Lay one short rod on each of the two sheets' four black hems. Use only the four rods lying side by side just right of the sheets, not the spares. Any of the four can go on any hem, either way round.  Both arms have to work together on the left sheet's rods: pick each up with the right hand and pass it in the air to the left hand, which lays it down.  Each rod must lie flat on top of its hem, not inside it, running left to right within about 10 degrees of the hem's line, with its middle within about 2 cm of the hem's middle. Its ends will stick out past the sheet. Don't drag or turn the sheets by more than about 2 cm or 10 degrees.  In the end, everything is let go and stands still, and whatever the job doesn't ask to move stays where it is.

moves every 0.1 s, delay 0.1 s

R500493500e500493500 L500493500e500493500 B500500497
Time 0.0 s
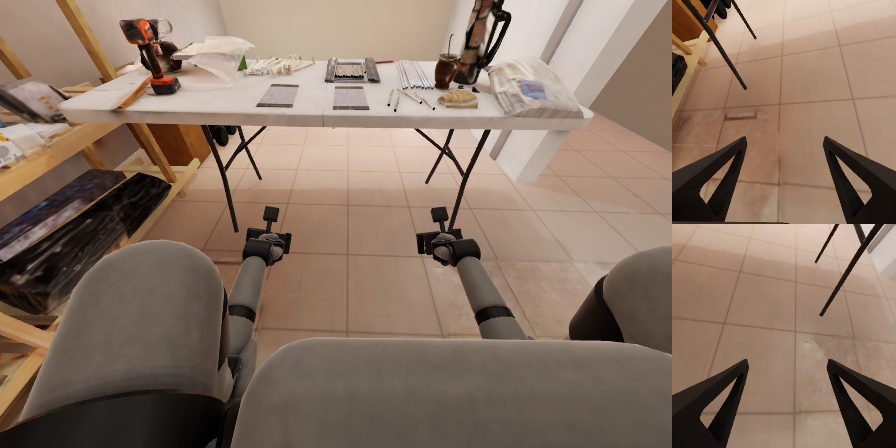C547 R580658378511566574599483501089e571605261 L442658379488565575598521498089e452605261

R498483503e500486501 L499484502e500486501
R498477503e500480501 L499478502e500480501
R499476502e500478501 L499476501e500478501
R499476501e500477500 L500477501e500477500
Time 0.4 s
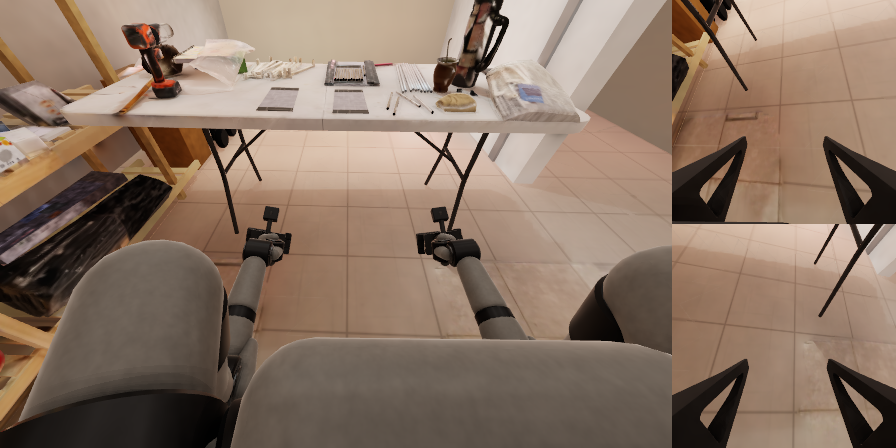C546 R584657383511566574599483501089e574604266 L445657384488565575598521498089e455604266

R499476501e500478500 L500477501e500477501
R499477501e500478500 L500477500e500478500
R499477501e500478500 L499477500e500478500
R499477501e500478500 L499477500e500477500
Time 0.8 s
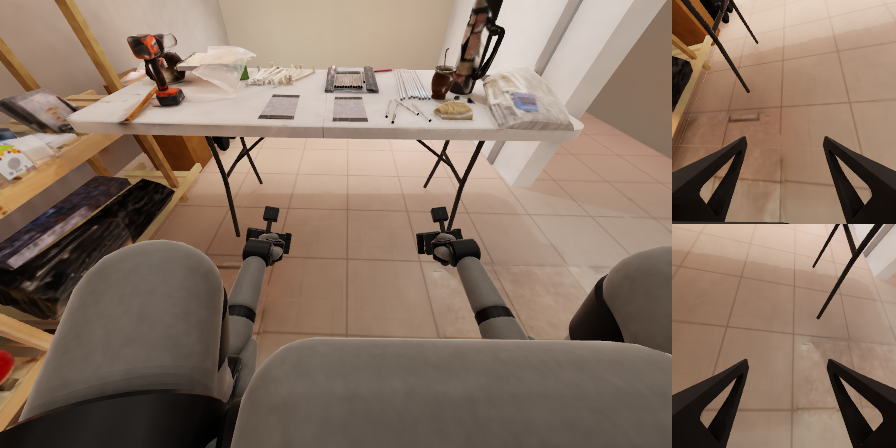C546 R583656384511566574599483501089e574603267 L444656385488565575598521498089e454603267

R500477501e500477500 L500476501e500477501
R500477500e500478500 L500476501e500477501
R499477500e500478500 L500477501e500477500
R499477501e500478500 L500477501e500478500
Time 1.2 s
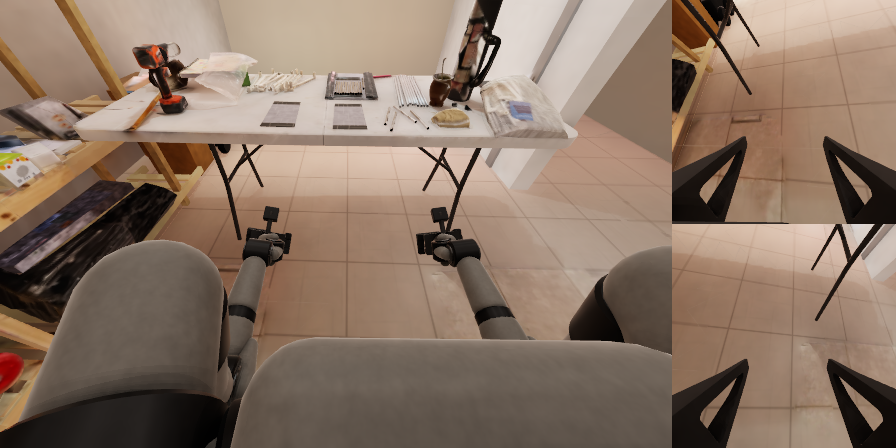C547 R582657379511566574599483500089e572604261 L443657380488565575598521497089e453604262

R500476501e500477500 L499477500e500478500
R499476501e500477500 L499478500e500477500
R499476501e500477500 L500477500e500477500
R499476501e500478500 L499477500e500478500
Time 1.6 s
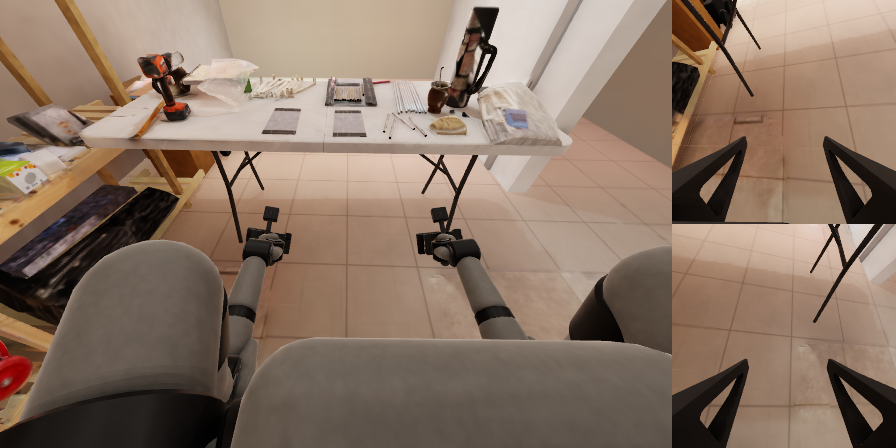C546 R583655382511566574599483500089e573602265 L444655384489565576598521497089e453602266

R499477500e499478500 L499477500e500478500
R499477501e500478500 L500477501e500477501
R499476501e500477500 L500477501e500477501
R499476501e500478500 L499477500e500478500
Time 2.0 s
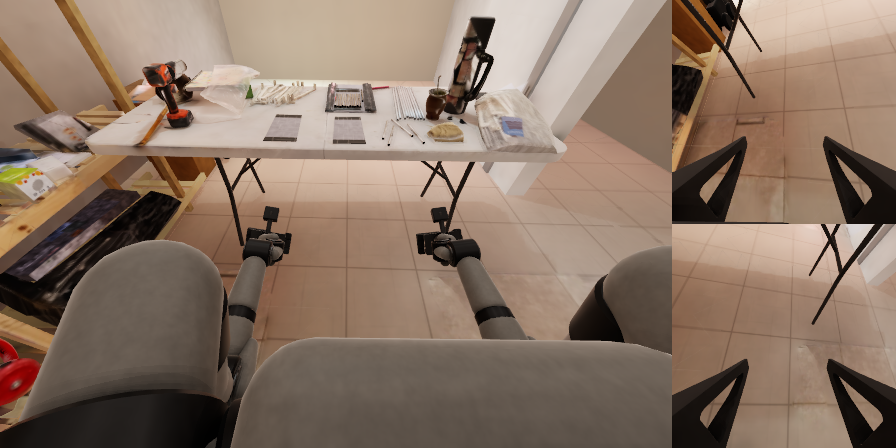C546 R584654382511566574599483500089e574601265 L445654383489565576598521497089e454601266

R500476501e500478500 L500477500e500478500
R500477501e500478500 L500477501e500478500
R499477501e500477500 L499476501e500477501
R499476501e500477500 L500477500e500477500
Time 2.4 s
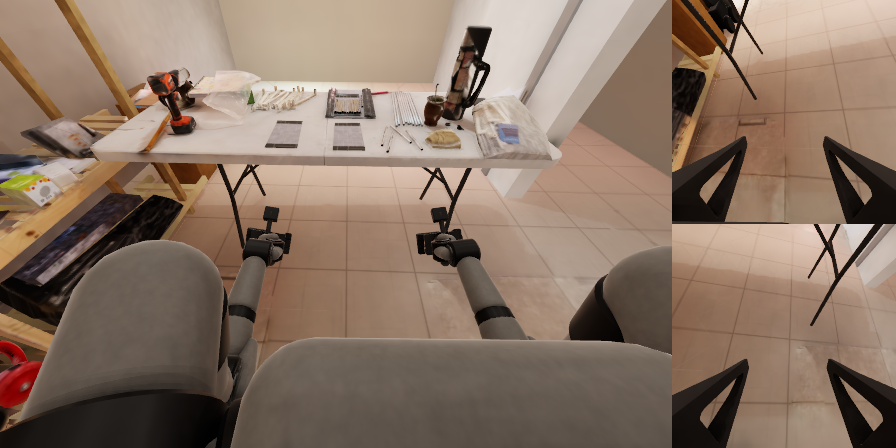C546 R582657382511566574599483501089e573603265 L443656383488565575598521498089e453603266

R499476500e500477500 L500477500e500477500
R499476501e500478500 L499477501e500478500
R500477501e500478500 L500477501e500478500
R500477501e500478500 L500478500e500478500
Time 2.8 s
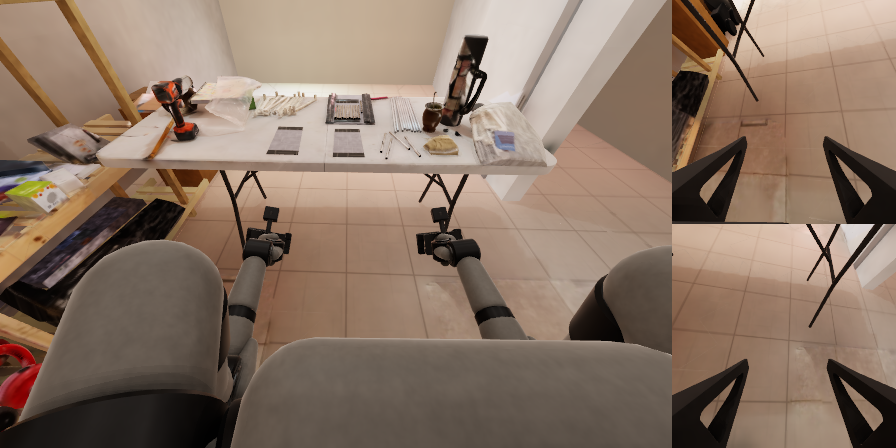C546 R581654383511566574599483500089e570601266 L442654384489565576598521497089e451601267

R499476501e500477500 L499477500e500477500
R499476501e500477500 L499477500e500477500
R499476501e500478500 L500477500e500477500
R499477500e500478500 L500477501e500478500
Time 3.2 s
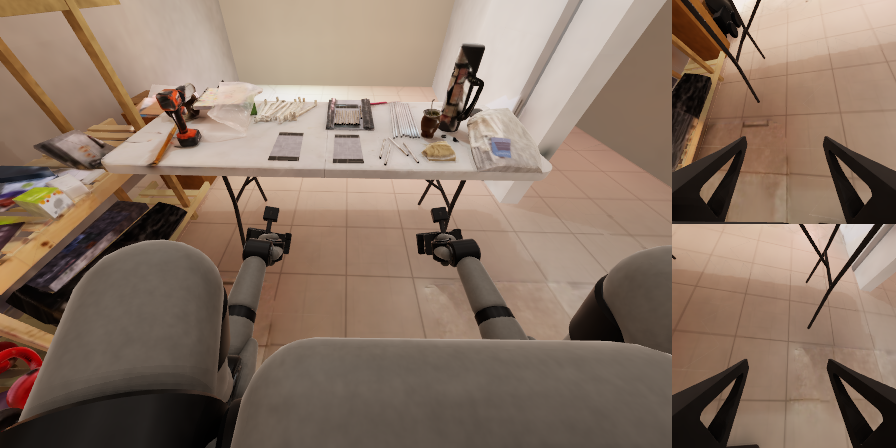C546 R583656382511566574599483501089e573603265 L444656383488565575598521498089e454603265

R499477501e500478500 L500477501e500478500
R500477501e500478500 L500478500e500478500
R499476501e500477500 L500478500e500477500
R499476501e500477500 L500477500e500477500
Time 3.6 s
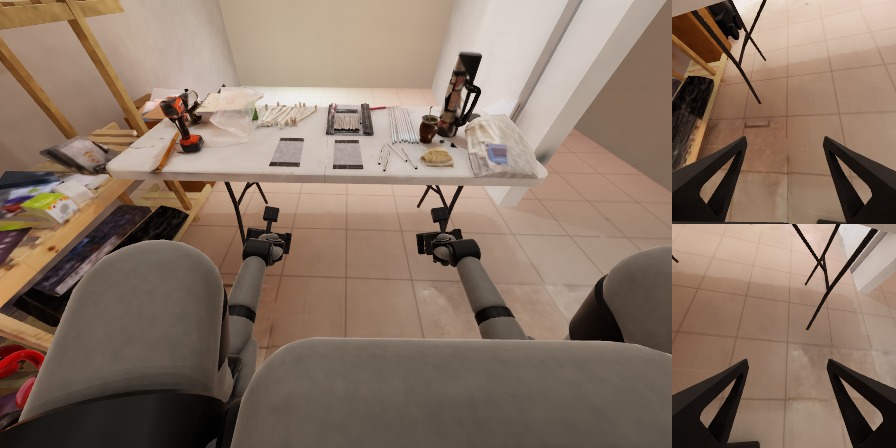C546 R586657385510566574599483501089e577604267 L447657384488565575598521498089e457604267

R499476501e500477500 L499476500e500477500
R500477500e500478500 L499477500e500478500
R500477500e500478500 L500477501e500478501
R499477501e500478500 L500477501e500477501
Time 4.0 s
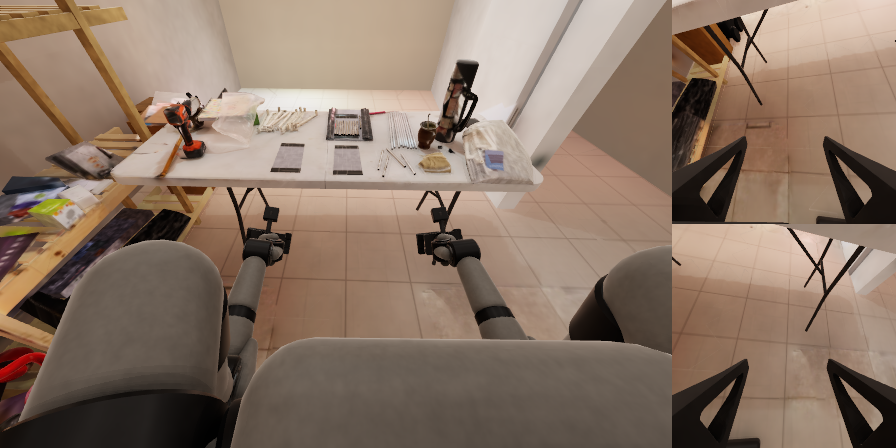C546 R586654387511566574599483501089e576601269 L447654387488565575598521498089e457601270

R500477501e500477500 L500477501e500477500
R499476501e500478500 L500477500e500477500
R499477500e499478500 L500477500e500478500
R499477500e500478500 L499478500e500478500
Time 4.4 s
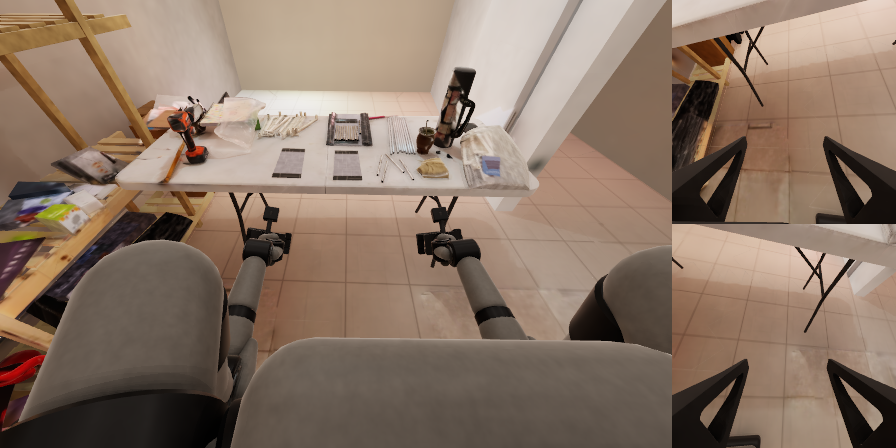C546 R584656385511566574599483501089e574603267 L445656385488565575598521498089e455603267

R499477501e500478500 L500477501e500477500
R500483501e500484500 L500484501e500484500
R500490501e500491500 L499491500e500492500
R499496501e500497500 L499496500e500497500
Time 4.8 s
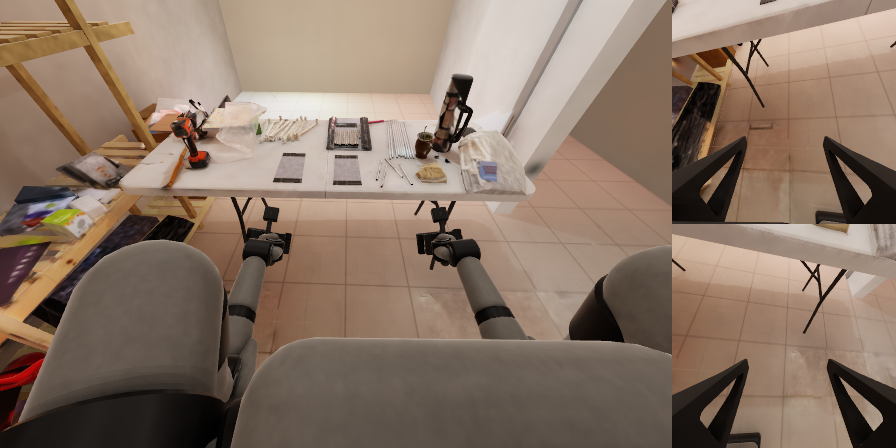C546 R584655383510566574599483502089e575602266 L445655383488565575598521499089e456602265

R500497500e500498500 Le500498500
R499497500e500498500 Le500498500
R500497501
R500497501
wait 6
R506499492500500500494 L511496495499503500493
R513498484499500500494 L522494491499505500493
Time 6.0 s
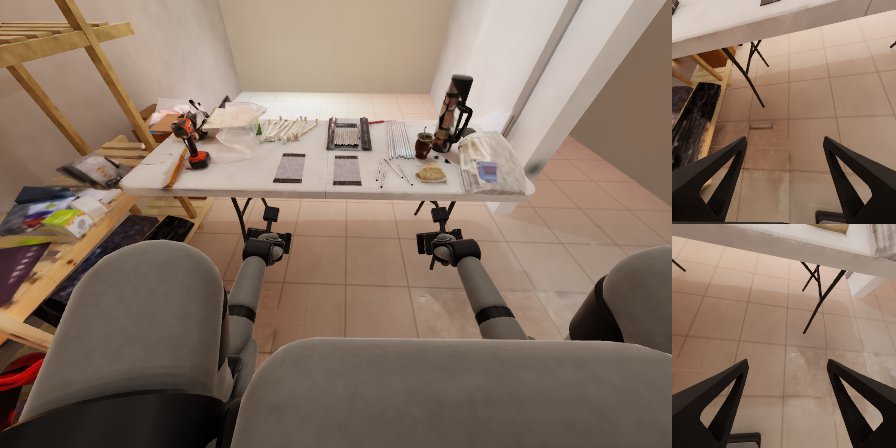C546 R584655383510566575599483502088e576602265 L445654383488565575598521498088e455602265

R520501475498499501489 L529493488498510499489
R526507468495499502492 L530498483495513499493
R522506471495499502500 L521497486495511500500
R519503473496498502493 L522495488496511500493
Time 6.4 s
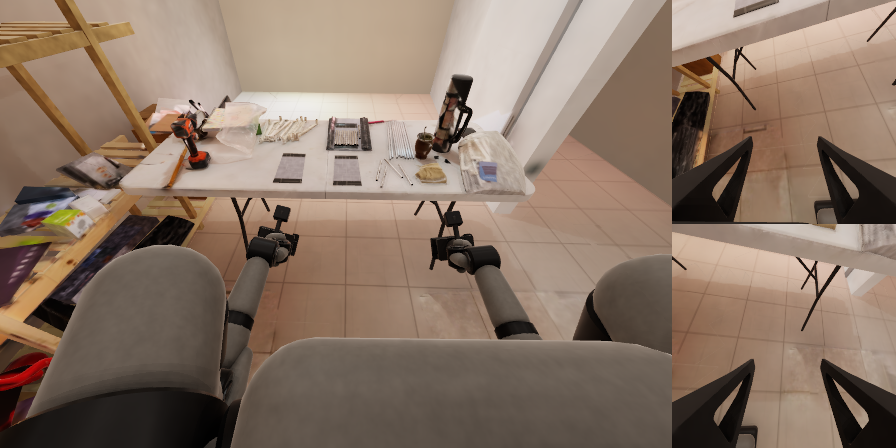C546 R591653375509567573599484503075e581603258 L456651379498567574597520484075e452602261

R520501472497498502493 L525495487496513500493
R523503472496499501500 L524495487497513500500
R521504471496499502492 L523495487496512500493
R520502470496498503492 L525495486495513500493
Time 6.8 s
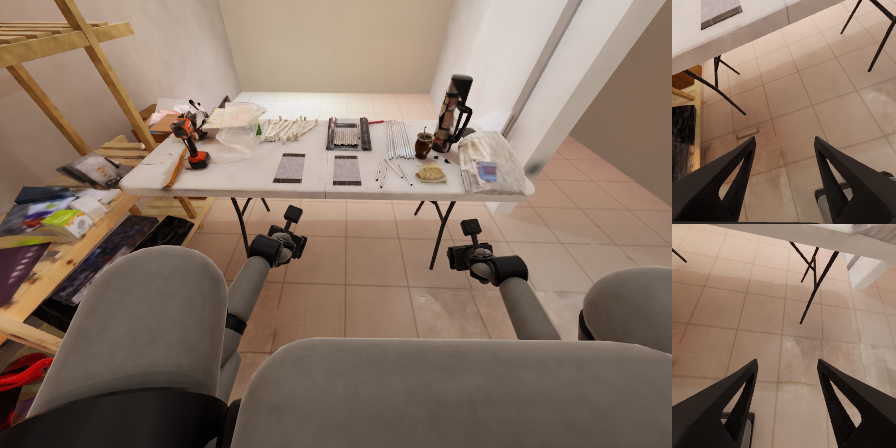C546 R600653366506570571599486505066e586602249 L465649374511570570593519467066e447601259

R521502471496498502500 L525494488496513499500
R521503471496499502493 L522490491497512500493
R520502470496499502493 L523489491497513500493
R520502472496498501500 L524490491497512499500
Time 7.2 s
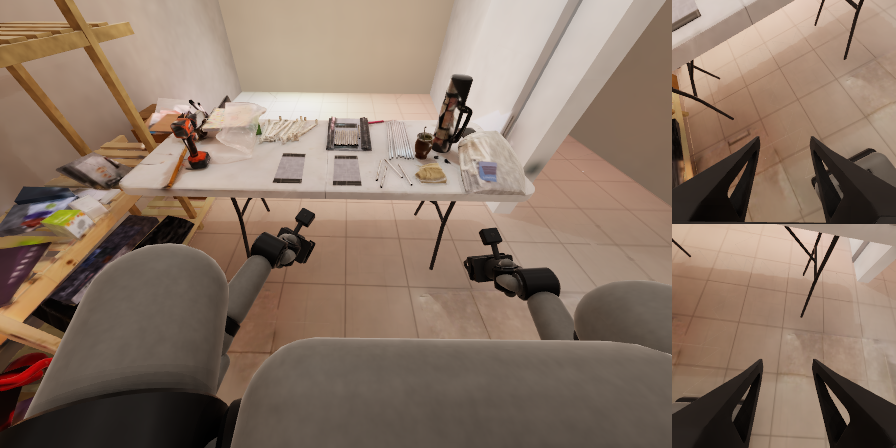C546 R609652355503572569599489507054e591601240 L476647369523574563585515450056e442598259

R519502471495498502493 L522491490497512500493
R521501470496498503493 L524491489497513500493
R521501472496499502500 L523490490497512500500
R519502471496499502492 L521490491497512500492
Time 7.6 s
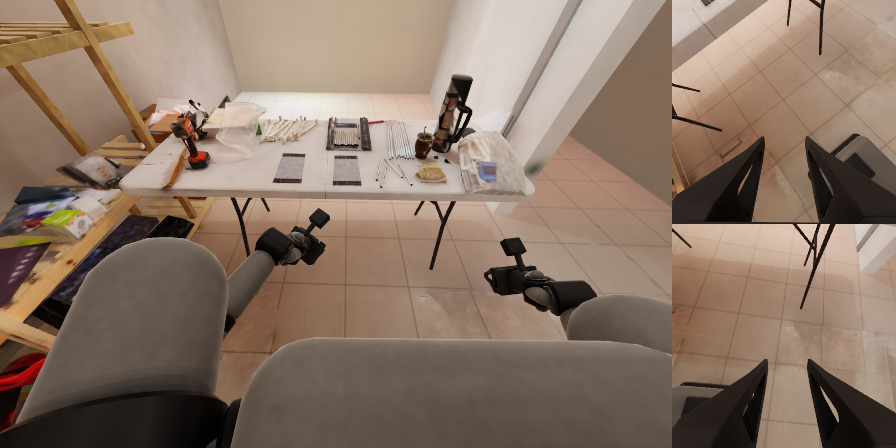C546 R618652344501576565599492509044e594598233 L486644364535577554575511435047e438594262

R519499472496498502492 L524489490497514500492
R520499473496498502500 L522489491497512500500
R519500473497498502500 L521488492498512501500
R521500471497498502500 L523488491498513501500
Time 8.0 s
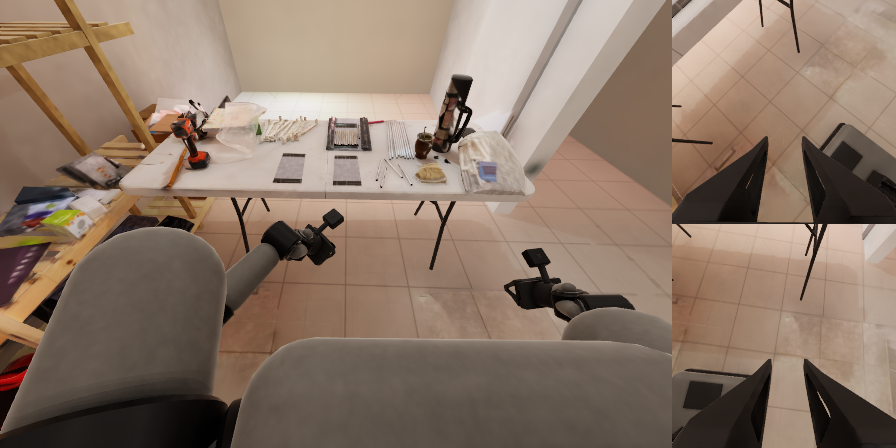C546 R626651334497579562599495511036e597595226 L496641359544579543563507423039e435590266

R520500471496499502500 L522489492498512500500
R518499473496499502500 L518487494498511500500
R515499477497499503500 L516488495498511501500
R516499479497499502500 L514491495498509501500
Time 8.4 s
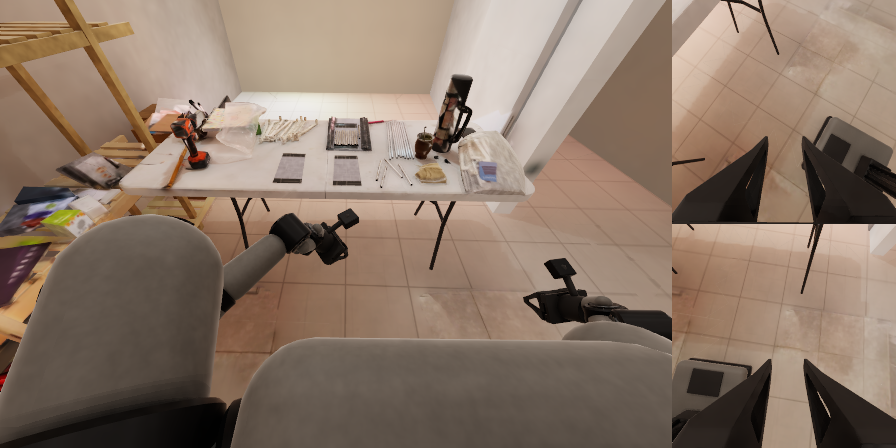C546 R633650324495581559599497513036e598592220 L506637354552580531549502413039e434585271

R512499482 L510493498499507501500
R508499488e494502496 L506497499500504501500
R505499491e493504498 L506495499500503501500
R506498492 L506494499
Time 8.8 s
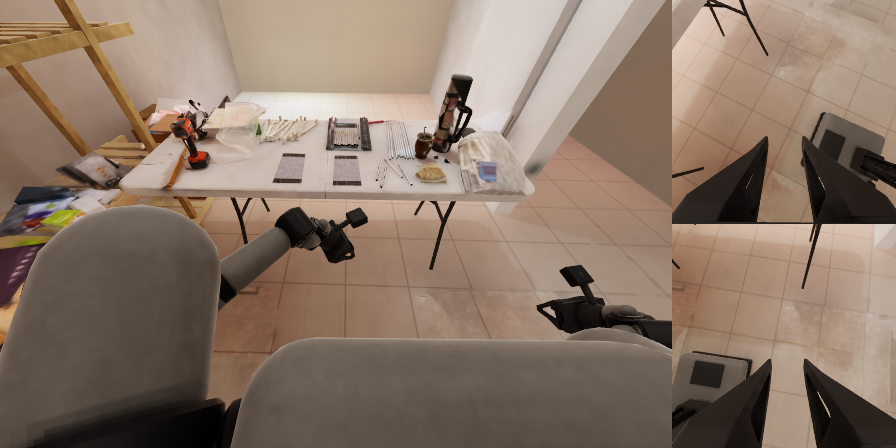C546 R637650319492582557599499514036e598591218 L510635352553581524541501409039e434583274

R506496493 L507492499500502500500
R505496493 L506493499
R504498491499500501500 L508492499500503500500
R504498492 L507493499
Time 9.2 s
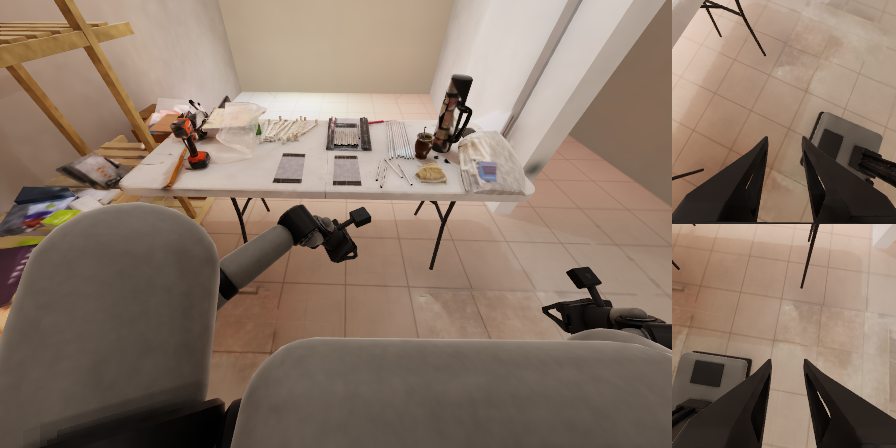C546 R639648317493582557599499513036e597591217 L512634351554581523539500408039e434582275

R504498493e493504500 L506493500
R503499495e493504501 L504495500
R502499497 L503496500
R501497500 L501497501
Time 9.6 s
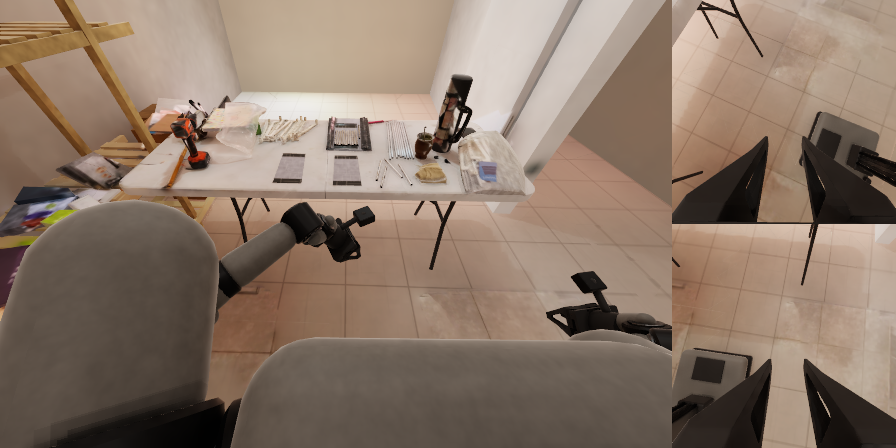C546 R640648314492582556599500514036e596592216 L514632351554581521538499407039e435582276

R501497500 L501498501
R501498500 L501498502
R501498500 L500498501
R501498499 L500498501
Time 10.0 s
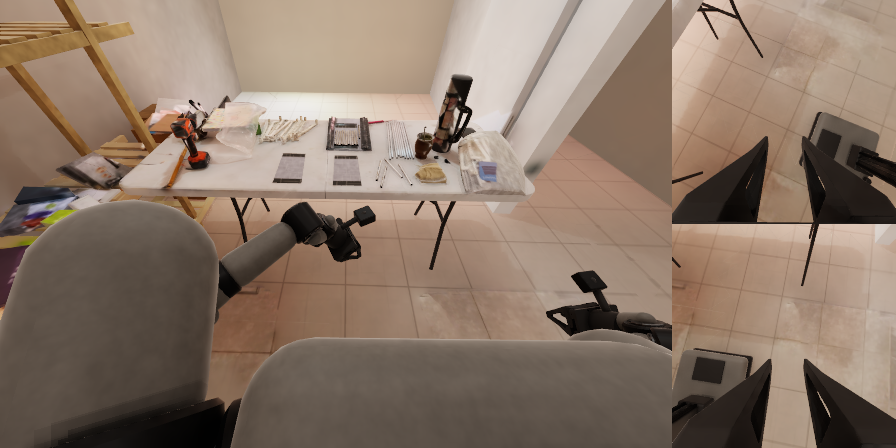C546 R640648315492582556599500514036e596592216 L514632351554581521537499407039e435582276

hold
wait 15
B505502500
B509503500
B514505500
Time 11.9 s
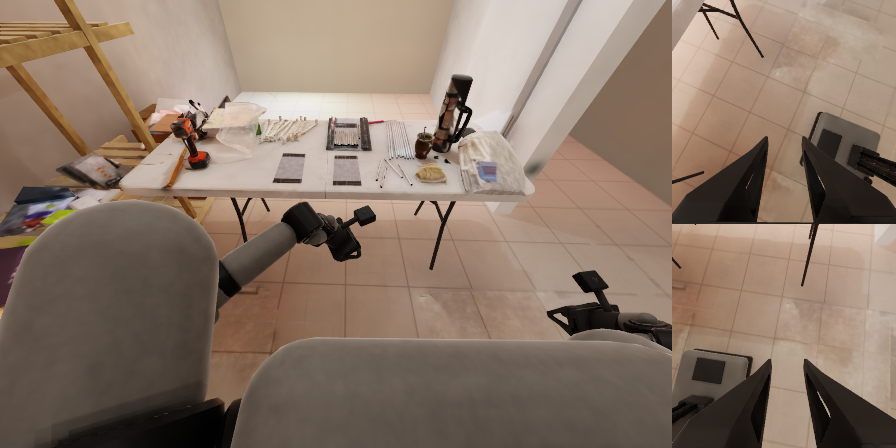C546 R640648315492582557599500514036e596592216 L514632351554581522537500407039e435581277

B517507500
B518508500
B518508500
B518508500
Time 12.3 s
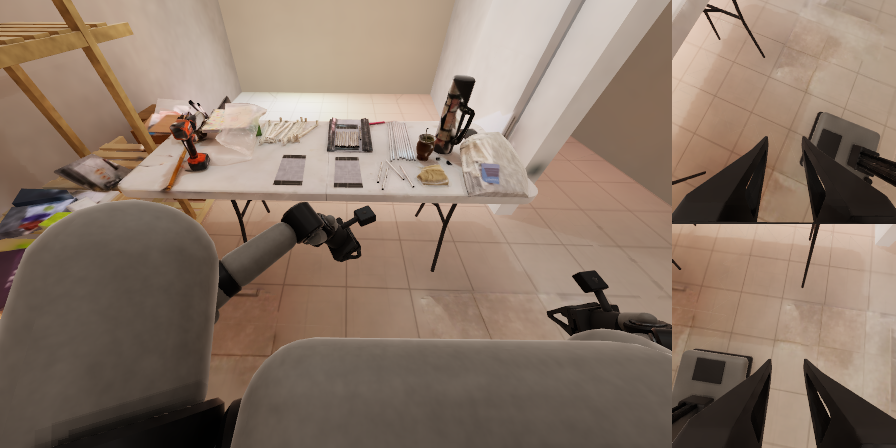C546 R640648316492582557599500513036e595592217 L514632352554581521537500407039e434581278

B518507500
B518507500
B518507500
B518508500
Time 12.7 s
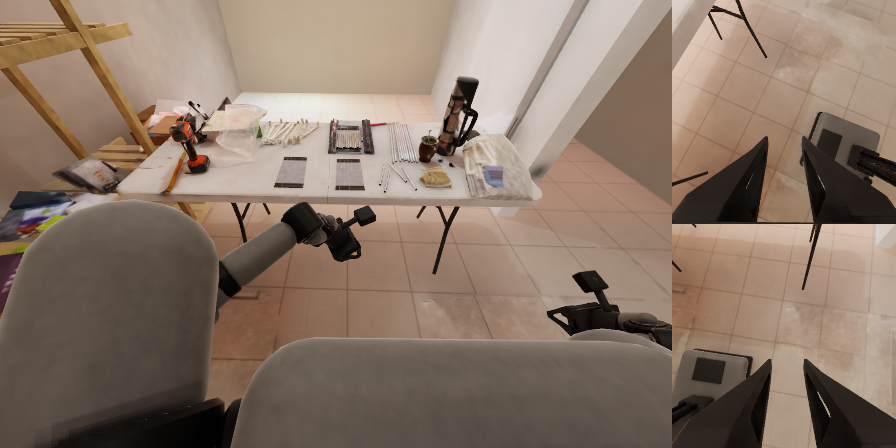C545 R637650318492582556599500514036e593594220 L511634354554581522538500407039e432583279

B518508500
B518508500
B518508500
B518508500
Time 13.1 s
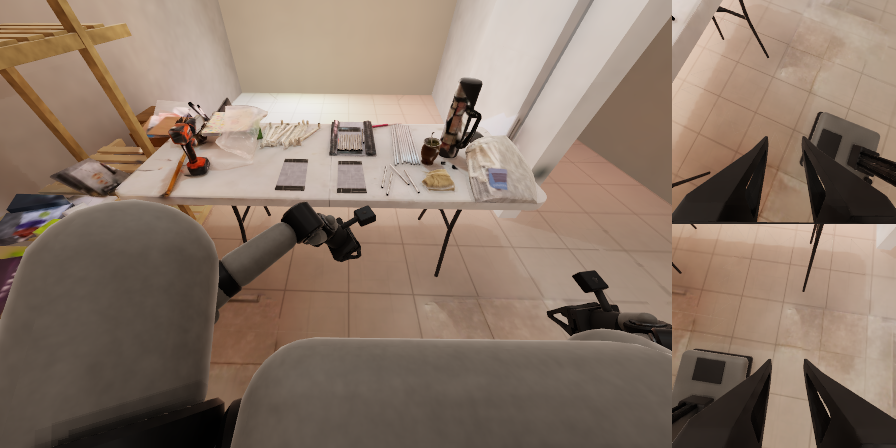C546 R642649317492582557599500513036e597593219 L516633354554581521537500407039e436583280

B518508500
B518508500
B518508500
B518507500
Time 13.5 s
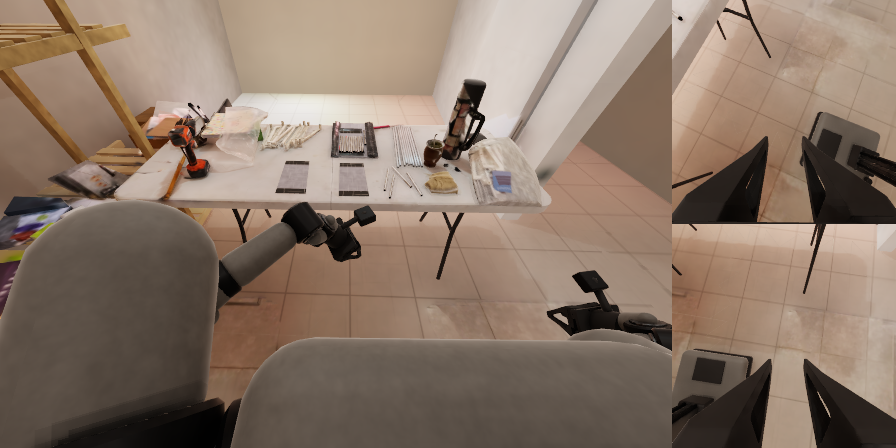C546 R640652315492582557599500513036e595596217 L514636352554581521537500407039e435585278

B518507500
B518507500
B518508500
B518508500
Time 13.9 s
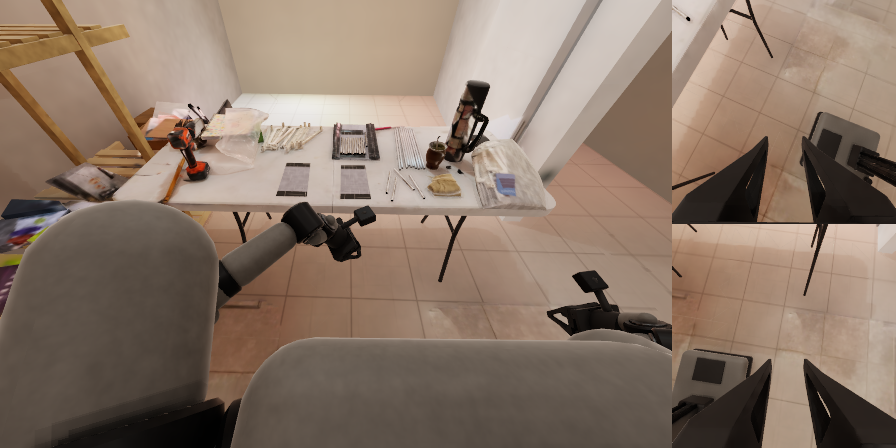C546 R639653312492582557599500513036e594597213 L514637349554581521537500407039e434587275

B518508500
B518508500
B517508500
B517508500
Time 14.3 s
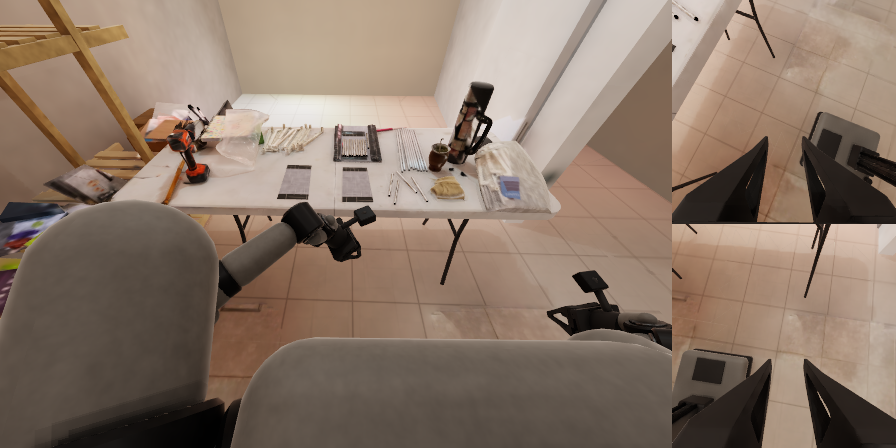C546 R644650311493582557599500513036e599594213 L519634349554581521536500407039e438584275

B518508500
B518507500
B518507500
B518507500
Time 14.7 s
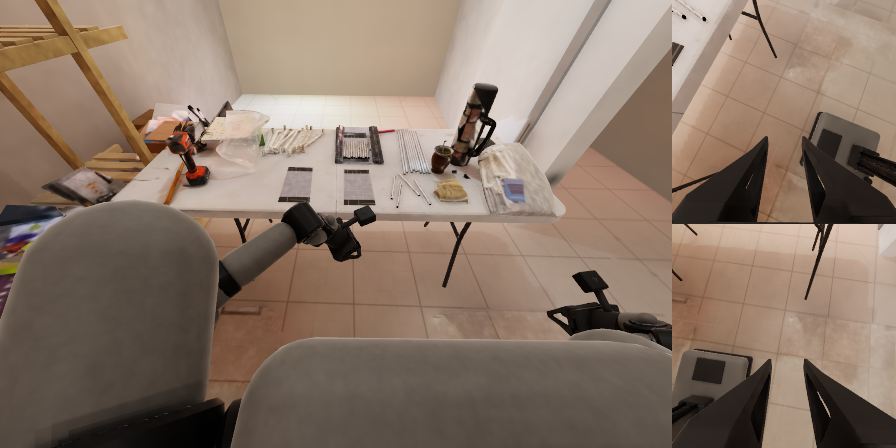C546 R639647314493582557599500512036e593592216 L514631352554581521536500407039e433581278

B518508500
B518508500
B518508500
B518508500
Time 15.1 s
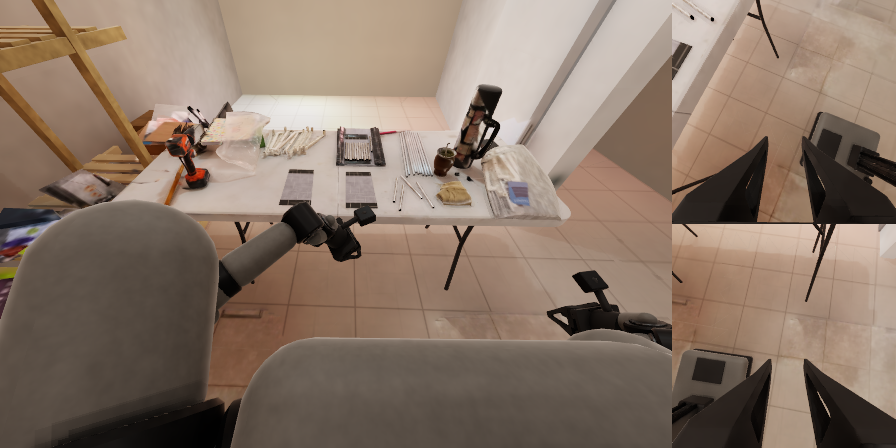C546 R640649315492582557599500513036e595594217 L514633352554581521537500407039e434583278

B518508500
B518508500
B518508500
B518508500
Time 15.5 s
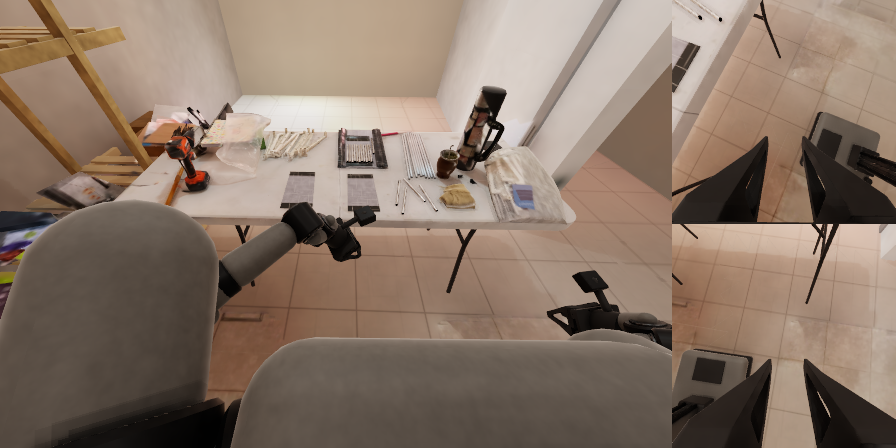C546 R640648314492582557599500513036e594593215 L514632351554581521537500407039e434582277

B518508500
B518507500
B518507500
B518507500
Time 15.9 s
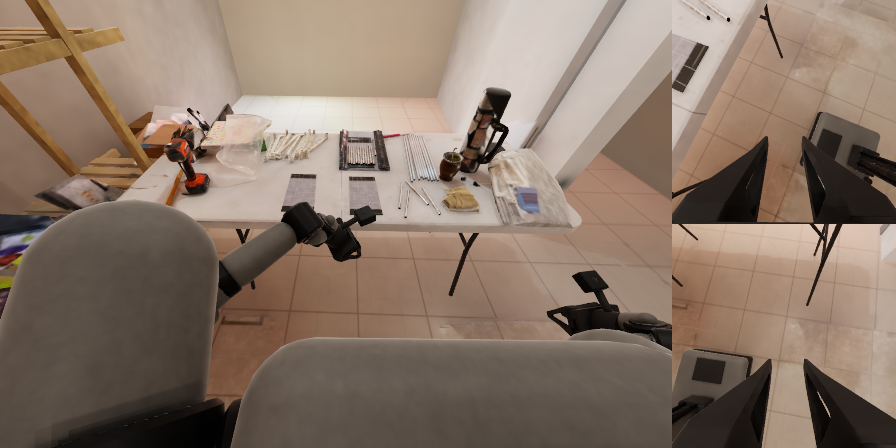C546 R639650313492582557599500513036e593594215 L513634350554581521537500407039e433583276

B518508500
B518508500
B518508500
B518508500
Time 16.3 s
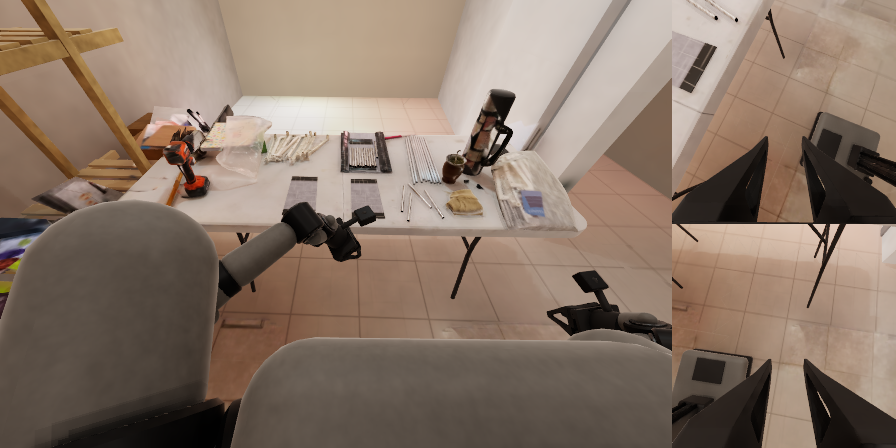C547 R640651313492582557599500513036e595595215 L514635350554581521537500407039e434584276

B518508500
B518508500
B518508500
B518507500
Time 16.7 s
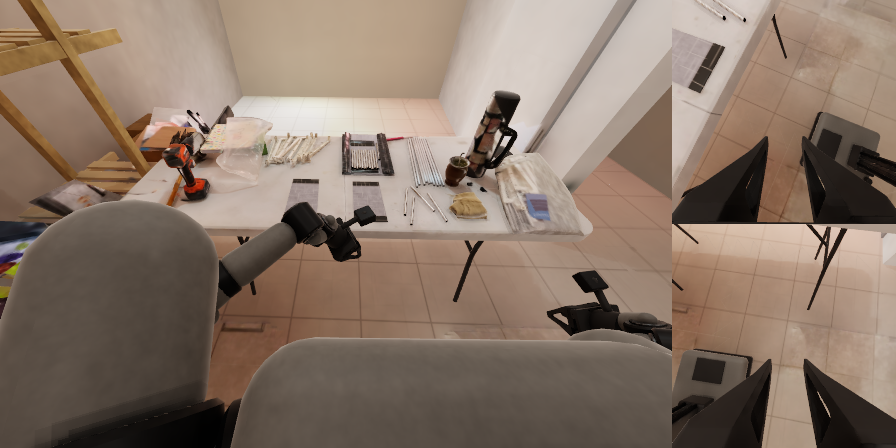C545 R639648316493582557599500512036e594592218 L514632354554581521536500407039e434582280

B518507500
B518507500
B518508500
B518508500
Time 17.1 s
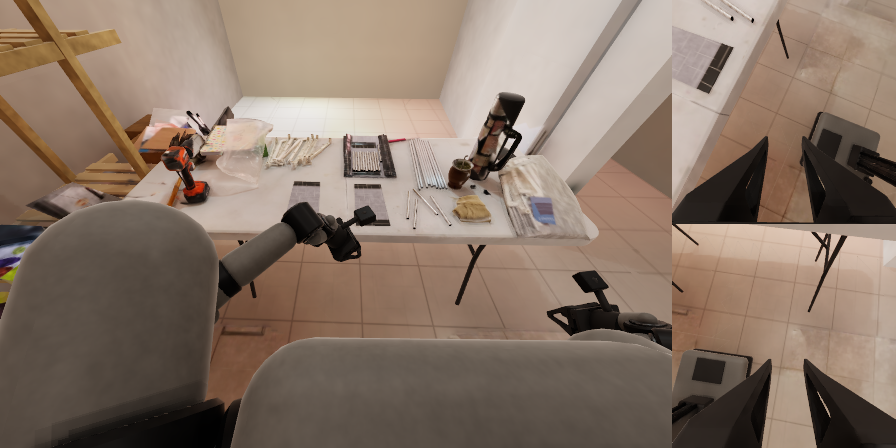C546 R640648316492582557599500513036e595592217 L514632353554581521537500407039e435581278

B518508500
B518508500
B518508500
B518508500
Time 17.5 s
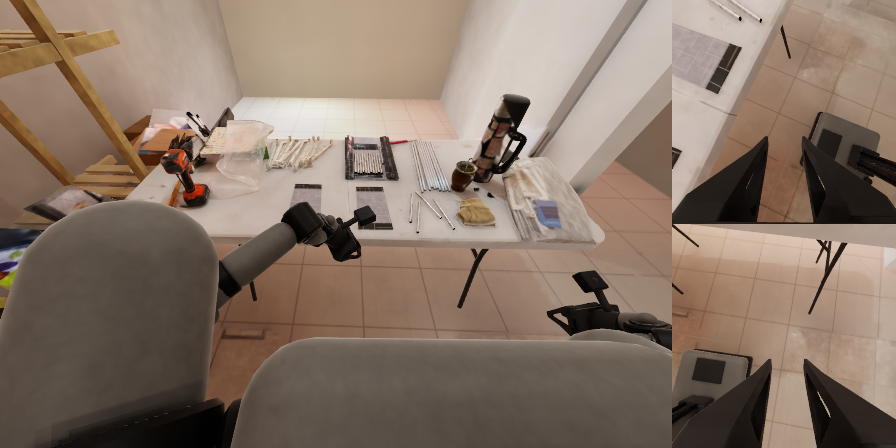C546 R637651315493582557599500512036e590595218 L511635354554581521536500407039e431585280

B517508500
B517508500
B517507500
B518507500
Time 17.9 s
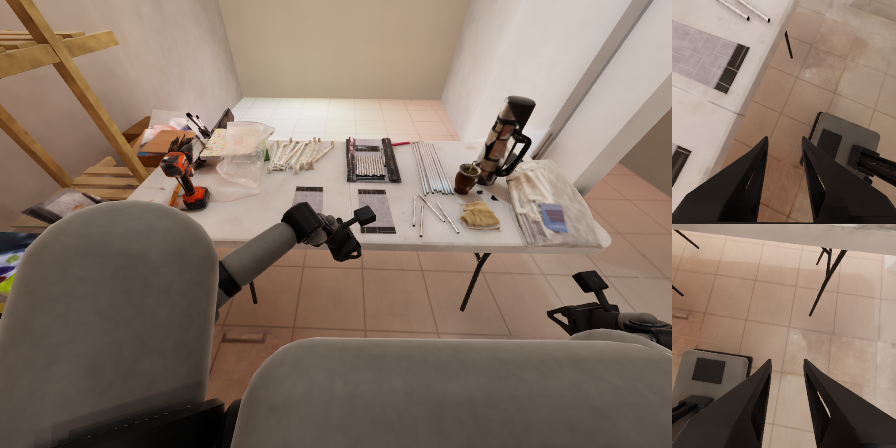C546 R638650316492582556599500514036e594595217 L512634351554581522538500407039e433584276

B518507500
B518508500
B518508500
B518508500
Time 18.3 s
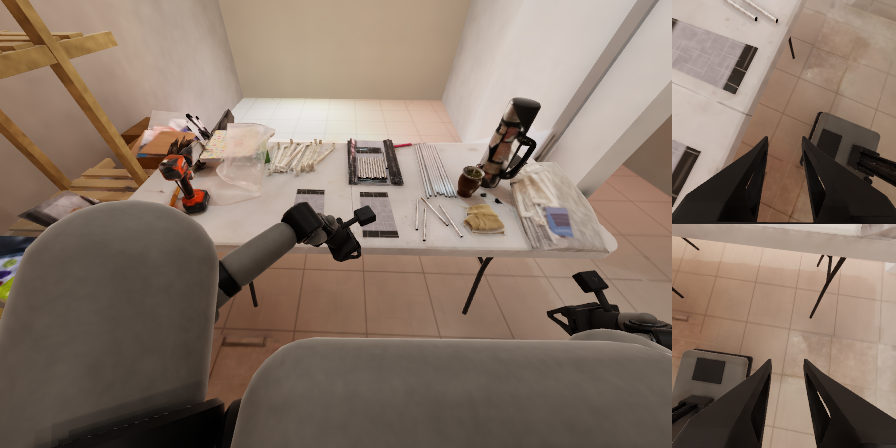C546 R640648316493582557599500512036e594592218 L515632355554581521536500407039e434581281

B518508500
B518508500
B518508500
B518508500
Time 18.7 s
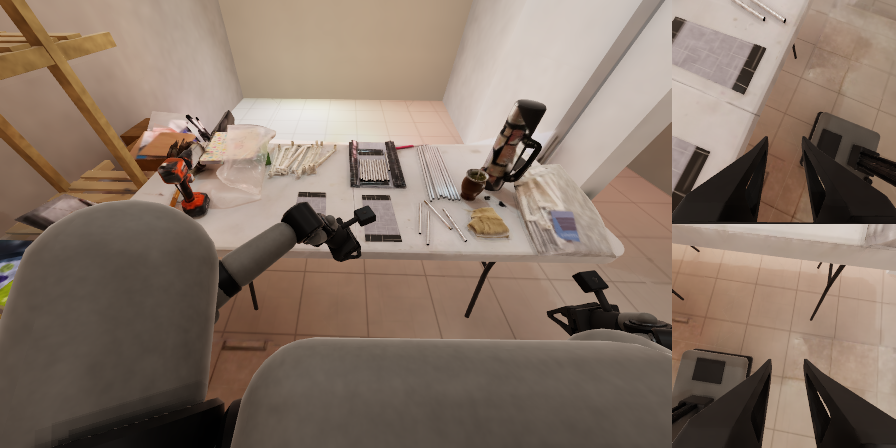C546 R640650316492582557599500513036e594594217 L514634352554581521537500407039e434583278

B518507500
B518507500
B518507500
B518508500
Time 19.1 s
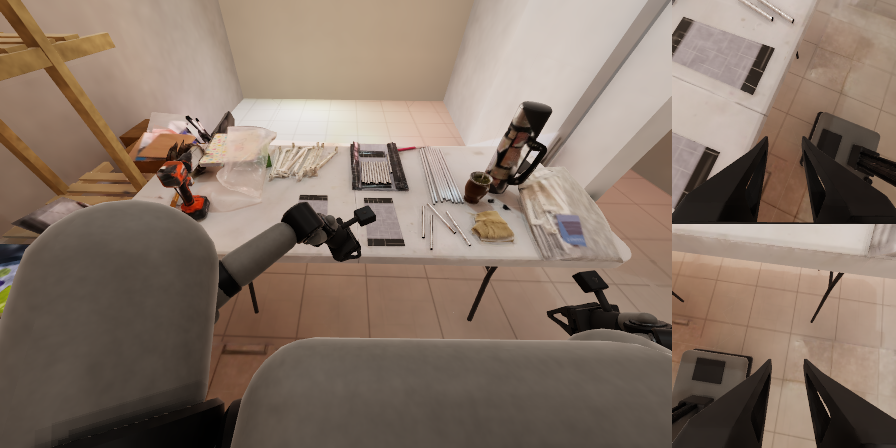C546 R640648314492582557599500513036e595592216 L514632351554581521537500407039e434582277

B518508500
B518508500
B518508500
B518508500
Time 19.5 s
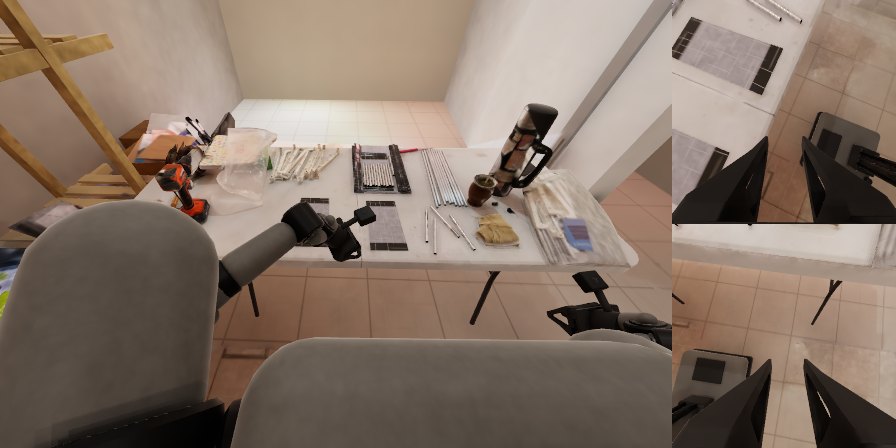C547 R638650314492582556599500514036e594594216 L512634350554581522538500407039e433583275

B518508500
B518508500
B518507500
B518507500
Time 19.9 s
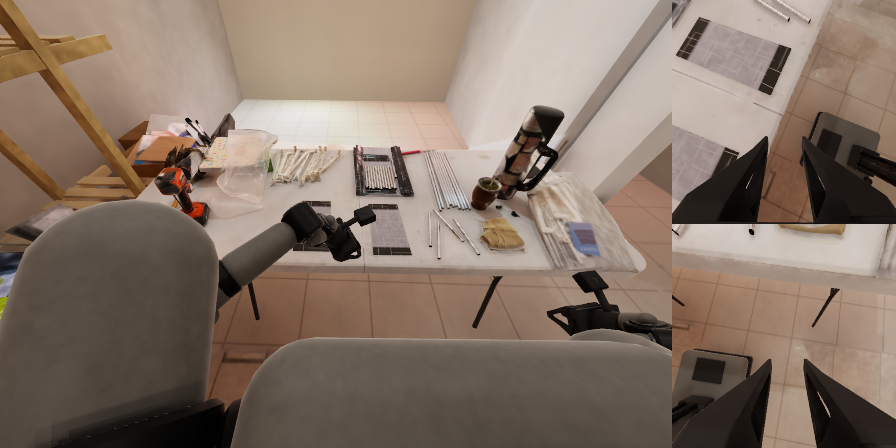C546 R637649316493582557599500513036e591594218 L511633353554581521536500407039e431583279

B518507500
B518508500
B518508500
B518508500
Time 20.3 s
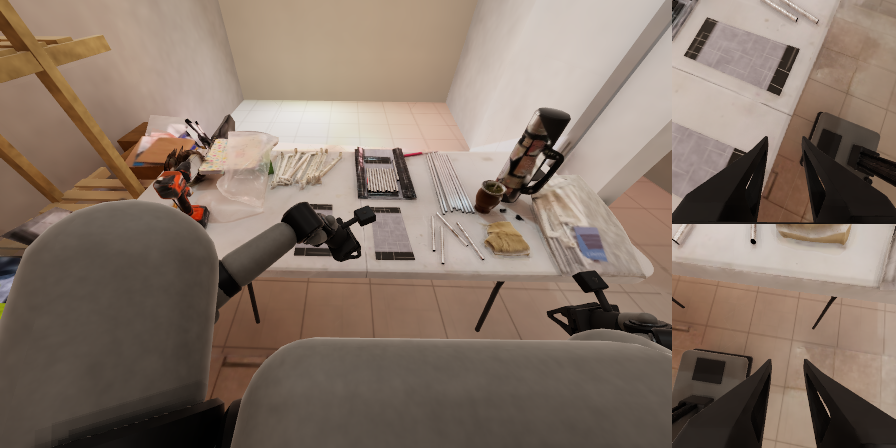C546 R637648313492582557599500513036e592592215 L511631350554581521537500407039e432581276

B518508500
B518508500
B518508500
B518508500
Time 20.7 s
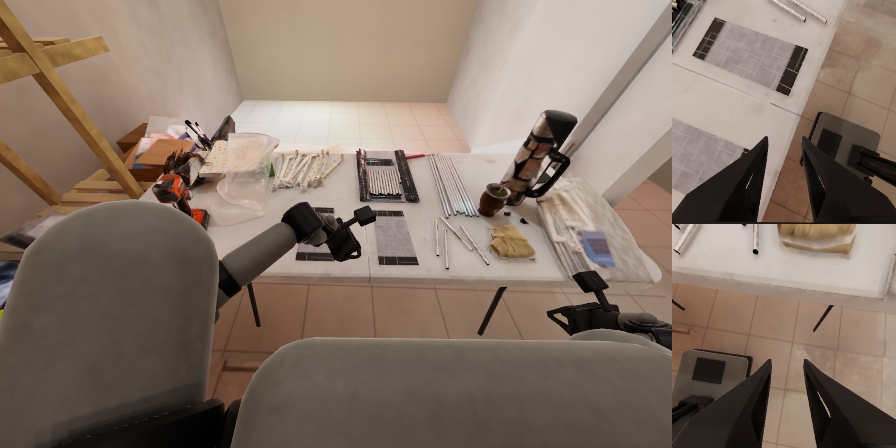C547 R642647319492582557599500513036e597592221 L516631356554581521537500407039e437581282

B518508500
B518507500
B518507500
B518507500
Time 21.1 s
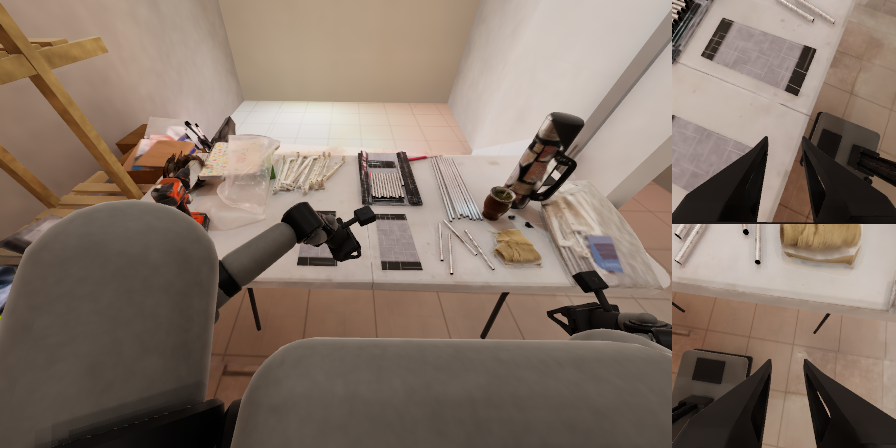C546 R639647315492582557599500513036e594592217 L514631352554581521537500407039e434581278

B518508500
B518508500
B518508500
B518508500
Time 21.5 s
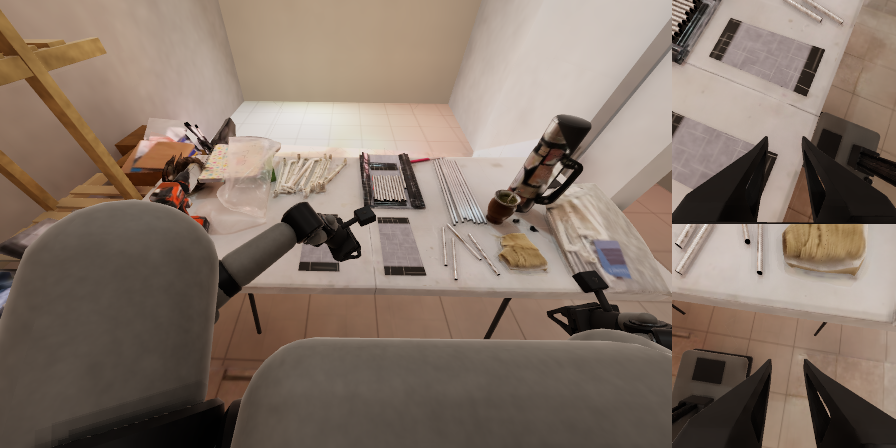C546 R638645315493582557599500512036e592590217 L512629353554581521536500407039e432579279

B518508500
B518508500
B518508500
B518508500
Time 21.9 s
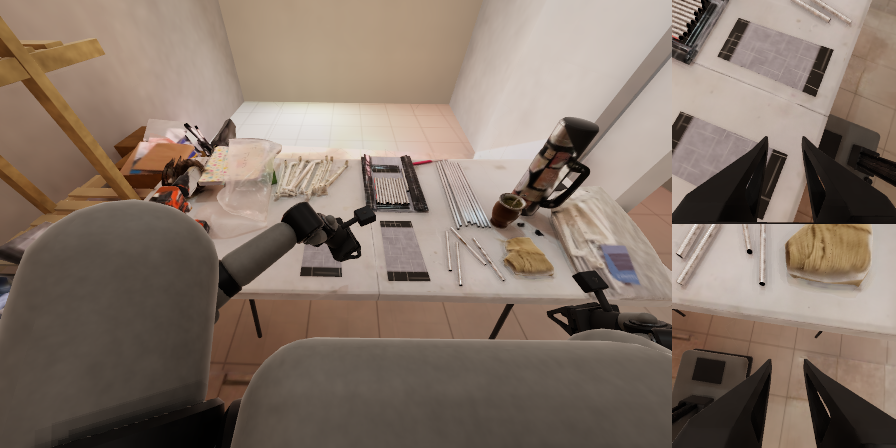C546 R636646316492582556599500514036e592590217 L510630352554581522537500407039e431580277

B518507500
B518507500
B518507500
B518508500
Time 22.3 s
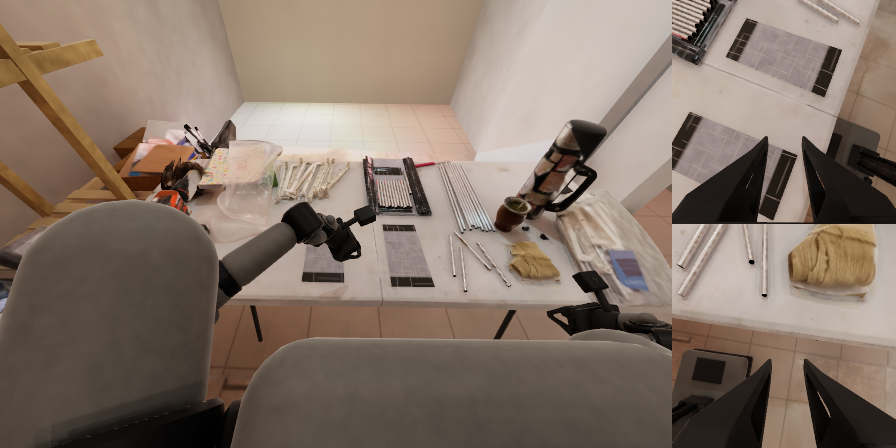C546 R642648312492582557599500513036e597593214 L516632349554581521537500407039e436582274

B518508500
B518508500
B518508500
B517508500
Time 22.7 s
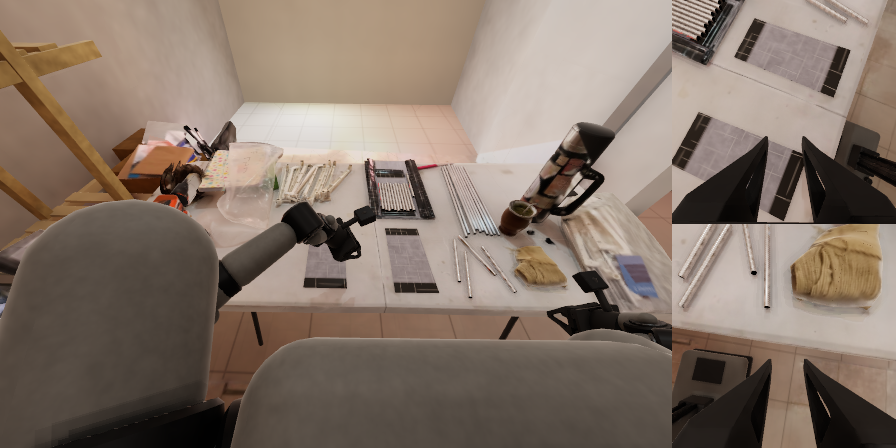C545 R643647317493582557599500512036e597592219 L518631355554581521536500407039e438581281

B517508500
B518508500
B518507500
B518507500
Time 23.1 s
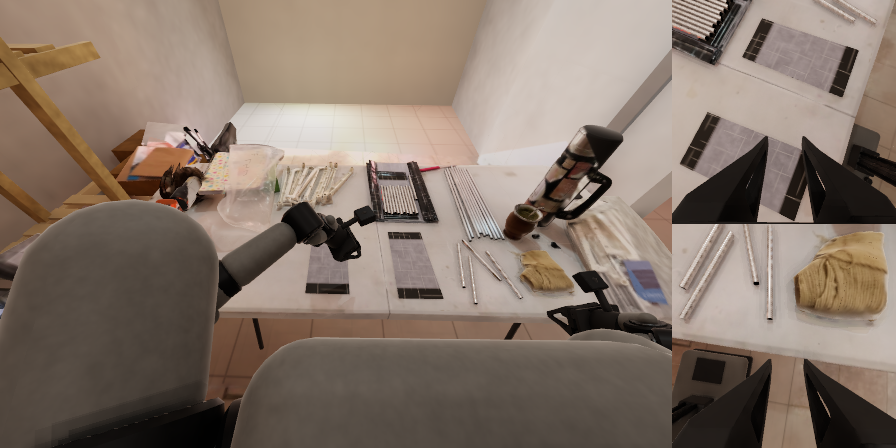C546 R640649316493582557599500513036e595594217 L514633353554581521537500407039e434583279

B518507500
B518508500
B518508500
B518508500
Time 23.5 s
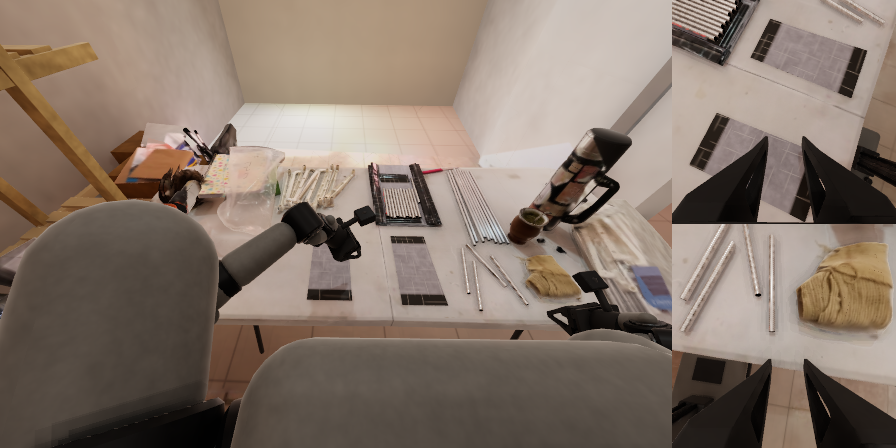C545 R643649315492582557599500513036e598593217 L517633352554581521537500407039e437582277

B518508500
B518508500
B518508500
B518508500
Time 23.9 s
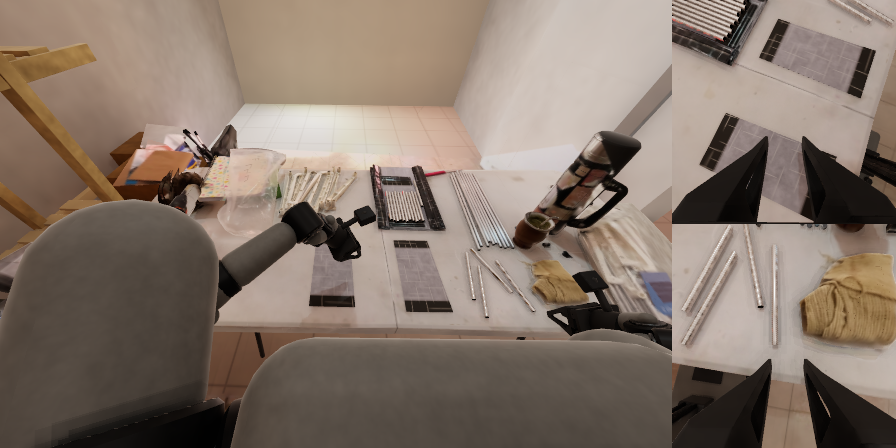C546 R637650313493582557599500513036e592595215 L512634351554581521536500407039e432584277

B518508500
B518507500
B518507500
B518507500
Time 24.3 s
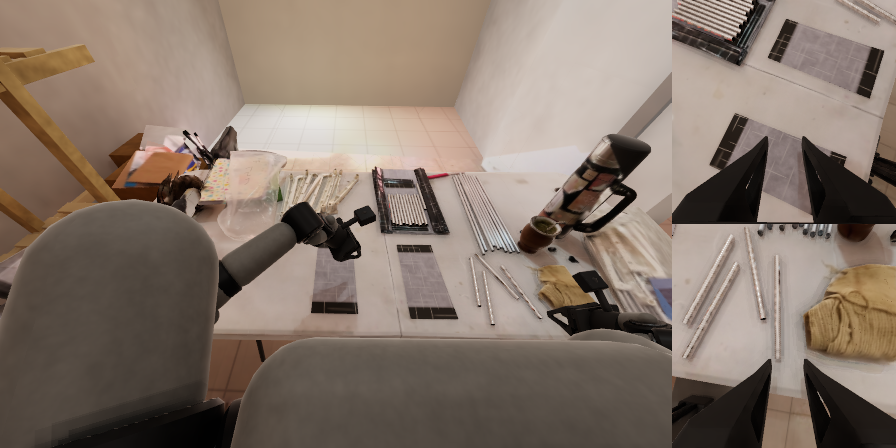C546 R638648313493582557599500511036e591593215 L513632352554581520535500406039e432582279

B518508500
B518508500
B518508500
B513506500
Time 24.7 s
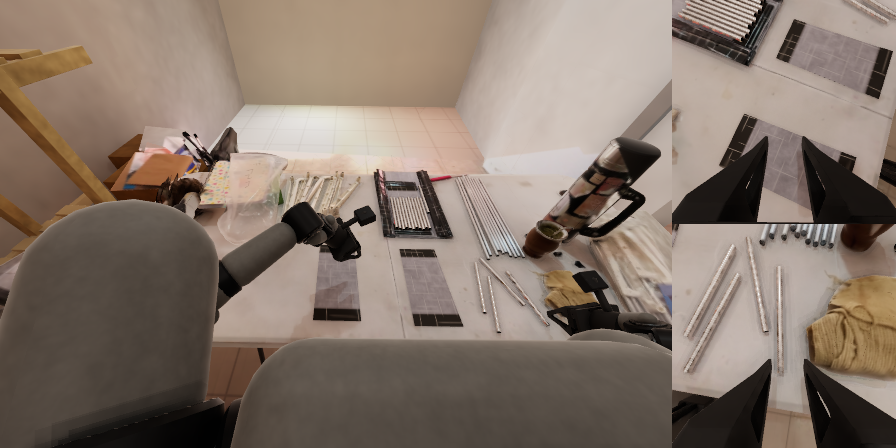C546 R638648316492582557599500513036e593593217 L512632352554581522537500407039e433582278

B508504500
hold
hold
hold
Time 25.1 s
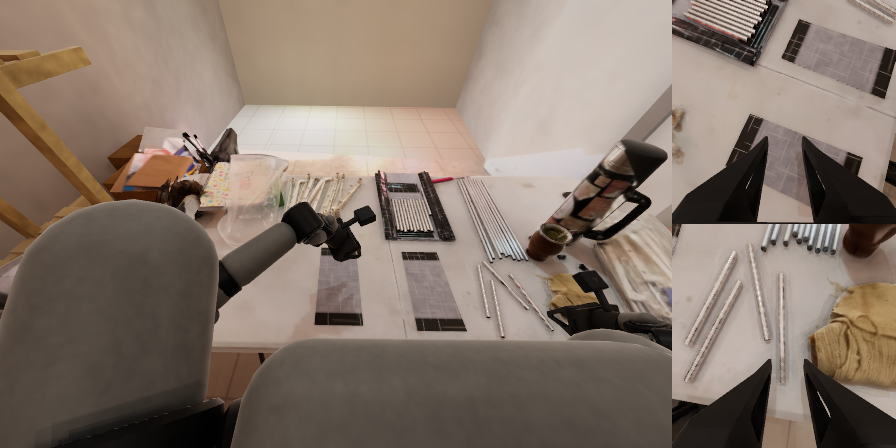C546 R640649314492582557599500513036e595593215 L514633350554581521537500407039e435582276

hold
R498501500
R497503500499499500500
R497504499
R497506499
R497505499500499500500
R499505499e493505502
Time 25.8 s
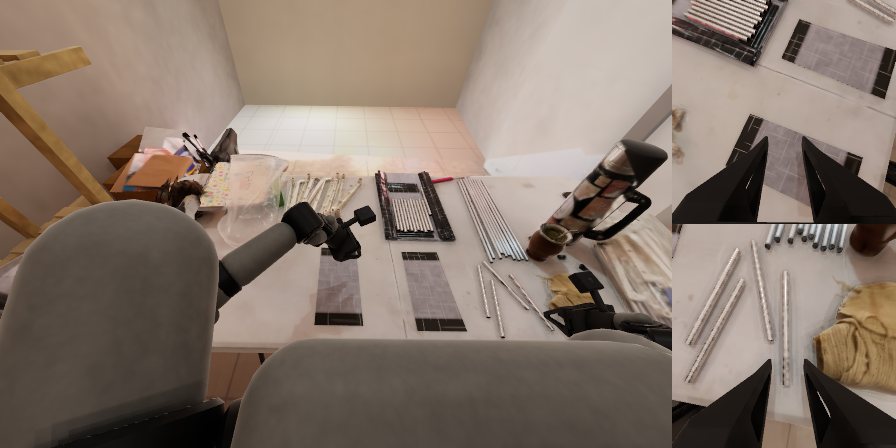C546 R639650314491582556599501515036e595593215 L514633350554581521537500407039e435582276

R500505499e492506503
R498507500
R499505502
R501504501
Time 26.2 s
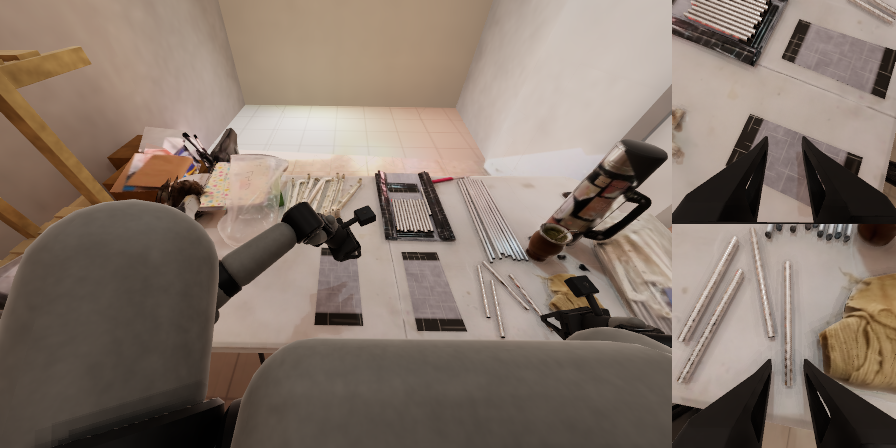C546 R638653313491583556599501515036e593595216 L514633350554581521537500407039e435582276

R501503501
R501502501
R501502501e493505504
R502503501e492506505
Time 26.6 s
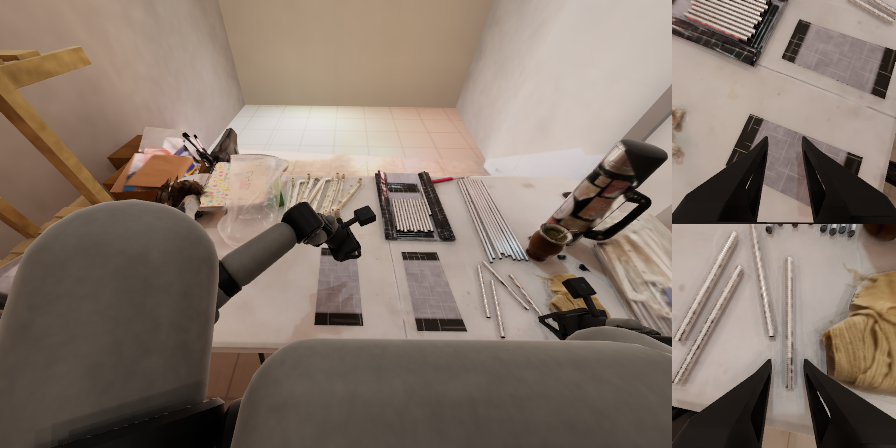C546 R638655313491583555599501515036e593596216 L514633350554581521537500407039e435582276

R499503502
R499503502
R500502501
R501503500
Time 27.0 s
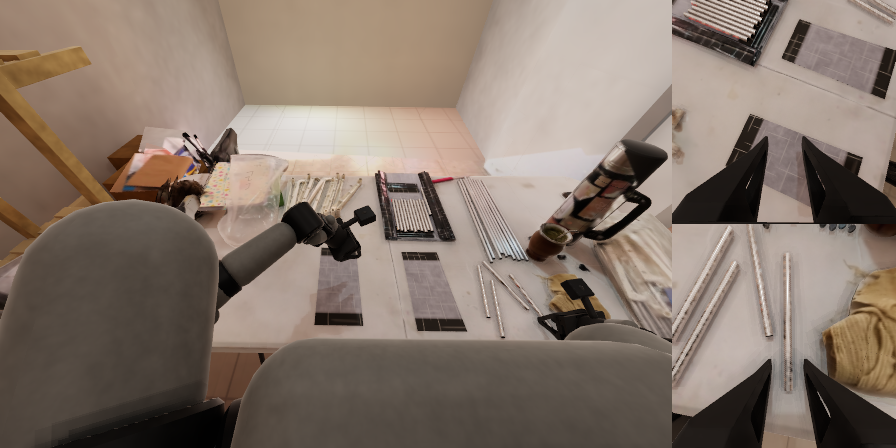C546 R638657313491583556599501515036e591597217 L514633350554581521537500407039e435582276

R500503501
R500503501
R501502501
R500504501e494504504
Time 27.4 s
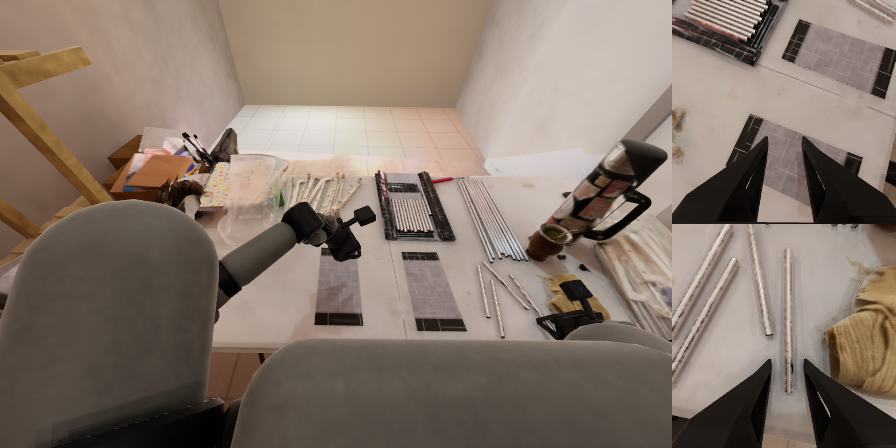C546 R638658313491583556599501515036e591597217 L514633350554581521537500407039e435582276

R500500500
R500500500
hold
hold
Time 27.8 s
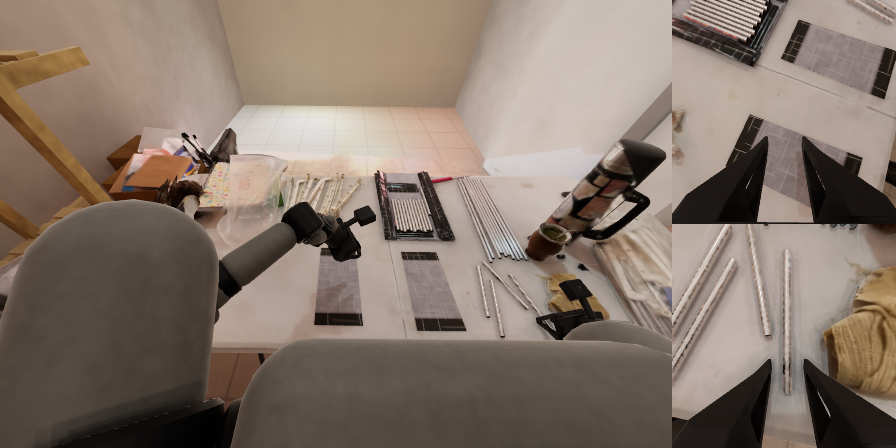C546 R639658314491582556599501515036e590598218 L514633350554581522537500407039e435582276

hold
R500499500
R500499500500499500464
R500499500500500500464
R501499499500500500479
R500499500500500500492
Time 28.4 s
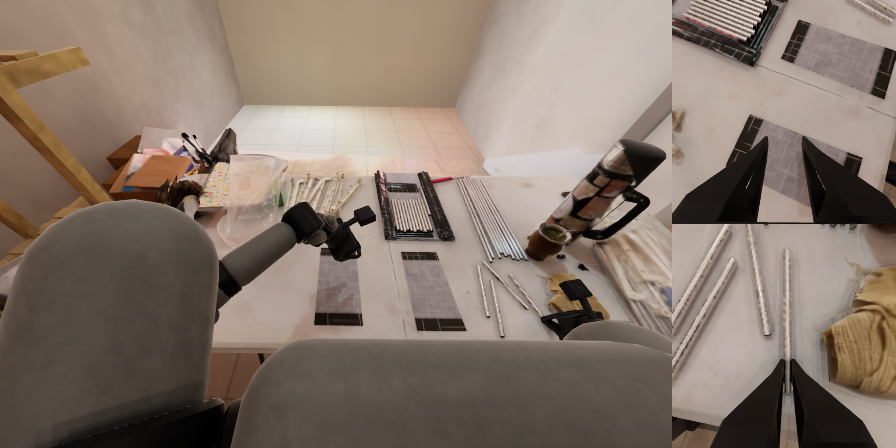C546 R639658314491582556599500515009e590598218 L514633350554581522537500407039e435582276

R500499500500500500492
R500499500500500500492
R500493500
R500486500
R492470502
R486458505
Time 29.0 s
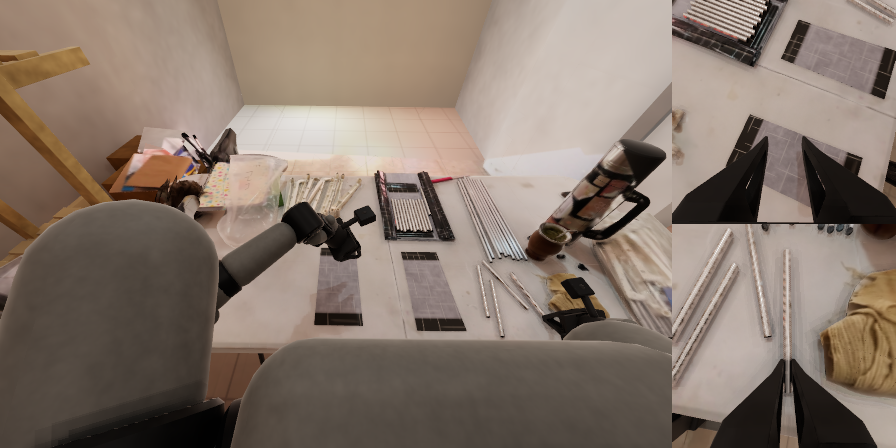C546 R639654314492582556599500515009e590598218 L514633350554581522537500407039e435582276

R488473505
R495492501
R499500498
R498499499
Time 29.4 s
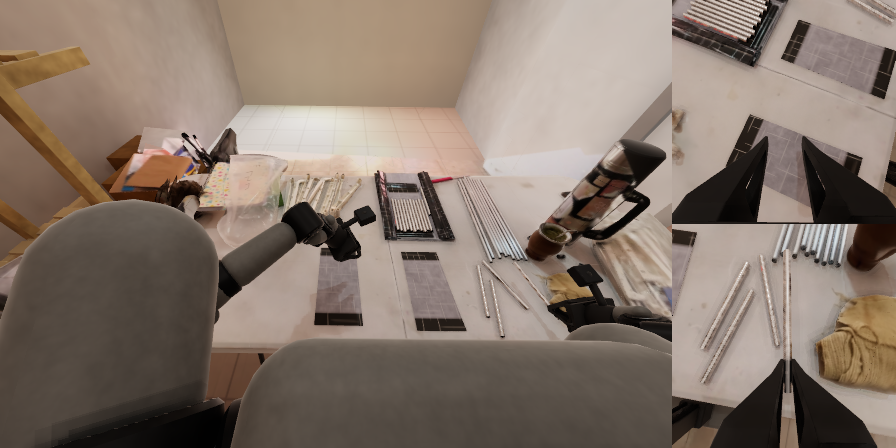C546 R636645316492582557599499515009e590597217 L514633350554581522537500407039e435582276

R498499499
R498499499
R498499500
R499498500
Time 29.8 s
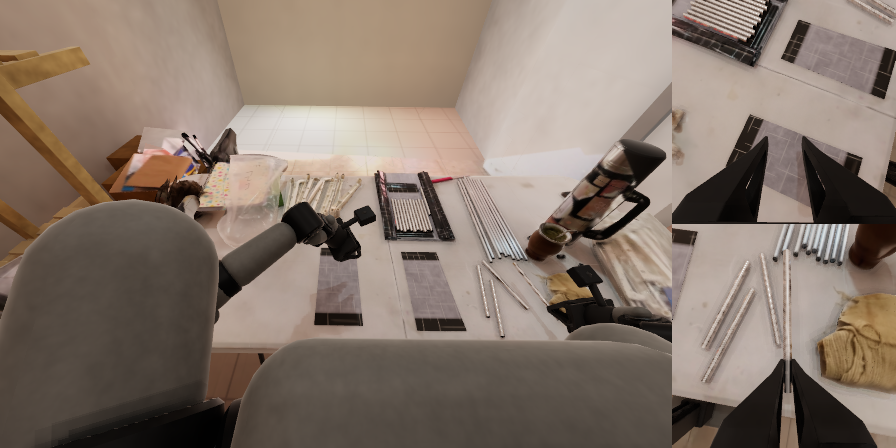C546 R636645315492582556599499515009e590597217 L514633350554581522537500407039e435582276

R500498500
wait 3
R488498504500496500492 L510498498500506500500
R477497507500493500492 L519497496500511500500
R467496510500487500492 L524497495500516500500
R465496510500483500492 L524497496500517500500
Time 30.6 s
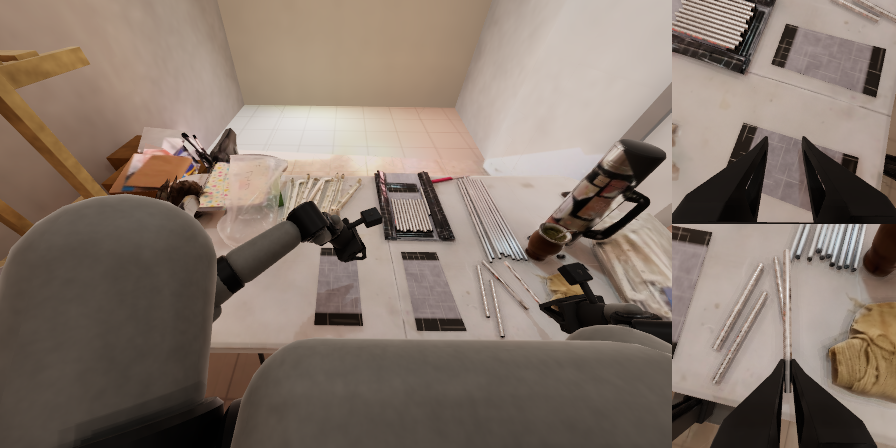C546 R630645317487582555598500522009e590597216 L519632349556581515527500404039e436580279

R478497506500488499492 L515498499500511500500
R478497507501488499492 L515498498501511500500
R471498509501484499492e503498502 L520500495500516500500
R476498507500488499492e501500503 L516499496499512500500
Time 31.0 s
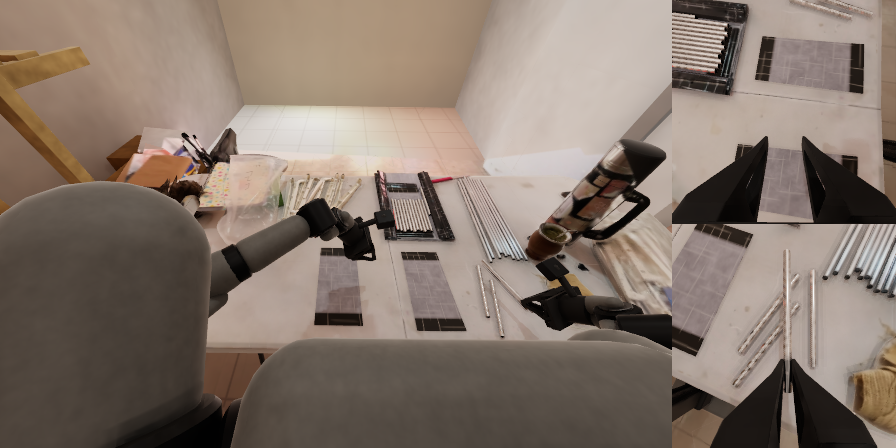C546 R618645320476582552592501540009e593595215 L527632347558581504508500400039e438577284

R480496508500488499492 L516496499501511500500
R473496510501484499492 L520499495501515501500
R479496509501488499492 L516500495500511500500
R479495509501488499492 L517498497500512500500
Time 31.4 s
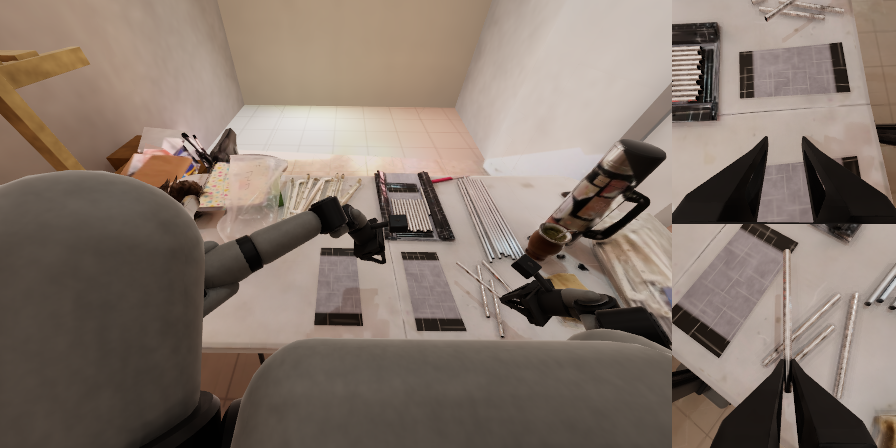C546 R607646322466582546582503557009e595594216 L534632345558581494489500401039e442575288

R473494512501484498492 L519500496500516501500
R478494510501487498492 L516498497500511500500
R480492510502488498492 L517496496500508499500
R474494511502484499492e509496513 L515500496500508501500
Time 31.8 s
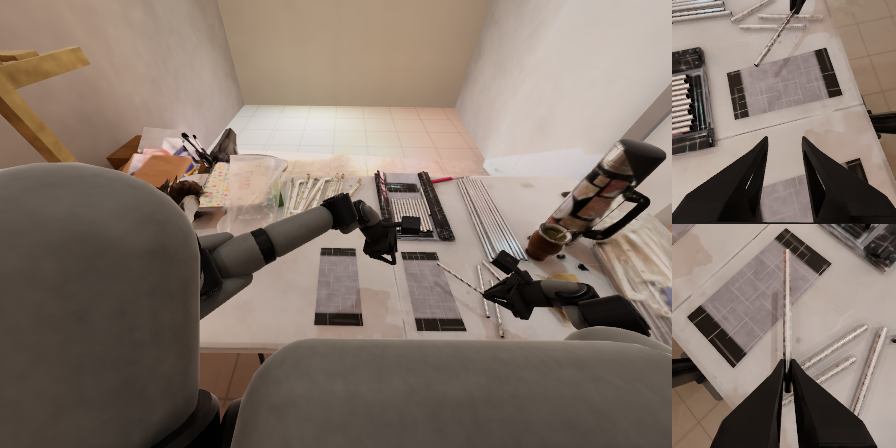C546 R598645324459582539571502570009e599592219 L540631344557581485474500404039e447574292

R479494510501488499492 L511501496500506501500
R481491511501488498492 L507498498500503500500
R474491512501484498492
R479492510502488499492
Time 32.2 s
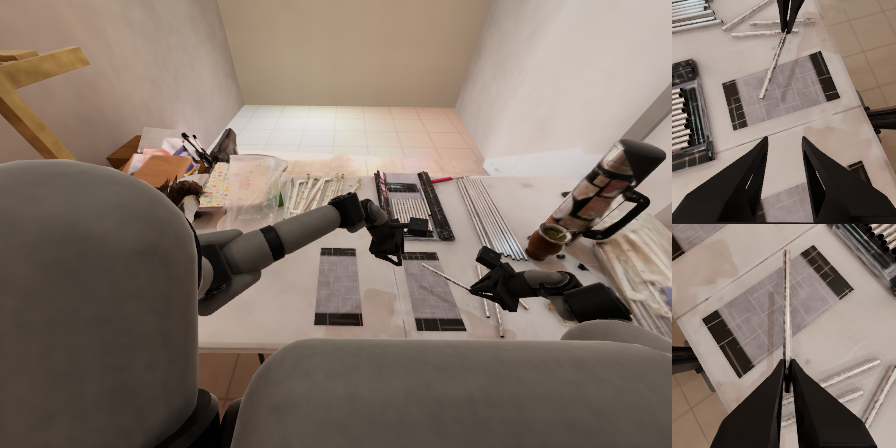C546 R588644327452582530557503582009e602590223 L544632343555581481468500405039e450573294

R483489510502489499492
R476489511501485499492
R483490510502488499492
R489487510503492498492
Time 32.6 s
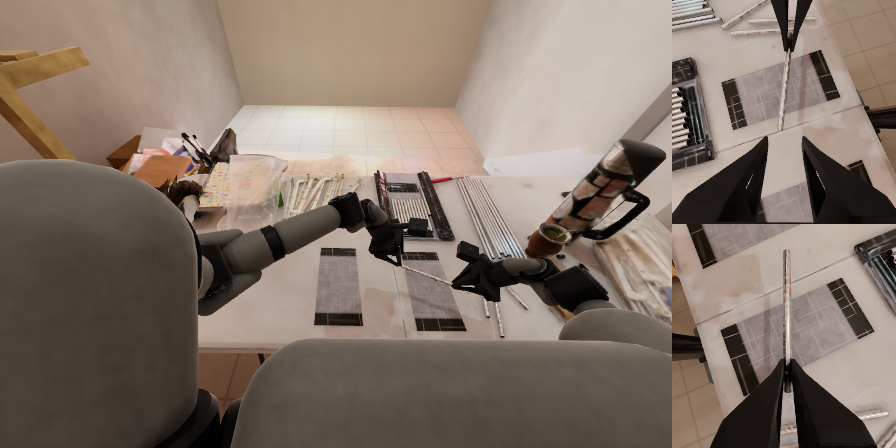C546 R577641330446581521540503592009e607588230 L544632343555581481468500405039e450573294

R487487509501493498492
R487490507501494499492
R493486508502497498492
R493488506
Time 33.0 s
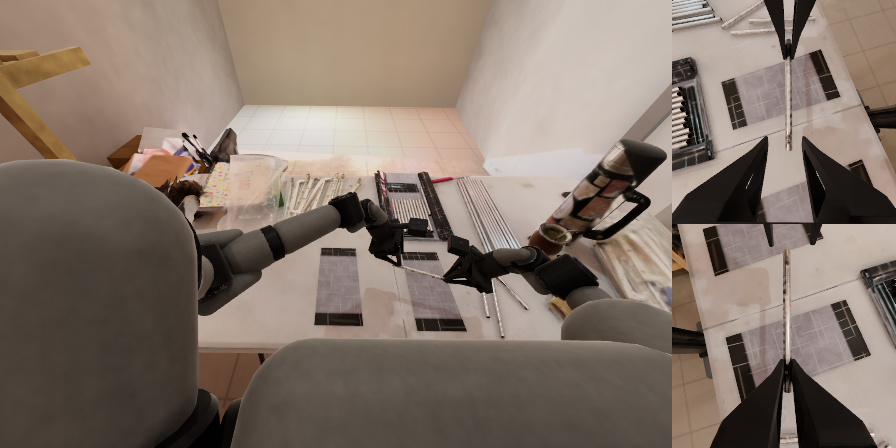C546 R572638332445582517533502595009e609586234 L544632343555581481468500405039e450573294

R492487506
R496492504
R498493504
R497492503
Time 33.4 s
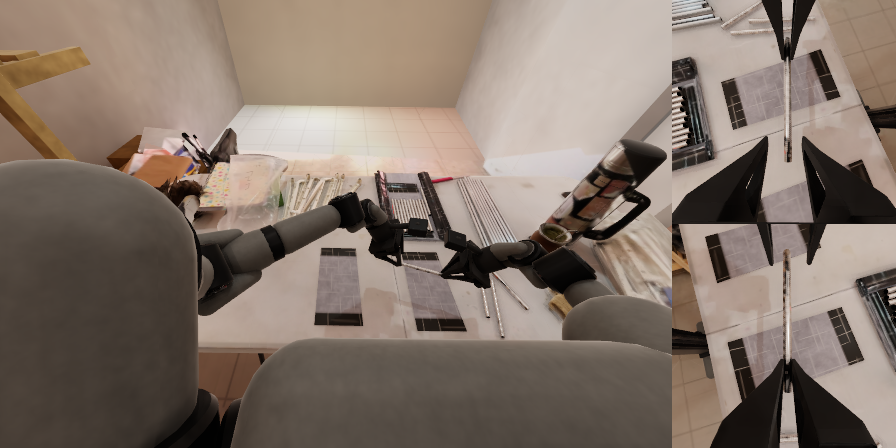C546 R570635333445582517532502595009e609586235 L544632343555581481468500405039e450573294

R497489504
R498490504e505492504
R499491504e506492504
R499490504
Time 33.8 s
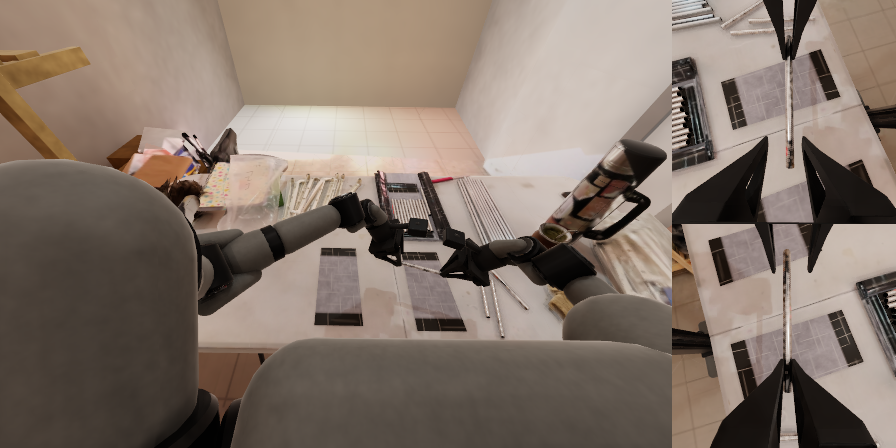C546 R569634333446582516531502595009e610585236 L544632343555581481468499405039e450573294

R499492504 L500499500500500500461
R500494504 L500499500500500500461
R501496504 L500499500500500500476
R500496502 L499498502501499499492
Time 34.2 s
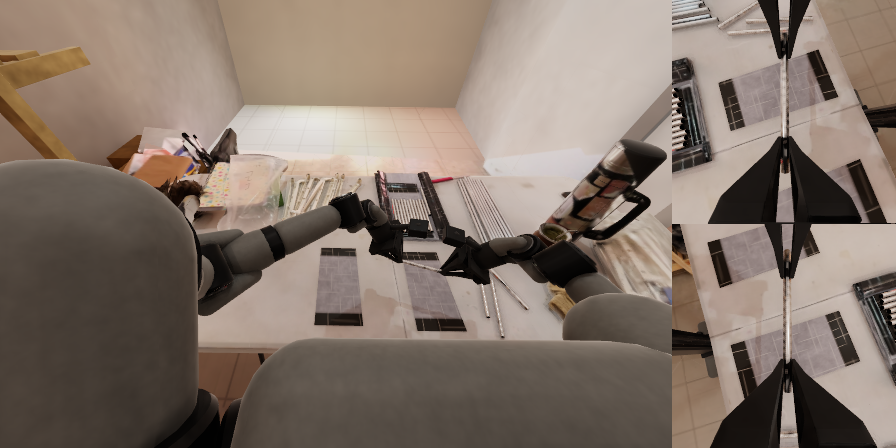C546 R569632333446583517532502595009e611584237 L544632342555581480467499406009e450573294

R500496502 L499498502500499499492
R500496502 L500499501500500500492
R499497501
R499497501
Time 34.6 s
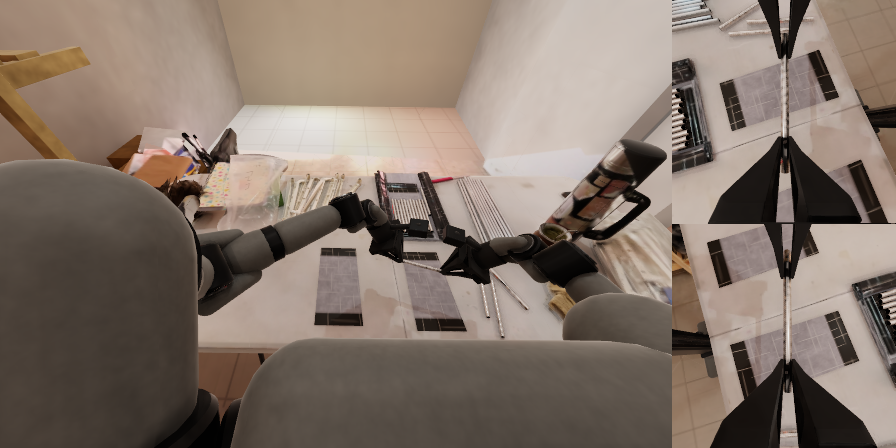C546 R569632334446583517532501595009e611584237 L544632342555581480467499406009e450573294

R499497501
R499497501
R499497501
R499498500
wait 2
R500498500501500500515
R500498500500500500515
R503496499500500501522
R510496497499501500512 L502497498
R518497495499506500500 L496497499
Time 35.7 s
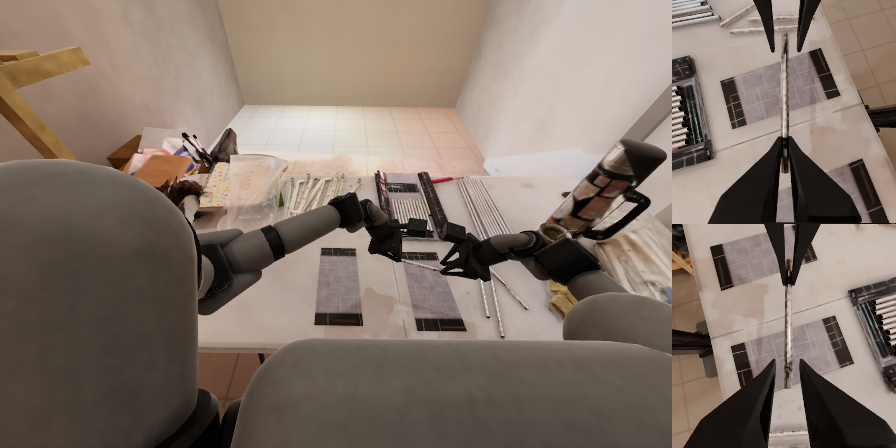C546 R569629335446582519531499595029e611584236 L543632343555581480467499405009e450573294

R521503490498510501500 L489498500
R520507489498516501500 L480501496500499500491
R518508490498520502500 L475501494
R517508493499521501496e489508481 L471503489500496499491
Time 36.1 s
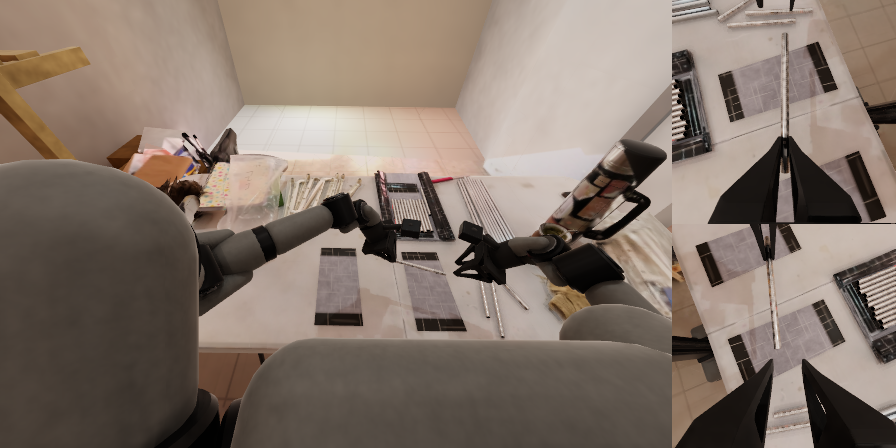C546 R577628333450582526545499589032e608586231 L538632342554582481467500405009e446572292

R519508494499522501500e489506483 L468505487500494499491
R518509494499521501495 L468507483499494500491
R519510493499521501500 L467508484499493500491
R519510493499522500500 L469506482499493500491
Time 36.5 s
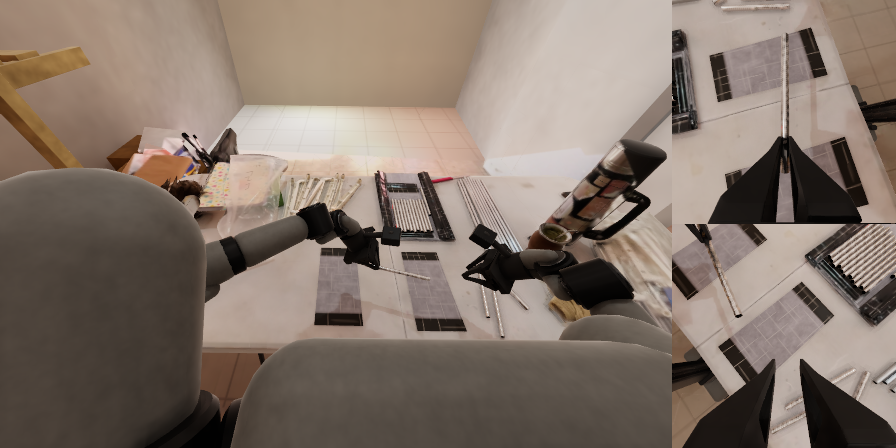C546 R583630331458582540568499573027e604589225 L527634337556581485473500404009e435571285

R519510494499522500500 L468507482499493500491
R518512494499521501500 L469508481499493500491
R519512493499521500500 L469508481499494500491
R517513493499522500500e488507493 L471507479499494500491
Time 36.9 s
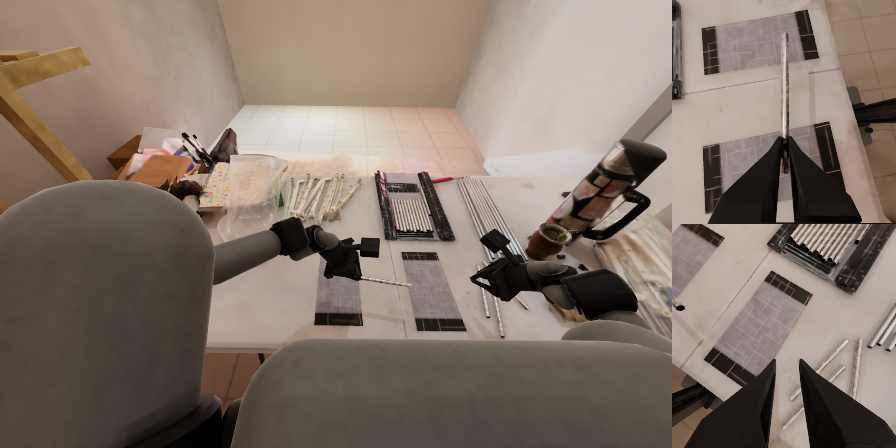C546 R590633330472581551587499550026e600592221 L514637330557581490483500402009e425568276

R518514493498521500500 L472507480500494500491
R516514493499521501500 L472508479500494500491
R515514494499521501500 L472509479499494500491
R516514495499522501500 L473509479499494500491
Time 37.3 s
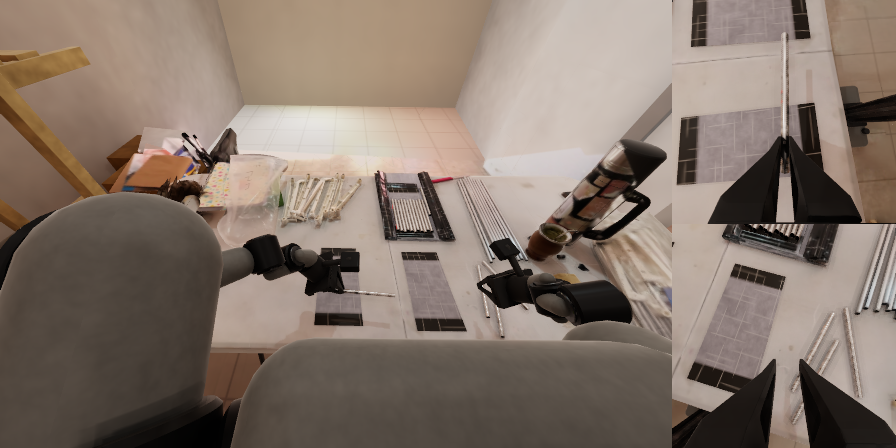C546 R596638328487582556597499524026e593597220 L503641323558582495491500400009e418562268

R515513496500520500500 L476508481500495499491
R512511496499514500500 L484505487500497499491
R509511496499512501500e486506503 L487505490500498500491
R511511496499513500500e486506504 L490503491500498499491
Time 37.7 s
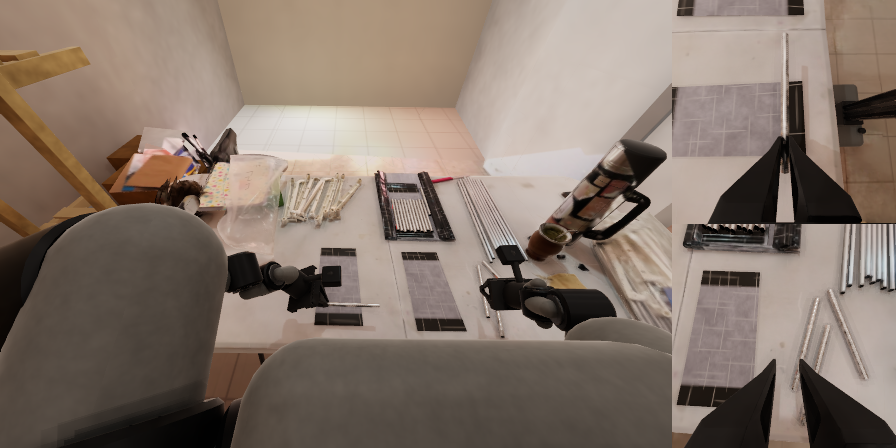C546 R600642327500581558600499502026e583603220 L494645317558582498497500400009e413557263

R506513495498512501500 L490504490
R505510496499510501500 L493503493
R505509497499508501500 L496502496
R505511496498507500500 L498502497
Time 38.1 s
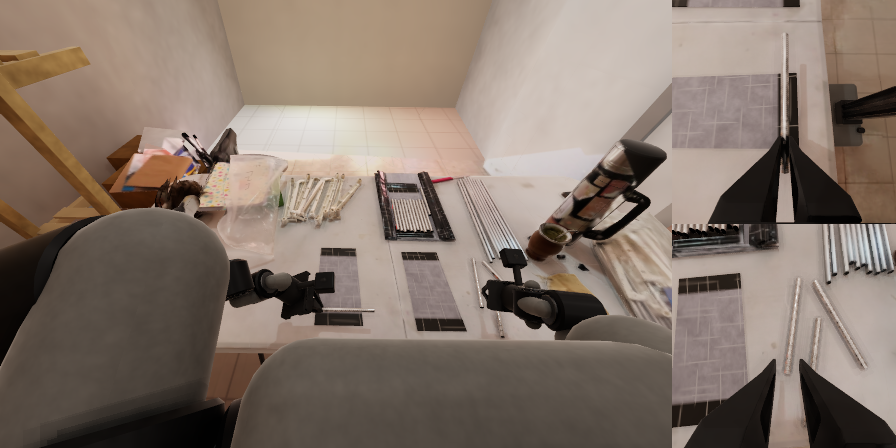C546 R601645327507581558599500488026e578606222 L491646314558581498498500400009e412555261

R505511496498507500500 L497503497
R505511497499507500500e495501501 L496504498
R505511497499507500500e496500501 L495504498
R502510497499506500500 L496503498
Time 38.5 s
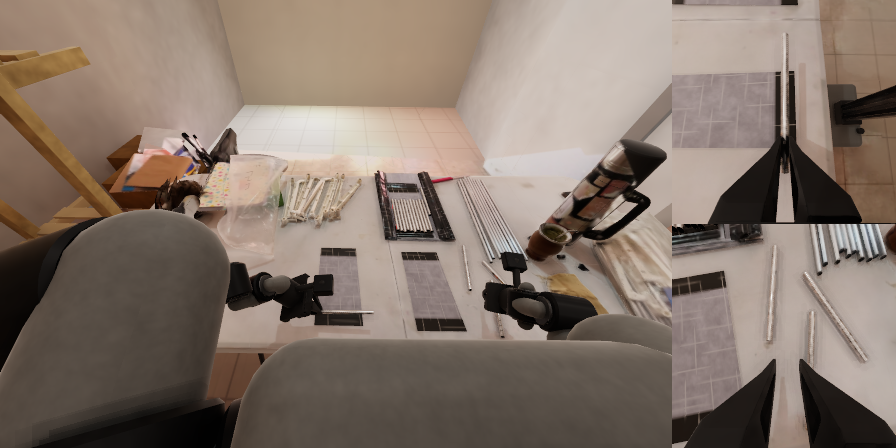C546 R603648326512582557598499479026e574607223 L490647313559581498498499400009e412556260

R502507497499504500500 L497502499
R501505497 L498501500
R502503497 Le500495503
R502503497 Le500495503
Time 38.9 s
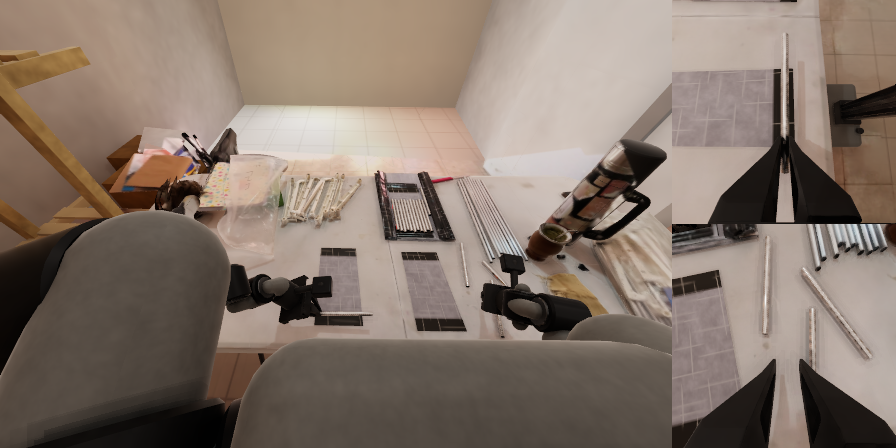C546 R603649326514581556597500476026e573607223 L490648312559581498498499400009e412556260

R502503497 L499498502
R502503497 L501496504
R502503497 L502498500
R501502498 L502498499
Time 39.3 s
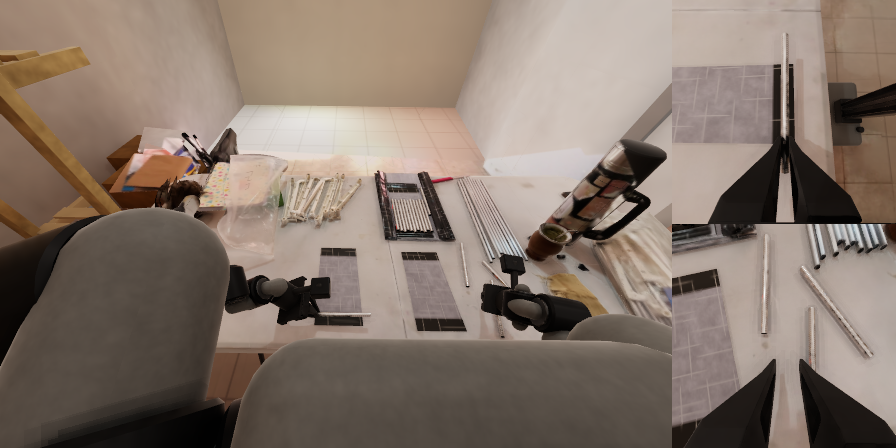C546 R603650326514582556597500476026e573608223 L489649312558581498498499400009e412555260

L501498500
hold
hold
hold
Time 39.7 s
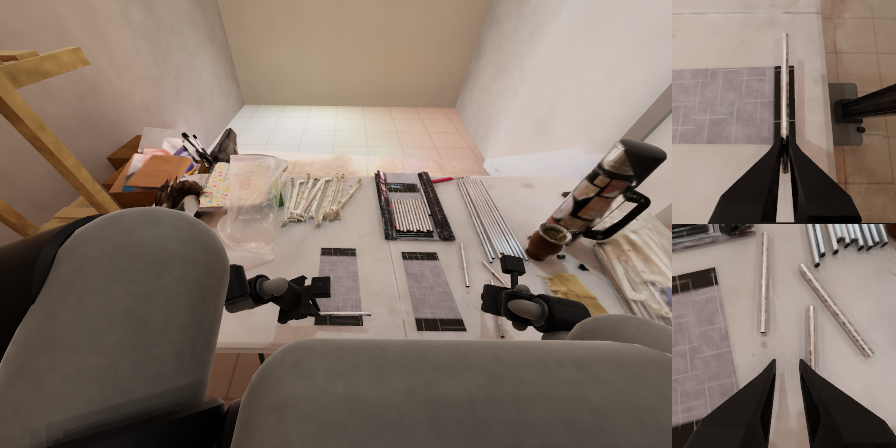C546 R603650326514582556597500475026e573608223 L489648312559581498498500400009e412555261

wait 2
R498499507
R497499514
R496497527500500500507
R497495531500500499507
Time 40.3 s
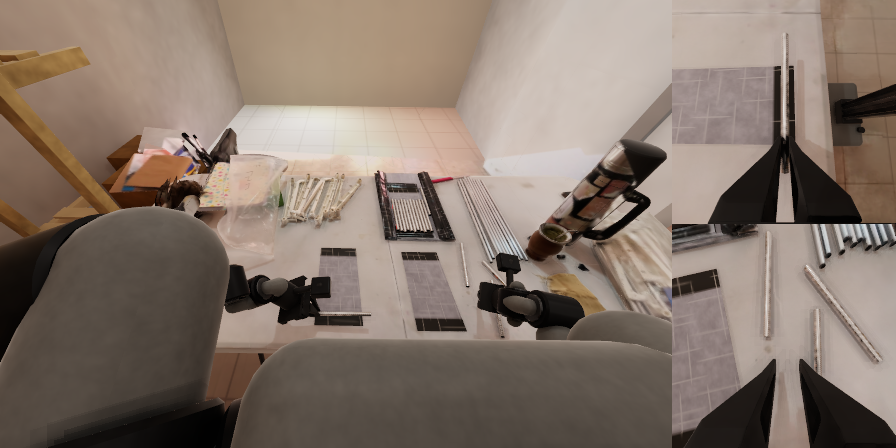C546 R602651329514582555597500475027e573608226 L489648312559581498498499400009e412555261

R497495523
R499496518
R499498517499501500500
R497498517e493501520
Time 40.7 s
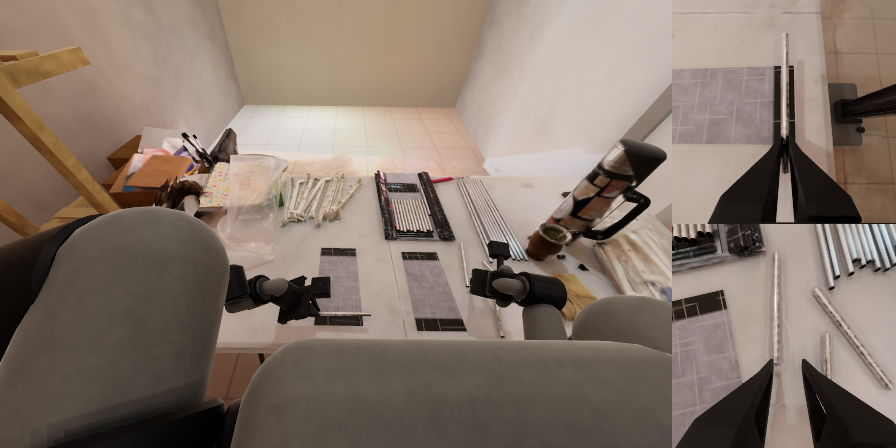C546 R601651338514582555597500475032e573609235 L489648312559581498498499400009e412555261

R499494516e492501516
R496497511
R497498509
R498498508
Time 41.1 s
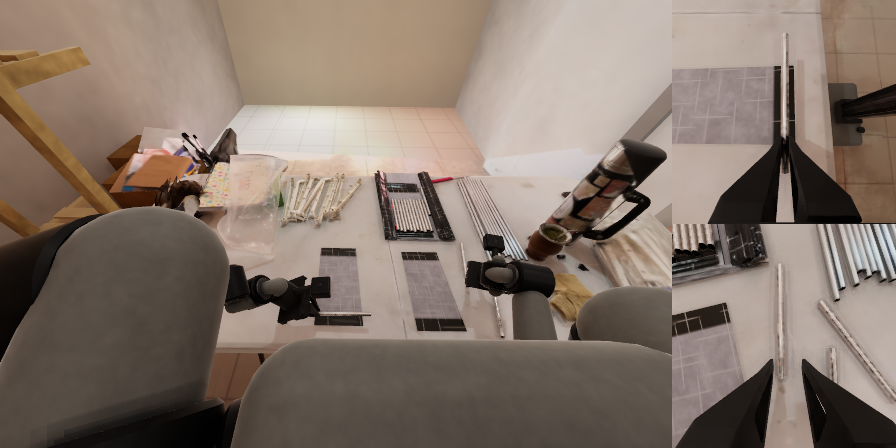C546 R600651343515583554597499474032e572610241 L489648312559581498498499400009e412555261

R498498508
R499498508
R499498508
R500497506e494500506
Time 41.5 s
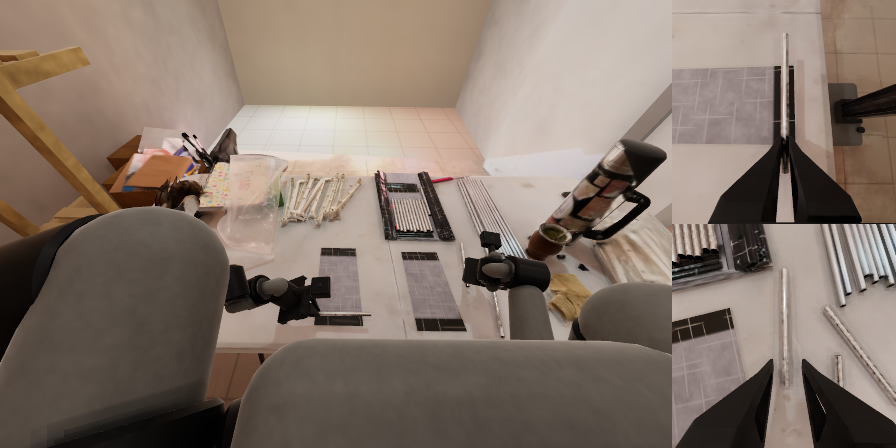C546 R600651346514583554597500475032e571609243 L489648312559581498498499400009e412555261

R500497503e494500504
R498498501
R499498501
R498498501
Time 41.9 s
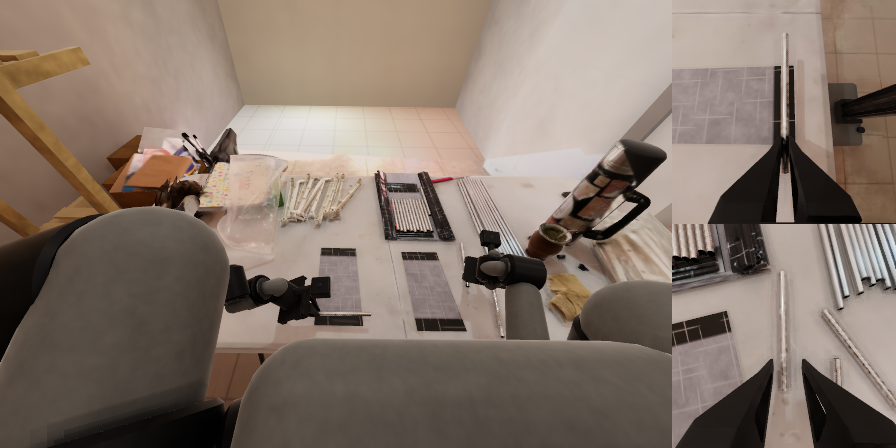C546 R600651346516583554597499474032e570610245 L489648312559581498498499400009e412555261

R498497501
R499497501
R499498501
R500498501
R500498501
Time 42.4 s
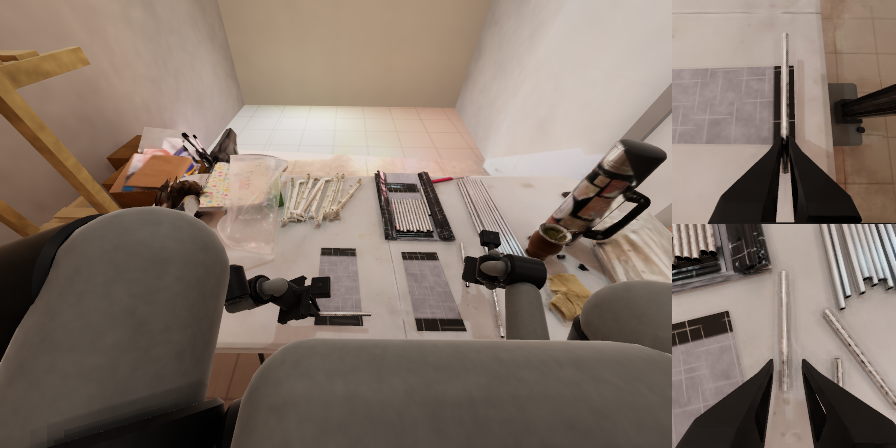C546 R600651346515583554597499474032e570610245 L489648312559581498498499400009e412555261

R500498501
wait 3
R500502502 L502502500500499502491
R500506504 L503504499500499504491
R499509505 L504506499500499504491
R499509505501500500500 L505504500501500504491
R500509503 L504505501
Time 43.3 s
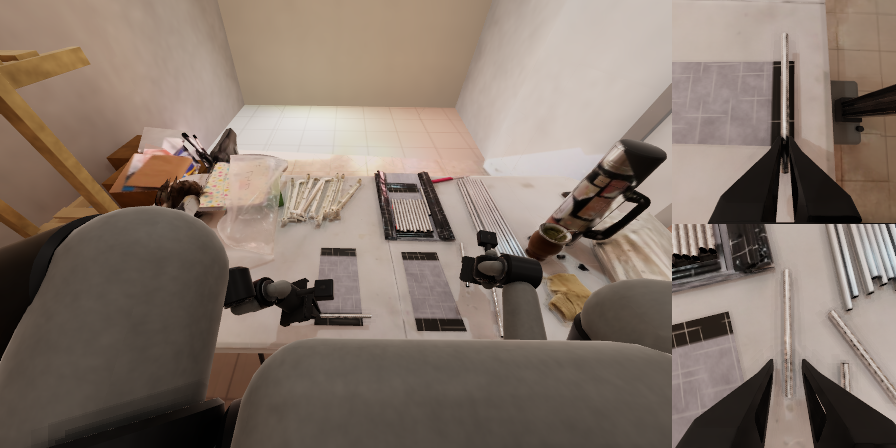C546 R599653348514583554597500475032e570610246 L490651312555583499500498400009e413557261

R501510500 L503505500
R501510499 L501505500
R501508499 L498506500
R500506499 L499505500
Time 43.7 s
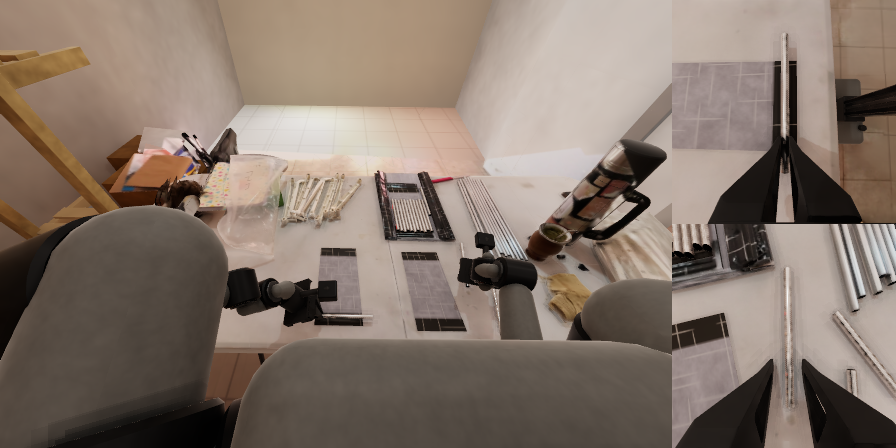C546 R599656349514582555597500475032e570610246 L491653312554584499500499400009e414558262

R500505498 L499504499
R500504498499500500468 L500502499500501500514
R501502499500500500468 L500501499500500500509
R501502498500500500483 L499500499500500501507
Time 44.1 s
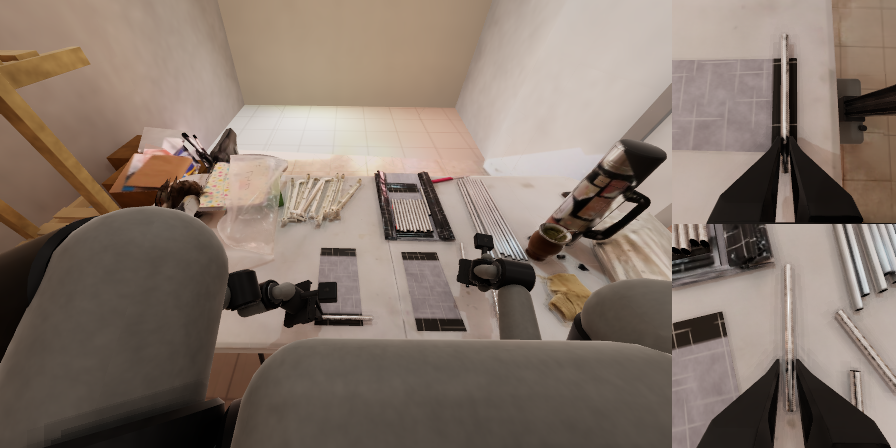C546 R599657349514582555597500475014e570610246 L491654312554584499500499400014e414559262

R501502498499500500492
R501501499499500499492e496500501
R501501499500500499492e495500500
R499494499 L500493499
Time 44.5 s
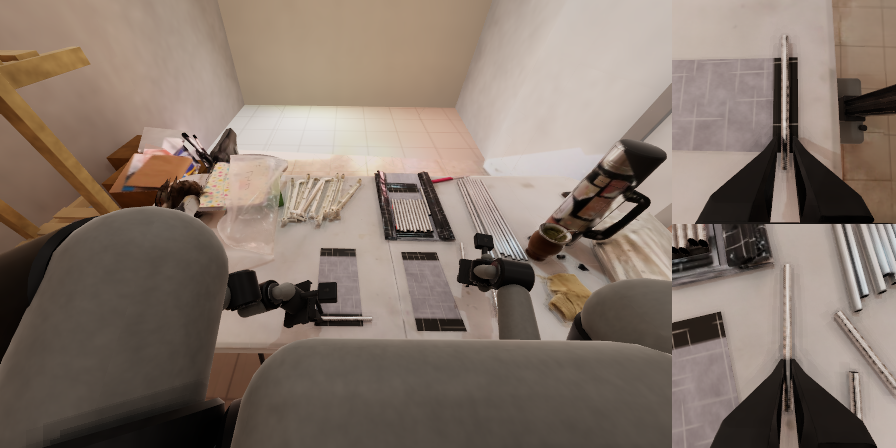C546 R600657349515582555597499475009e570610246 L491654312554584499500499400018e414559262

R499487499 L500486499
R493471499 L500471500500500500514
R487460499 L497460502500500500514
R490471501 L498470503501500500509
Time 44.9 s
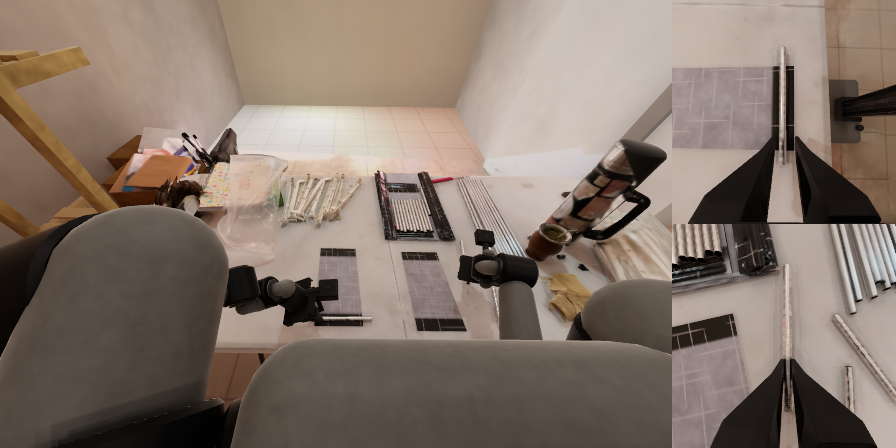C546 R598651349514582555597499476009e569610246 L491647312554584499500499400026e413556261

R498491500 L497490501
L497500498
L498500497
L499500498
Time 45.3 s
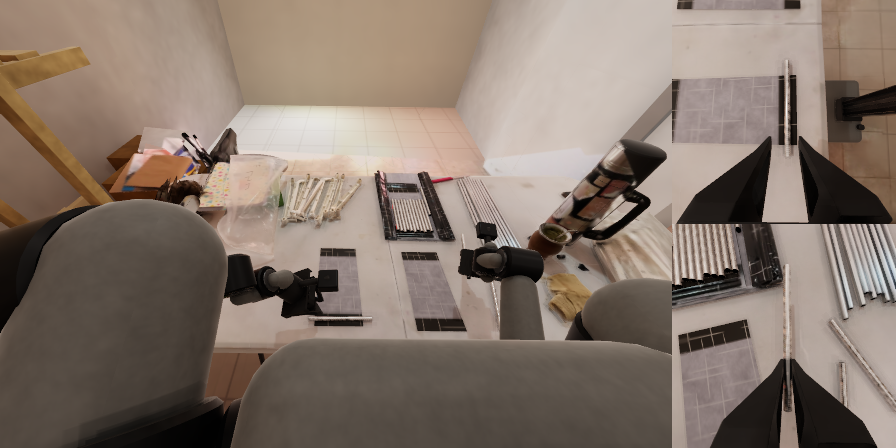C546 R596646349514582556597500475009e568610247 L491642313554584501499501400031e412551261

L499499498
L499499498
hold
hold
hold
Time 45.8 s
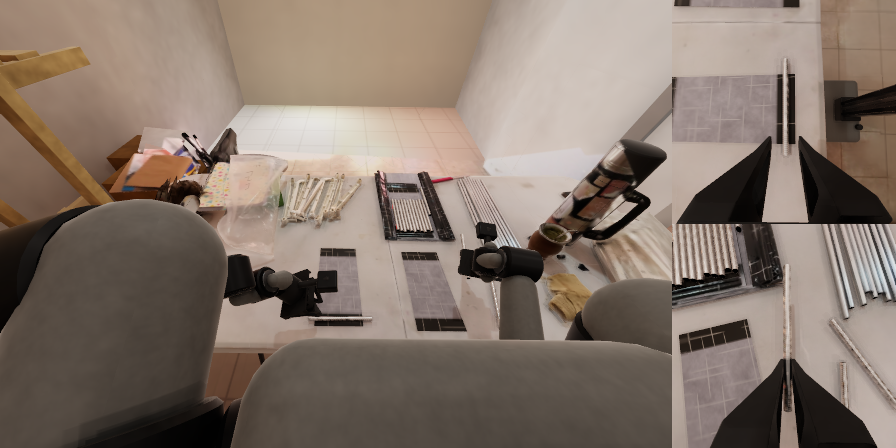C546 R596646349514582556597500475009e568610246 L491642313554584500500500400031e412551261

hold
R493497497499494500492 L507491504500501500500
R486496494499488500492 L514482508500503500500
R486494495501485500492 L527479515501505498505
R488498494500485500492 L534481521501506497505
R490499495500486500492 L534486521501507498500
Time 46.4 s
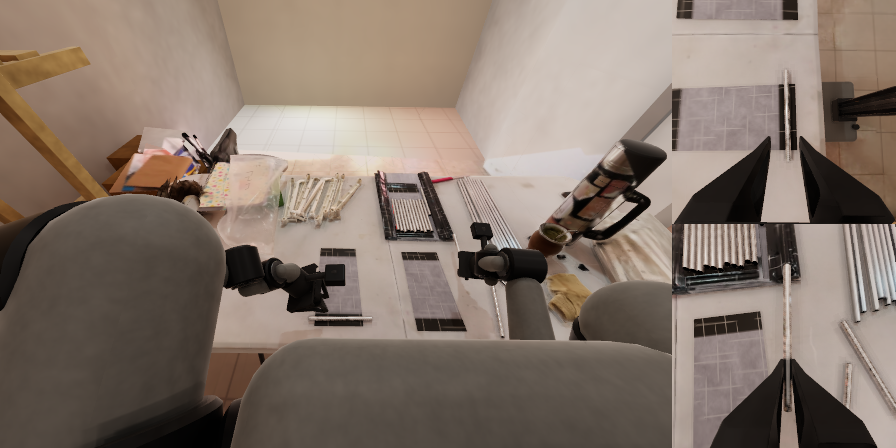C546 R592645347506582556599500489009e574609243 L497638314554584496496498400034e413553264

R489497497501486500492 L531489524502506499500e516513525
R489497496501486500492 L533490524502506499500e518512526
R488498495500485500492e531485491 L534490522502507499500
R488497495500485500492e532483493 L535490522502507498500
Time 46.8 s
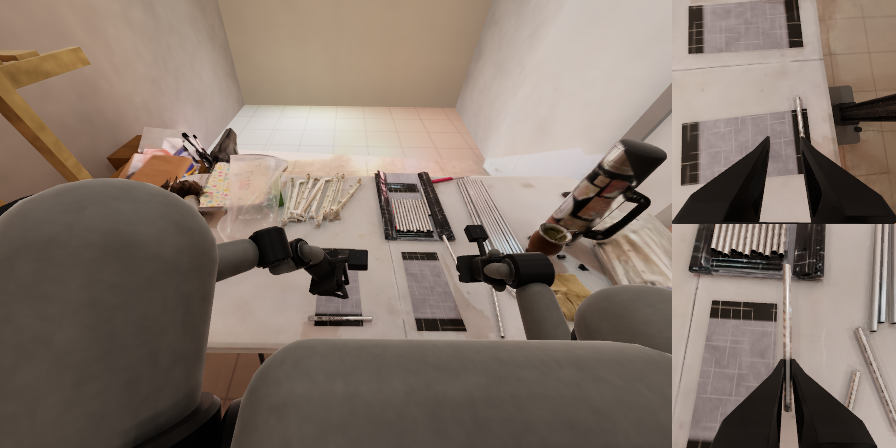C546 R588645345496582557600500508009e584605239 L509635322555583492488498401035e420559273

R490497496500485499492 L534492522501506499500
R488497495500486500492 L534493523501506499500
R487497495500486500492 L536492523502507498500
R487497495500485500492 L536493522502507498500
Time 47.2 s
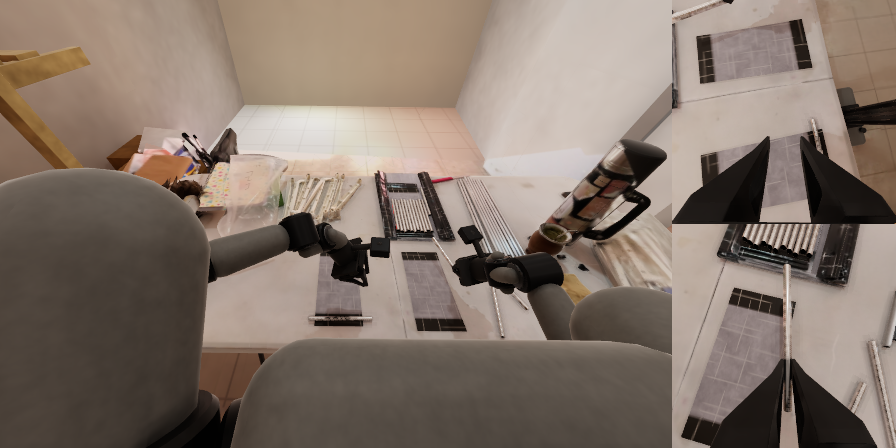C546 R584644344486582555597499526009e594599237 L521634329555582487480497402035e429566282

R488498495500485500492 L536493521502507498500
R487497494500484500492 L536492522502507498500
R484497493500482500492 L536492523502507498500
R488497494500486500492e521479502 L528492519502505499500
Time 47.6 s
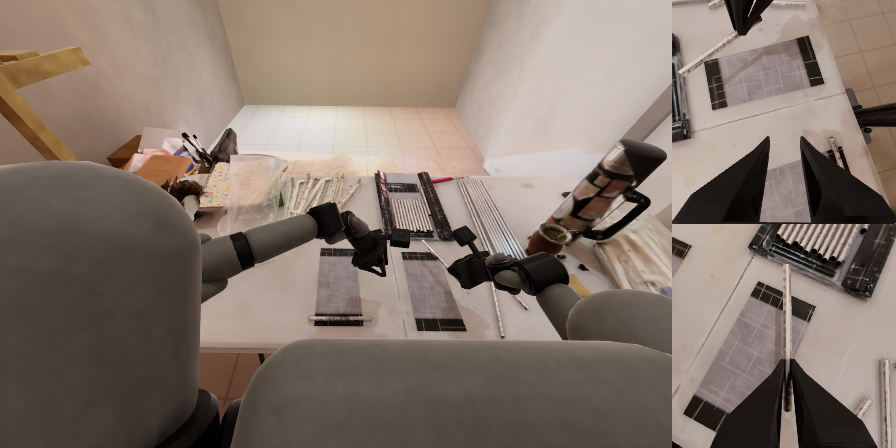C546 R580644343475582551589499545009e602593236 L534634337555581482472497404035e440570290

R488497493500485500492e522477504 L523492514502503499500
R486496493499482500492 L520494513502502499500
R484495491499479500492 L513495510
R485494492499479500492 L507494506
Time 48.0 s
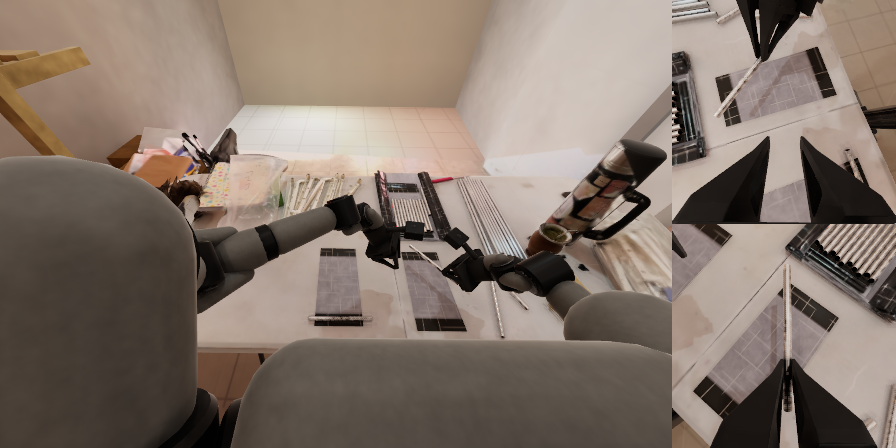C546 R574643340463582543577501564009e610585238 L542633341555581480469498405035e448571294

R487492494500479499492 L502495504
R489491496500479498492 L501496504
R490489496500479499492 L501496504
R491487497500480499492 L501496504
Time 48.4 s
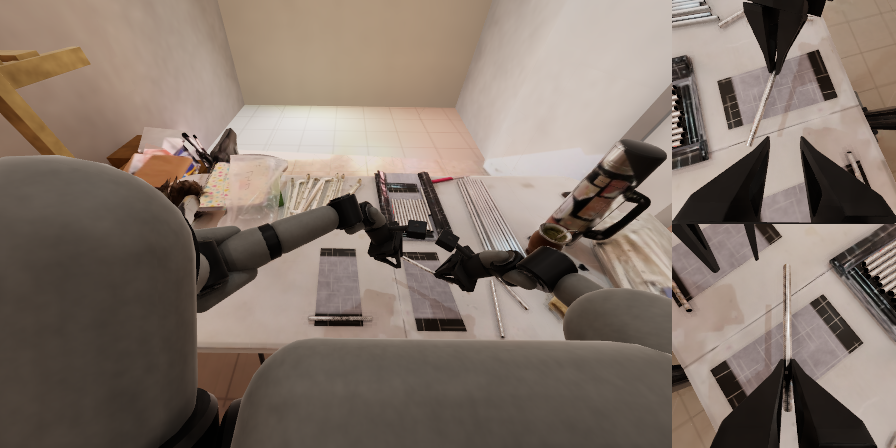C546 R568641337452582530556502583009e616576241 L543633341555581480468499405035e449571294

R493486497501482499492e512474515 L501497503
R493486497500485499492e510476513 L501498502
R497488498500489499492
R496489499500494500492
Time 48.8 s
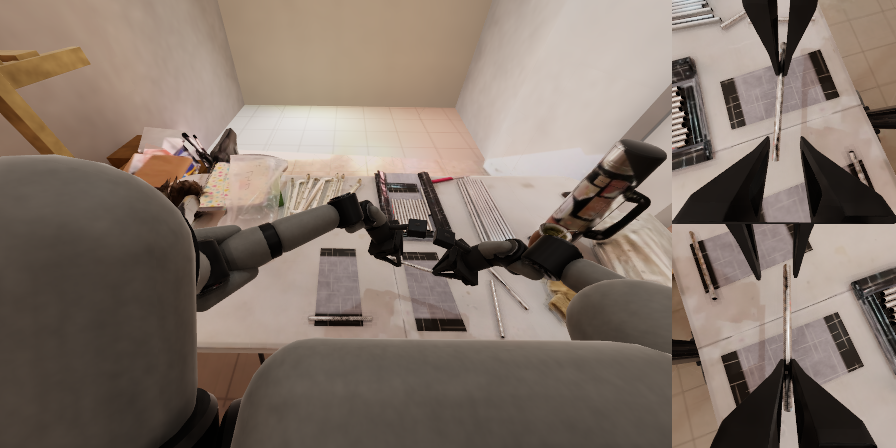C546 R565636336447582520536501593009e619569246 L543632342555581481468500405035e449571295

R498491499
R497490499
R496489499
R497490499e504486505
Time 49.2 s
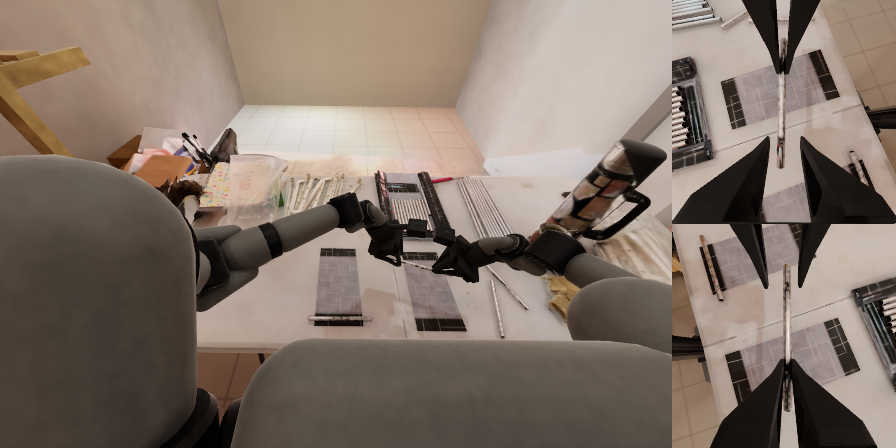C546 R564634336446582518534501594009e620567247 L543632342555581481468500405035e449571295

R498491499e505485505
R499492501 L500499500500500500465
R498495499 L500498500500500500465
R498497499 L500499500500500500479
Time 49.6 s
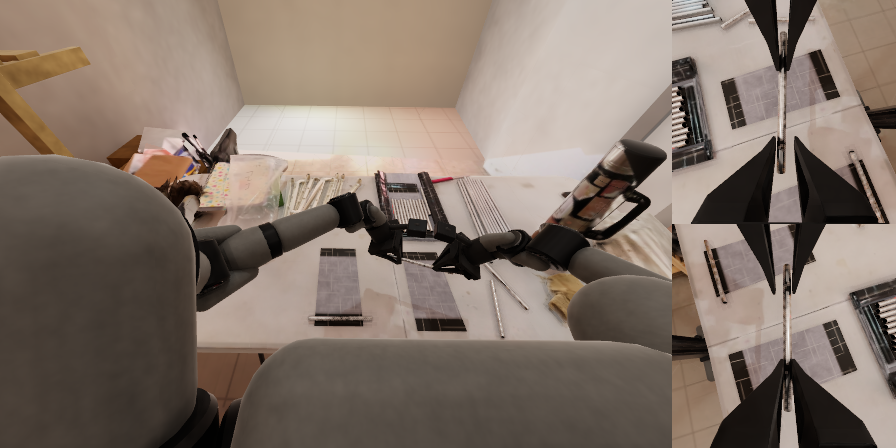C546 R564632336446582518533501594009e621564248 L543632343555581481468500405015e449571295

R499498500 L500499498499500500491
R499498500 L500499498500500500491
R499497501 L500499499500500500491
R500497501
R500497500
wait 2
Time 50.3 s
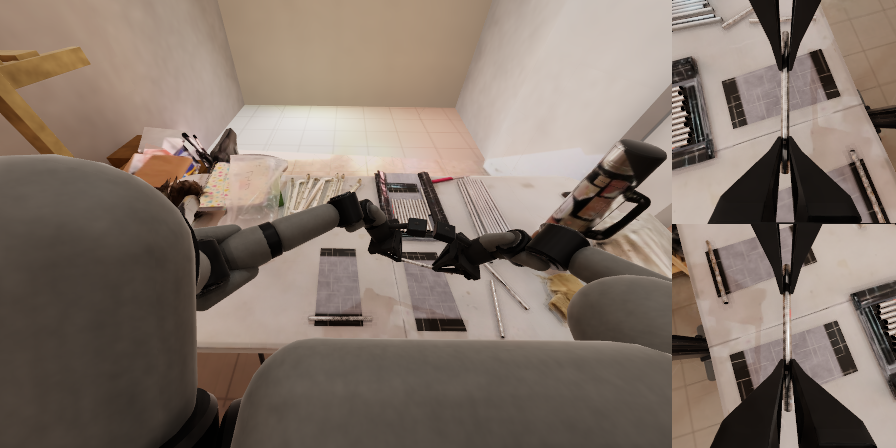C546 R564631336446583517533501594009e621563248 L543632343555581481468500405009e449571295

hold
hold
R499499500500500500515
R500499500500500500515
R503495499500500500522
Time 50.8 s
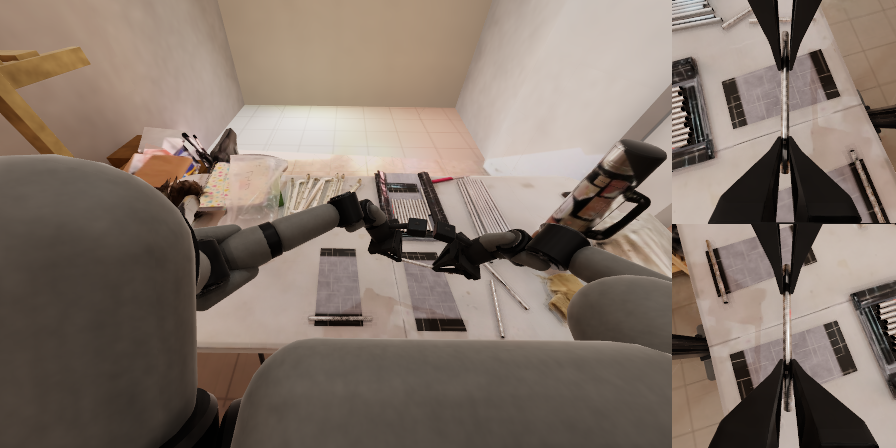C546 R564631336447583517533501595016e621563248 L543632343555581481468500405009e449571295

R506492497500500500512
R516496495500503499506 L496499501
R522503490499506500500e504489485 L491499503
R523509489498512500500e499506477 L483501506
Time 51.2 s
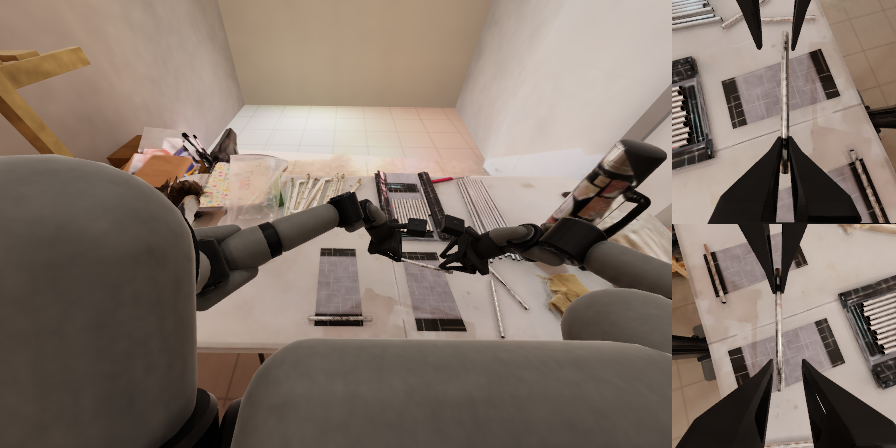C546 R569626337447582522536498593032e622561246 L543632343555581481468500405009e449571295

R521515487496517500500 L479501509
R520514489497520502500 L475503511500497500491
R520507495500519501500 L472505511499495501491
R521505497500519501500 L469506512499494501491
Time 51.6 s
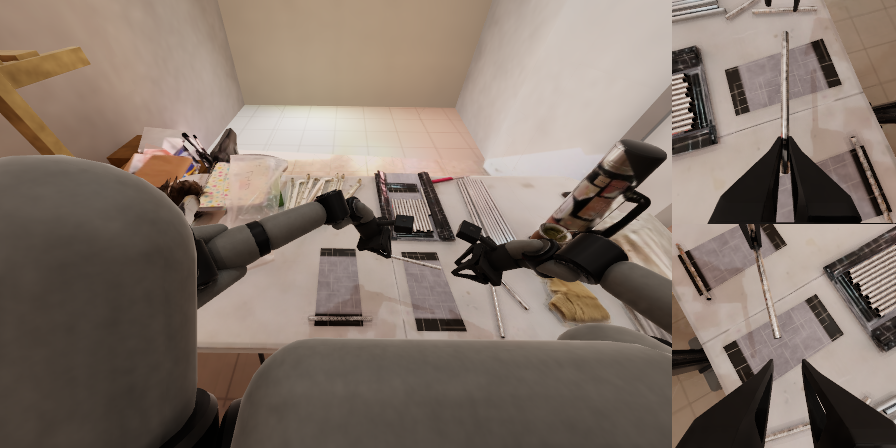C546 R577630334454583532556499583032e620567237 L535632347556581483470500405009e445570293

R520506497499519501500 L471506511499495500491
R520508497499520501500 L470508512500494500491
R520507498500520501500 L470509512500494500491
R520507498500519501500 L470510512499494500491
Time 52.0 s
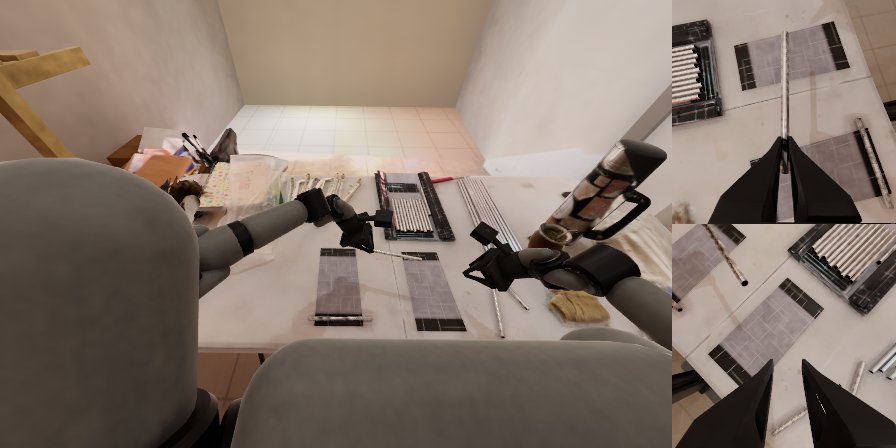C546 R586632334464583544576499565032e616574230 L524634352557581487476501403009e441569291

R520507498500519501500 L470509512499494500491
R519508499500519501500 L471509512499495500491
R519508499500519501500 L471509512500495500491
R520507501500519501500 L471510512499494501491
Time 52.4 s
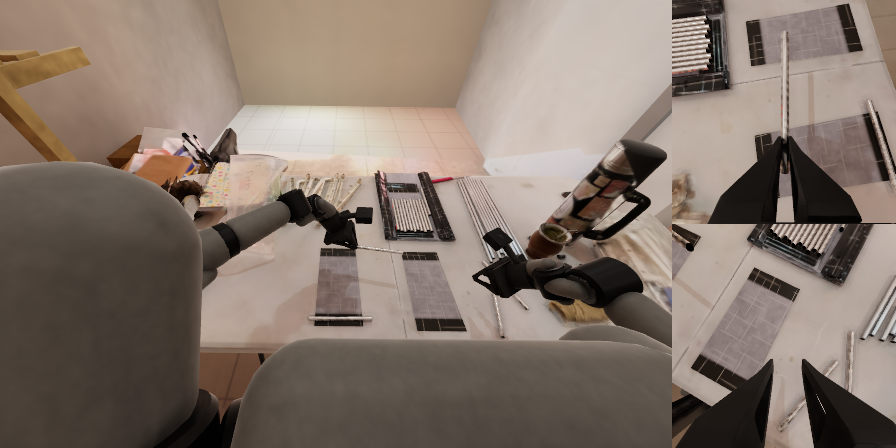C546 R594635333477583551590499543032e611581226 L513637357558581491483501401009e437569289

R521508501500520501500 L472510511499494501491
R520509501500520501500 L472510511499494500491
R519509501501520501500 L472511511499495500491
R519511501501520501500 L472513511499495500491
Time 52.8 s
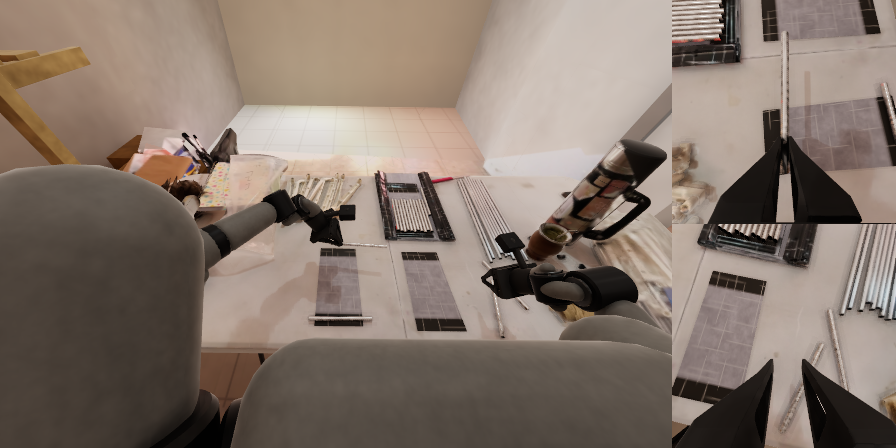C546 R602639333492582556599498516032e604589225 L503640363558581495491500400009e436569288

R516511501500518502500e481517505 L475512509500495500491
R510507501500511502500e488510505 L485508504
R509507501500511501500 L488508503
R511510500500513501500 L486509505500499500491
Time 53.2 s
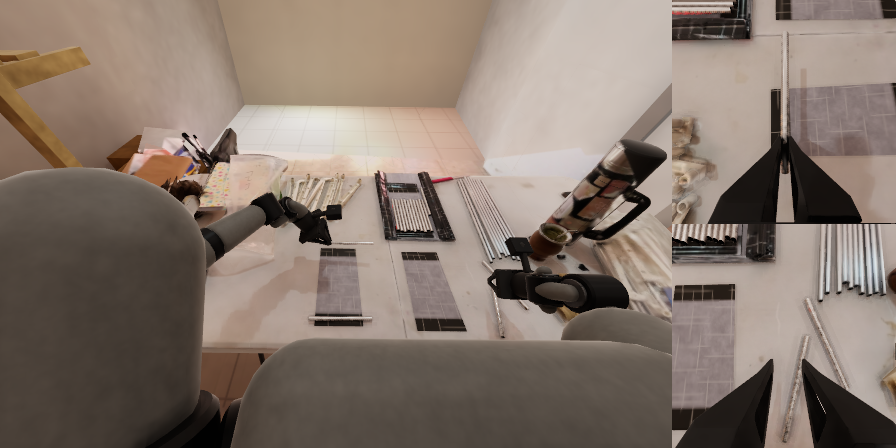C546 R608643333503582557600500495032e597596227 L495643366559581498497500400009e436570288

R510511499499512501500 L486509505
R508508500499509500500 L495507501
R504507501500506500500e480512506 L499505500
R504508501500505500500e479512505 L499504500
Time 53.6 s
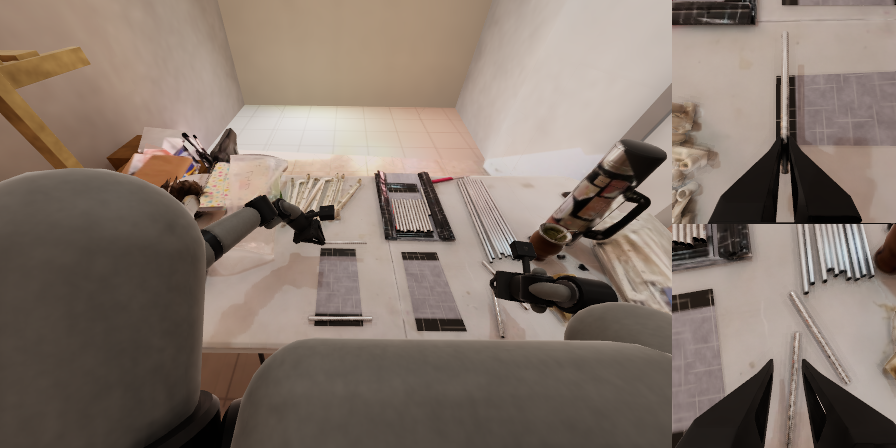C546 R612646333511582556598499481032e591600228 L491646368559581499498500400009e437571288

R500508501500504502500 L498505499
R501507501500504501500 L497505499
R503508500500504500500 L497505499
R502507500500503500500e485507505 L498504500
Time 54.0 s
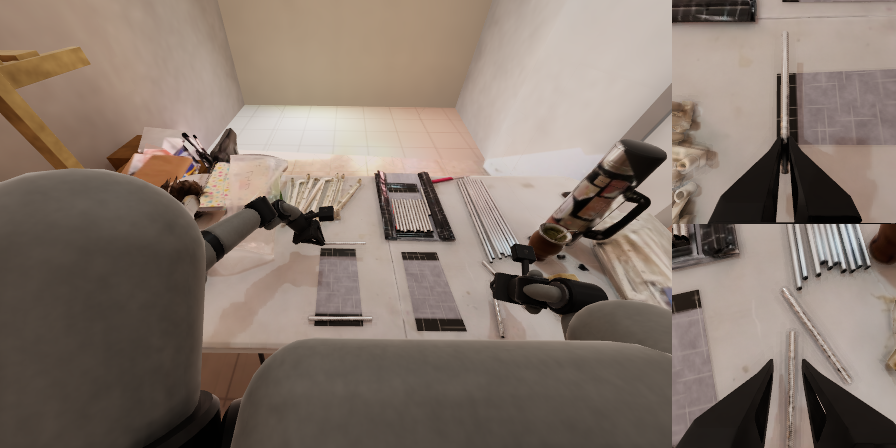C546 R612649333514582555597500475032e586604230 L490647369559581499498500400009e437571288

R501502501e488505504 L499502499
R498500502
R498499502 L500501498
R498499501 L500502498
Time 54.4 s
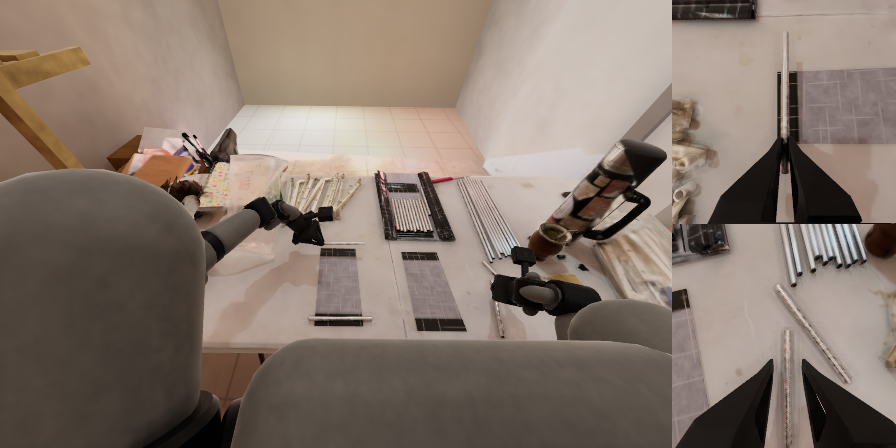C546 R614651333516582555596499473032e582605230 L490648369559581499498500400009e438571289

R498499501 L499502498
hold
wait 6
R501503501 L500502500500499502491
R502507503 L499505499499499504491
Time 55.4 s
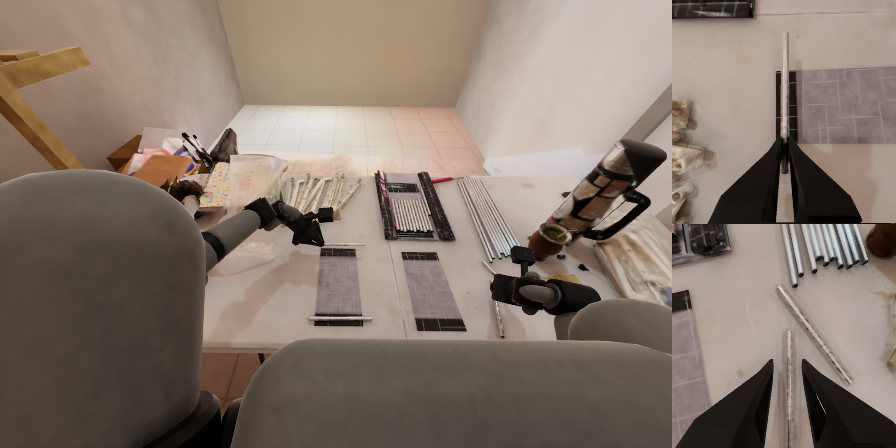C546 R613651333516582555596499473032e582605231 L490648369558581499498500400009e438572288

R503509504499499500500 L500507498500498504491
R505508505 L501507498500499504491
R505506504e498500504 L500505500
R504507502e494502502 L501505501
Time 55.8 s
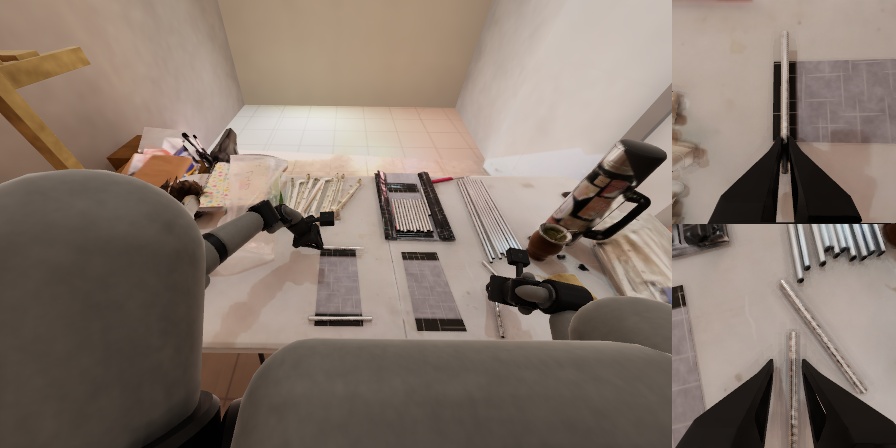C546 R613655334514583554597500474032e583605232 L489651368554584499499499400009e438572289

R502508500 L501506501
R501507500 L500505500
R502503500 L501503500
R502503500
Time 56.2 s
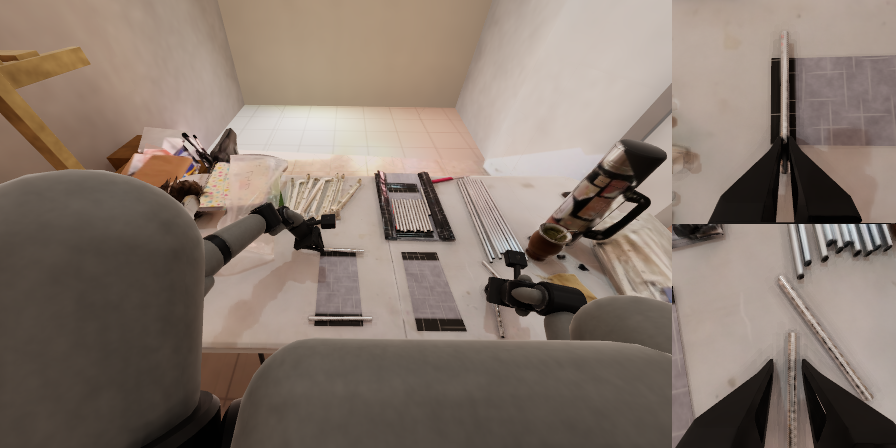C546 R613657335514583554597500474032e582606233 L489654367553585498499499400009e439573289

R502501500500500500469 L500500502501499500514
R502501499500500500469 L500499502501499500509
R503501498500500500483 L500499501501499500507
R503501498500500499492
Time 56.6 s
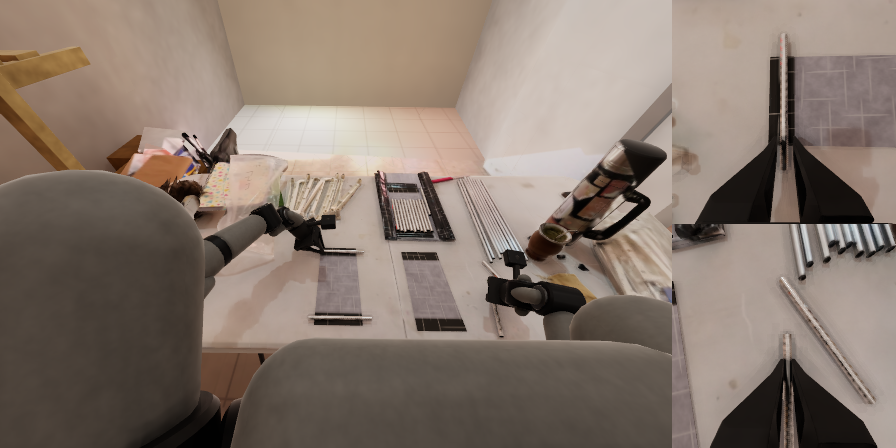C546 R613657335514583555597501475009e582606233 L489654368553585499499499400018e440573289

R502501499500500500492
R503500499500501499492
R502493499 L500492500
R502487499 L500486500
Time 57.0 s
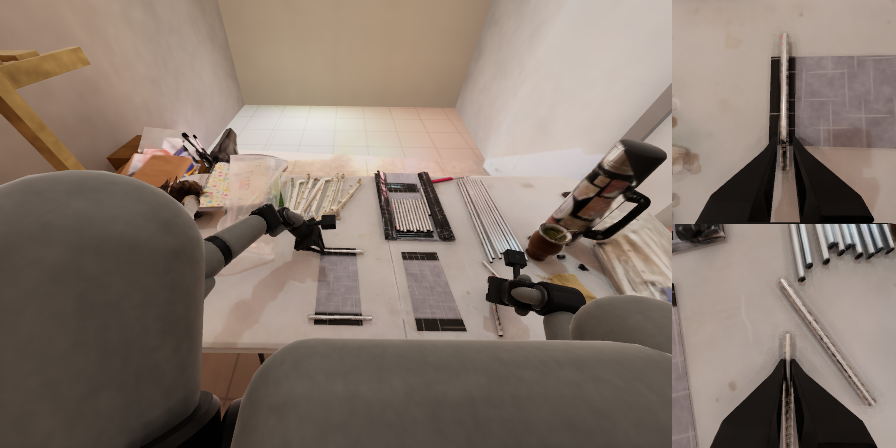C546 R613657335514582555597501475009e582606233 L490654368554584499499500400018e439573289

R493470501 L499471501500500500514
R486458503 L497461500499500500514
R487470504 L497468504500500500509
R496488503 L495487503
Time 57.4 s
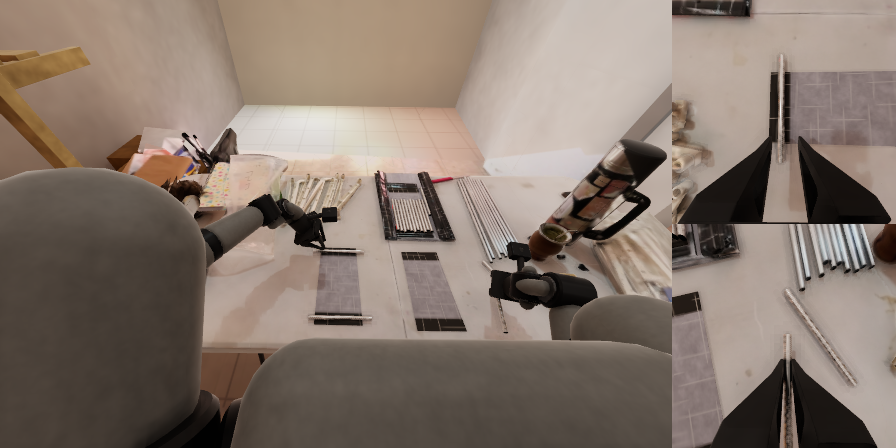C546 R611648335514583554597500475009e581606233 L491644367554584499499500400030e435569288

R500497500 L497499498
R499498500 L498501496
R499498500 L499501497
R499497500 L499500497
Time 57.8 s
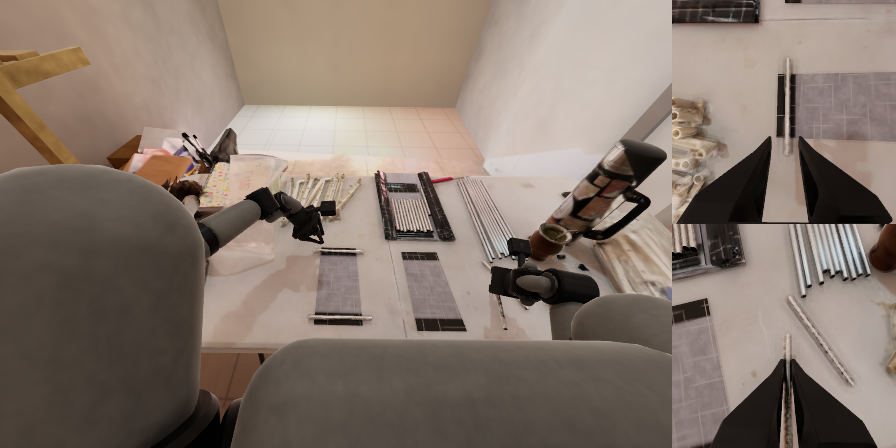C546 R610646336515582555597500475009e580607234 L490642369554584500500501400031e435568288

R499498500 L499500498
hold
hold
R499498501
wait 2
R491495504500494500492 L499492498
R481490508500488500492 L498484496
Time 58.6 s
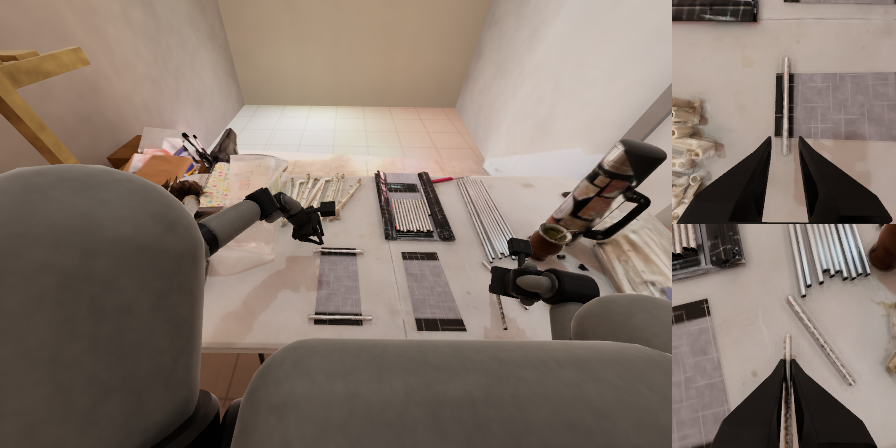C546 R610646336515582555597500475009e581606234 L489642368554584499500499400031e434567288

R477490511500483500492 L493476488
R479494511499481500492 L488472482
R490496508500487500492 L488481489
R490495509501487499492 L486484488
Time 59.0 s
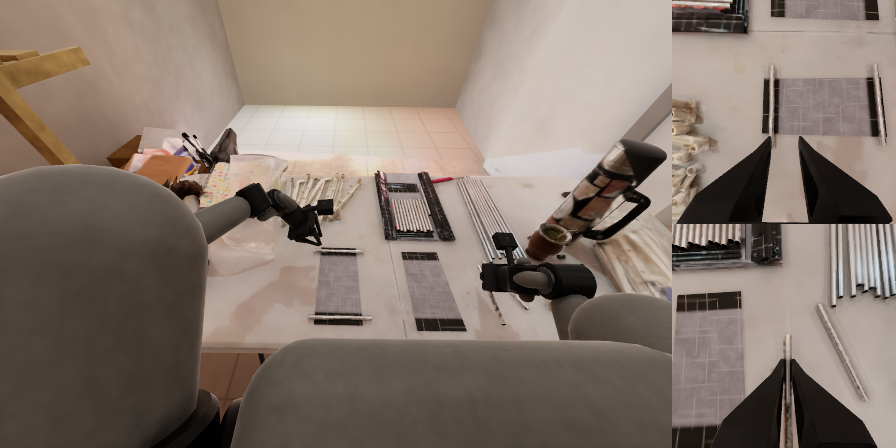C546 R602644339502583556600500495009e589602234 L488635361555584498499498400031e427562283

R484497510500483500492 L487481480
R489499507499487500492 L489485485
R492497508500487499492 L488492490
R485498511500483499492 L492492489
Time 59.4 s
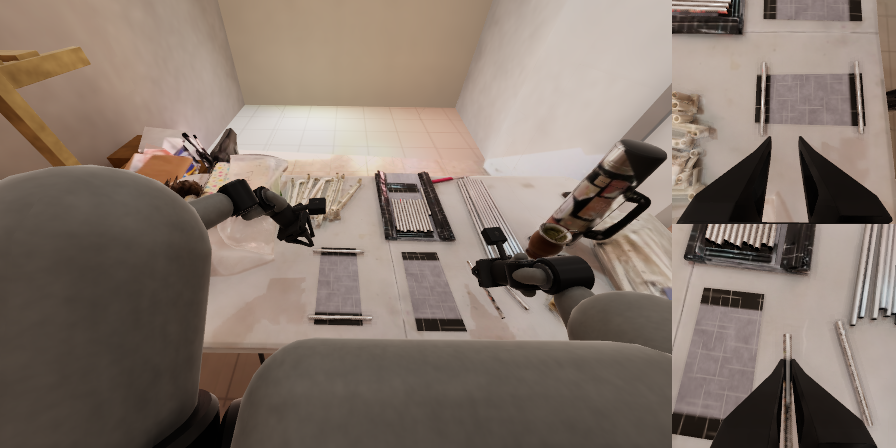C546 R597643342492583555599501514009e597597235 L483629356554584499499499400031e421556279

R482497512500480499492e532471514 L496493492
R484496513501480499492e530469517 L497498498
R485497512500479499492
R484498512500479498492
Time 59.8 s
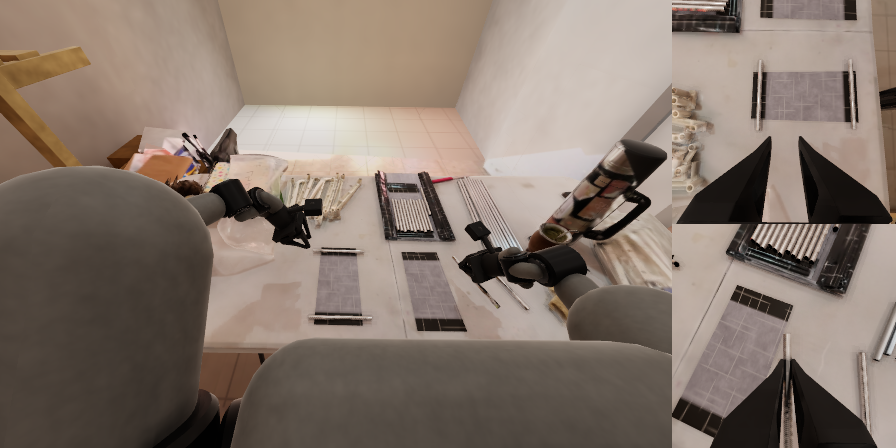C546 R588643346476582551592502540009e607588240 L481627353554584499500499400031e419554277

R487497513501480498492 L501499501
R486496514501480498492
R487497513501480498492
R486496515501480498492
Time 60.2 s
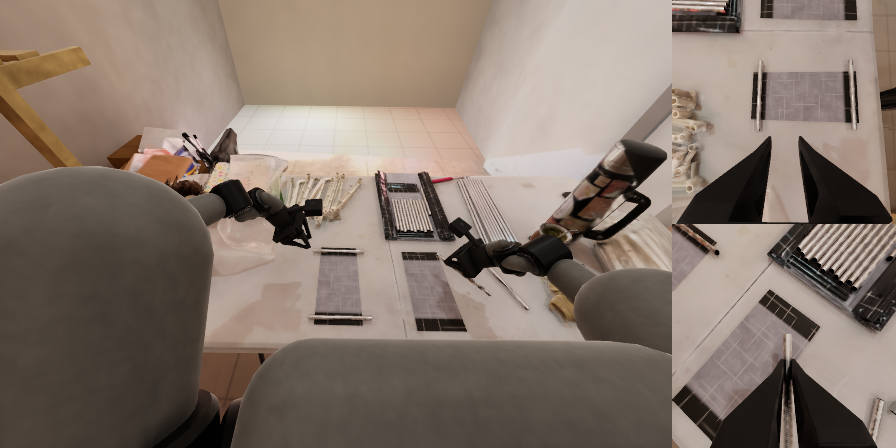C546 R579644350462582542576502565009e613579249 L482627353554584499500499400031e419554277

R487497515501481498492
R486496515501480499492
R484497515501480500492
R483498515501480500492
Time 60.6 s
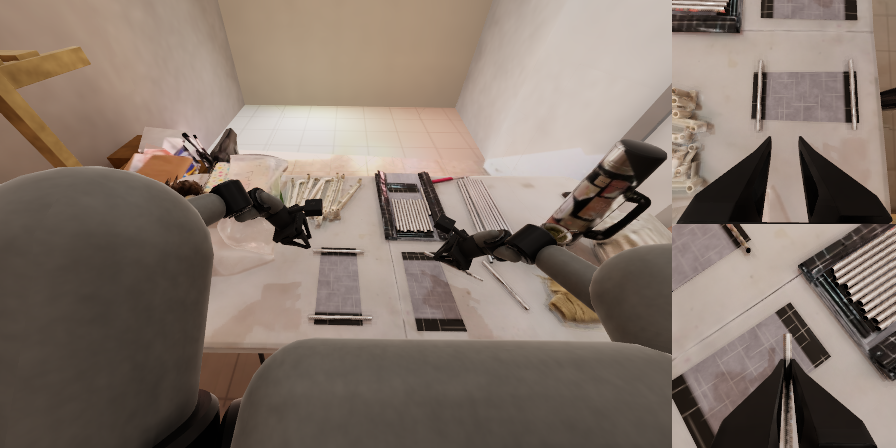C546 R573644354452583530555502583009e613575258 L482627353554584499500499400031e419554277

R482498515501480500492
R481499514501480500492
R481500514501480500492
R481502513501480500492
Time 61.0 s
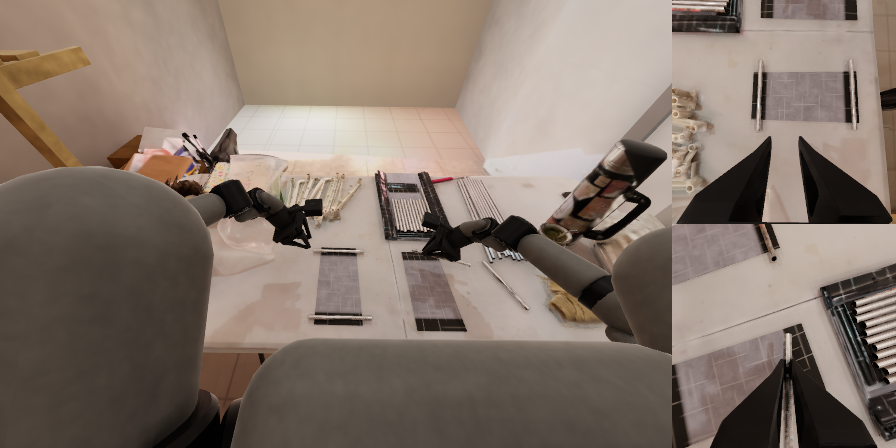C546 R566646359445582516530502595009e608576267 L482627353554584499500499400031e419554277

R481505513501480499492
R480507513500481499492
R483509510500488500492
R487511507500494500492
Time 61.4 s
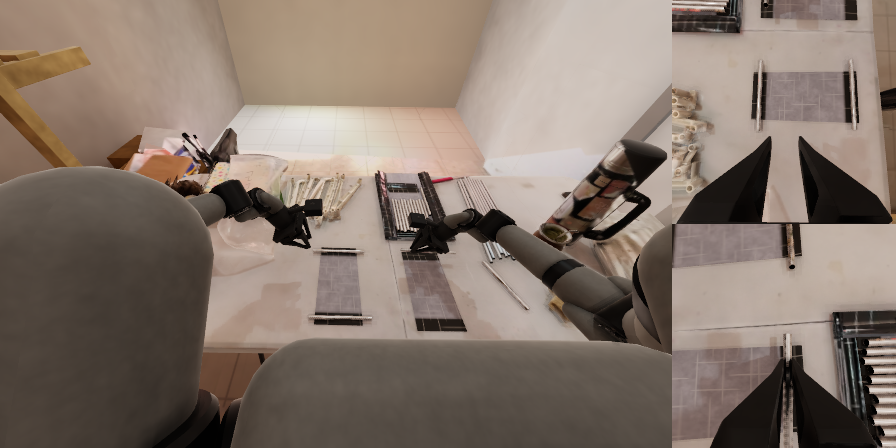C546 R558649364443582502505501600009e600578277 L482627353554584499500499400031e419554277

R495512502
R499511499
R501506499
R501504499
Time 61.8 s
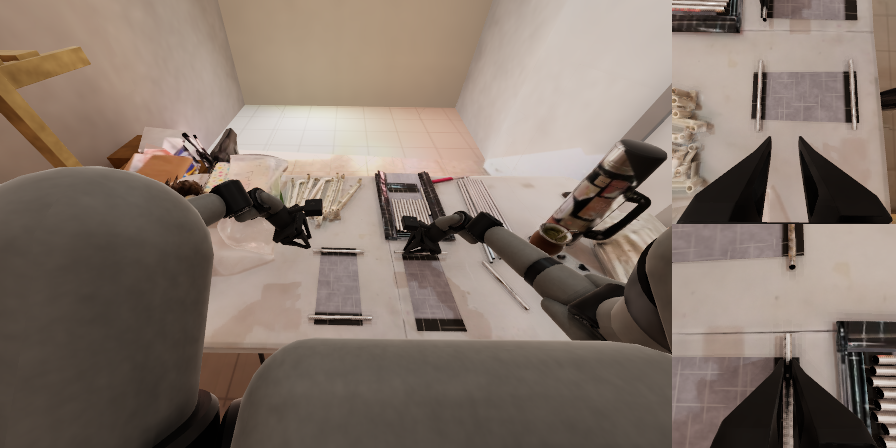C546 R556654365443582500502501600009e596580280 L482627353554584499500499400031e419554277

R502502499500499499514
R502501499500500499510
R502496499500499499514
R503492499500499499507
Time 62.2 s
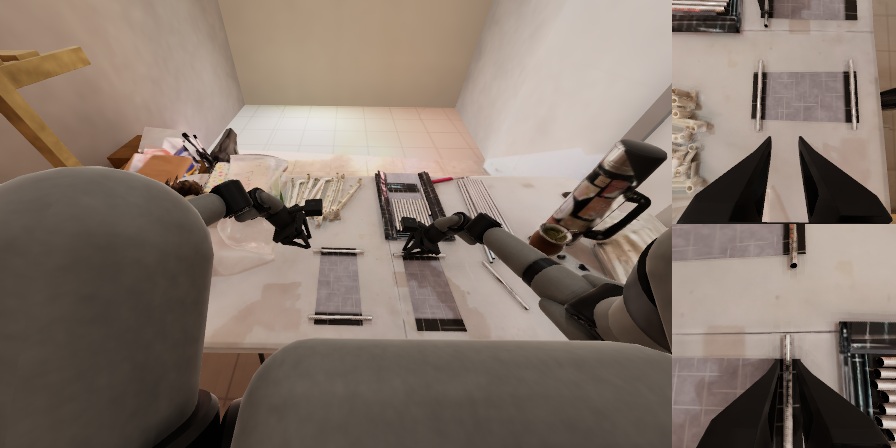C546 R555654365443582500502501600019e596580280 L482627353554584499500499400031e419554277

R510483497500501499505
R518477495499503499500
R529480491499509499500
R537486488498515499500
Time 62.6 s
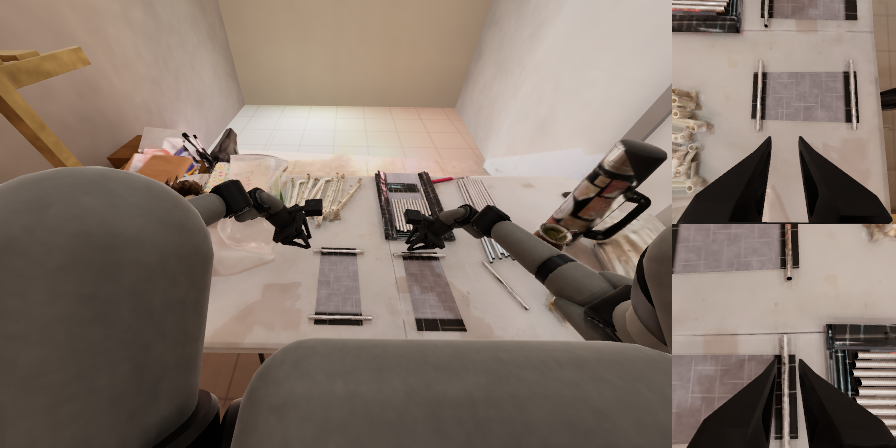C546 R557646365442582503505500600024e600577278 L482627353554584499500499400031e419554277

R531497488498512498500
R530501487498512498500
R531496489500516499500
R528498490499512498500
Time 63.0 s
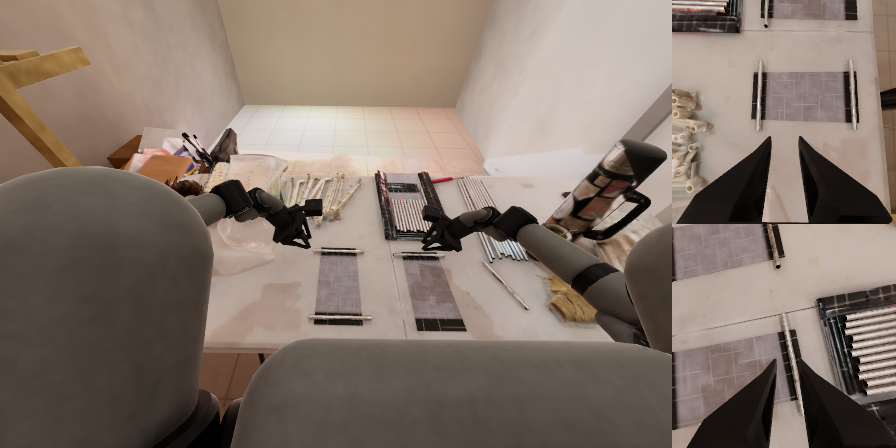C546 R568642362444581514524500597024e608574270 L482627353554584499500499400031e419554277

R531502488498512498505
R532499488499515500505
R527502489499511499500
R529504489498512498500
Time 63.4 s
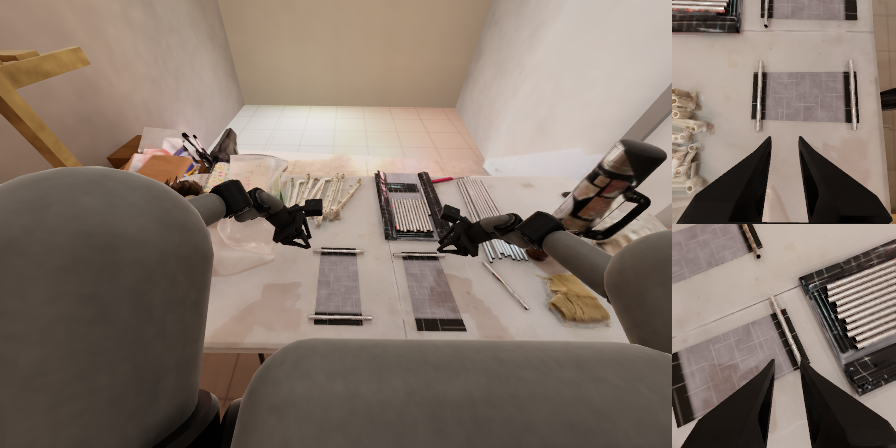C546 R579640360448582524542500591028e614572262 L482627353554584499500499400031e419554277

R530501488499515499500
R526502489499511498500
R528505488498511498500
R529503488499515500500
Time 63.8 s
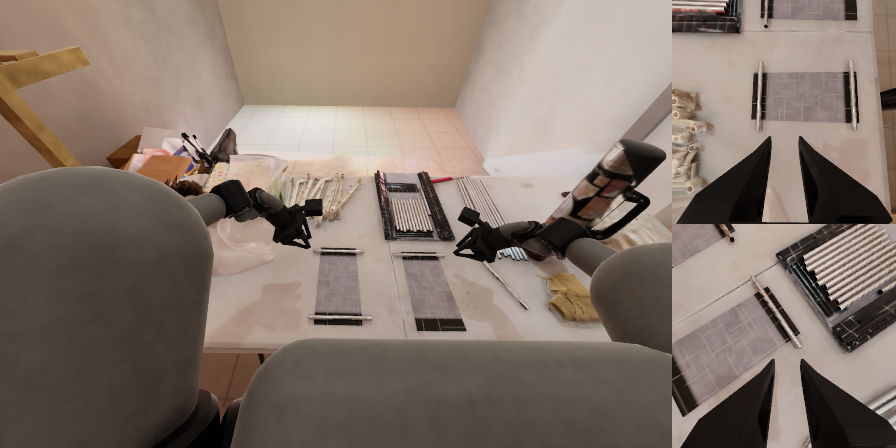C546 R589640357453582533558500582028e617569256 L482627353554584499500499400031e419554277

R527505489499512499500
R526507487498511499500
R529505487499515500500e506491487
R525506489499511498500e505491491
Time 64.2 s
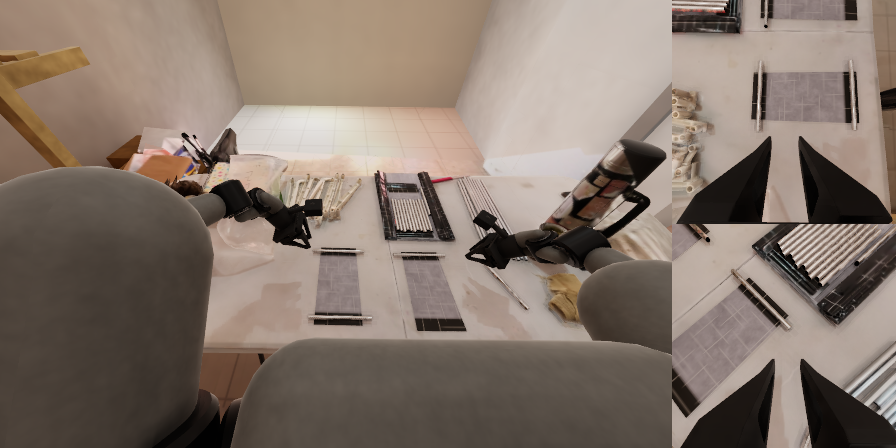C546 R599640354460581542573501569028e619568251 L482627353554584499500499400031e419554277

R525508488498511498500
R530506489499515500500
R525506490498511499500
R521510488498510499500
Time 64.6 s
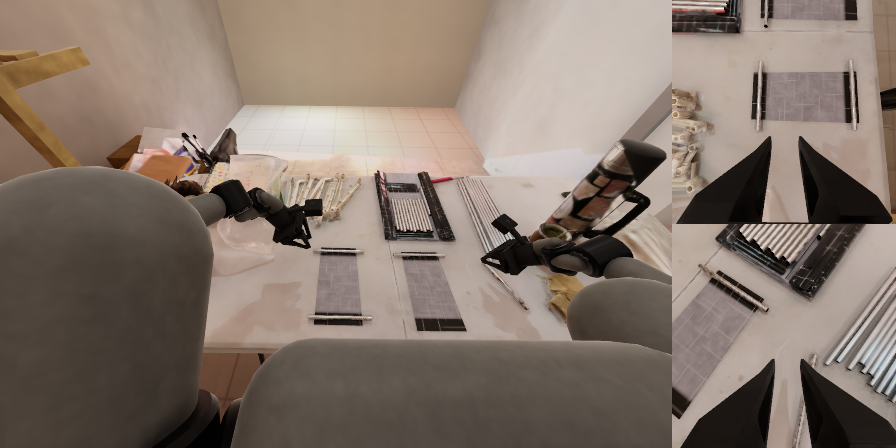C546 R609642351469581549584500554028e620568246 L482627353554584499500499400031e419554277

R523509490499512500500
R523509490499511500500
R515508493499507500500
R511508495499505500500
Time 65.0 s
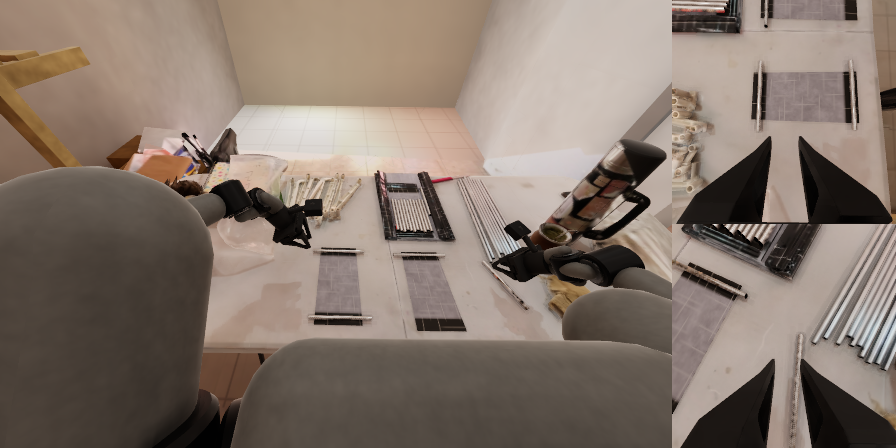C546 R617645348476582552591500542028e619570243 L482627353554584499500499400031e419554277

R510508496499505500500
R510507497500504500500
R507506497500503500500
R507506497
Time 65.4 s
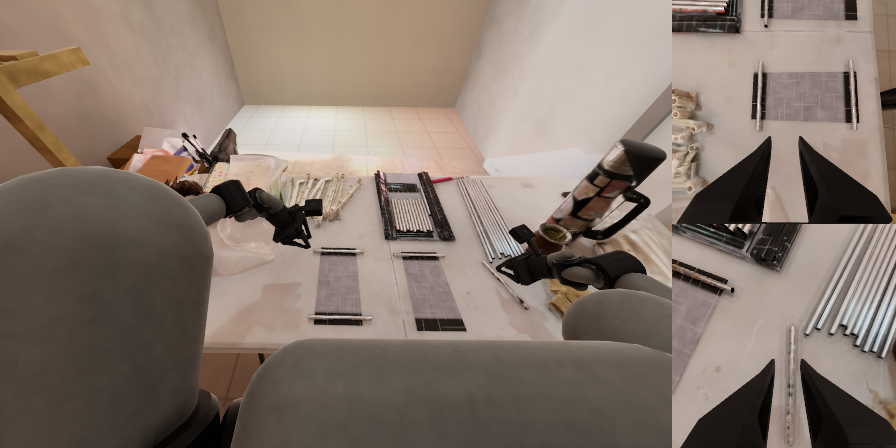C546 R621647347479582553593500537028e619571243 L482627353554584499500499400031e419554277

R507507497500502500500
R507506497500503500500
R506504498
R505503498
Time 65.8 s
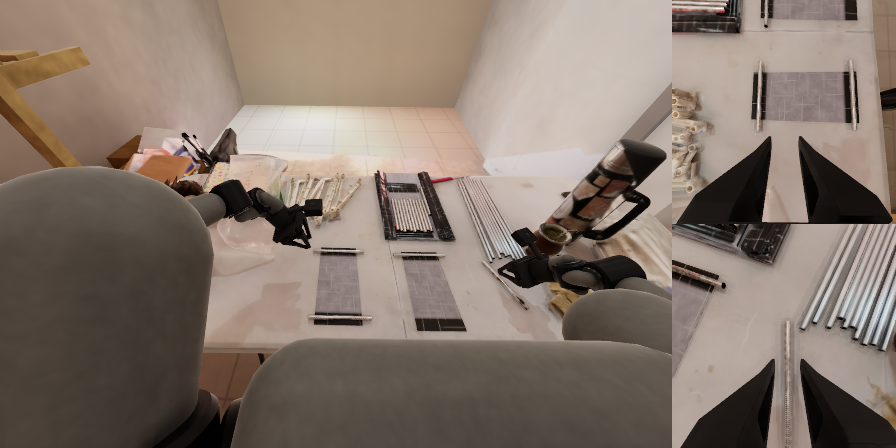C546 R623649346480582554594501533028e618572242 L482627353554584499500499400031e419554277

R503502498
hold
hold
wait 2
R500505499
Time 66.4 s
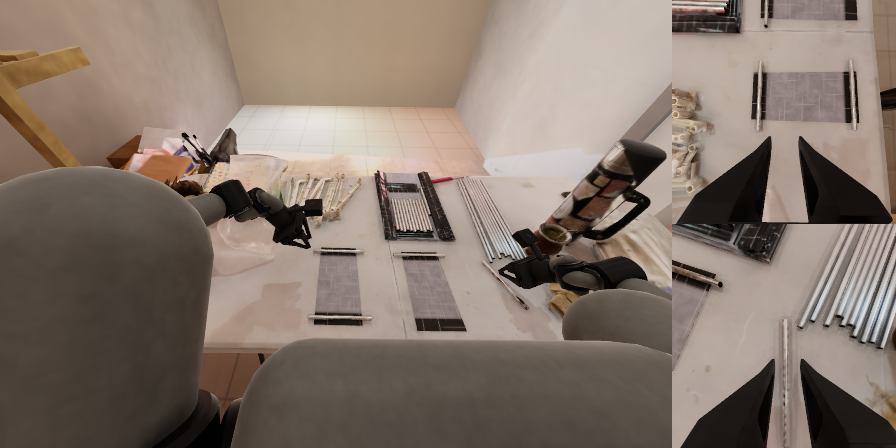C546 R623649346481582554594500533028e618573242 L482627353554584499500499400031e419554277

R500509500
R500509501
R501504505501499499500
R502503505
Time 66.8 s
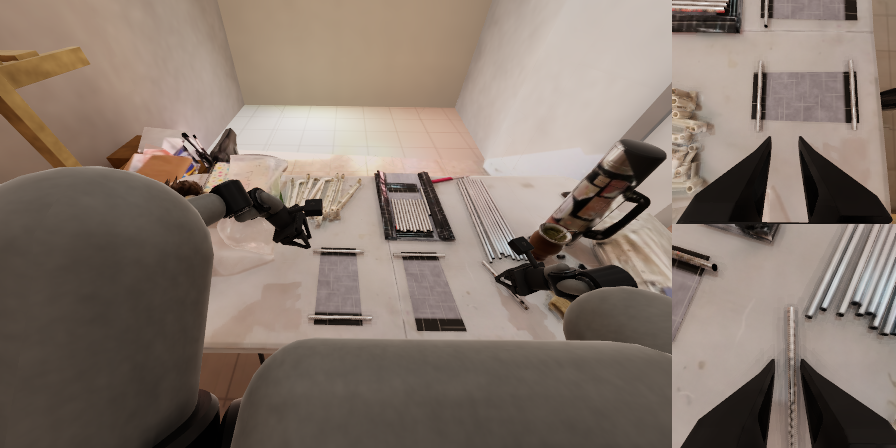C546 R622655344480583552594502533029e617574242 L482627353554584499500499400031e419554277

R501504504
R500505502
R500503503
R501501504
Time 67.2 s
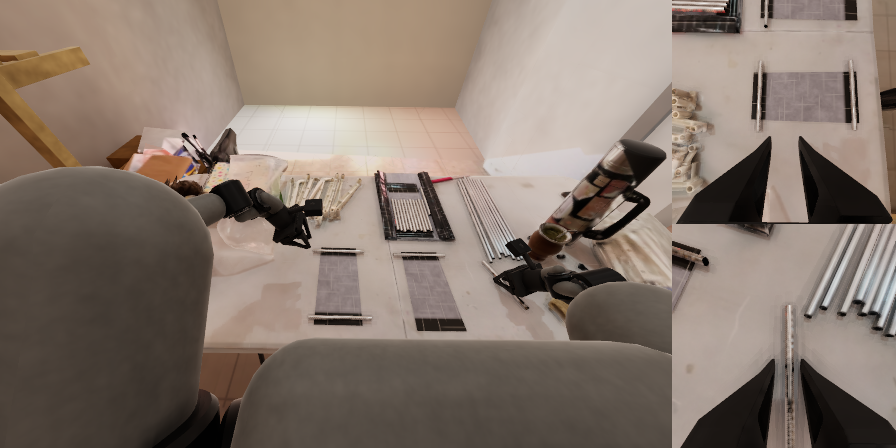C546 R623658344481583553594500533029e616575243 L482627353554584499500499400031e419554277

R500501502
R500500500 B500500500
R500500500
R500494502
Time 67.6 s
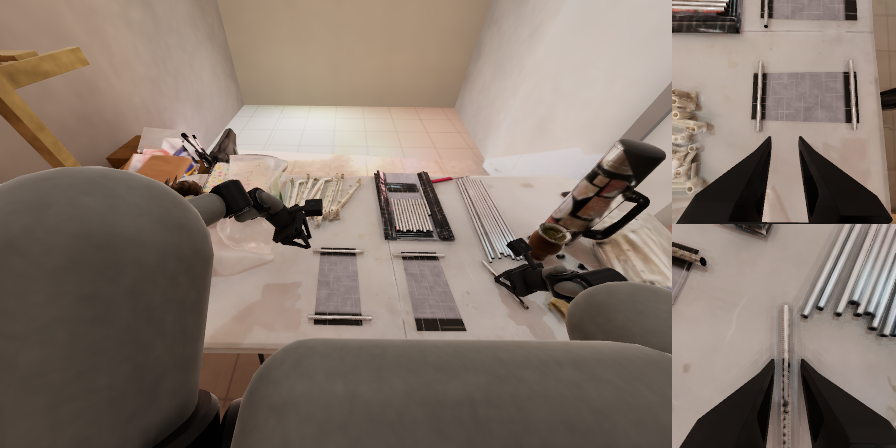C546 R624658344481583553594500533029e616575244 L482627353554584499500499400031e419554277

R500494500
R500494501
R500497500
R501499499
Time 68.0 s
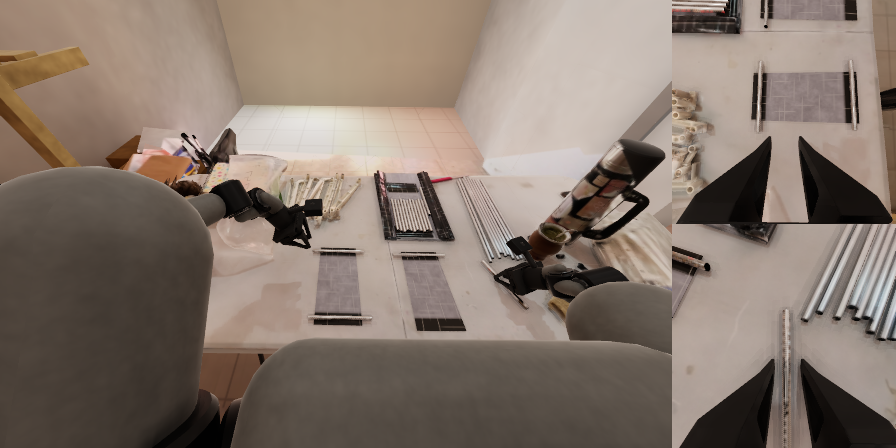C546 R623656345481582554594500534029e616575244 L482627353554584499500499400031e419554277

R501498499
R501497500
R501499499
hold
R500499501500500500471
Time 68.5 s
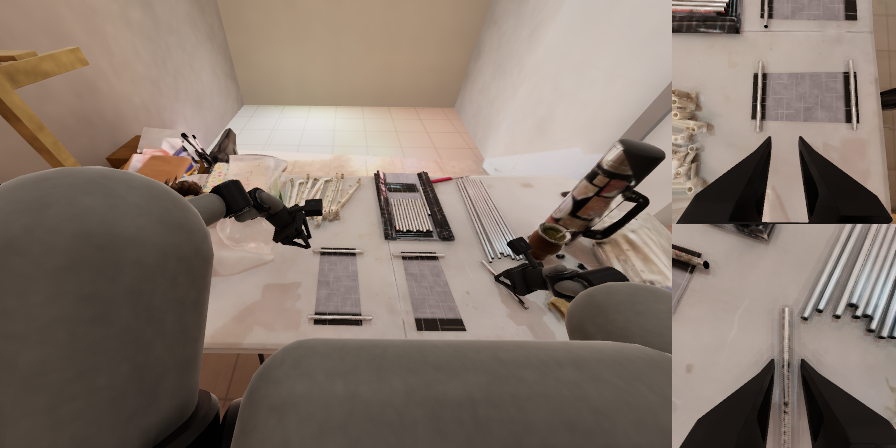C546 R623657345481582553594500534029e617575243 L482627353554584499500499400031e419554277

R500499500500500500471
R501498501500500499486
R501499500500500499492
R501498501500500500492
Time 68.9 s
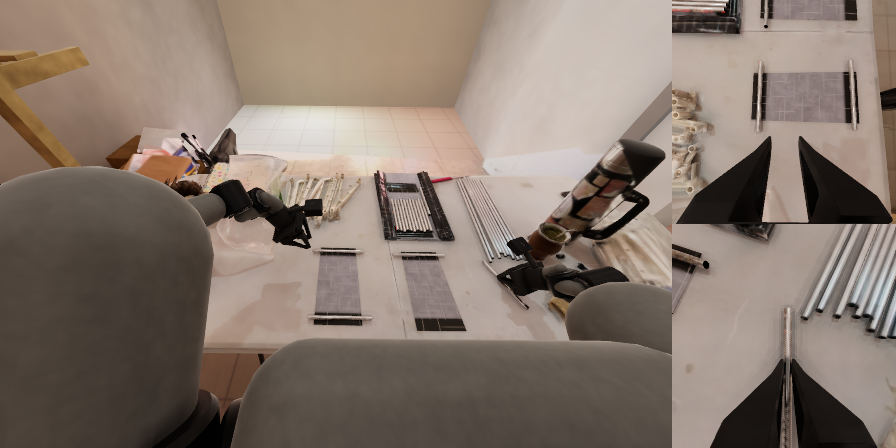C546 R623657345481582553594500534009e617575243 L482627353554584499500499400031e419554277

R500499501500500500492
R500492500
R500486500
R495472497
R489464491
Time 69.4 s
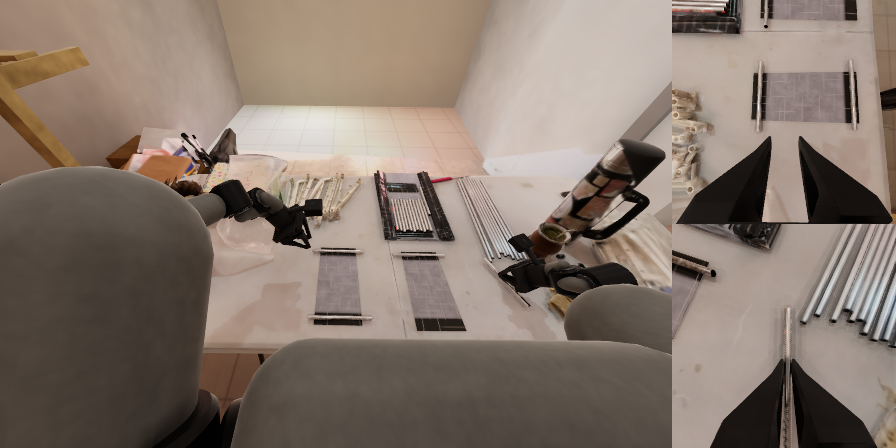C546 R623652345481582554594500533009e617574243 L482627353554584499500499400031e419554277

R489480491
R495502491
R500509492
R502503498
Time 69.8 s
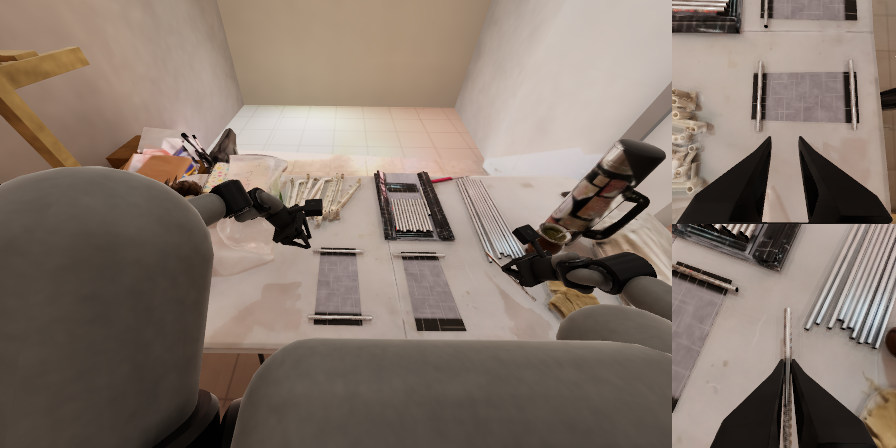C546 R620644344481582554594499535009e619571239 L482627353554584499500499400031e419554277

R502500500
hold
hold
hold
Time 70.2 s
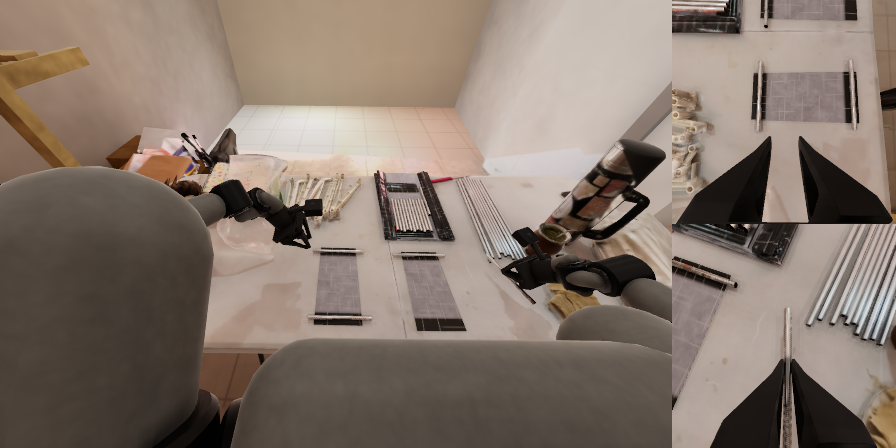C546 R620645343481583553594500534009e619571238 L482627353554584499500499400031e419554277

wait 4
R489494494500495500492
R477489489500490500492
R465493483499484501492
R464501477498481501492
R466503475498479500492
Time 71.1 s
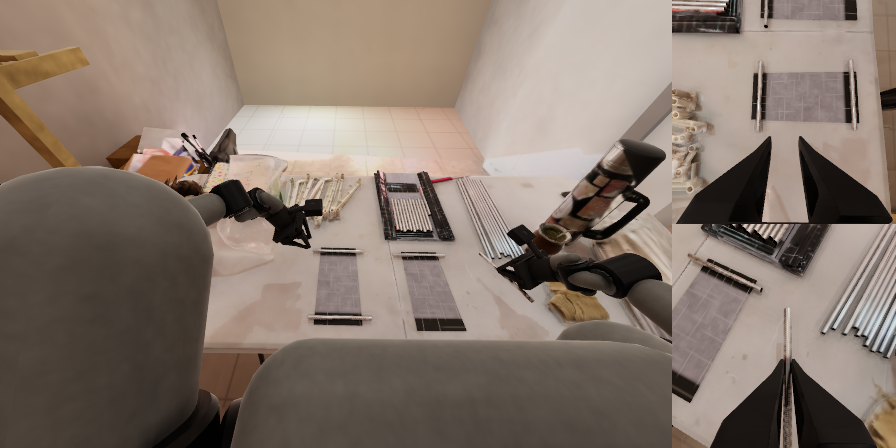C546 R612641340474582551588499547009e619570234 L482627353554584499500499400031e419554277

R466501477498478500492
R465502478498479500492e495506486
R465502478499479500492e493509487
R466500480500480502492
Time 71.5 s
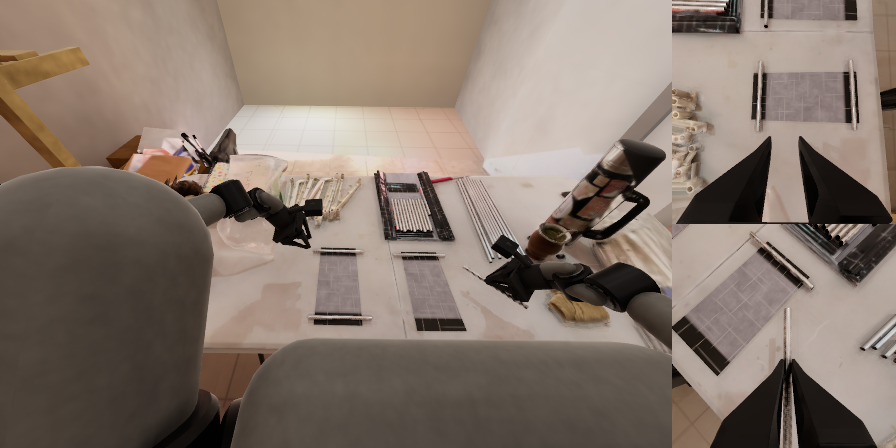C546 R599641332461583540571499571009e618570229 L482627353554584499500499400031e419554277

R468501480500480501492
R468502479499479500492
R466503478499478500492e496505495
R467504479499478500492e495508496
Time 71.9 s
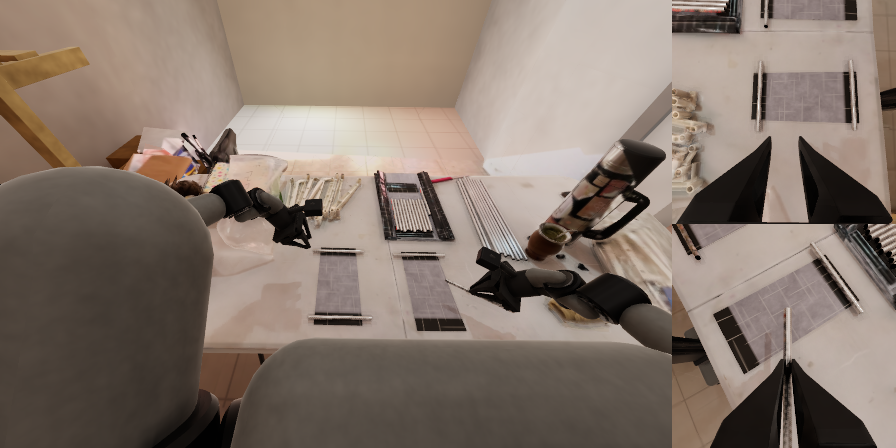C546 R587642324451583527548500588009e617571226 L482627353554584499500499400031e419554277

R467503480500480502492
R470501484501480500492
R470504482500479500492
R468510478499479500492e504497511
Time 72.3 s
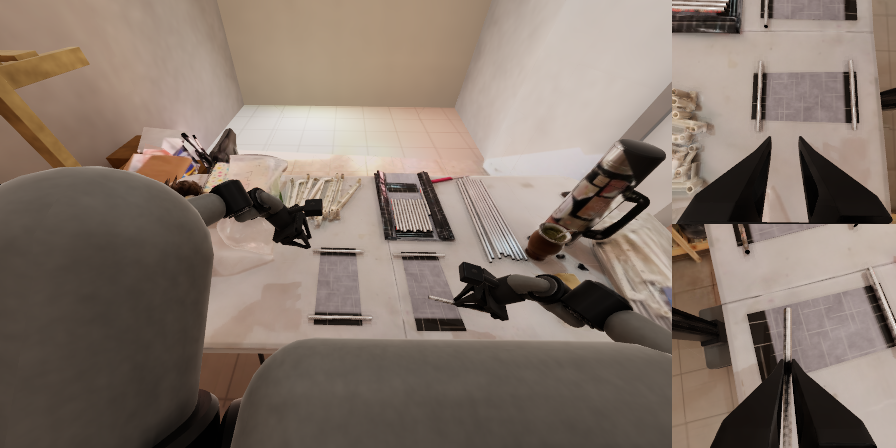C546 R575645316444582513522500597009e617572226 L482627353554584499500499400031e419554277

R471511481500481499492e504496514
R479509490500489500492
R490510497501495499492
R497509501502498499492
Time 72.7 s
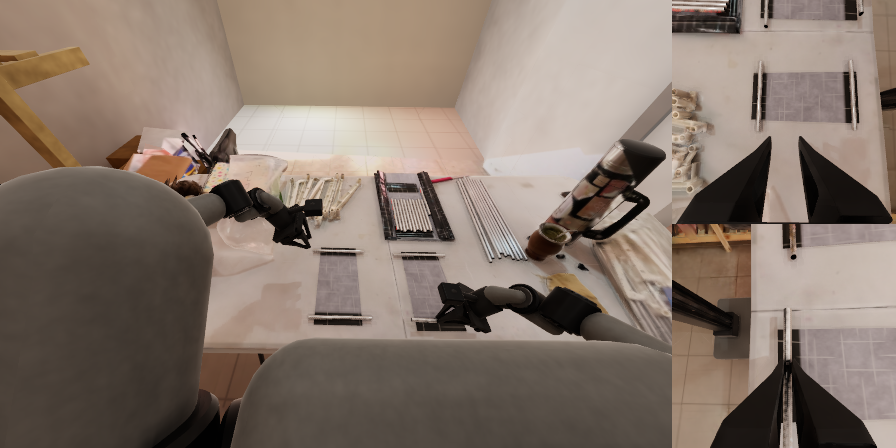C546 R564650309442582500503502600009e619570231 L482627353554584499500499400031e419554277

R501508501
R501504503
R501502503
R501499503501499499514
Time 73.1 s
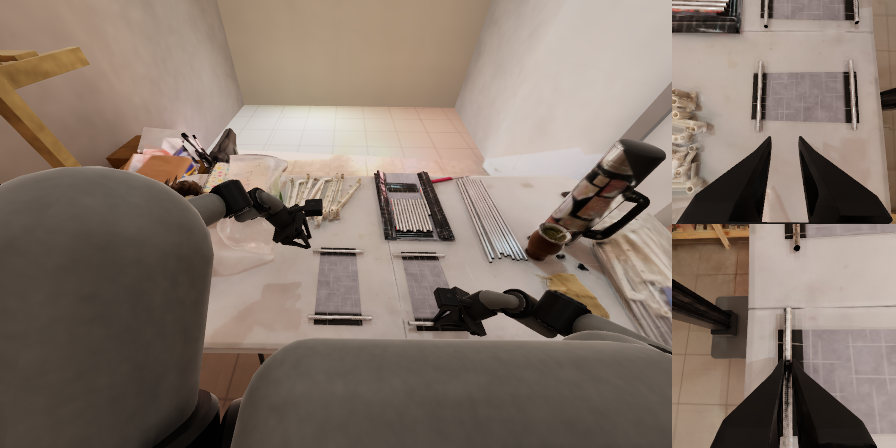C546 R564654309442582500502502600009e619570234 L482627353554584499500499400031e419554277

R501498502501499499510
R500494501500499500514
R500490500500499500507
R501478499500499500510
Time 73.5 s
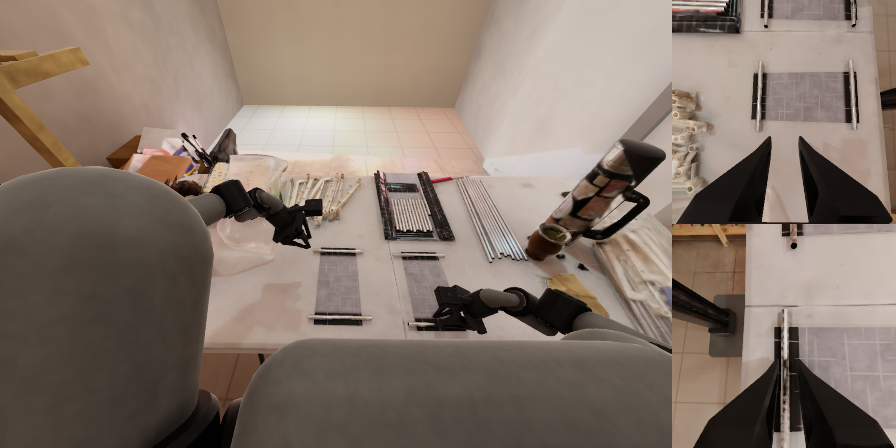C546 R565653311443582501502500600022e619570234 L482627353554584499500499400031e419554277

R499472493498499501507
R509464491497499501506
R517458490
R522462494e480520470
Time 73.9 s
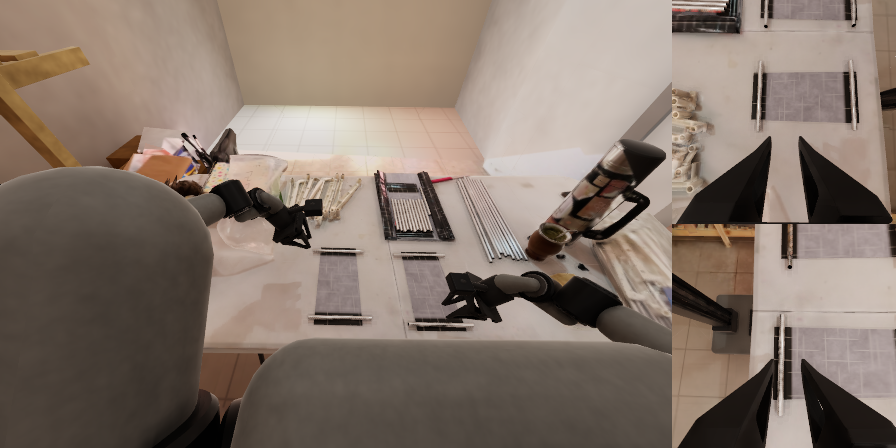C546 R569639311444583501500499600031e617571227 L482627353554584499500499400031e419554277

R520471494e482518479
R511485497
R504493501
R499498499
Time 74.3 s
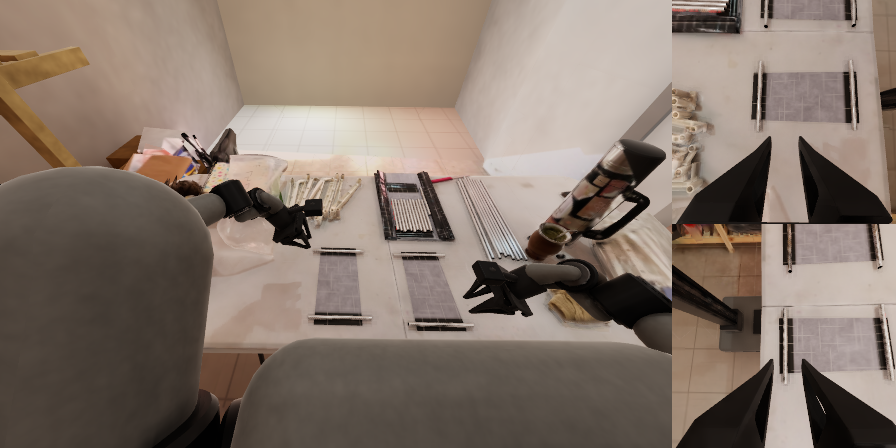C546 R575630310443582500502501600031e612576219 L482627353554584499500499400031e419554277

R499498499
R499498499
hold
hold
hold
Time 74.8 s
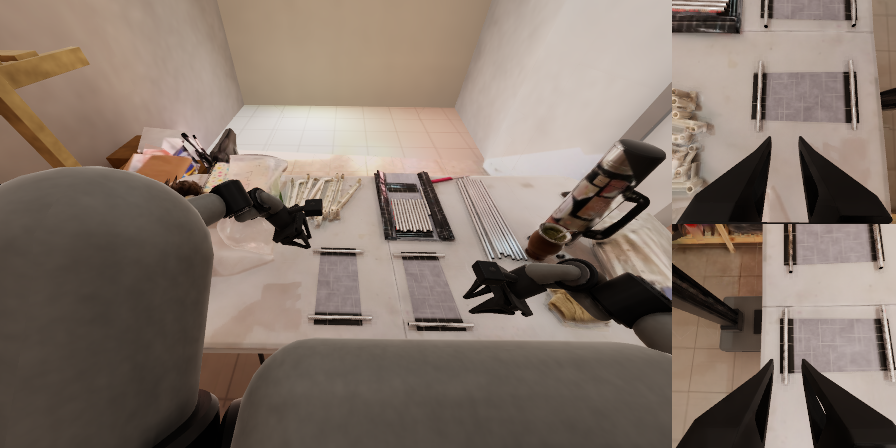C546 R575629310443582500501501600031e612576219 L482627353554584499500499400031e419554277

hold
hold
hold
hold
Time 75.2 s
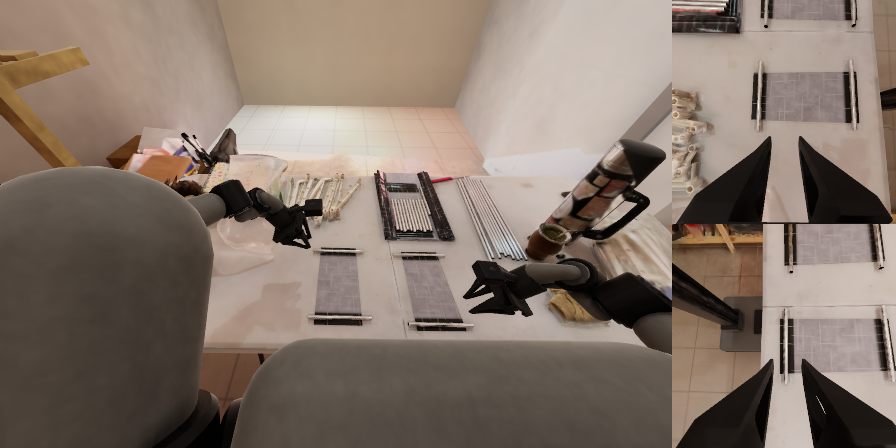C546 R575629309443582500501501600031e612577219 L482627353554584499500499400031e419554277

hold
hold
hold
hold
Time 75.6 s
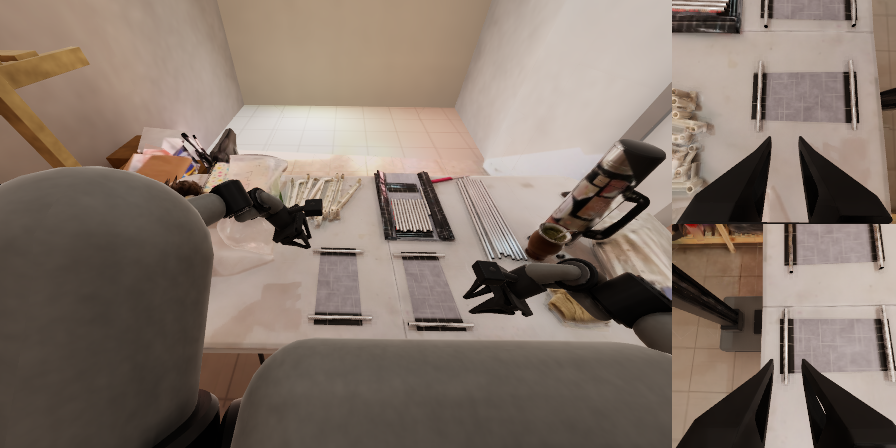C546 R575629309443582500501501600031e612577219 L482627353554584499500499400031e419554277

hold
hold
hold
hold
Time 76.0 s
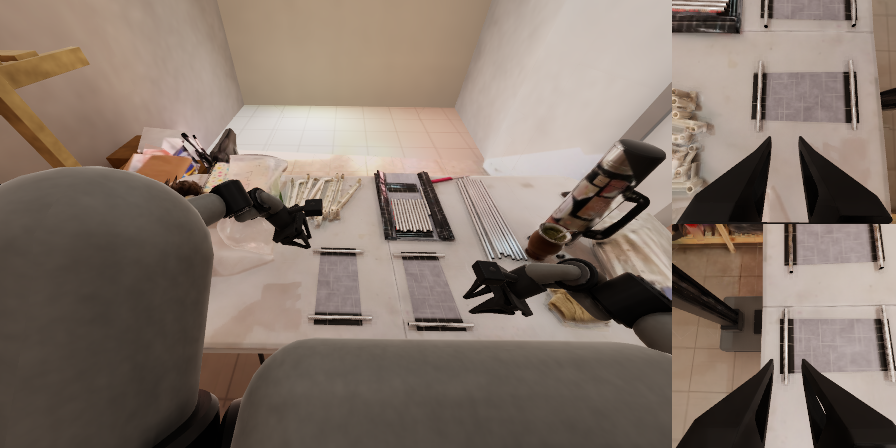C546 R575629309443582500501501600031e612577219 L482627353554584499500499400031e419554277

done
